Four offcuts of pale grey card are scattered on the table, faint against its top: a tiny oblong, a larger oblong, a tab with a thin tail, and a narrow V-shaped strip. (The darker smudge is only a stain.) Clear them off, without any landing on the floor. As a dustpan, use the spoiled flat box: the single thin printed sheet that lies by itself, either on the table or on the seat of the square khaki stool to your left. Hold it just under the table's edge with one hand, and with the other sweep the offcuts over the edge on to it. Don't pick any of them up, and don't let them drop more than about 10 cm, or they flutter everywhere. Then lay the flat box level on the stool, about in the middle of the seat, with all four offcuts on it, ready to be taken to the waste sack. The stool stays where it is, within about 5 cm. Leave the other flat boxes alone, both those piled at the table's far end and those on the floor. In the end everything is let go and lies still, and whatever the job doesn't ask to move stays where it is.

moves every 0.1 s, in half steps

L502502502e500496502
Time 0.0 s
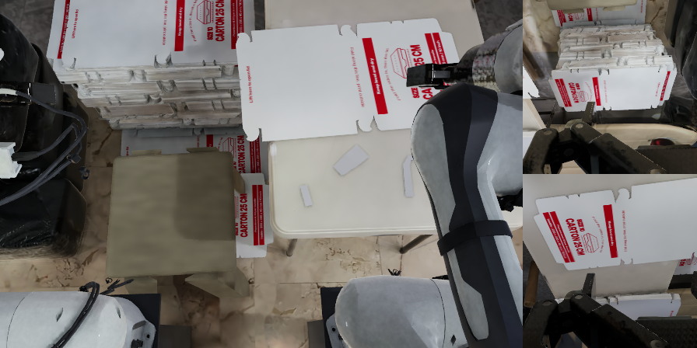C570 R570644338499588547400498502088e553601189 L406647335499589546400500500088e416601186

L505506503495502497500e500488510
L513512508491504493500e502474524
L519516515486506490500e502458540
L525518520484508488500e504450552
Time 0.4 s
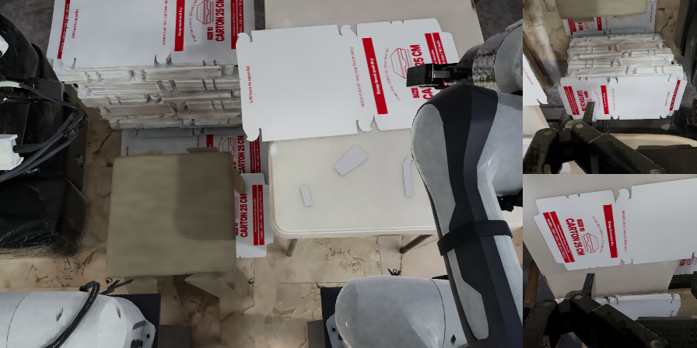C570 R570644338499588547400498502088e553601189 L408650337506592539400505502088e416596192

L532524523481510485500e504444564
L541528528479512481500e504440576
L546534535479512479500e504438592
L553536540476512475500e506440604
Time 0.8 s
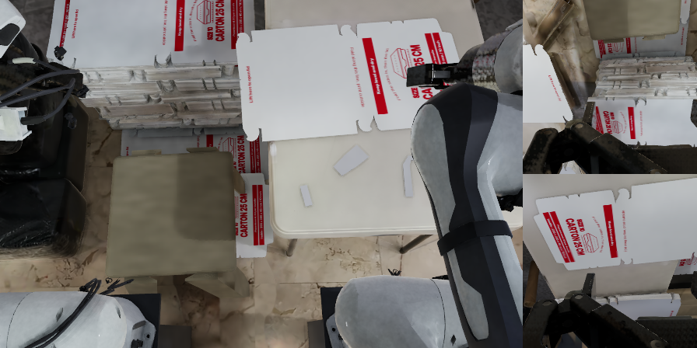C570 R570644338499588547400498502088e553601189 L417658343522595524402520508088e416584208

L560542545476514473500e506444616
L564544551477514469500e506452629
L569550556479512467500e505462637
L574556558480512463500e504474643
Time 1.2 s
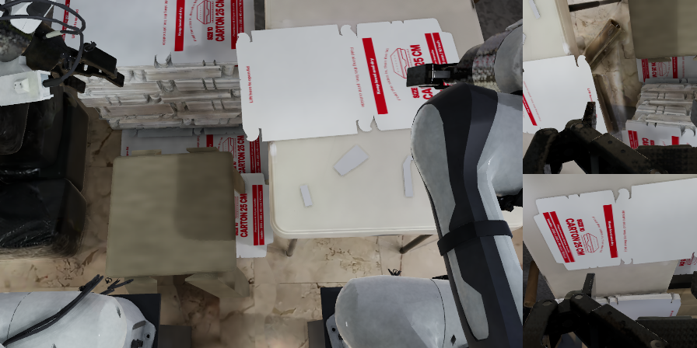C570 R570644338499588547400498502088e553601189 L432668352544589505411544512088e416575235

L578560563482510460500e503488651
L581564566484508460500e502502656
L581568568486506460500e500518656
L579572569489504457500e497534654
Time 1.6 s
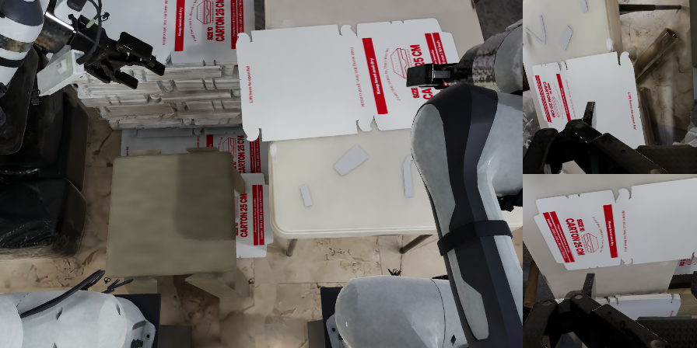C570 R570644338499588547400498502088e553601189 L447681364566575493425566510088e417575263

L576580571491500455500e497548650
L571584570493496457500e497562642
L567586569496494460500e498572632
L560584564498490462500e496580616
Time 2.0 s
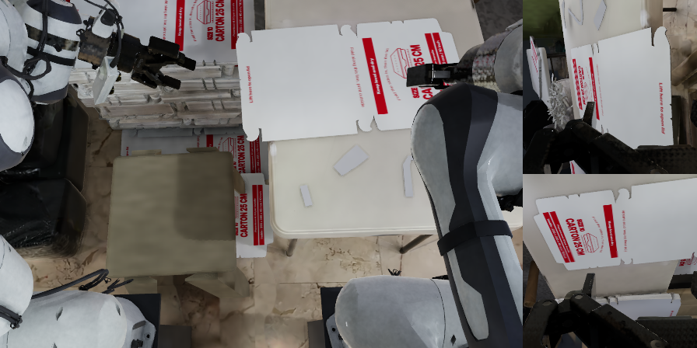C570 R570644338499588547400498502088e553601189 L462699377586551491449586504088e416587293

L555586558498488464500e496588606
L547588554499486466500e496592594
L540586549501484469500e496594582
L533580544502484473500e496588565
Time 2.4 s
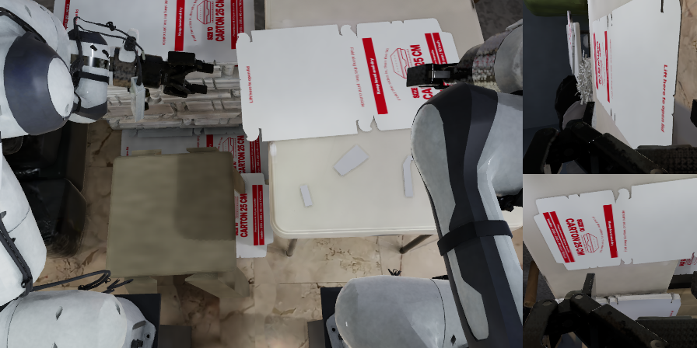C570 R570644338499588547400498502088e553601189 L473720388597526501474597498088e415608314

L528574536503484477500e496582553
L521568531503484481500e498576543
L514560524502486486500e499566533
L511546517502488488500e497552523
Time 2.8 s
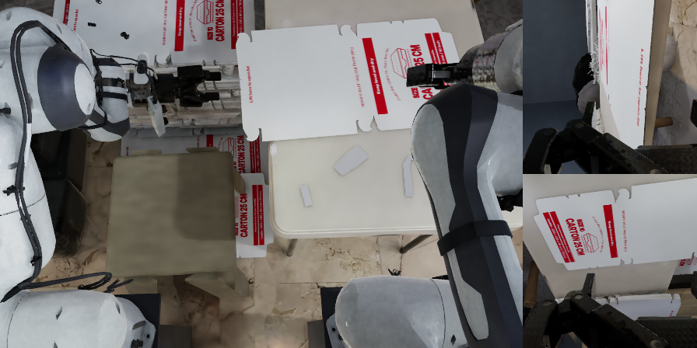C570 R570644338499588547400498502088e553601189 L477734394598514512487599497088e415623322

L506530515503492491500e498538514
L503518508501494496500e499522508
L501504504e498506502
hold
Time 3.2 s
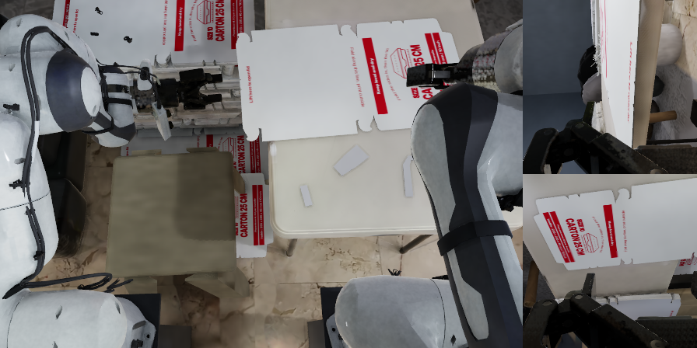C570 R570644338499588547400498502088e553601189 L478738395598511516490599498088e415627324

hold
hold
hold
L523502503501500496484
L546504507501500492484
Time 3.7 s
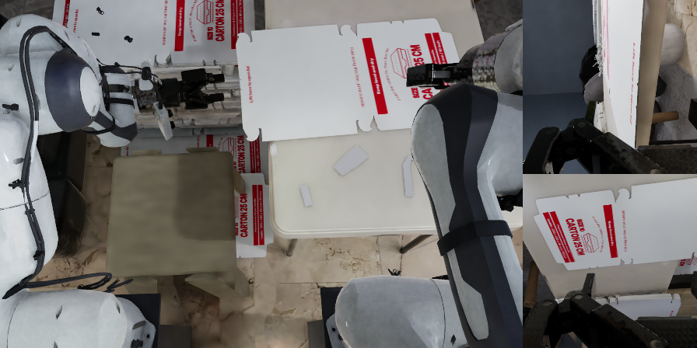C570 R570644338499588547400498502088e553601189 L481737395598509516492600498080e415628324

L558508509503500491471
L548508509503500493481
L534504509501500494484
L521502507499500496491
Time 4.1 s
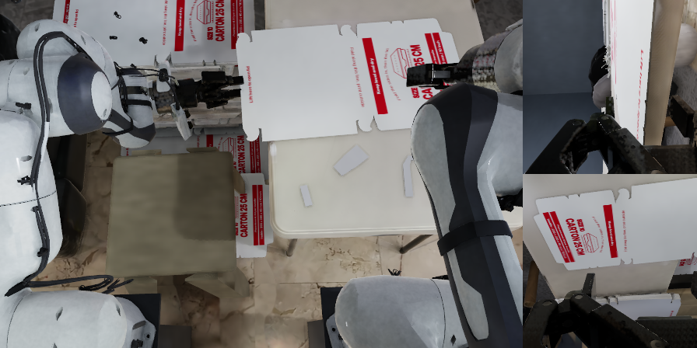C570 R570644338499588547400498502088e553601189 L489738396599504516496600499056e418632325

L519506505499500496484
L519502505500500498484
L519504505502500498487
L517504505
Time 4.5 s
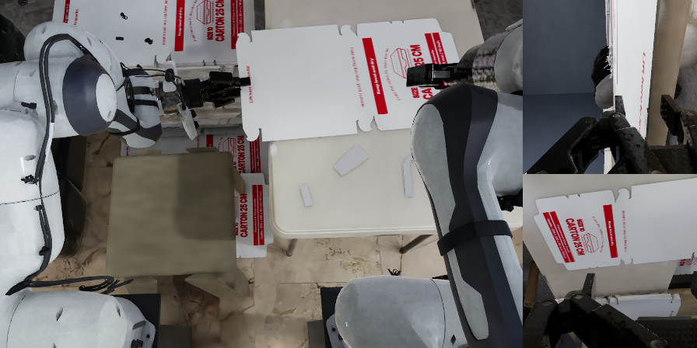C570 R570644338499588547400498502088e553601189 L493738397599502515498600500040e419634326

L515504504499500496500
L515504504
L515504504
L509502503502500498461
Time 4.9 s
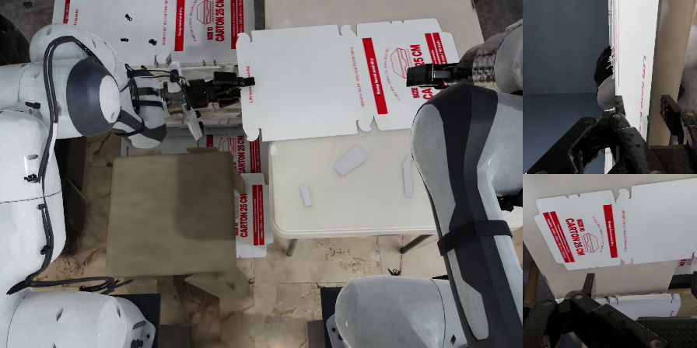C570 R570644338499588547400498502088e553601189 L496739397599501515499600499040e420635326

L503502504502500498461
L498502502500500500464
L498500502500500500473
L500500500500500500483
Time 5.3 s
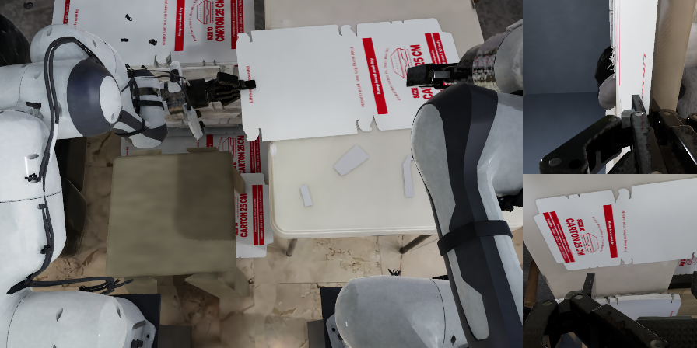C570 R570644338499588547400498502088e553601189 L496739397599500516500600500005e420636327

L502502500500500500492
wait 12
L491496497500500498497
L483490493
L463484485499502496497
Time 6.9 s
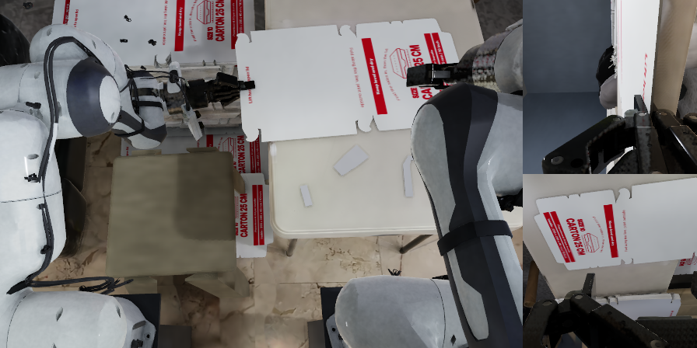C570 R570644338499588547400498502088e553601189 L495738397599499516501600500003e419635326

L447480482
L434476478
L432476476
L450480479
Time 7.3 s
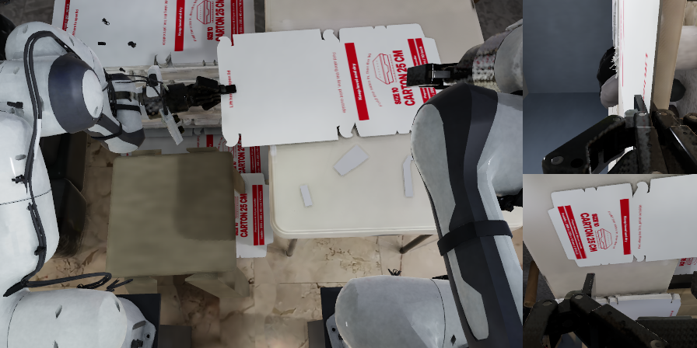C570 R570644338499588547400498502088e553601189 L482736393599499515501600499003e413632325

L451484481
L444484478
L431482474
L427480475501502496497
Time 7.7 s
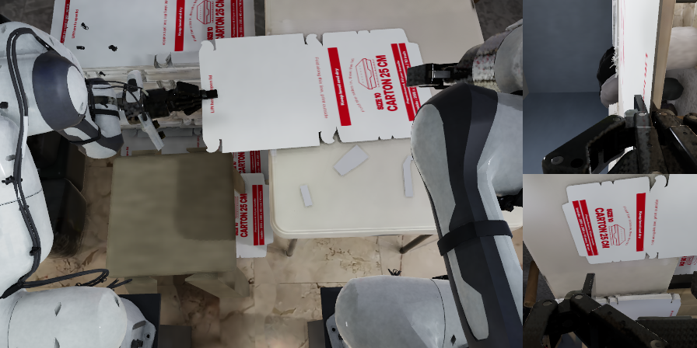C570 R570644338499588547400498502088e553601189 L472735389599499515501600499003e409629324

L436480475
L438482477
L434482476
L433482474500502498497
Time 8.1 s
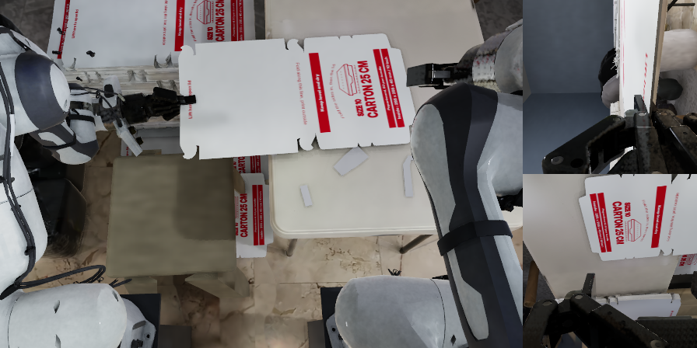C570 R570644338499588547400498502088e553601189 L457734384599499514501600499003e403628323

L435482474
L436482475
L434482476
L436484475501502496497
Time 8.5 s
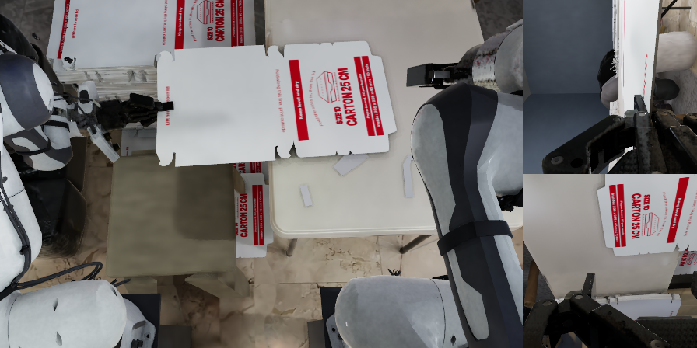C570 R570644338499588547400498502088e553601189 L445734380599499514501600499003e398627321

L435484474
L434486476
L434488476502502498497
L434486476
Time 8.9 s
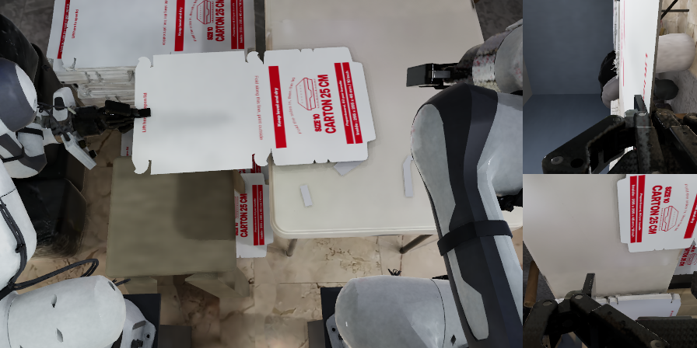C570 R570644338499588547400498502088e553601189 L430733374599499513501600499003e391628319

L436486475
L436488477501504496497
L434488476
L432488476
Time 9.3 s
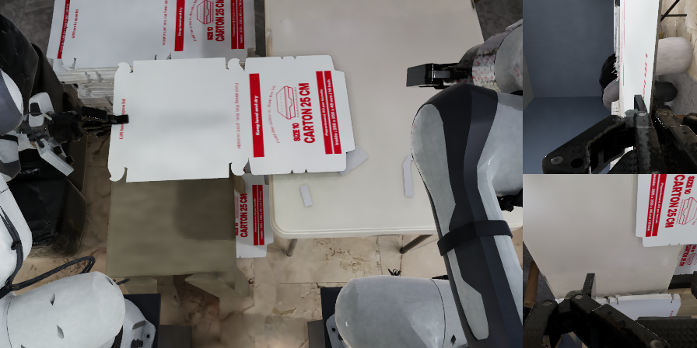C570 R570644338499588547400498502088e553601189 L418732370599499512501600499003e386630318

L434488476
L434488476
L436488475
L436488475
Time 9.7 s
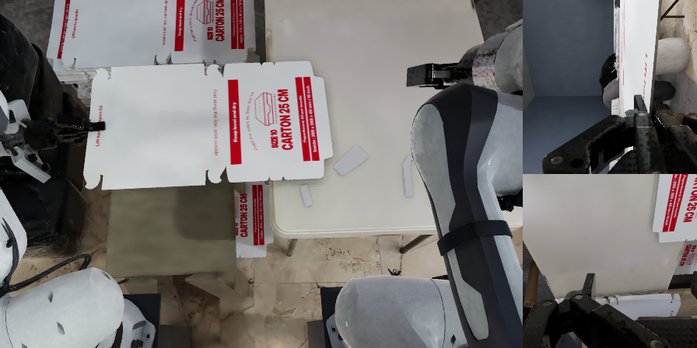C570 R570644338499588547400498502088e552601189 L403732365599499512501600499003e380633315

R491514495498506502460 L433488474
R485526492496510503460 L431490474502504498497
R480532489496512503460 L434490476
R476538488496518503460 L434490476
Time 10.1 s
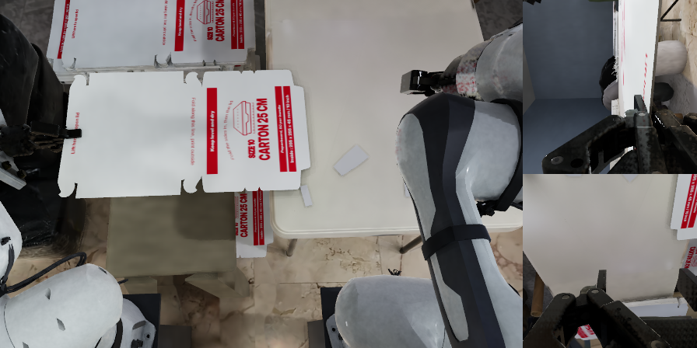C570 R567650336500589545401495509064e551602188 L389732360599499510501600500003e373637313

R471550484495520505460 L433490474
R467554485493520505460 L433492474
R469552484495522507461 L434492476
R467554483493524505470 L434494476
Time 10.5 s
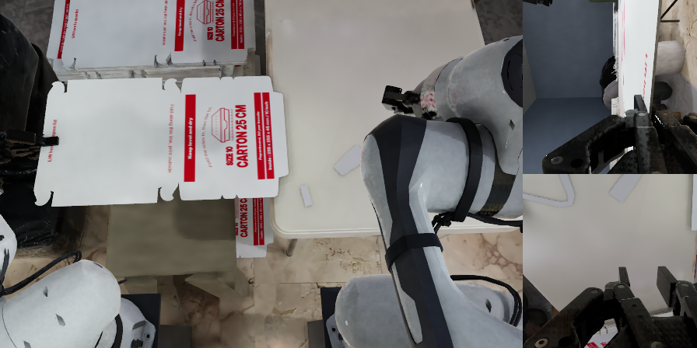C570 R561659333502592540403492523033e548603187 L377732356599499511501600500003e368641310

R467558481493524505479 L434494476499504496497
R465558483493524505488 L436504475
R465558485495524505500 L440516479
R465560485495522505500 L446522478
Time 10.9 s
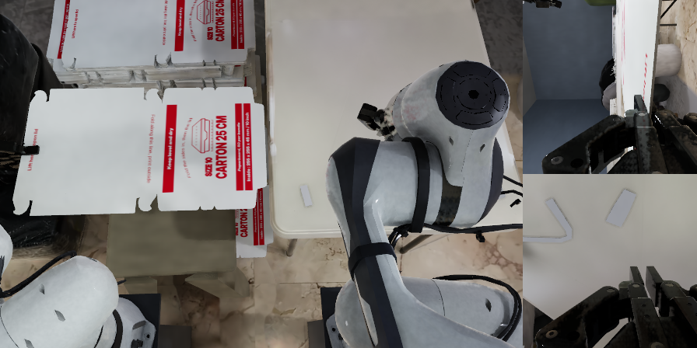C570 R553673329506594534410490543011e544604187 L364736351600499509501600499003e361652305

R465560485493522507500 L465536485
R465560485493524507500 L483550495
R466558487493524505500 L498562500
R474560486494524503500 L501560504
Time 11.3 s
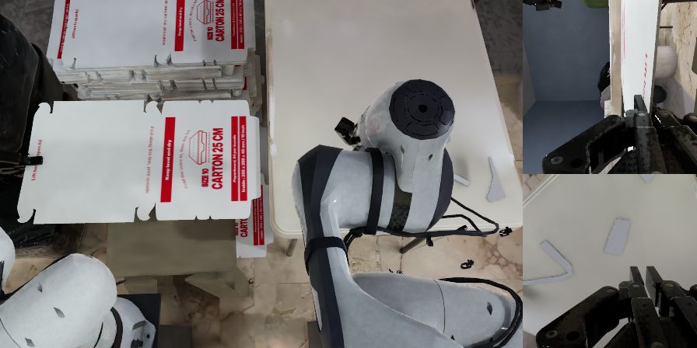C570 R546684326505596528418488556011e536604189 L362748349600499509501600499003e358664302

R477560483492524503500e344584514 L499554504
R465560483493522505500e413560511 L501552506
R455560485493522509500 L525536518
R463564485493524507500 L545518528
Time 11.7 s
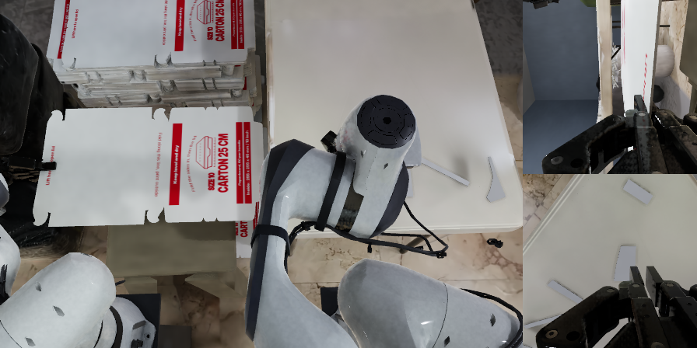C570 R540698322506598520432489572011e513617192 L366761352600498509502600499003e359677299

R472564486493522505500 L554506534
R470562488493522507500e485486522 L558498534
R472562488493524507500 L555490530
R472564488493524505500 L555484528e509456521
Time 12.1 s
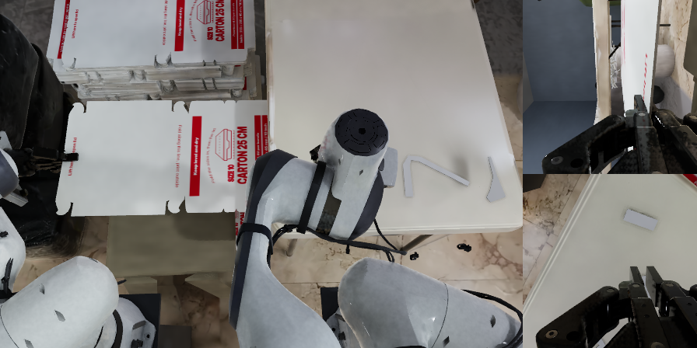C570 R534711318504599514446491584011e510615196 L378762359600498508502600499003e364673306

R472564492493522505500 L555484532e511458521
R474566492493522505500 L557484530
R477566493493524505500 L555484528
R481558495495520505500 L558484534
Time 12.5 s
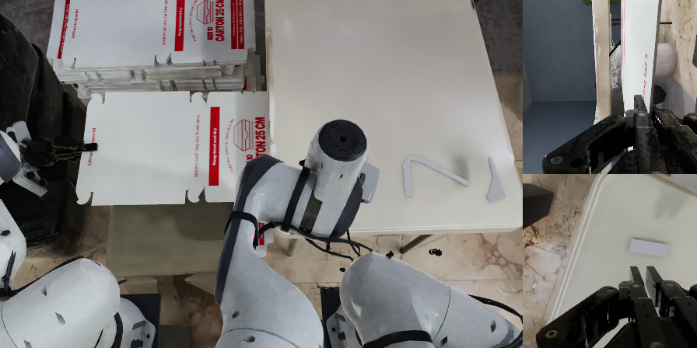C570 R529724316502600508461494592011e506608206 L391761365600498508502600499003e369667311

R485550496497516505500 L558482534
R489546496497516505500 L555482530
R492538499496512503500 L555482530
R496528503496508503500 L553482530
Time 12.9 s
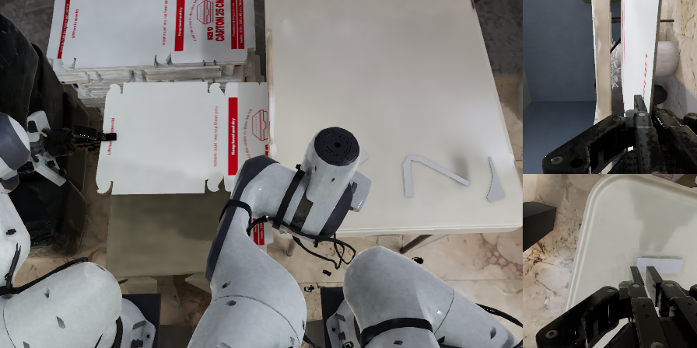C570 R527733315500600505471496596011e502606214 L403760372600499508502600499003e374662315

R498520502498506502500e481506521 L547482527
R498512500e489508506 L534484521
R498504498 L522484515
L518486511
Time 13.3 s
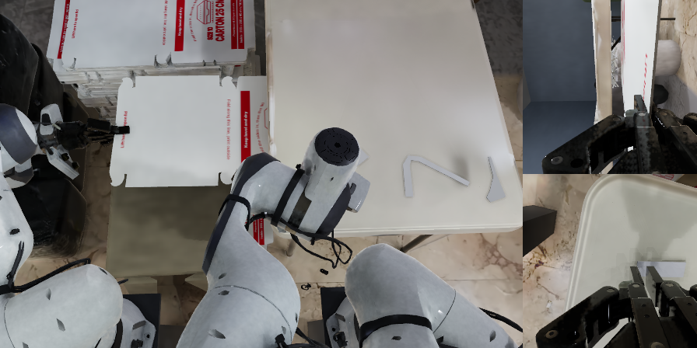C570 R527735315499600504472496596011e500607216 L410759376600499508501600499003e377660317

L516486512
L512486510
L509486509
L509486507
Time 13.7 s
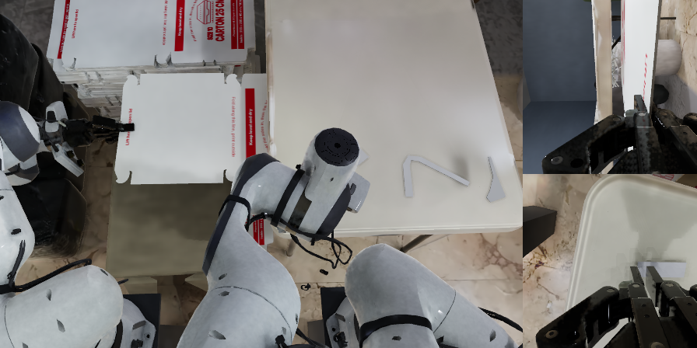C570 R527735315499600504473496596011e500607216 L414759378600499508501600499003e379659318

L509486509
L509486509
L507486507
L503488504
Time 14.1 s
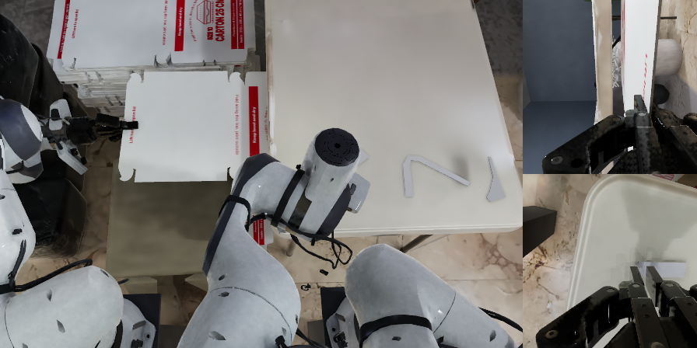C570 R527735315499600504473496596011e500607216 L416758379600499508501600499003e380659319

L498488502
L496488501
L496488501
L496488501
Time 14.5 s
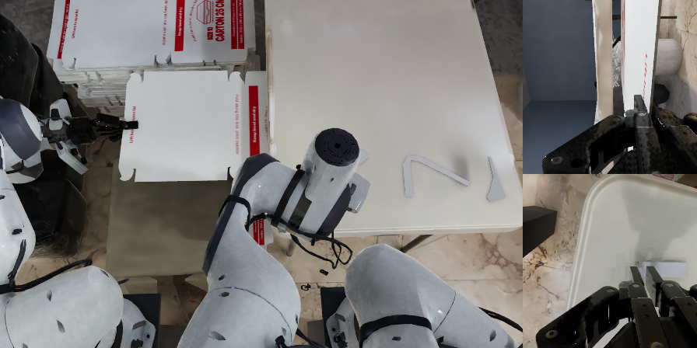C570 R527735315499600504473496596011e500607216 L416758379600498509502600499003e380658319

L498490500
L500496500
hold
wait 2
R498506502
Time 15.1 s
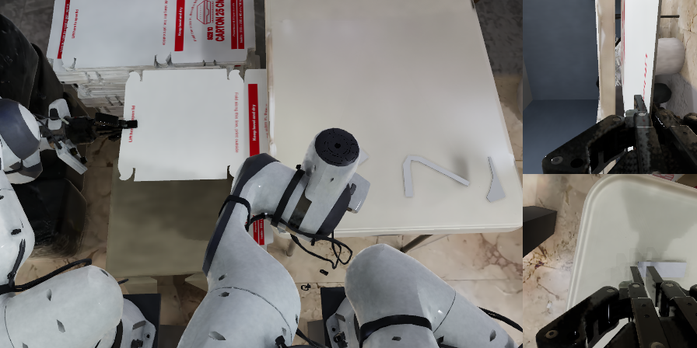C570 R527735315499600504473496596011e499607216 L416757379600498509502600499003e379658319

R499514504
R501514504
R501512504
R498510502
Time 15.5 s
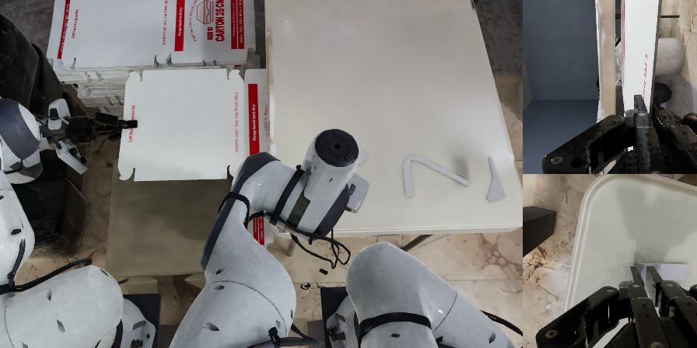C570 R527737315499600504473496596011e498608218 L416757379600498509502600499003e379658319

R498512500
R500510502
R500508502
R498508502
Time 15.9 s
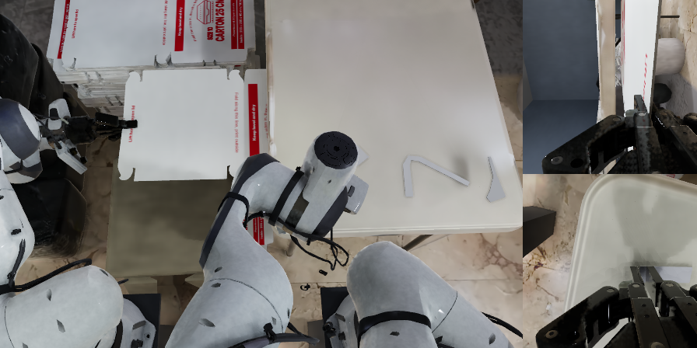C570 R527738315499600504473496596011e497608219 L416757379600498509502600499003e379658319

R498508502
R498508500
R498510500
R498512500
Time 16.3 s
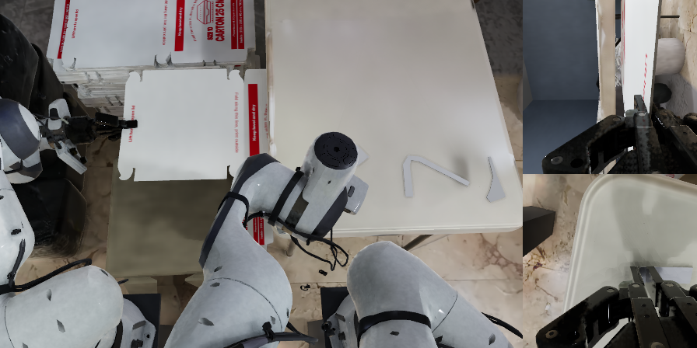C570 R527739315499600504473495596011e497608219 L416757379600498509502600499003e379658319

R498510500
R498510500
R498510500
R498510500
R498510500
R498510500
R498510500
R498510500
R498510500
R498510500
R498510500
R498510500
R498510500
R497506505498510500500
R496502511498520500500
R496502517498516498500
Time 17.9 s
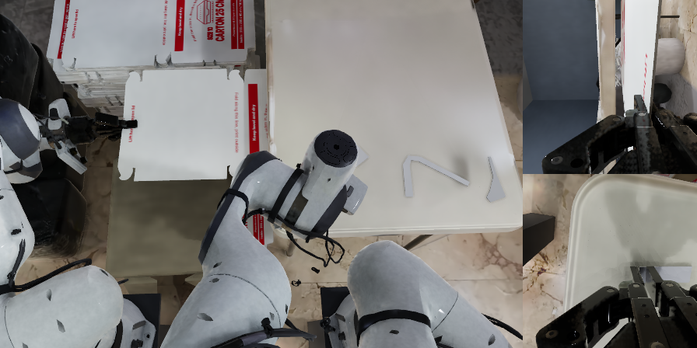C570 R527738316499600504480495598011e496608220 L416757379600498509502600499003e379658319

R497502521500508498500
R498502529500506498500
R499502535500506500500
R497504545
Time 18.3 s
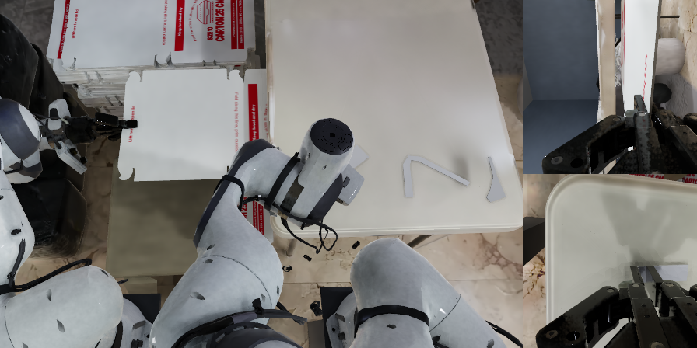C570 R526738323499600505486495599011e492610226 L416757379600498509502600499003e379658319

R498504551498502500500
R495504559498498498500
R493504562500492498500
R491504562500484498500
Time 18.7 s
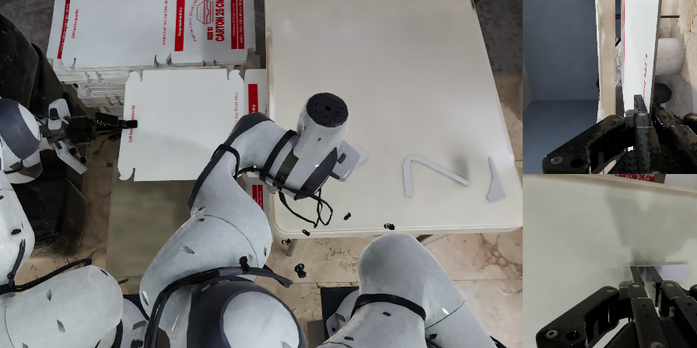C570 R525738335499600505482495598011e488613237 L416757379600498509502600499003e379658319

R489504560498480498500
R485504561498474500500
R483504563500468500500
R485504547500472500500
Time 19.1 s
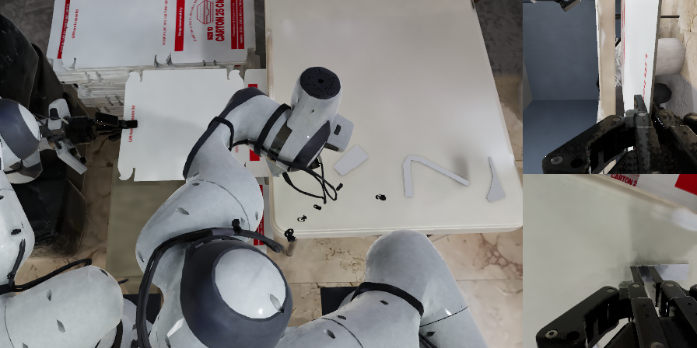C570 R522738347498600504462495592012e485615247 L416757379600498509502600499003e379658319

R485504533498476498500
R486504526498476500500
R486504530500476500500
R486504530500474500500
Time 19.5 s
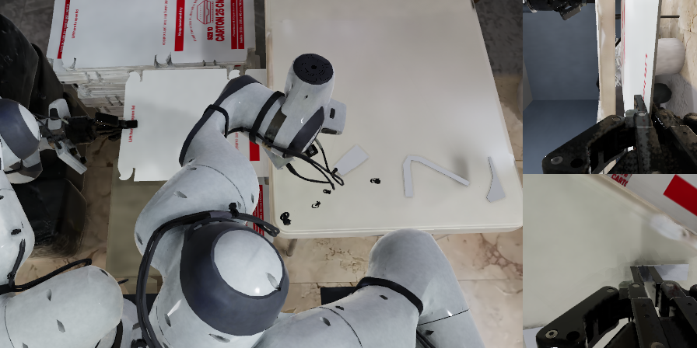C570 R519738353498600504446496584012e484617252 L416757379600498509502600499003e379658319

R484504527500470498500
R480504525500468500500
R482504527498470500500
R483504523498472500500
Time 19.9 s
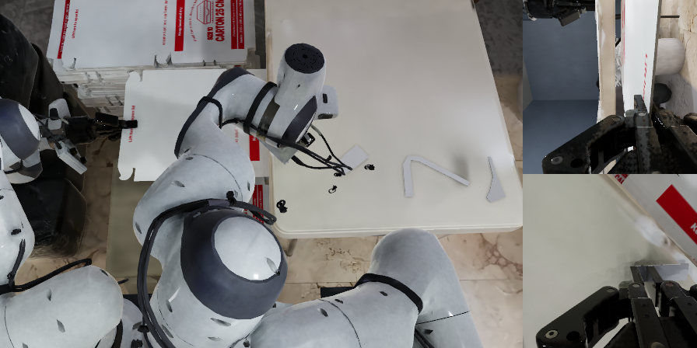C570 R515738358497600503428496569012e484617255 L416757379600498509502600499003e379658319

R483504521500472500500
R482504517500472500500
R480504515500474500500
R478502517500470500500
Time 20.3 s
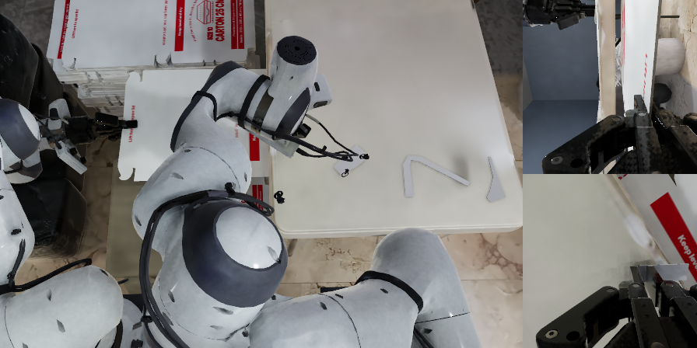C570 R512738360497600503417496555012e484618258 L416757379600498509502600499003e379658319

R476502518500464500500
R478502514500470500500
R484502513498478500500
R485502510498486500500
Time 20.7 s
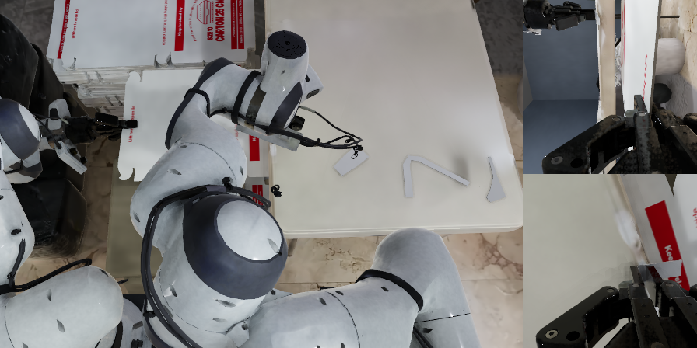C570 R507739363496600501406496534012e484618259 L416757379600498509502600499003e379658319

R481500511500492500500
R479500509
R477502510
R476502512
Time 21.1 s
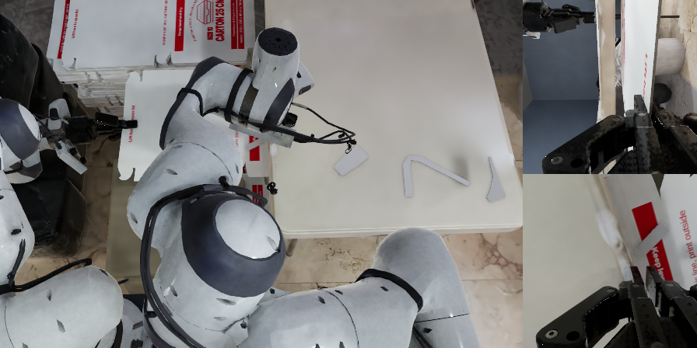C570 R503739364496600501405496532012e484619260 L416757379600498509502600499003e379658319

R476500512
R481486509
R485472508
R504454501
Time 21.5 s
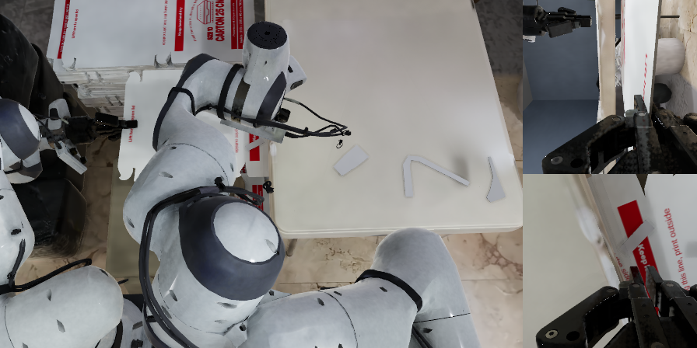C570 R499735366496600502405496532012e484618259 L416757379600498509502600499003e379658319

R523448492
R523466490
R507490495
R498504502
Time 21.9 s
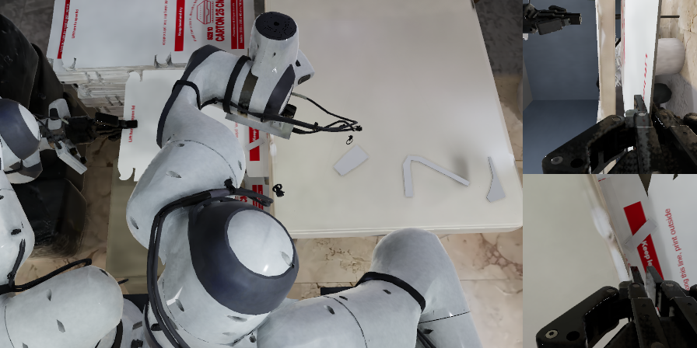C570 R502730365496600501405496532012e486615257 L416757379600498509502600499003e379658319

R501504504
R499500504
R499498504
hold
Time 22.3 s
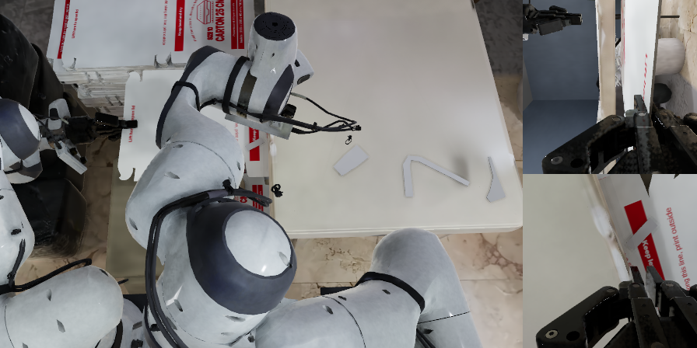C570 R502730365496600502405496532012e485615257 L416757379600498509502600499003e379658319

hold
hold
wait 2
R523500490500506500500
R543500479500514500500
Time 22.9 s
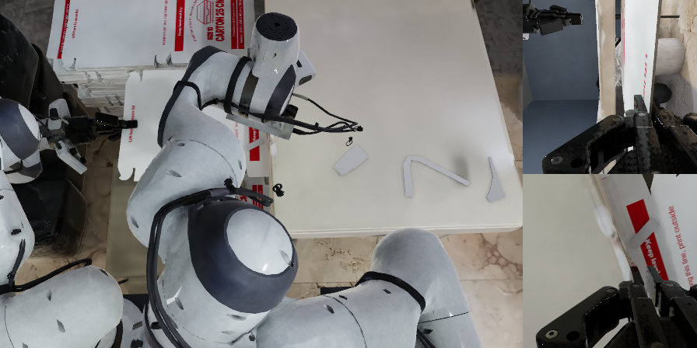C570 R503730365496600501406496534012e486615257 L416757379600498509502600499003e379658319

R562498468500516500500
R560494467500516500500
R556496469500516500500
R556498471500516502500
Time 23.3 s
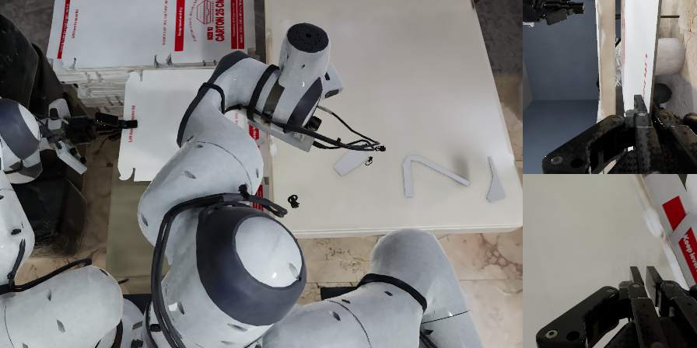C570 R516730359497600501411497545012e487612255 L416757379600498509502600499003e379658319

R558498471502518502500
R564498468502518500500
R537498478502510500500
R535498480500510502500
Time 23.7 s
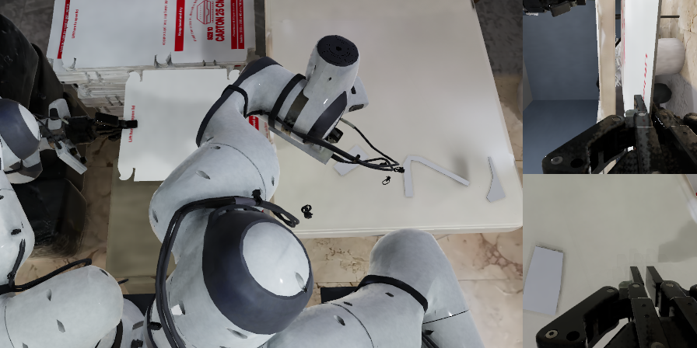C570 R528730353497600502417497556012e488610254 L416757379600498509502600499003e379658319

R549498476500516502500
R570500465500518502500
R539500480502510502500
R536502482502510500500
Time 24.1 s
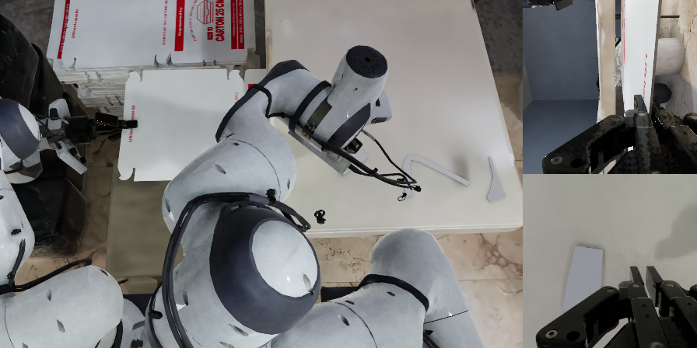C570 R539730348497600502424496565012e489609255 L416757379600498509502600499003e379658319

R549504476502516500500
R564506470500518500500
R542502483500510502500
R525504490500508502500
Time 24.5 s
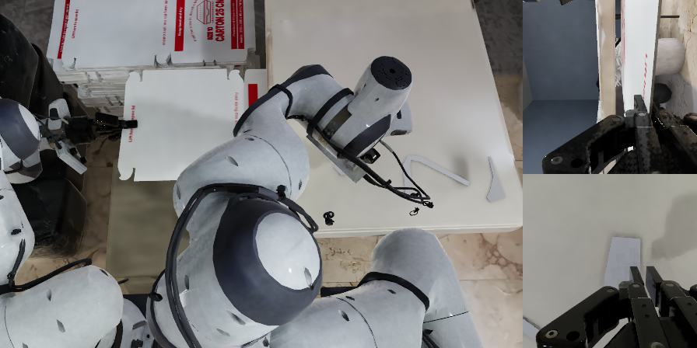C570 R549731343497600502431497572012e490609257 L416757379600498509502600499003e379658319

R524506486502508500500
R528508484502508500500
R523508490
R517506493500504500500
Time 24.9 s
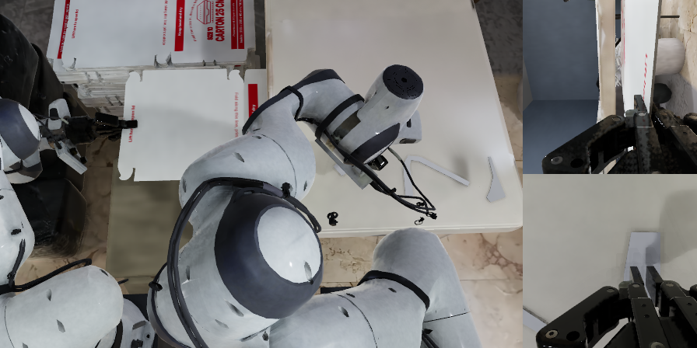C570 R554733340498600503434497575012e490609259 L416757379600498509502600499003e379658319

R514504496
R508506497502504500500
R506508497
R510512497502504500500
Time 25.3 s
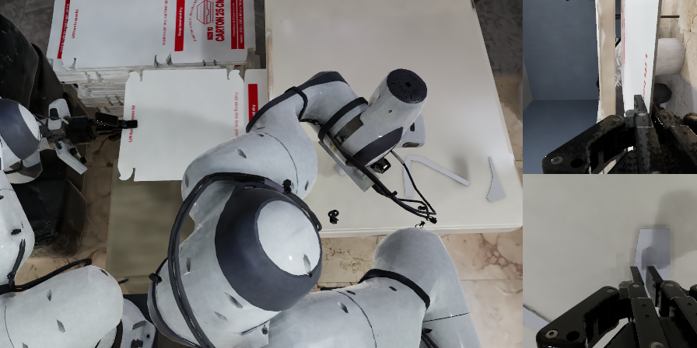C570 R556734339498600503436496577012e490609260 L416757379600498509502600499003e379658319

R510512497500504502500
R508508499
hold
hold
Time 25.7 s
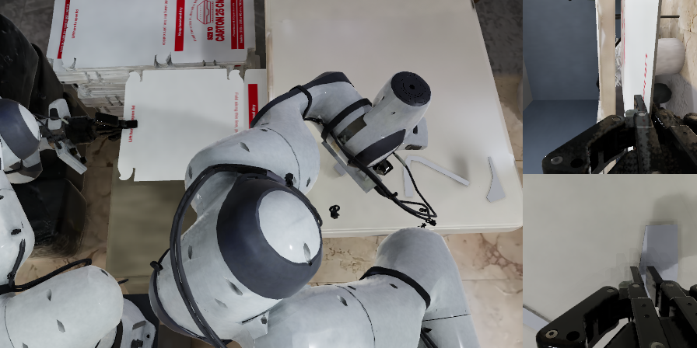C570 R557735339497600503438496578012e490609262 L416757379600498509502600499003e379658319

hold
hold
R498506498500498500500
R496512499500494500500
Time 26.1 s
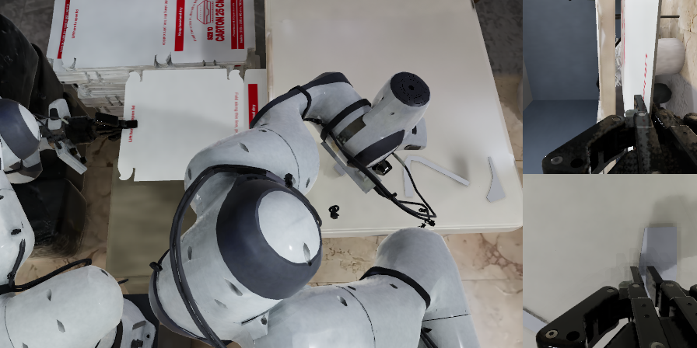C570 R557736339497600503436496577012e490609262 L416757379600498509502600499003e379658319

R498510498
R502508502
R503508504
R501510504
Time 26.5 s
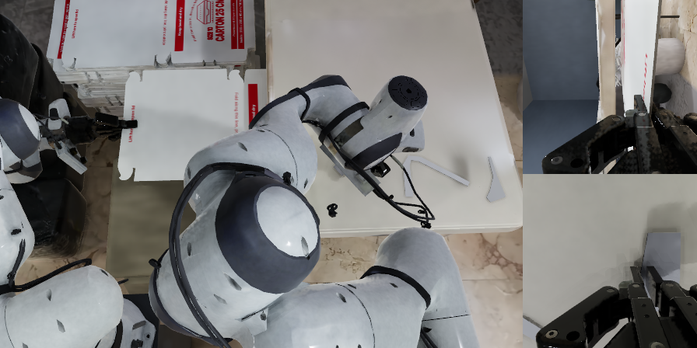C570 R556738339497600503436496576012e490610263 L416757379600498509502600499003e379658319

R503506504
R502504502
R502506502
R502504502
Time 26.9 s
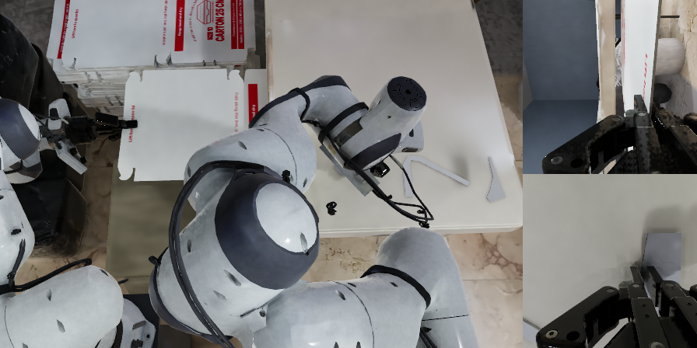C570 R556738339497600503436496576012e489610264 L416757379600498509502600499003e379658319

R502504502
R502504502
R502504502
R502504502
R502504502
R502504502
R502504502
R502504502
R502504502
R502504502
R502504502
R502504502
R499502506
R494502511
R487502520
R482502525
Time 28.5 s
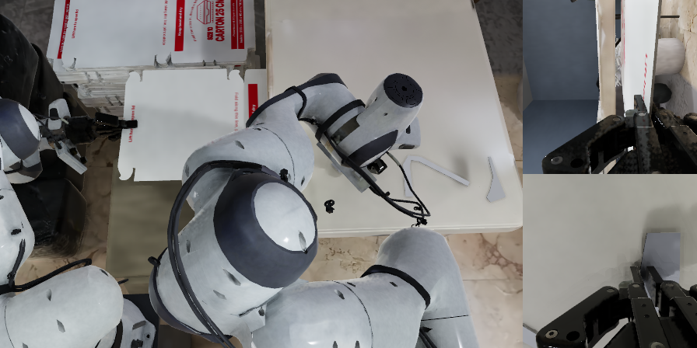C570 R555738341497600503435495576012e489611264 L416757379600498509502600499003e379658319

R477502532
R473502535
R466502544500498498500
R463502548500496498500
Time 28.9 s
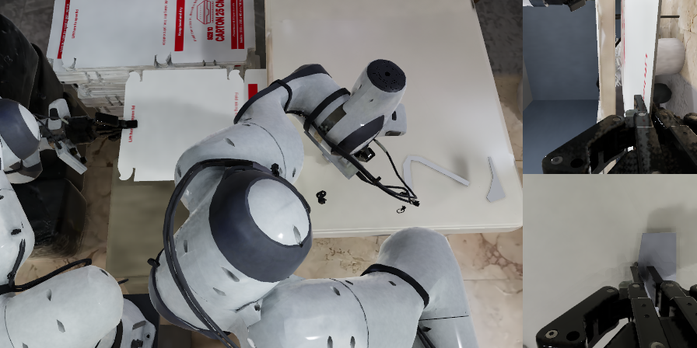C570 R548738349497600504434495575012e488613265 L416757379600498509502600499003e379658319

R459504551498494498500
R461502548498494500500
R459502549498492500500
R457502547500490500500
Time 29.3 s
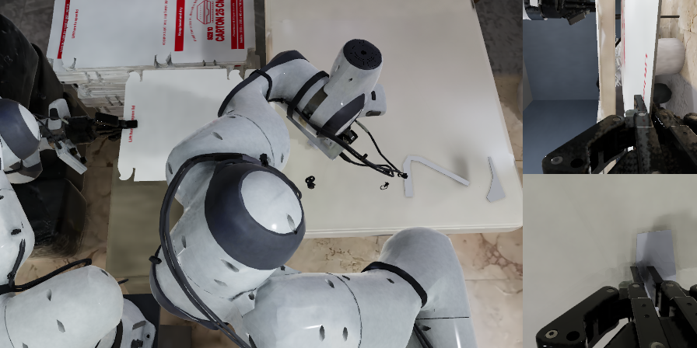C570 R539738360497600503430495571012e487615268 L416757379600498509502600499003e379658319

R456504545500490498500
R456504545500490498500
R456502545498488500500
R454504545498486500500
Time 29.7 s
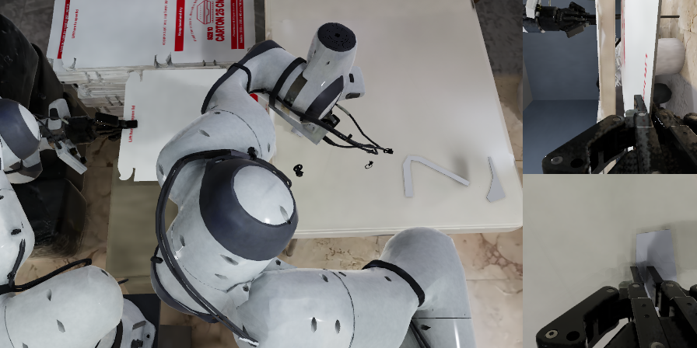C570 R529738369497600503424495565012e486619270 L416757379600498509502600499003e379658319

R456504543498484500500
R453504540500482498500
R449504536500480498500
R447504536500478498500
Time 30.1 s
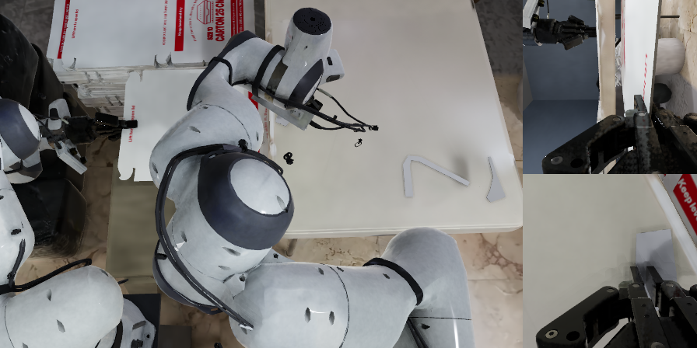C570 R520738376497600503417496555012e486621273 L416757379600498509502600499003e379658319

R454504531498478500500
R462504528498478500500
R469502521498480500500
R470502517500482500500
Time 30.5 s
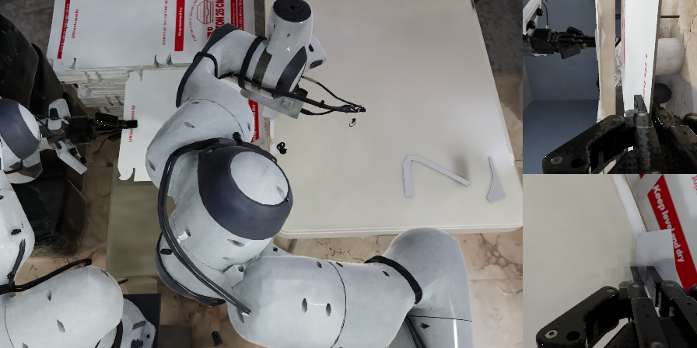C570 R510738382496600502408496539012e486623275 L416757379600498509502600499003e379658319

R479502509500486498500
R487502508500490498500
R487502508500492498500
R483500509
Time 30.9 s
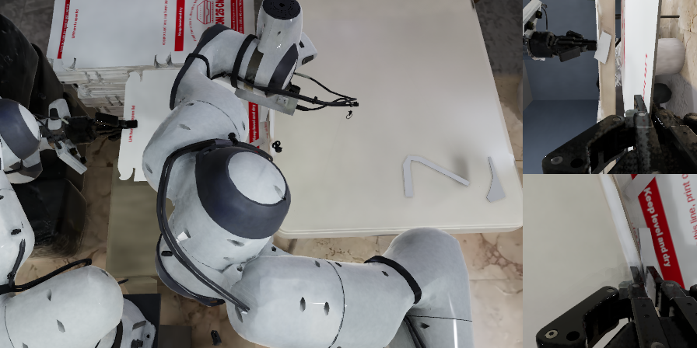C570 R505739383496600502406496533012e485624276 L416757379600498509502600499003e379658319

R481500509
R481500509
R479502509
R477502512
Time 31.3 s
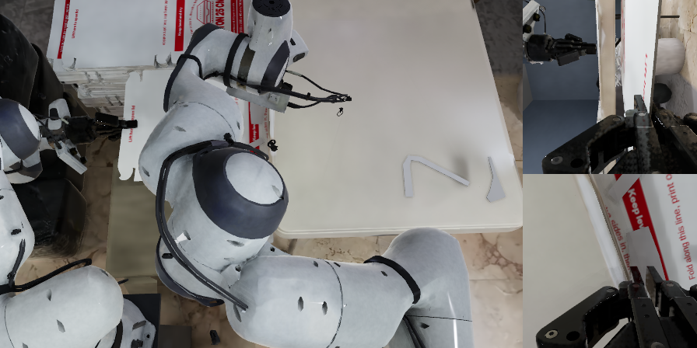C570 R501739385496600502405496532012e485625275 L416757379600498509502600499003e379658319

R481488511
R487472508
R510454498
R527446490
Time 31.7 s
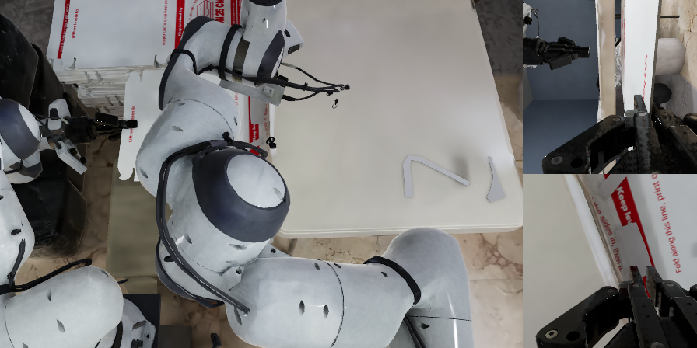C570 R500732386497600502405496532012e485623275 L416757379600498509502600499003e379658319

R524468488
R507490495
R500506500
R502504502
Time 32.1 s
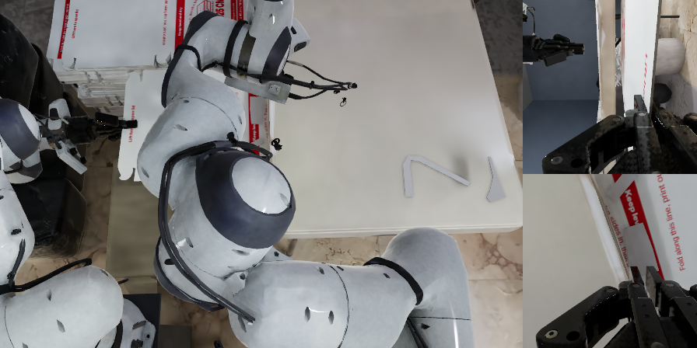C570 R501730385497600501405496532012e486621273 L416757379600498509502600499003e379658319

hold
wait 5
R521498489500498500500 L490500500
R539498478 L478500499
R558498467500496502500 L467500499
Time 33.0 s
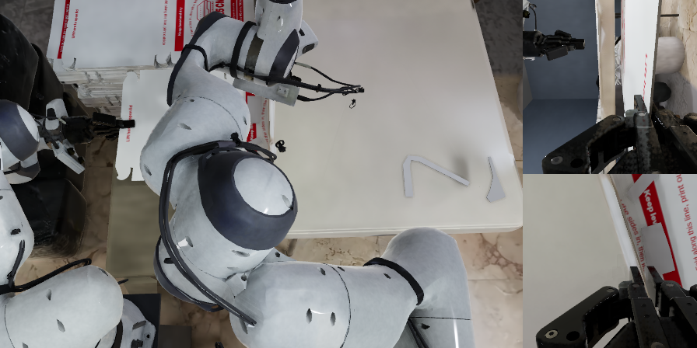C570 R506730383497600501405497532012e486620273 L414757379600498509502600500003e379659318

R559498463 L465498497
R550498468500496500500 L471500498
R550500468 L471500498
R552498468500496500500 L467500497
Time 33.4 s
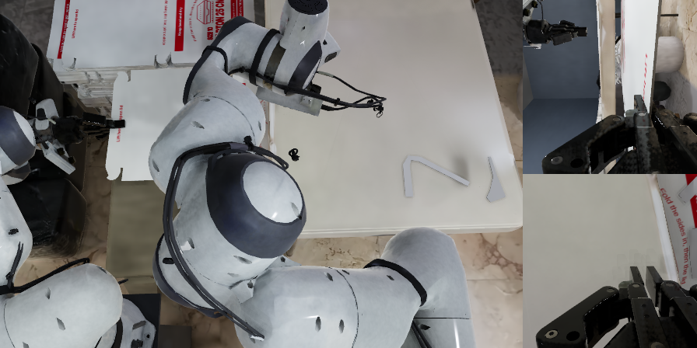C570 R517729377497600501404497529012e488616271 L408757379600498510502600500003e376661317

R563500464 L463500496
R560498467502496502500 L465500497
R557498465 L469500499
R557500463502496500500 L473500498
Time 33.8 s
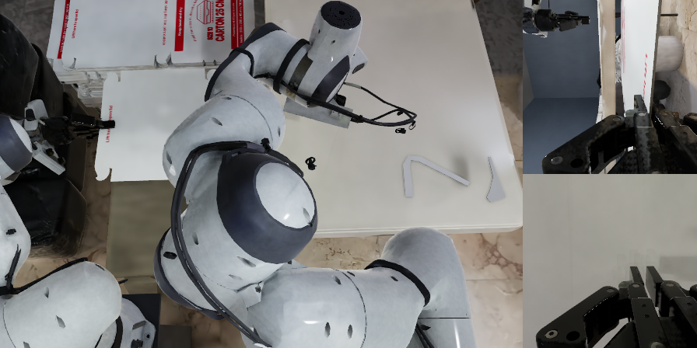C570 R532729369497600501404497527012e490612270 L400757379600498510502600500003e373665314

R557498465500494502500 L475500498
R560500467 L479500497
R558500467500496502500 L484500498
R558500467 L491500497
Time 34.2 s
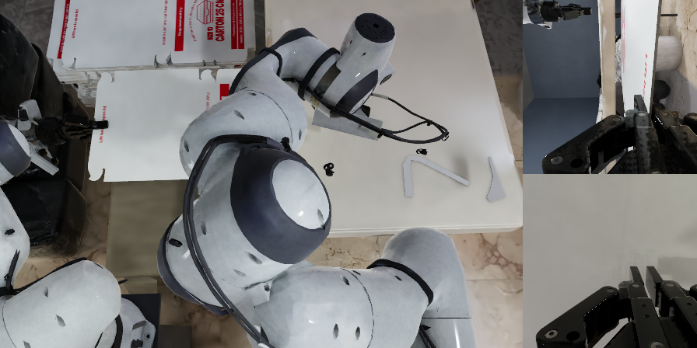C570 R543729362496600500403496524012e492609270 L396757379600497510503600500003e372667313

R557500465502496500500
R559502465
R558502467500496502500
R558502469
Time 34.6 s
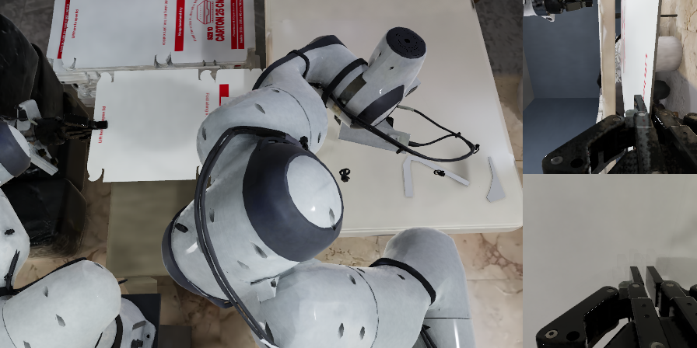C570 R557730355496600500402496522012e494607272 L396757379600497509503600500003e371667313

R560502469500496500500
R559502465
R557504465502496500500
R556504467502494502500
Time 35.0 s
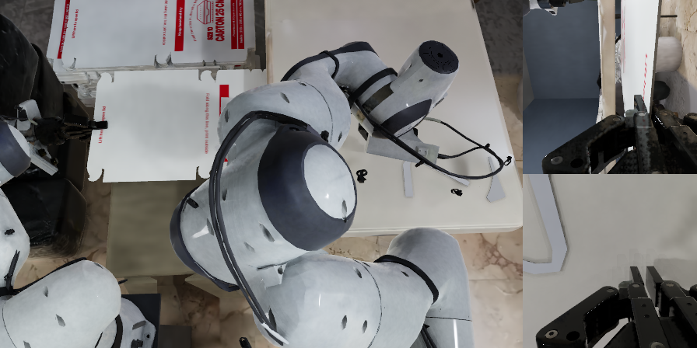C570 R569730347497600500402497519012e497605276 L396757379600498509503600500003e372667313

R560506469
R558506469500496502500
R552506470
R532504483
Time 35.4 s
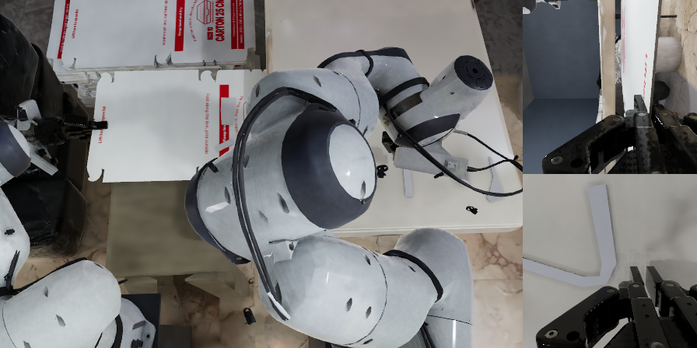C570 R580731341496600500402496517012e501604281 L396757379600498509503600499003e372667313

R524506488
R524508486502498500500
R528510484
R521508489500498500500e504506516
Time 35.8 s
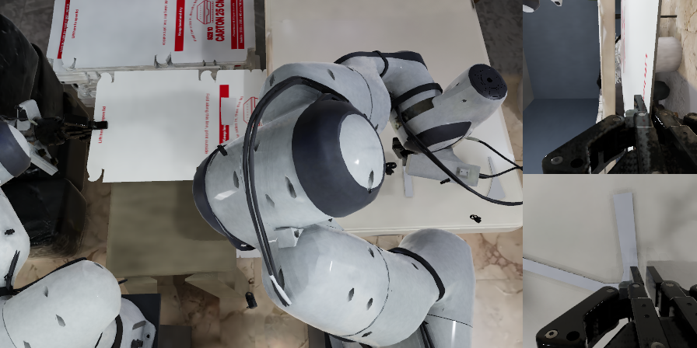C570 R586732338496600501401496516012e503604284 L396757379600498509503600499003e372667313

R513506492e502506510
R507506495
R509508495
R509510495
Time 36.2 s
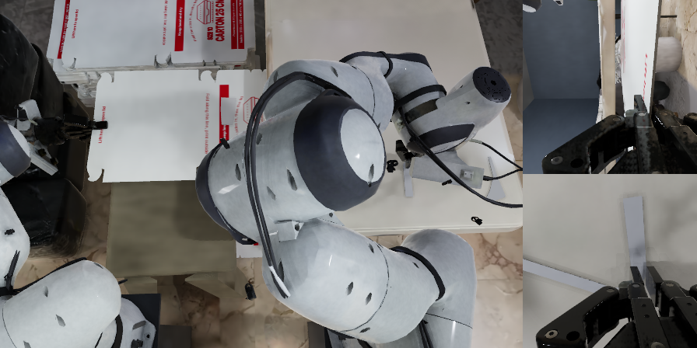C570 R588734337496600500401496516012e504604286 L396757379600498509503600499003e372667313

R511512494502498500500
R510512497
R506508497
R504502497 Le491498495
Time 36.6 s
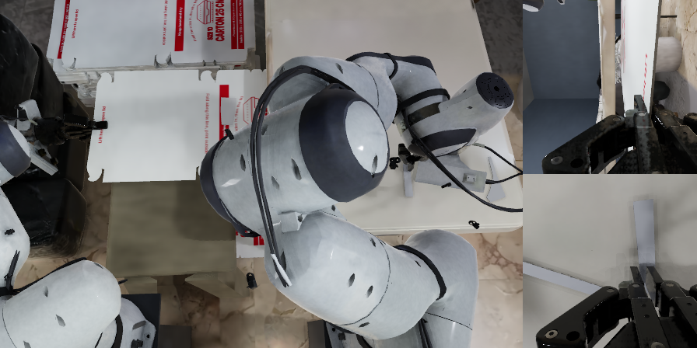C570 R589735336496600501401496515012e505605288 L396757379600498509502600499003e371667313

R500500500 Le491498495
hold
hold
hold
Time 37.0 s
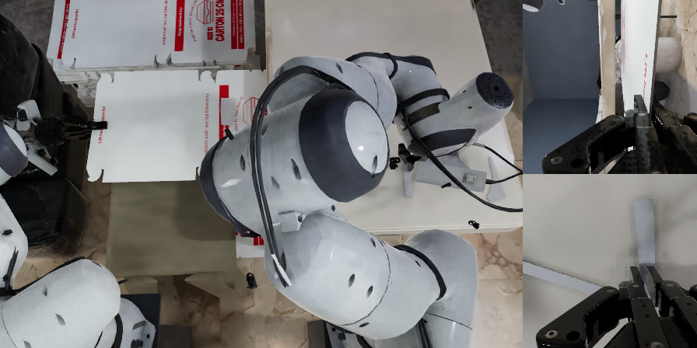C570 R589735336496600501401496515012e505605288 L396757379600498509502600499003e371667312

hold
hold
hold
R500506500
R498512500
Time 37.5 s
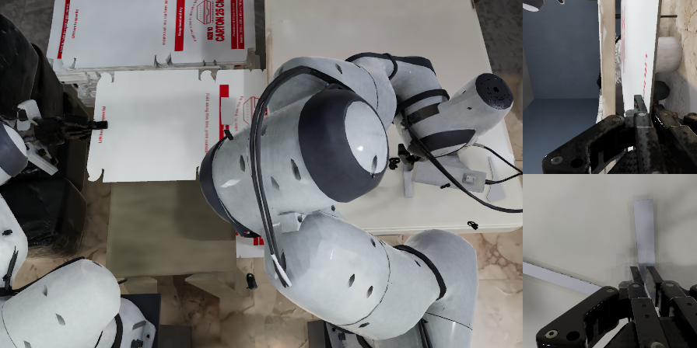C570 R589736336496600501401496515012e505605288 L396757379600498509503600499003e371667312

R498512500
R500510502
R503508504
R502510502
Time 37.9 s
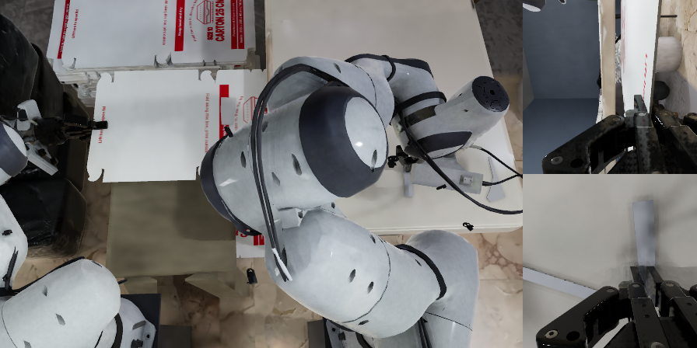C570 R589738336496600501401496515012e505605289 L396757379600498509503600499003e371667312

R502508502
R500506502
R500506502
R502504502
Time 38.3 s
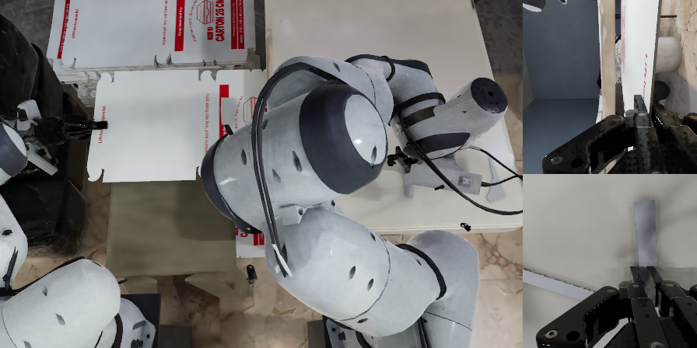C570 R589738336496600501401496515012e505606290 L396757379600498509502600499003e371667312

R502504502
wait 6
R496502503498508500500
R492500503498518500500
R485500506500528500500
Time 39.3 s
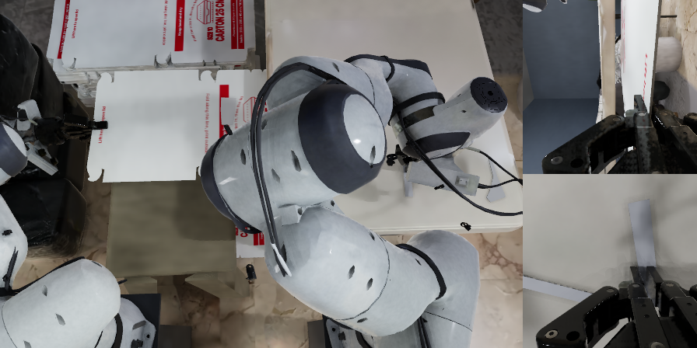C570 R588738337496600501403496524012e505606290 L396757379600498509502600499003e371667312

R479500509500536500500
R476500512500538500500
R474500512498538500500
R470500519498528500500
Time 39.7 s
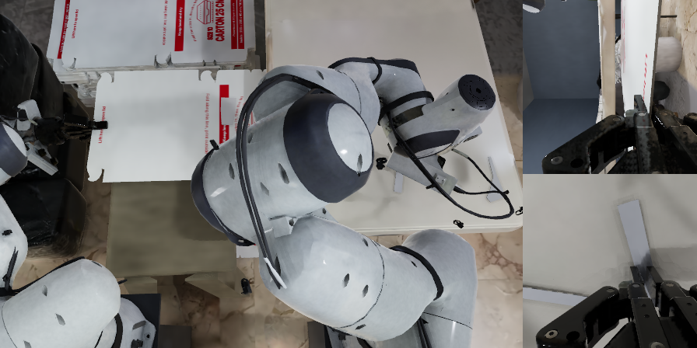C570 R584738339497600502413496549012e502607287 L396757379600498509502600499003e371667312

R469502523500518500500
R466502528500518500500
R462502530500518500500
R453502538498514500500
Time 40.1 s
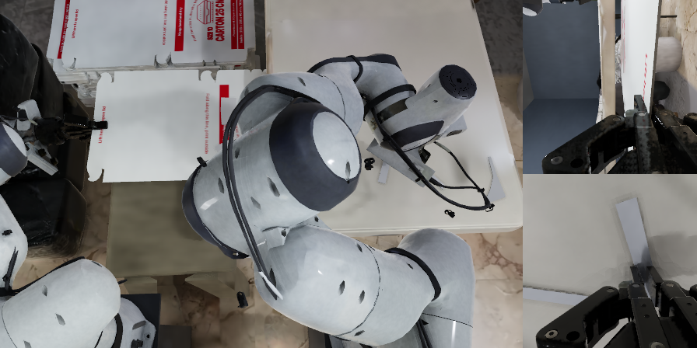C570 R577738346497600503420496560012e499608284 L396757379600498509502600499003e371667312

R451502540498512500500
R449502540498508500500
R449502540
R449502540498498500500
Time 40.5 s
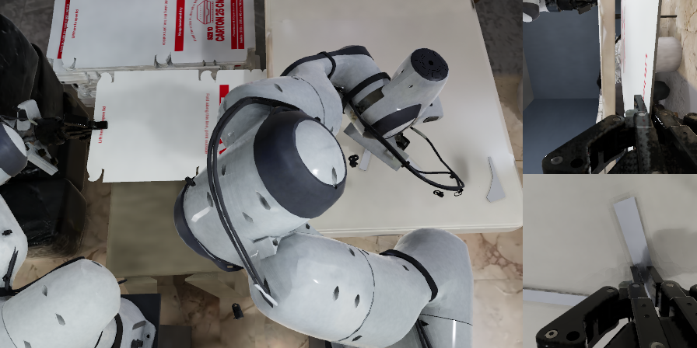C570 R568738353497600503423496563012e496610282 L396757379600498509502600499003e371667312

R449502540
R449502538498496500500
R449502538498494500500
R447502538500494500500
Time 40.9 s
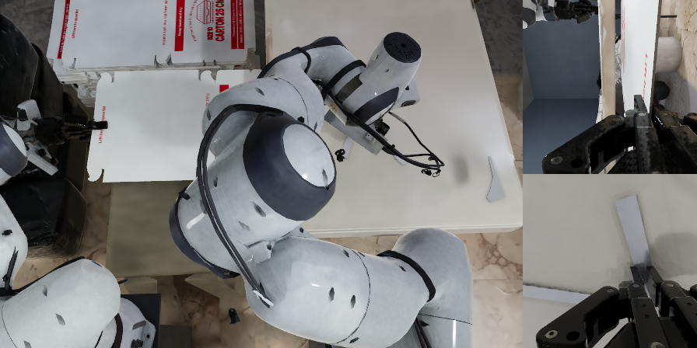C570 R557738361497600503420496560012e494612281 L396757379600498509502600499003e371667312

R447502536500494500500
R449502534498494500500
R447502536498494498500
R449502536498494498500e486522500
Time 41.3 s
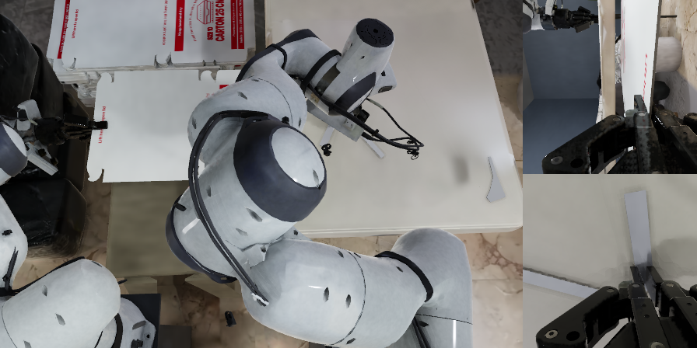C570 R545738370497600503417496556012e492615280 L396757379600498509502600499003e371667312

R449502536498492500500
R446502533498492500500
R445502535498492500500
R446502533500492498500
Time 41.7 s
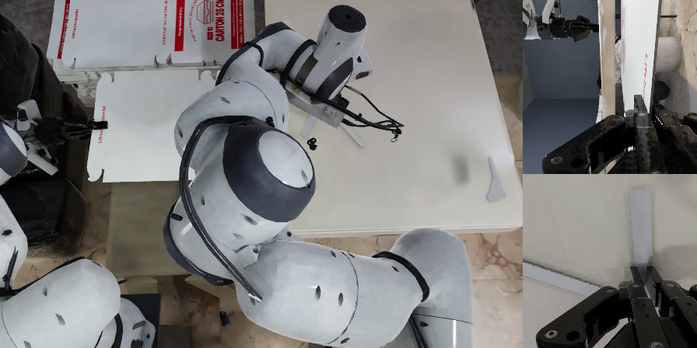C570 R535738377496600502414496551012e490618280 L396757379600498509502600499003e371667312

R446502533500492500500
R446502531498490500500
R444502529498490500500
R444502529498490500500
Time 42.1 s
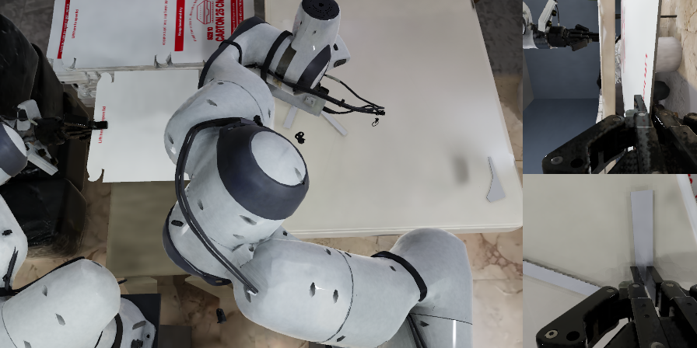C570 R522738384496600502410495543012e489621281 L396757379600498509502600499003e371667312

R443502527500488498500
R449502524498490498500
R457502521498492498500
R466502515498492500500
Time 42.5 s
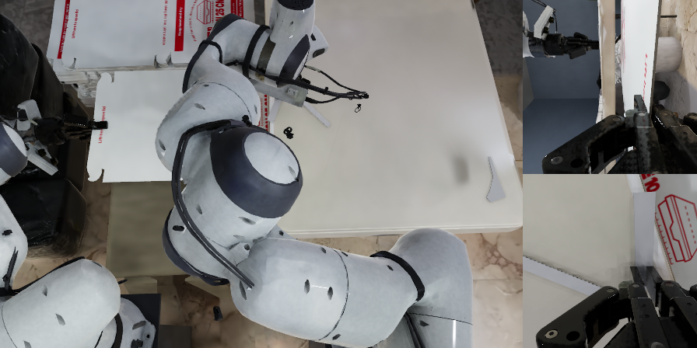C570 R511738388496600502407496536012e488623281 L396757379600498509502600499003e371667312

R470502515500492500500
R475502510500494500500
R477502508500494500500
R477502508
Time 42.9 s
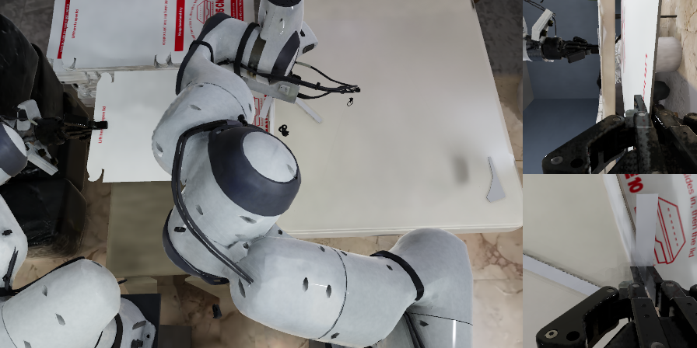C570 R506738390496600502405496532012e488624282 L396757379600498509502600499003e371667312

R475502510
R473502510
R474500512
R470498513e494518503
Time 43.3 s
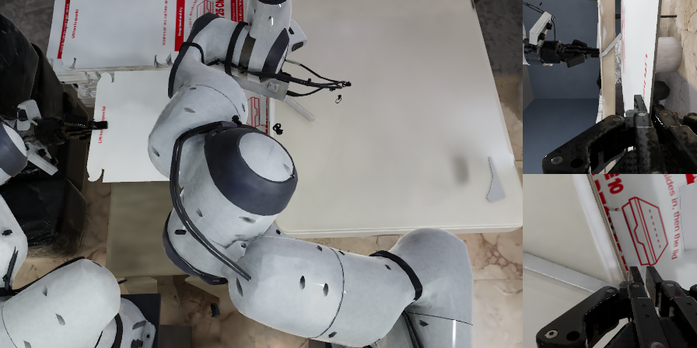C570 R500739392496600502405495531012e487626282 L396757379600498509502600499003e371667312

R468498513e492520503
R466498513
R462498514
R460498514
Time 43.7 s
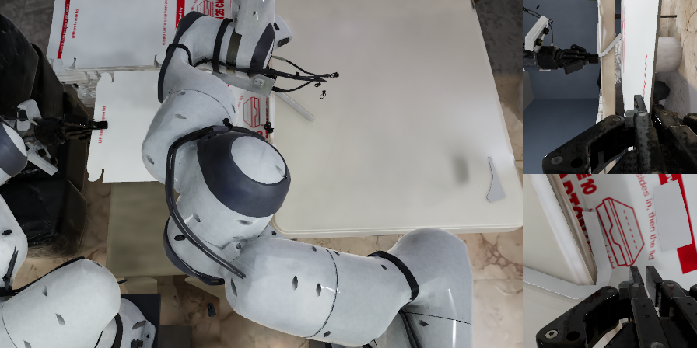C570 R493739394496600502405495531012e486629282 L396757379600498509502600499003e371667312

R460500516
R472486514
R483470509
R510452498
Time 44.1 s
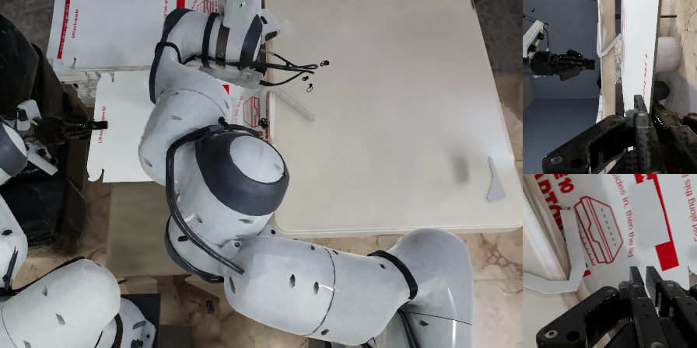C570 R487735397496600502405496531012e486629283 L396757379600498509502600499003e371667312

R527444490
R523466488
R507488493
R500504500
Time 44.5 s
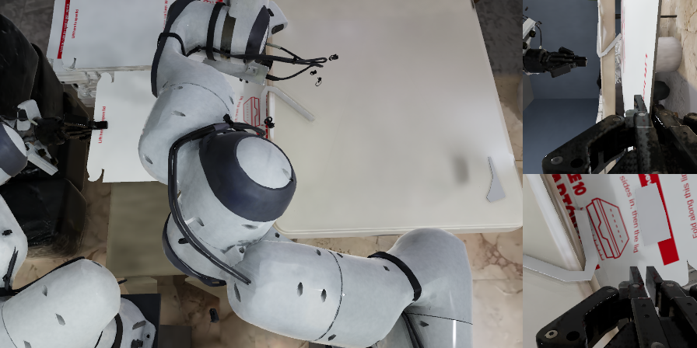C570 R490730396496600501405496531012e487625281 L396757379600498509502600499003e371667312

hold
hold
hold
hold
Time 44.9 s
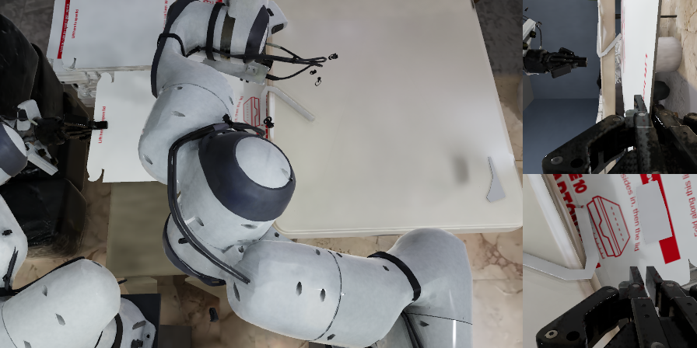C570 R490730396496600502405496532012e487625281 L396757379600498509502600499003e371667312

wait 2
R519498493500494500500
R541496490500486500500
R562494484500478500500
R568492483500476500500
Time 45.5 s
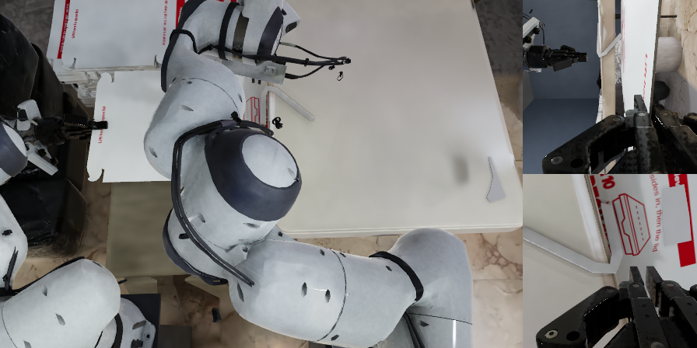C570 R499729394497600501402496520012e488623281 L396757379600498509502600499003e371667312

R543496489500486500500
R543498489500484502500
R555498488500476500500
R566498484500480500500
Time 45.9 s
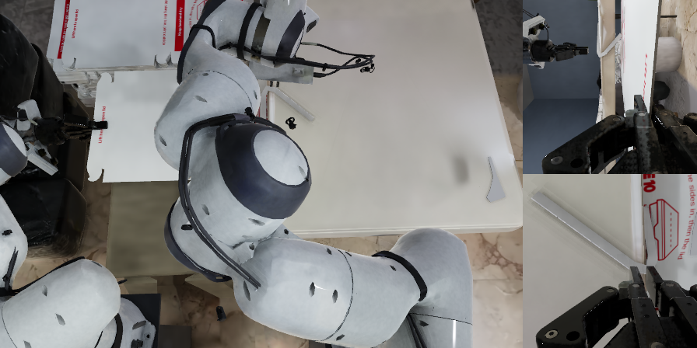C570 R510729391496600499400496506012e490619282 L396757379600498509502600499003e371667312

R563496486502480502500
R560498485502476500500
R562502482500478500500
R560504485500478500500
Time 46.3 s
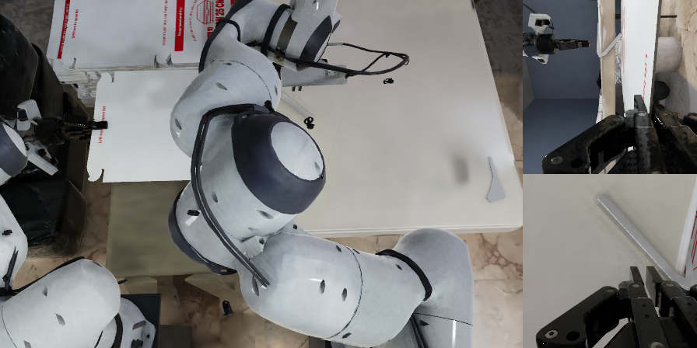C570 R523728388496600499401496490012e493616283 L396757379600498509502600499003e371667312

R563506488502476500500
R560508485502478500500
R556514483500478502500
R556522483500476502500
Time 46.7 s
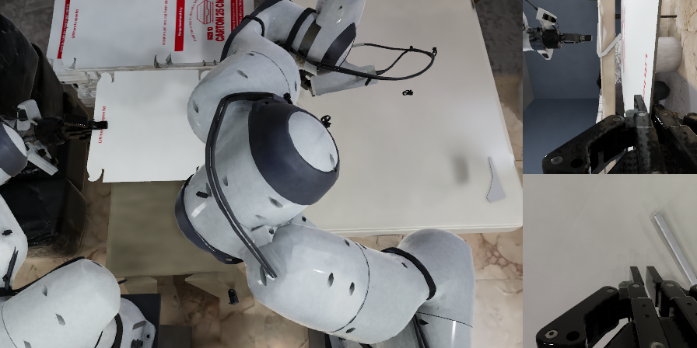C570 R535730384496600498404496473012e496614286 L396757379600498509502600499003e371667312

R541520490502486500500e502508512
R521524493502490500500e495512507
R506530489502484500500
R506534487500488500500
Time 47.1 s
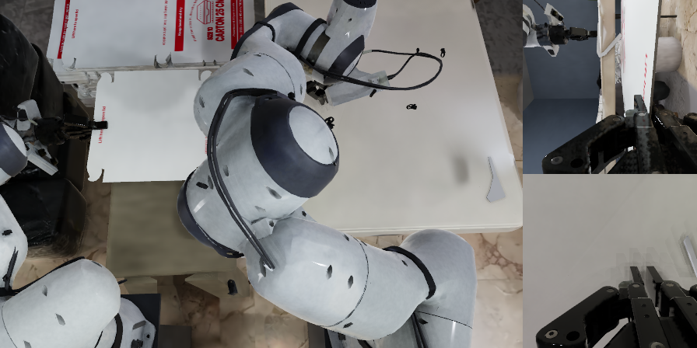C570 R539735382497600498407496464012e496615287 L396757379600498509502600499003e371667312

R503526493502492500500
R489510496502498500500
R484506490
R481502485500506500500
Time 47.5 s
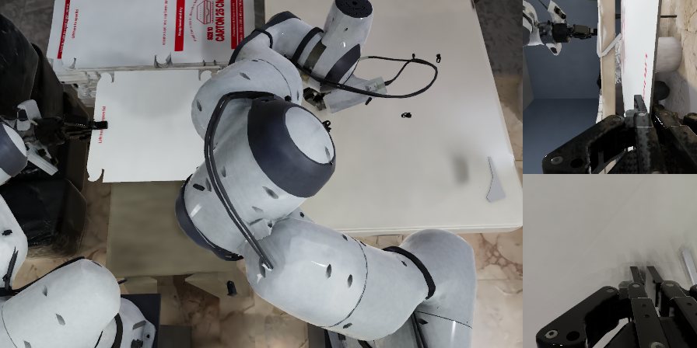C570 R538739380497600498408496462012e495616286 L396757379600498509502600499003e371667312

R479500483500508500500
R475498480502508502500
R470498476502508500500
R468498477502510500500
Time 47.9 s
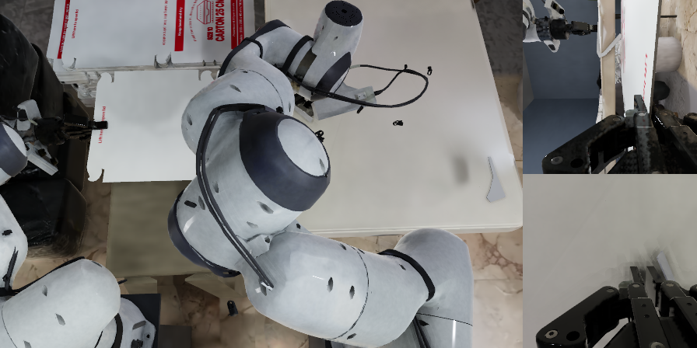C570 R532738376496600498405496468012e493614282 L396757379600498509502600499003e371667312

R466500479500510500500
R469500481502510500500
R467498483502510500500
R465498483502508500500
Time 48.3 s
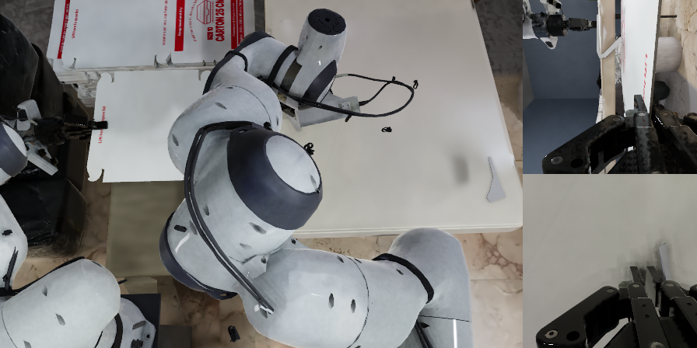C570 R525739372496600499404496474012e491614277 L396757379600498509502600499003e371667312

R463498483500508500500
R466498487500510500500
R464498487502510500500
R462498490502510500500
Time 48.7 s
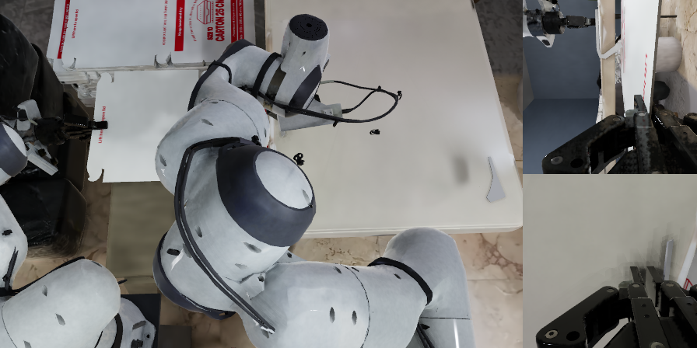C570 R516738369496600499402496481012e489613271 L396757379600498509502600499003e371667312

R462500490502510500500
R463500494500510500500
R463500498500510500500
R462500500500510500500
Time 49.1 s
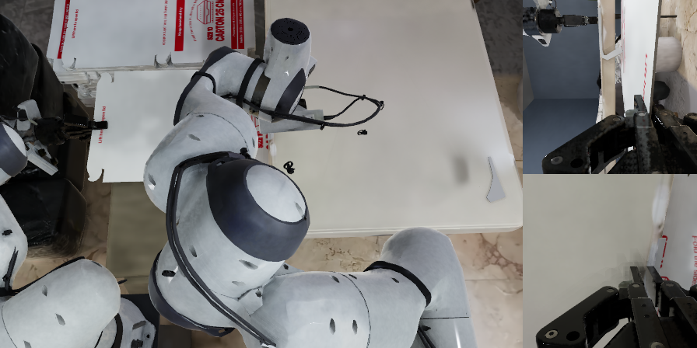C570 R508738367496600499401496489012e488614267 L396757379600498509502600499003e371667312

R462502500500510500500
R465502499502508500500
R470500501502506500500e487516484
R478486501
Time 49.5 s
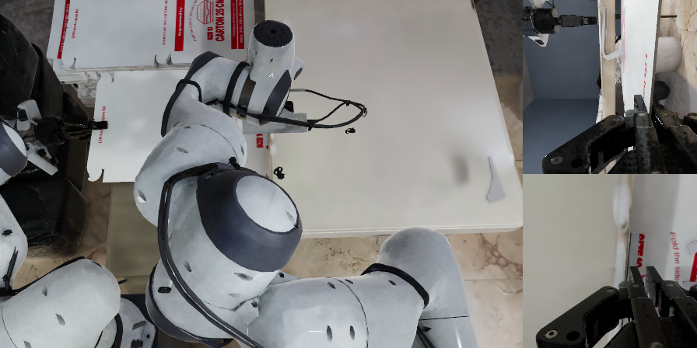C570 R501738367496600500400496494012e487615264 L396757379600498509502600499003e371667312

R484472500
R500450500
R512440500
R512460498
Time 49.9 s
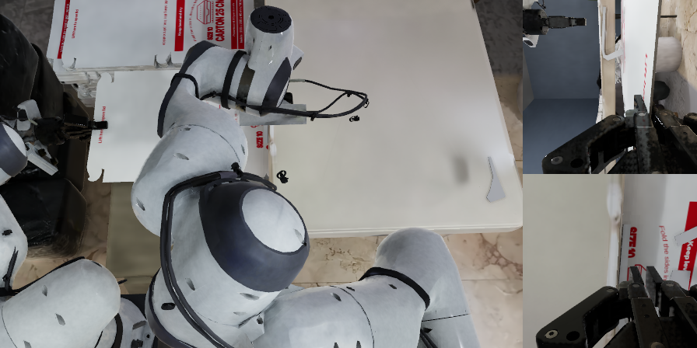C570 R500729368495600500400495494012e488612261 L396757379600498509502600499003e371667312

R504490497
R502508498
R502504500
hold
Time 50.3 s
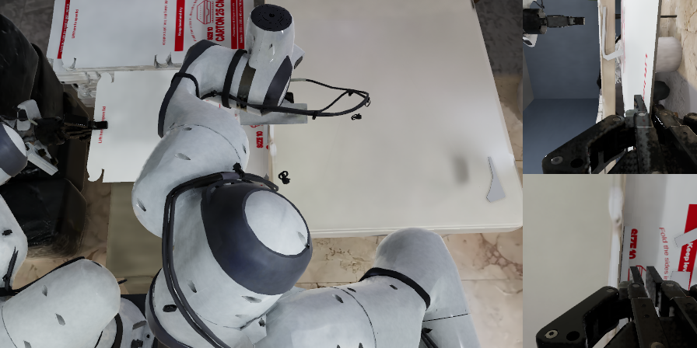C570 R501728367496600500400496494012e488611260 L396757379600498509502600499003e370667312

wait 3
R523500494 L494500501
R545500487 L488500500
R564500480 L480500499
R564498480 L477500497
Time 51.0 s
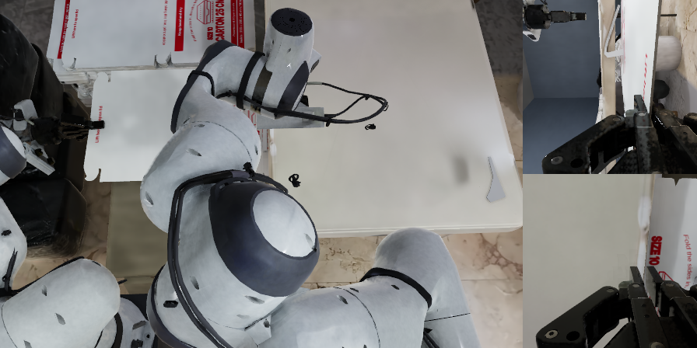C570 R510728364496600500400496494012e490609260 L393757379600498509502600500003e370668311

R556498483 L482502499
R556500481 L486502500
R562500480 L490502500
R568500480 L490500498
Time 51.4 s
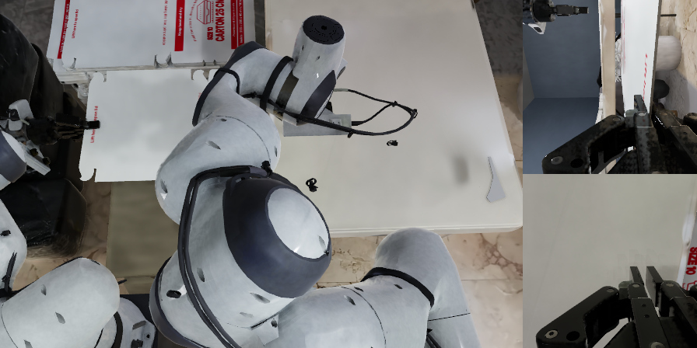C570 R524728360496600500400496494012e492607261 L390757379600498509502600500003e369671310

R566498482 L493500497
R566500482
R568500480
R566500480
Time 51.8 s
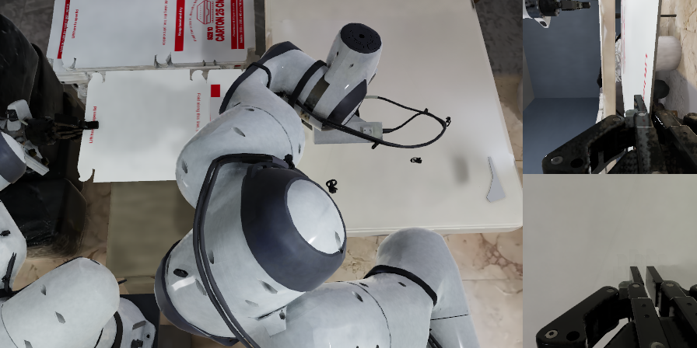C570 R536728356496600500400496494012e494604263 L390757379600498509502600500003e369671310

R564500482
R566500482
R566500482
R566500482
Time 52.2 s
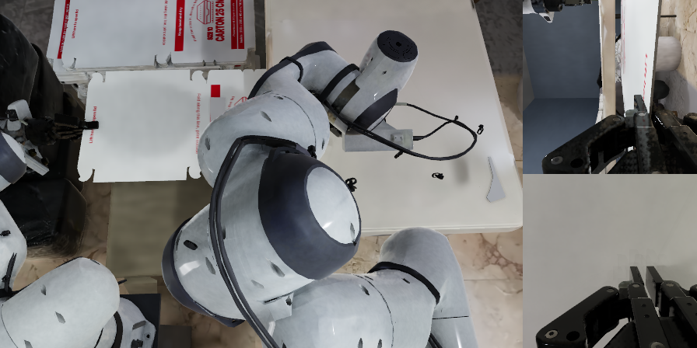C570 R552728352496600500400496494012e497602268 L390757379600498509503600499003e369671310

R566502482
R566502482500498500500
R566500482
R566500482
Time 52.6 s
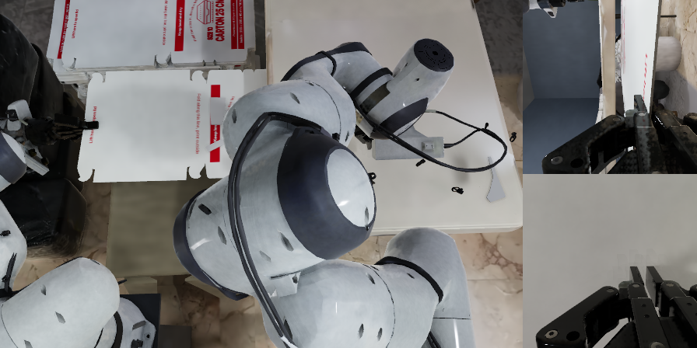C570 R566729348496600500400496493012e500601273 L390757379600498509503600499003e369671310

R566500482
R568500481
R566500482
R566502482
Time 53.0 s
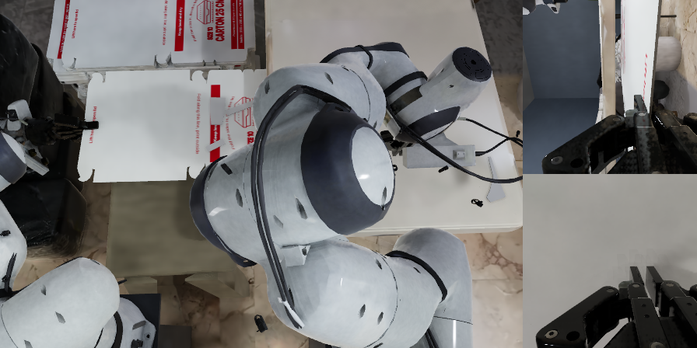C570 R579729344496600500400496494012e504600279 L390757379600498509503600499003e369671310

R566502482
R568504481
R568504481
R568504483
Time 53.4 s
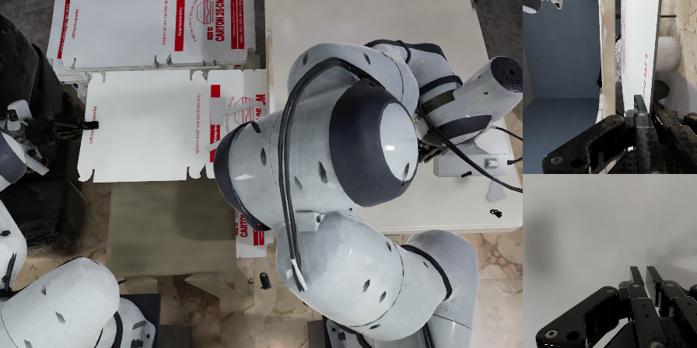C570 R595729339496600500400496494012e511600288 L390757379600498509503600499003e369671310

R566502484
R566504484
R566504484498498500500 Le493502493
R568506483 Le491502493
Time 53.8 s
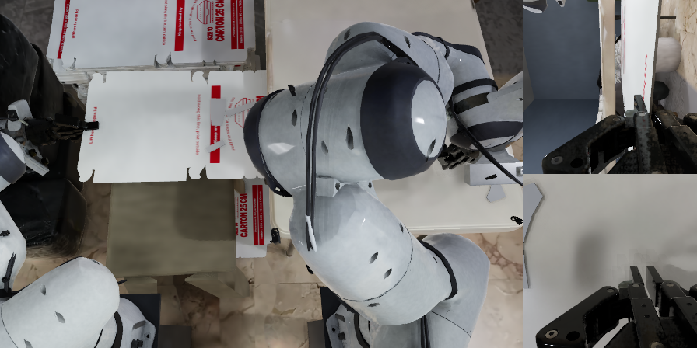C570 R609730335496600500400496493012e519600297 L390757378600498509502600499003e368671310

R568506483
R568506483
R568506483
R568508483
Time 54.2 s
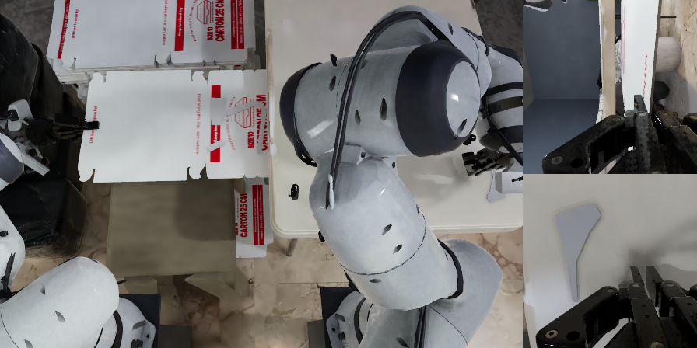C570 R623730331496600500400496493012e529601304 L390757379600497509503600499003e368671309

R566510482
R560510483
R539506492
R529506493500498500500
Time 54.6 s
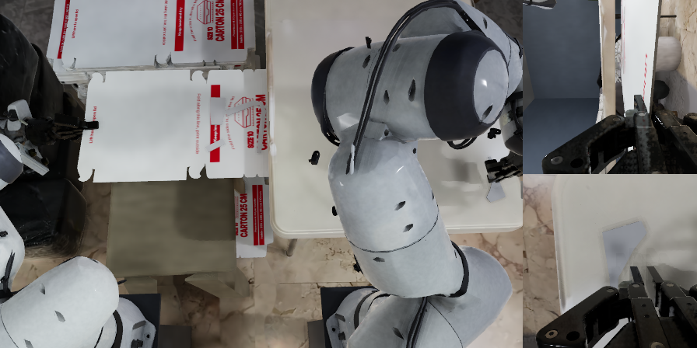C570 R634732328496600500400496493012e538603310 L390757379600498509503600499003e368671309

R527508494
R531510491
R528508496
R520506499
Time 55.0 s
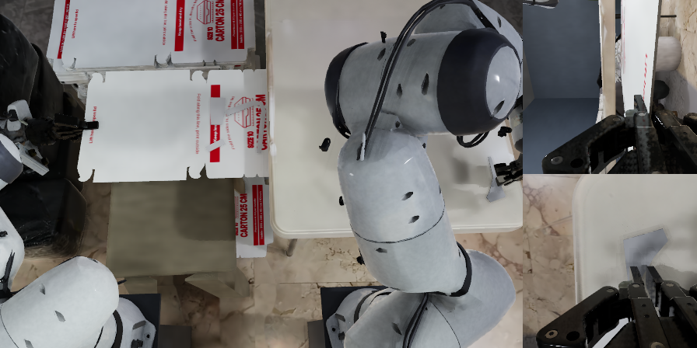C570 R639733326496600500400496492012e541604312 L390757378600498509503600499003e367671309

R512504498e498522516
R510508498e495526519
R510510498
R512510500
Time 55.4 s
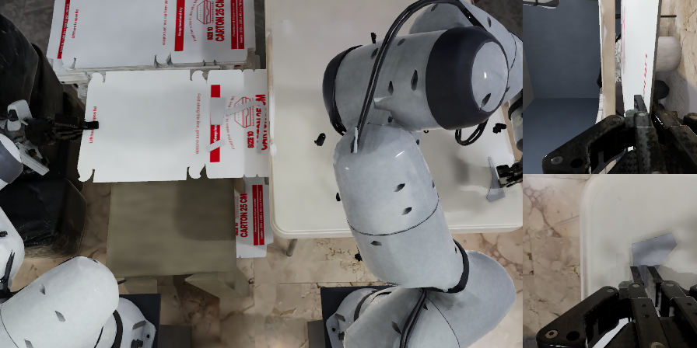C570 R641734325496600499400496492012e541609315 L390757379600498509503600499003e367671309

R514508498
R512506498e500522516
R504504501e492522513
hold
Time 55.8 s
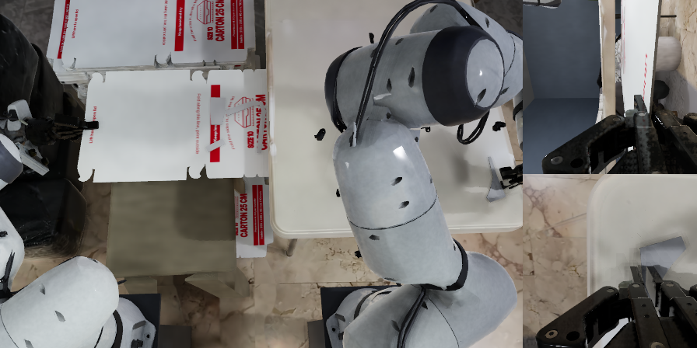C570 R643735325496600500400496492012e542611317 L390757379600498509503600499003e367671309

hold
hold
hold
hold
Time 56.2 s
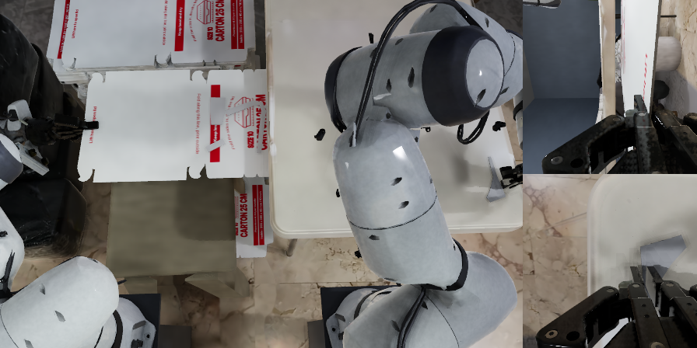C570 R643735325496600500400496492012e542611317 L390757379600498509503600499003e367671309

hold
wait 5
R498506500
R494512501
R496512501
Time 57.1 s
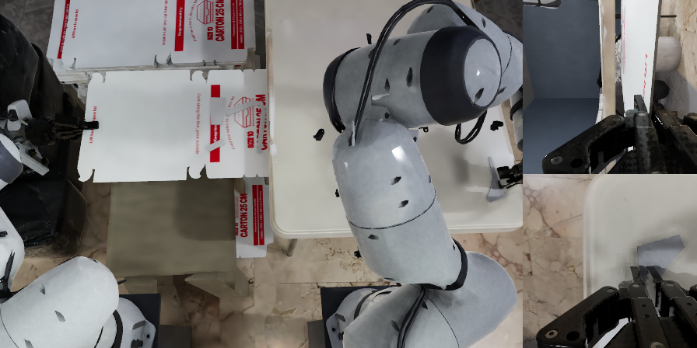C570 R642736325496600499400496492012e541611317 L390757379600498509503600499003e367671309

R500510500e490522512
R502508500e488526514
R500508500
R500504502
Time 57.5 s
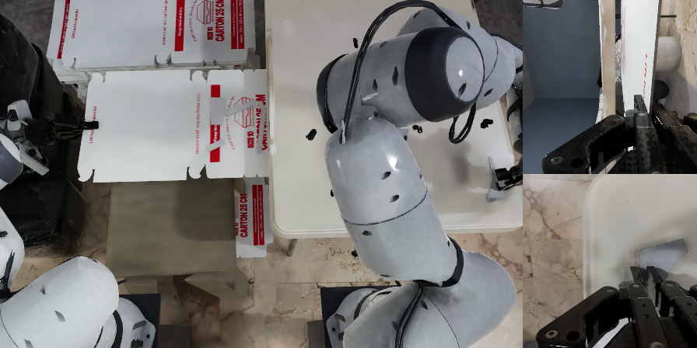C570 R642738325496600499400496492012e540616319 L390757379600498509503600499003e367671309

R498504502
R500506500e493518507
R500506500e493518507
R500506500
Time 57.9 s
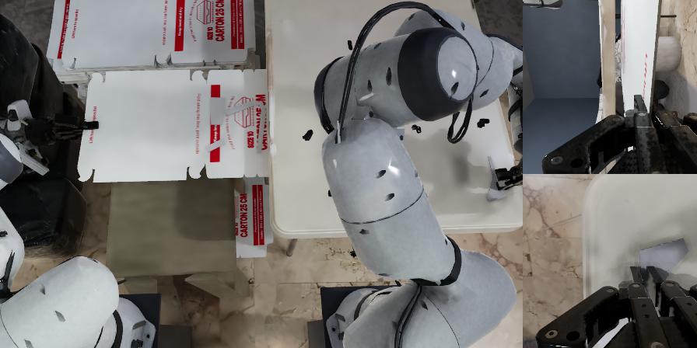C570 R642738325496600500400496492012e539618320 L390757379600498509503600499003e367671309

R500506500
R498504500
R498504500
R498504500
R498504500
R498504500
R498504500
R498504500
R498504500
R498504500
R498504500
R494504501500510500500
R490502502500518500500
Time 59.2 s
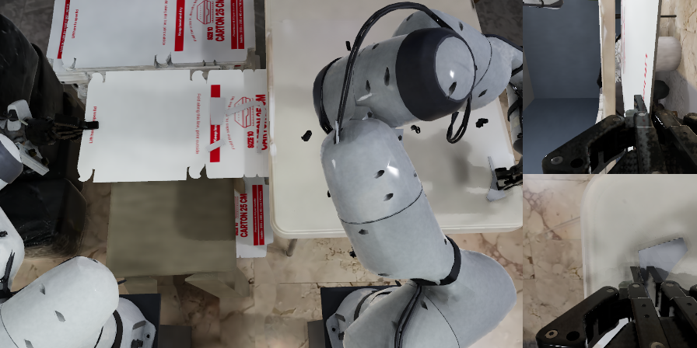C570 R642738325496600499400496497012e538618320 L390757379600498509503600499003e367671309

R482502503500528500500
R476502504500536500500
R470502505500524500500e463514498
R468502505500510500500e463514496
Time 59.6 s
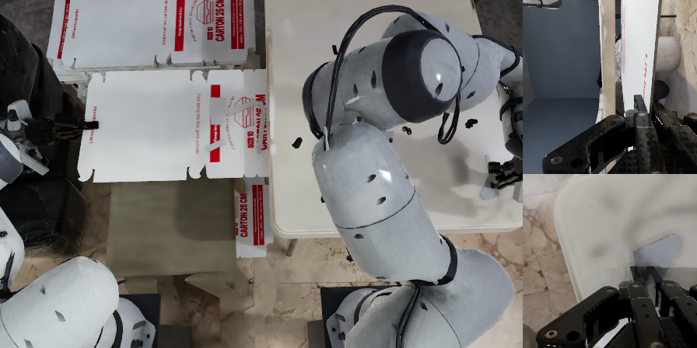C570 R638738326496600500401496516012e534618319 L390757379600498509503600499003e367671309

R460502506502506500500
R455502509502508502500
R443502511502508502500
R439502513500508500500
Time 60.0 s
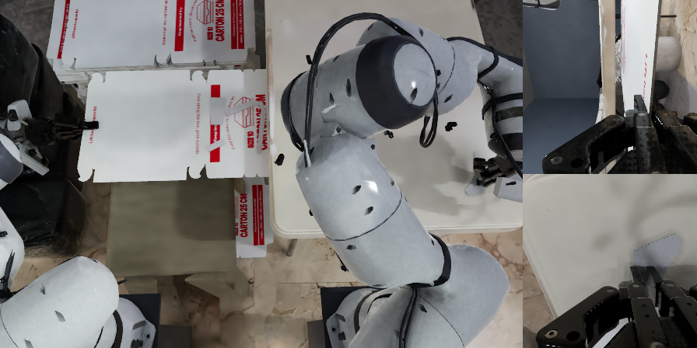C570 R629738328496600501402496522012e526618316 L390757379600498509503600499003e367671309

R433502514500506500500
R433502514
R437502512
R435504512
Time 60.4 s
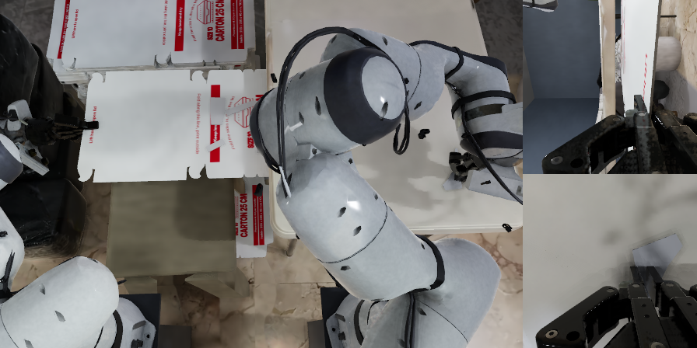C570 R618738331496600500403496523012e517617310 L390757379600498509503600499003e367671309

R433502512
R431502515
R433502512
R435502512
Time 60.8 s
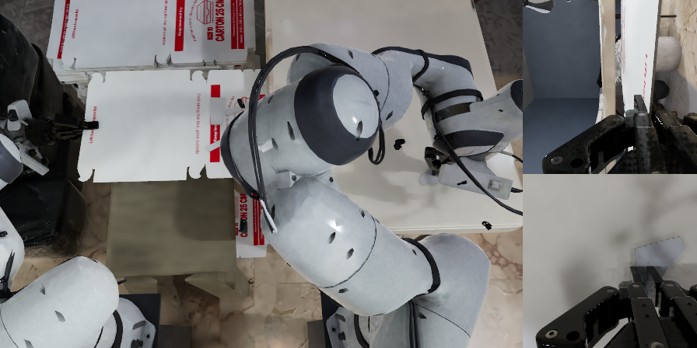C570 R605738334496600500403496523012e508615302 L390757379600498509503600499003e367671309

R435502512
R433502514
R435502512
R435502512
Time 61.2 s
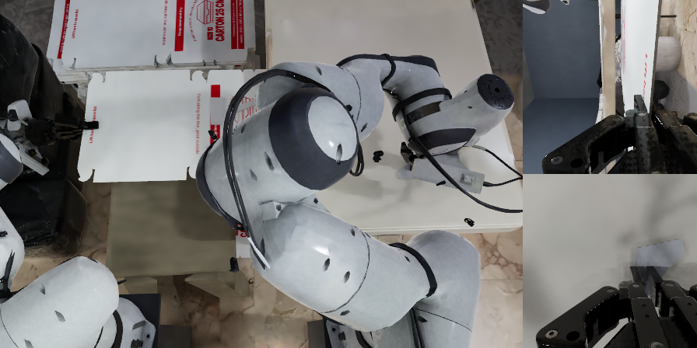C570 R590738338496600501403496523012e500613292 L390757379600498509503600499003e367671309

R437502512
R435502512
R435502512e473500454
R435502512
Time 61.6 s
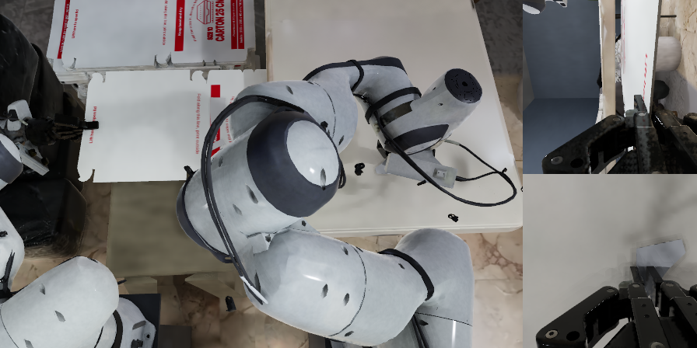C570 R577738341496600501403496523012e495613283 L390757379600498509503600499003e367671309

R437502512
R439502511
R437502514
R437502514
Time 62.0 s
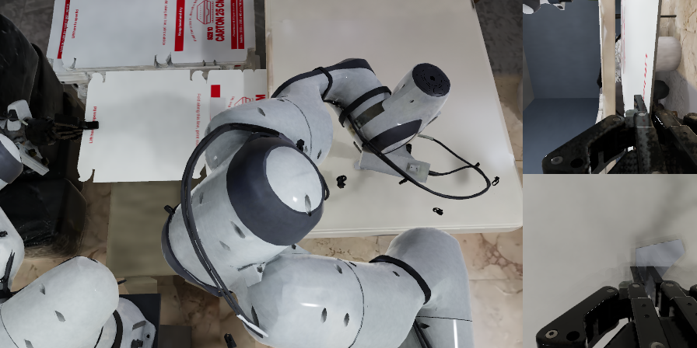C570 R565738344496600501403496523012e491613275 L390757379600498509503600499003e367671309

R437504514
R439504513
R437502514
R435502512
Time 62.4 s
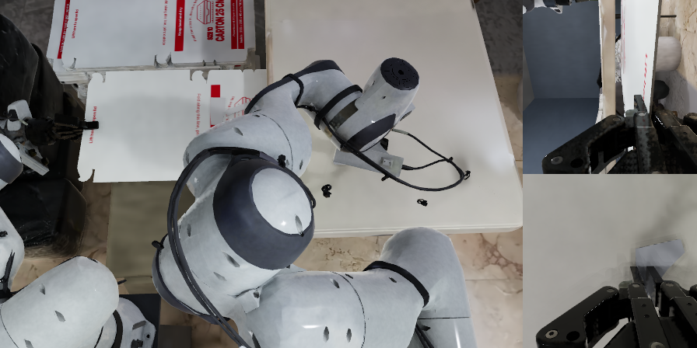C570 R552738347496600501403496523012e489613268 L390757379600498509503600499003e367671309

R437504512
R437504514
R439504513
R437502514
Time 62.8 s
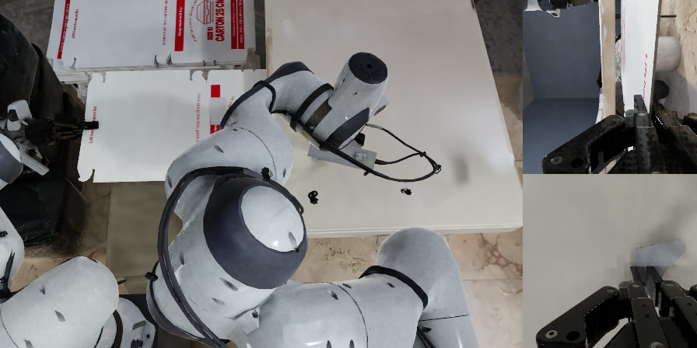C570 R539738351496600501403496523012e487613263 L390757379600498509503600499003e367671309

R437502512
R439502513
R441504513
R441504513
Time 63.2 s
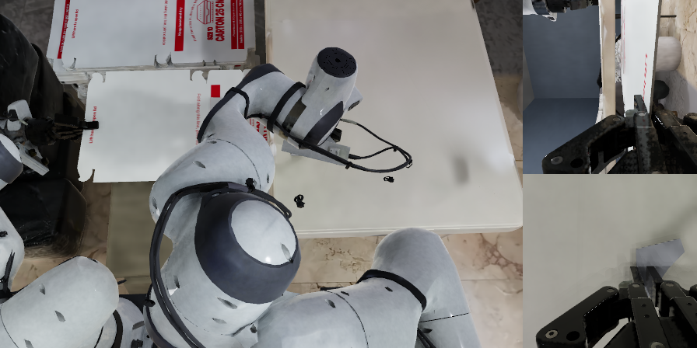C570 R528738353496600501403496523012e486614259 L390757379600498509503600499003e367671309

R439502513
R437502514
R445504512
R453504509
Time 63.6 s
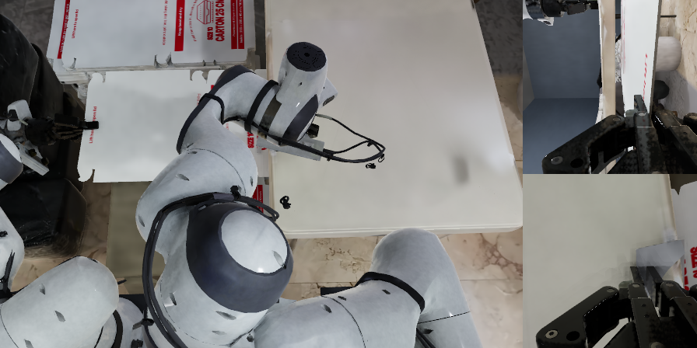C570 R514738356496600501403496523012e485616256 L390757379600498509502600499003e367671309

R465502507
R466502505
R476502504
R480502503
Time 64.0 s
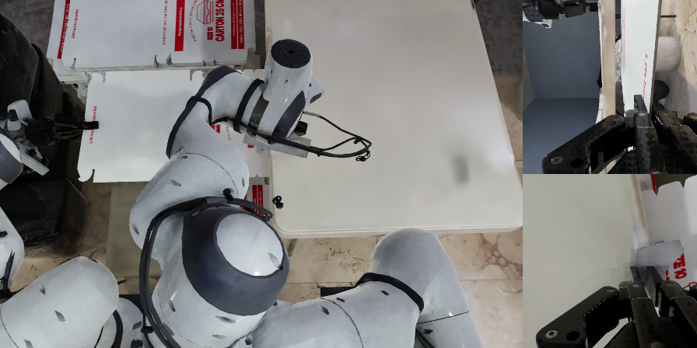C570 R508739358496600501403496523012e484617255 L390757379600498509503600499003e367671309

R483500505
R483500505
R479500505
R479500505
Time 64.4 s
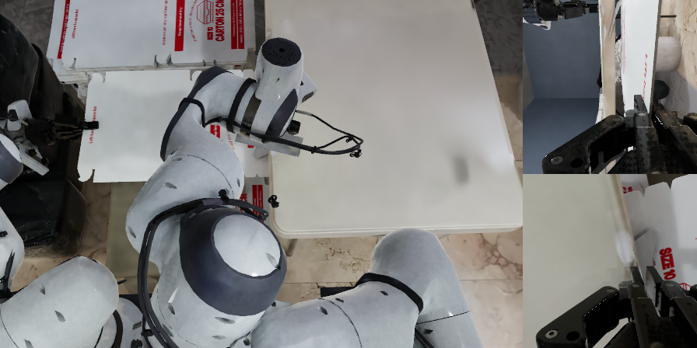C570 R504739359496600501403496523012e484618255 L390757379600498509502600499003e367671309

R477500508
R475500506
R479486505
R484472504
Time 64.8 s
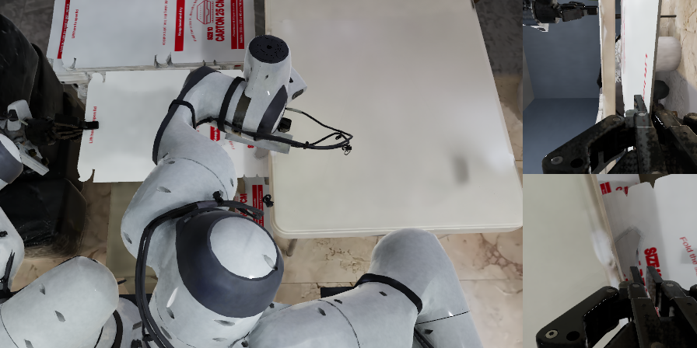C570 R499737360496600501403496523012e484618254 L390757379600498509502600499003e367671309

R508454499
R525446492
R523466490
R505488493
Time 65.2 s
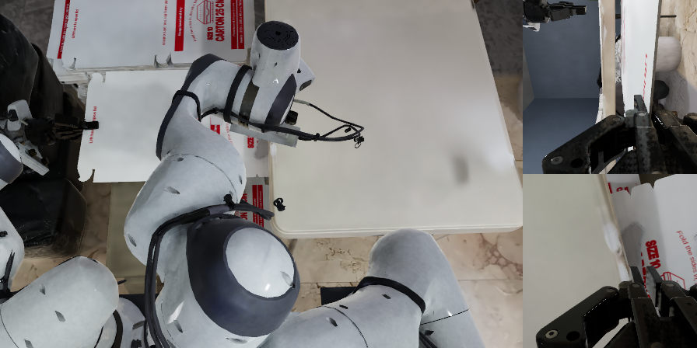C570 R502729360495600501403495524012e486614252 L390757379600498509502600499003e367671309

R498504498
hold
hold
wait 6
R509484503 L490502498
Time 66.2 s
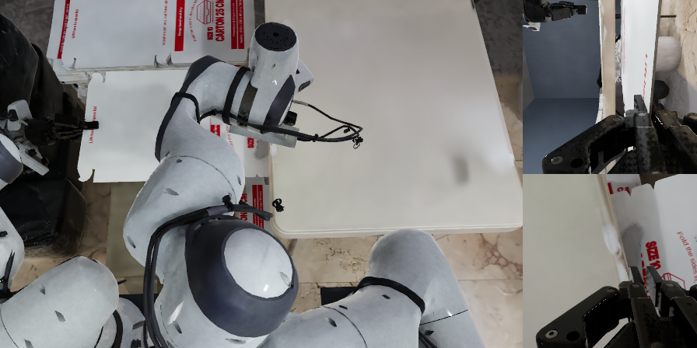C570 R502729360496600501403496523012e486614252 L390757378600498509502600499003e367671309

R517468507 L477502495500496500497
R539458514 L470504486
R552462520 L472506476500494498497
R549476519 L483508478
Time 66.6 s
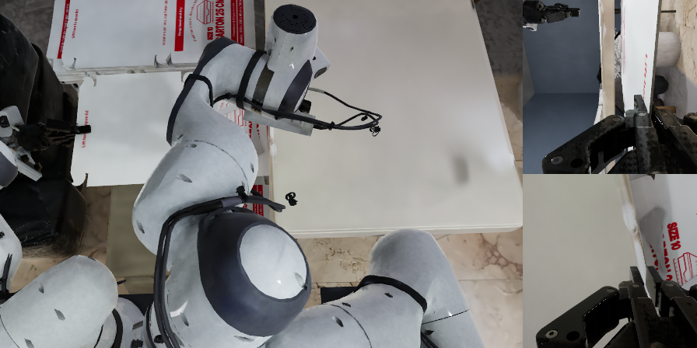C570 R511722363495600502403495524012e488611255 L384758375599497512503600499003e365671307

R548482521 L486510476500496500497
R550482525 L485510470500494500497
R561480529 L484512460500492500497
R540486520 L488508474
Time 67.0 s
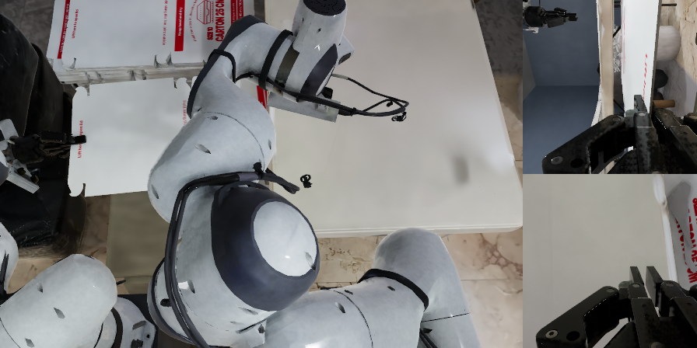C570 R522718368495600501403495524012e489610261 L381760369598497517503600500003e363669305

R537488519 L492510471500496502497
R546488521 L494514462500496502497
R565486530 L490518445500492500497
R546490523 L490510463
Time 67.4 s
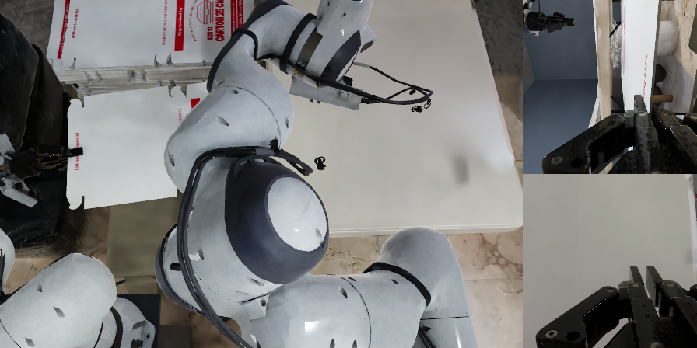C570 R532716373495600501403495524012e492609268 L379763361598497521503600500003e360667303

R538492521 L495512468500496500497
R544492522 L498516462500496502497
R565490530 L496522446500492500497
R548494523 L492512461500494500497
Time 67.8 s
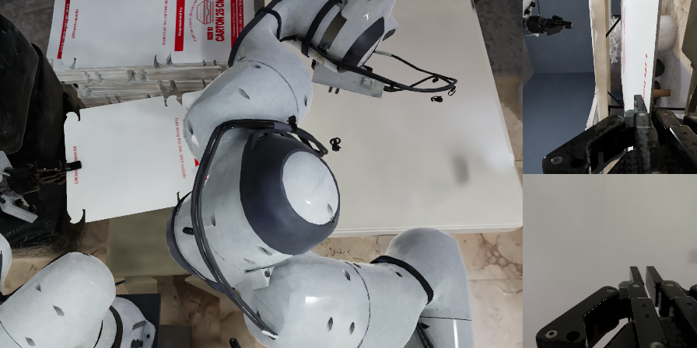C570 R543714378495600502403495524012e495609276 L378766353597497526503600500003e358665301

R540496520 L495510466500494500497
R544494522 L500516462500496502497
R563492531 L500522445500492500497
R546496523 L497514464500494500497
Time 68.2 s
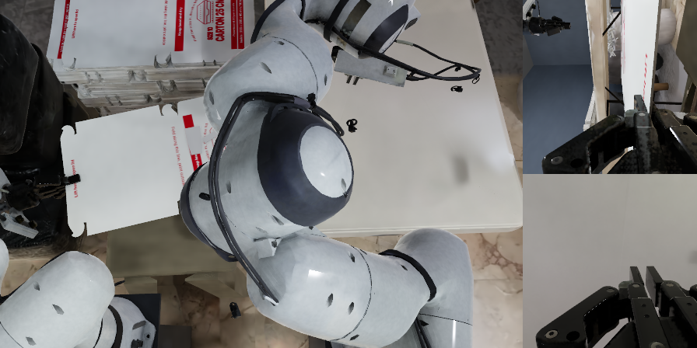C570 R554712383495600502403495524012e498609284 L377769344595497531503600500003e356665299

R540496522 L497514468500496500497
R544494524 L502520461500496500497
R565494530 L502526445500492500497
R548498521 L496516462500494500497
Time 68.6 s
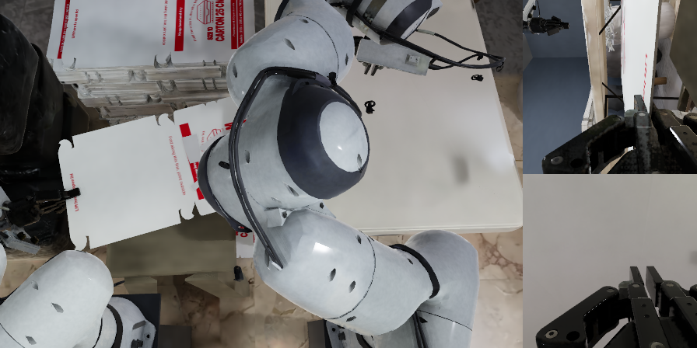C570 R564711388495600502403495524012e503609291 L376773336593498536503600500003e354666296

R538498521 L496516462500494500497
R536496523 L503524451500494500497e484510474
R544498522 L504528445500492500497e481514469
R537500517 L497528444502490498497
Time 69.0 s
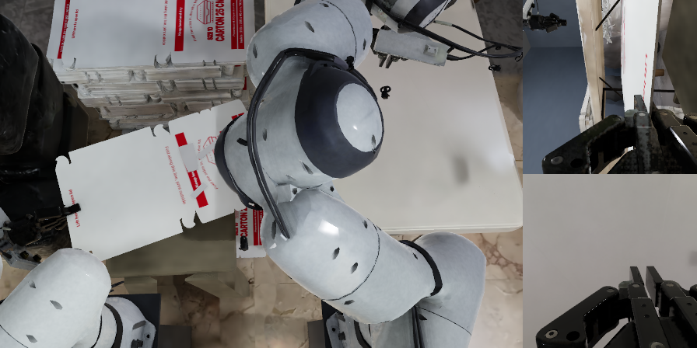C570 R573710392495600502403495524012e507611297 L376777326591498542503600500003e351667291

R522498513 L498528448500494500497
R513500508 L505528453500496500497
R509502503 L505530451500492500497
L500532447500492500497
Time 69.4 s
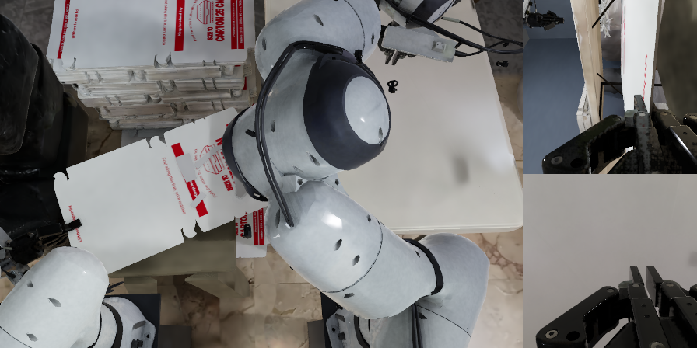C570 R575710394495600501403495523012e509611300 L376783316589498546502600500003e349672286

L500530449500492500497
L501534453502492498497
L501540453502492500497e489536453
L502536459e489532455
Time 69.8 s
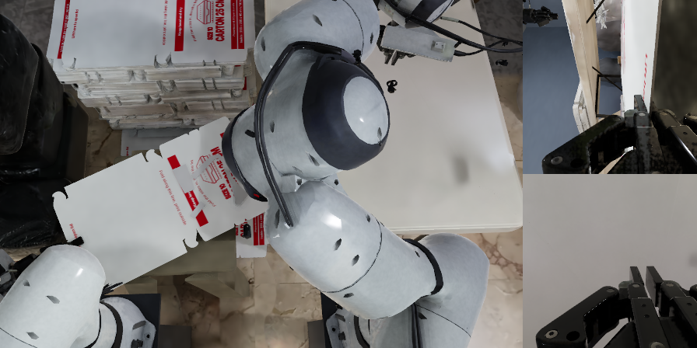C570 R575710394496600501403496523012e509611300 L376791306585498552502600500003e347678280

L500536464502494500497
L499540470500494500497
L505534479
L504532489502496498497
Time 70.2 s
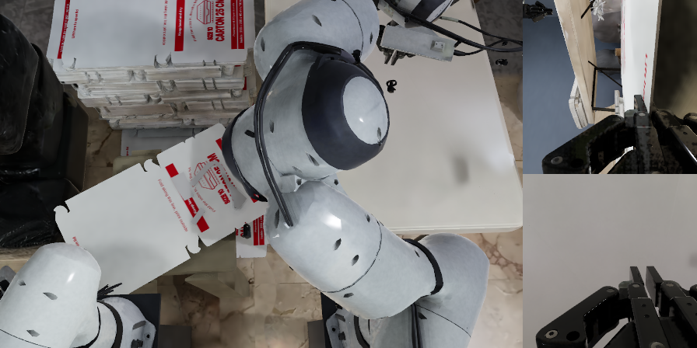C570 R575710394496600501403496523012e509611300 L376797300582498556502600500003e346684272

L497530496502498500497e500530464
L499526496e498524464
L501524496498498502497
L498520498495500507497
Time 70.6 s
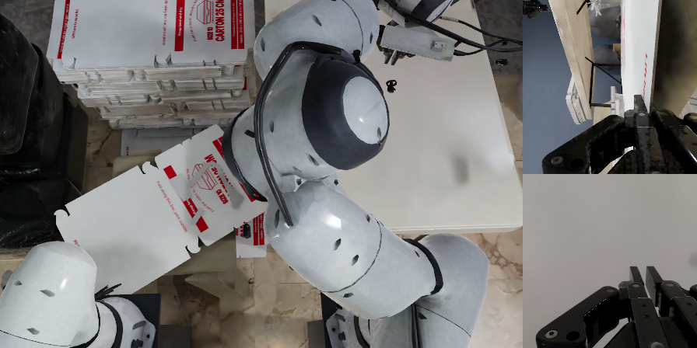C570 R575710394496600501403496523012e509611300 L376803299581500558501600500003e346688267

L503516504497502507497
L505512503497502505514
L502514498497500505513
L500514498497500505513e494496485
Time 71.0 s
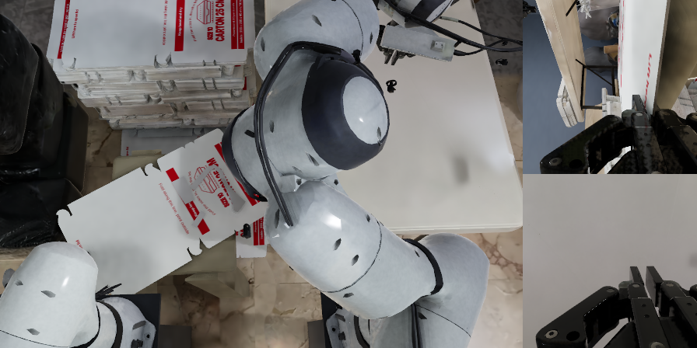C570 R575710394496600501403496523012e509611300 L376805300582503558497600498007e347687269

L502514500497500505509e493496483
L502514500497500505500
L502514498497502505515
L502510500499502504515
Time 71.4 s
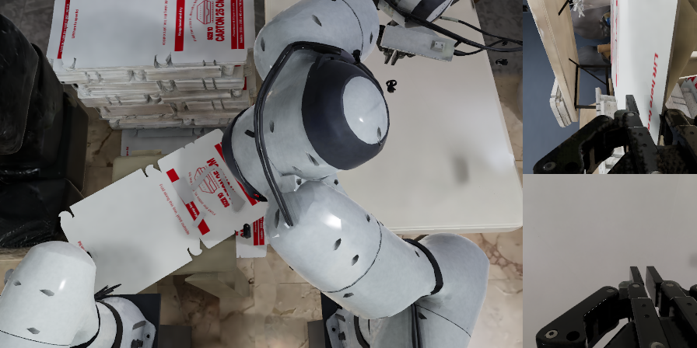C570 R575710394496600501403496523012e509611300 L376807300581507558495600496019e346687267

L502508500498502502527
L500508498498500502518
L500510500498500502530e496498484
L500510500499500504523e496496484
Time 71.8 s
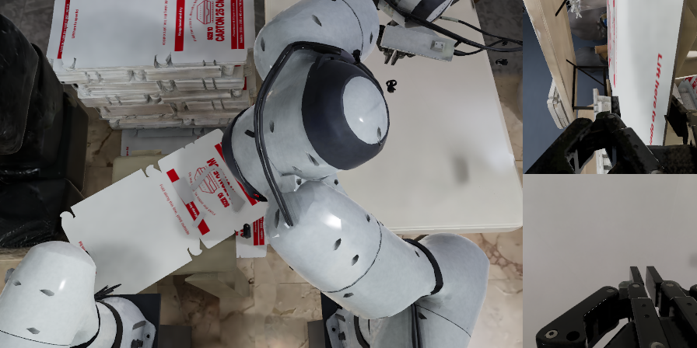C570 R575710394496600501403496523012e509611300 L376808300581508558493600495051e346686267

L502508500498500502514
L501504496498502502505
L502504500
L502504500
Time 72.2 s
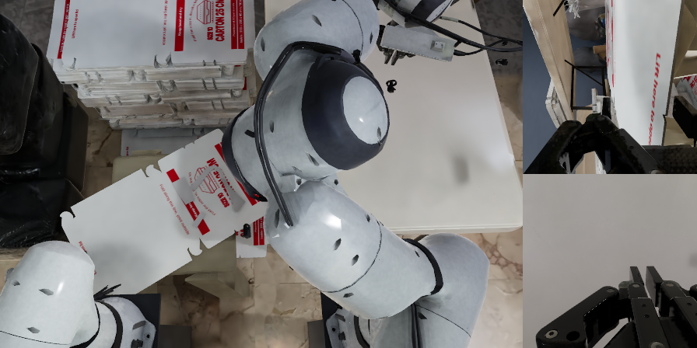C570 R575710394496600501403496523012e509611300 L376809300581509557492600495061e345686266

L502504498
hold
hold
L485502492
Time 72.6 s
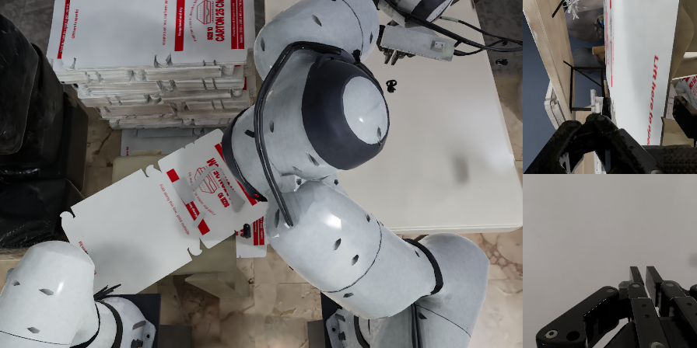C570 R575710394496600501403496523012e509611300 L376809300581510557492600495061e345686266

L471502484
L451500469498500500500
L444500462496500503500
L464500477
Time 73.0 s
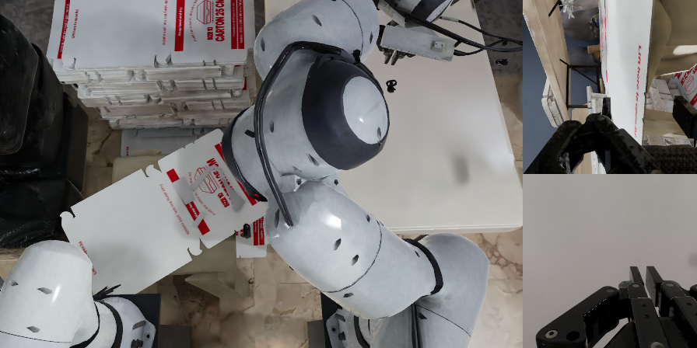C570 R575710394496600501403496523012e509611300 L366809294581512557490599493061e344687261

L467496481
L458496474498500502500e496500472
L449494469e495498466
L460462474
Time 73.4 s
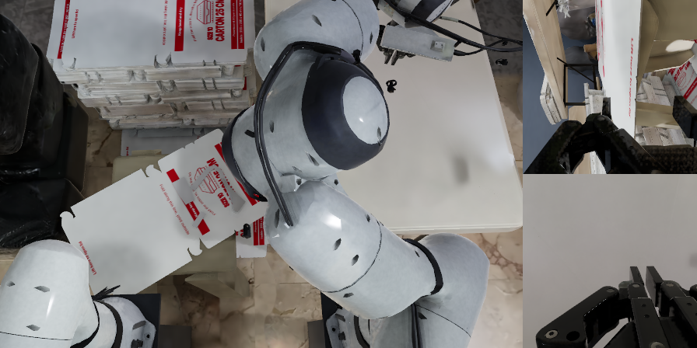C570 R575710394496600501403496523012e509611300 L358807288580514558488599492061e343685257

L475438484
L485416494
L493408495
L506420497
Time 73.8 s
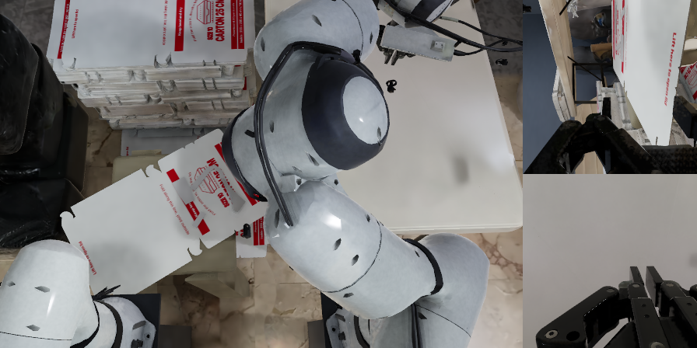C570 R575710394496600501403496523012e509611300 L354791287581513557489599492061e339671258

L508434499
L506464499
L504490499
L502506500
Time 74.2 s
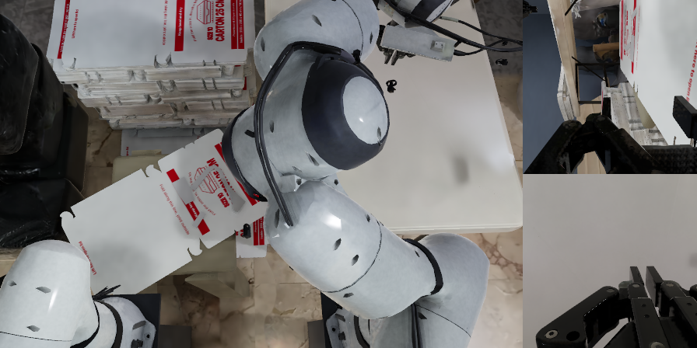C570 R575710394496600501403496523012e509611300 L355784287581514557489599492061e338663259

L500504500
L498502500
hold
hold
hold
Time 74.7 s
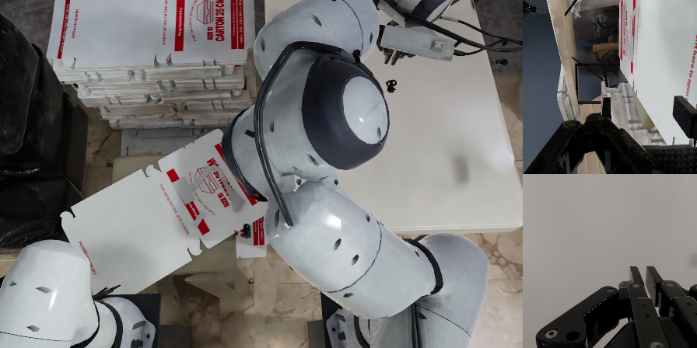C570 R575710394496600501403496523012e509611300 L355784287581514557489599492061e338663259

R500500500500502500540
R500500500500502500540
R500500500500500500540
R500500500500500500540
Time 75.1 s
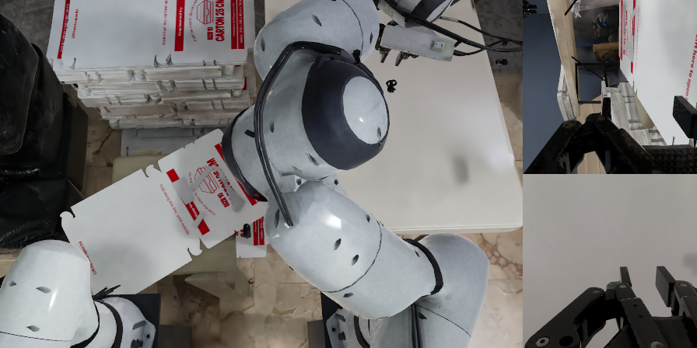C570 R575710394496600501403496524035e509611300 L355784287581514557489599492061e338663259

R500500500500500500540
R500500500500500500540
R500500500500500500540
R500500500500500500532
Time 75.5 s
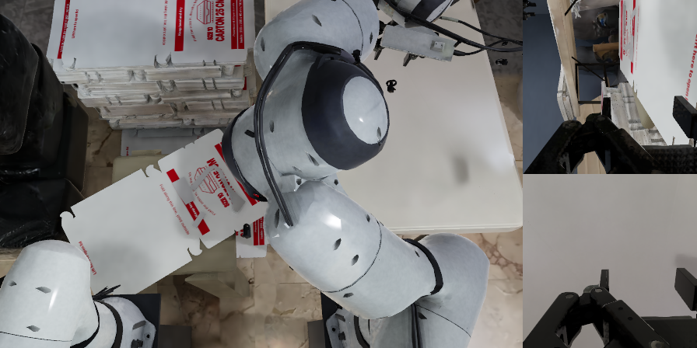C570 R575710394496600501403496524068e509611300 L355784287581514557489599492061e338663260

R500500500500500500524
R500500500500500500516
R500500500500500500507
hold
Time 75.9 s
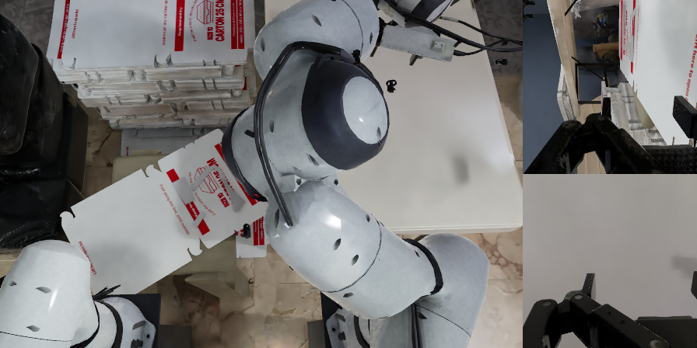C570 R575710394496600501403496524088e509611300 L355784287581514557489599492061e338663260

hold
hold
hold
hold
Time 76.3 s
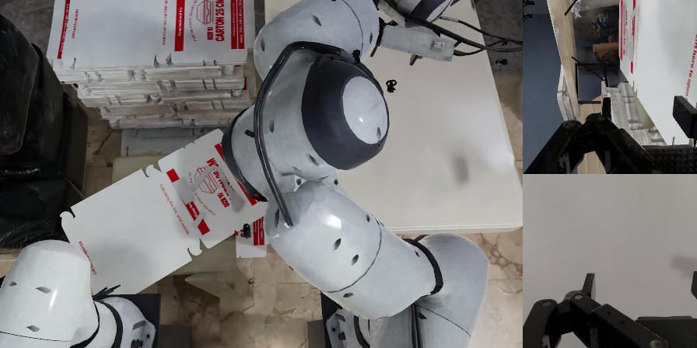C570 R575710394496600501403496524088e509611300 L355784287581514557489599492061e338663260

hold
hold
hold
hold
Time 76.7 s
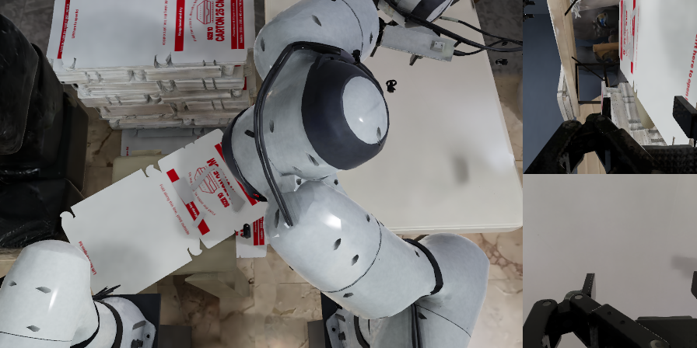C570 R575710394496600501403496524088e509611300 L355784287581514557489599492061e338663260

hold
hold
hold
hold
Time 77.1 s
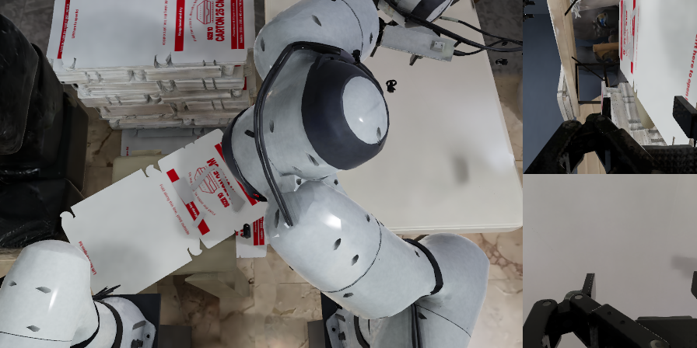C570 R575710394496600501403496524088e509611300 L355784287581514557489599492061e338663260

done
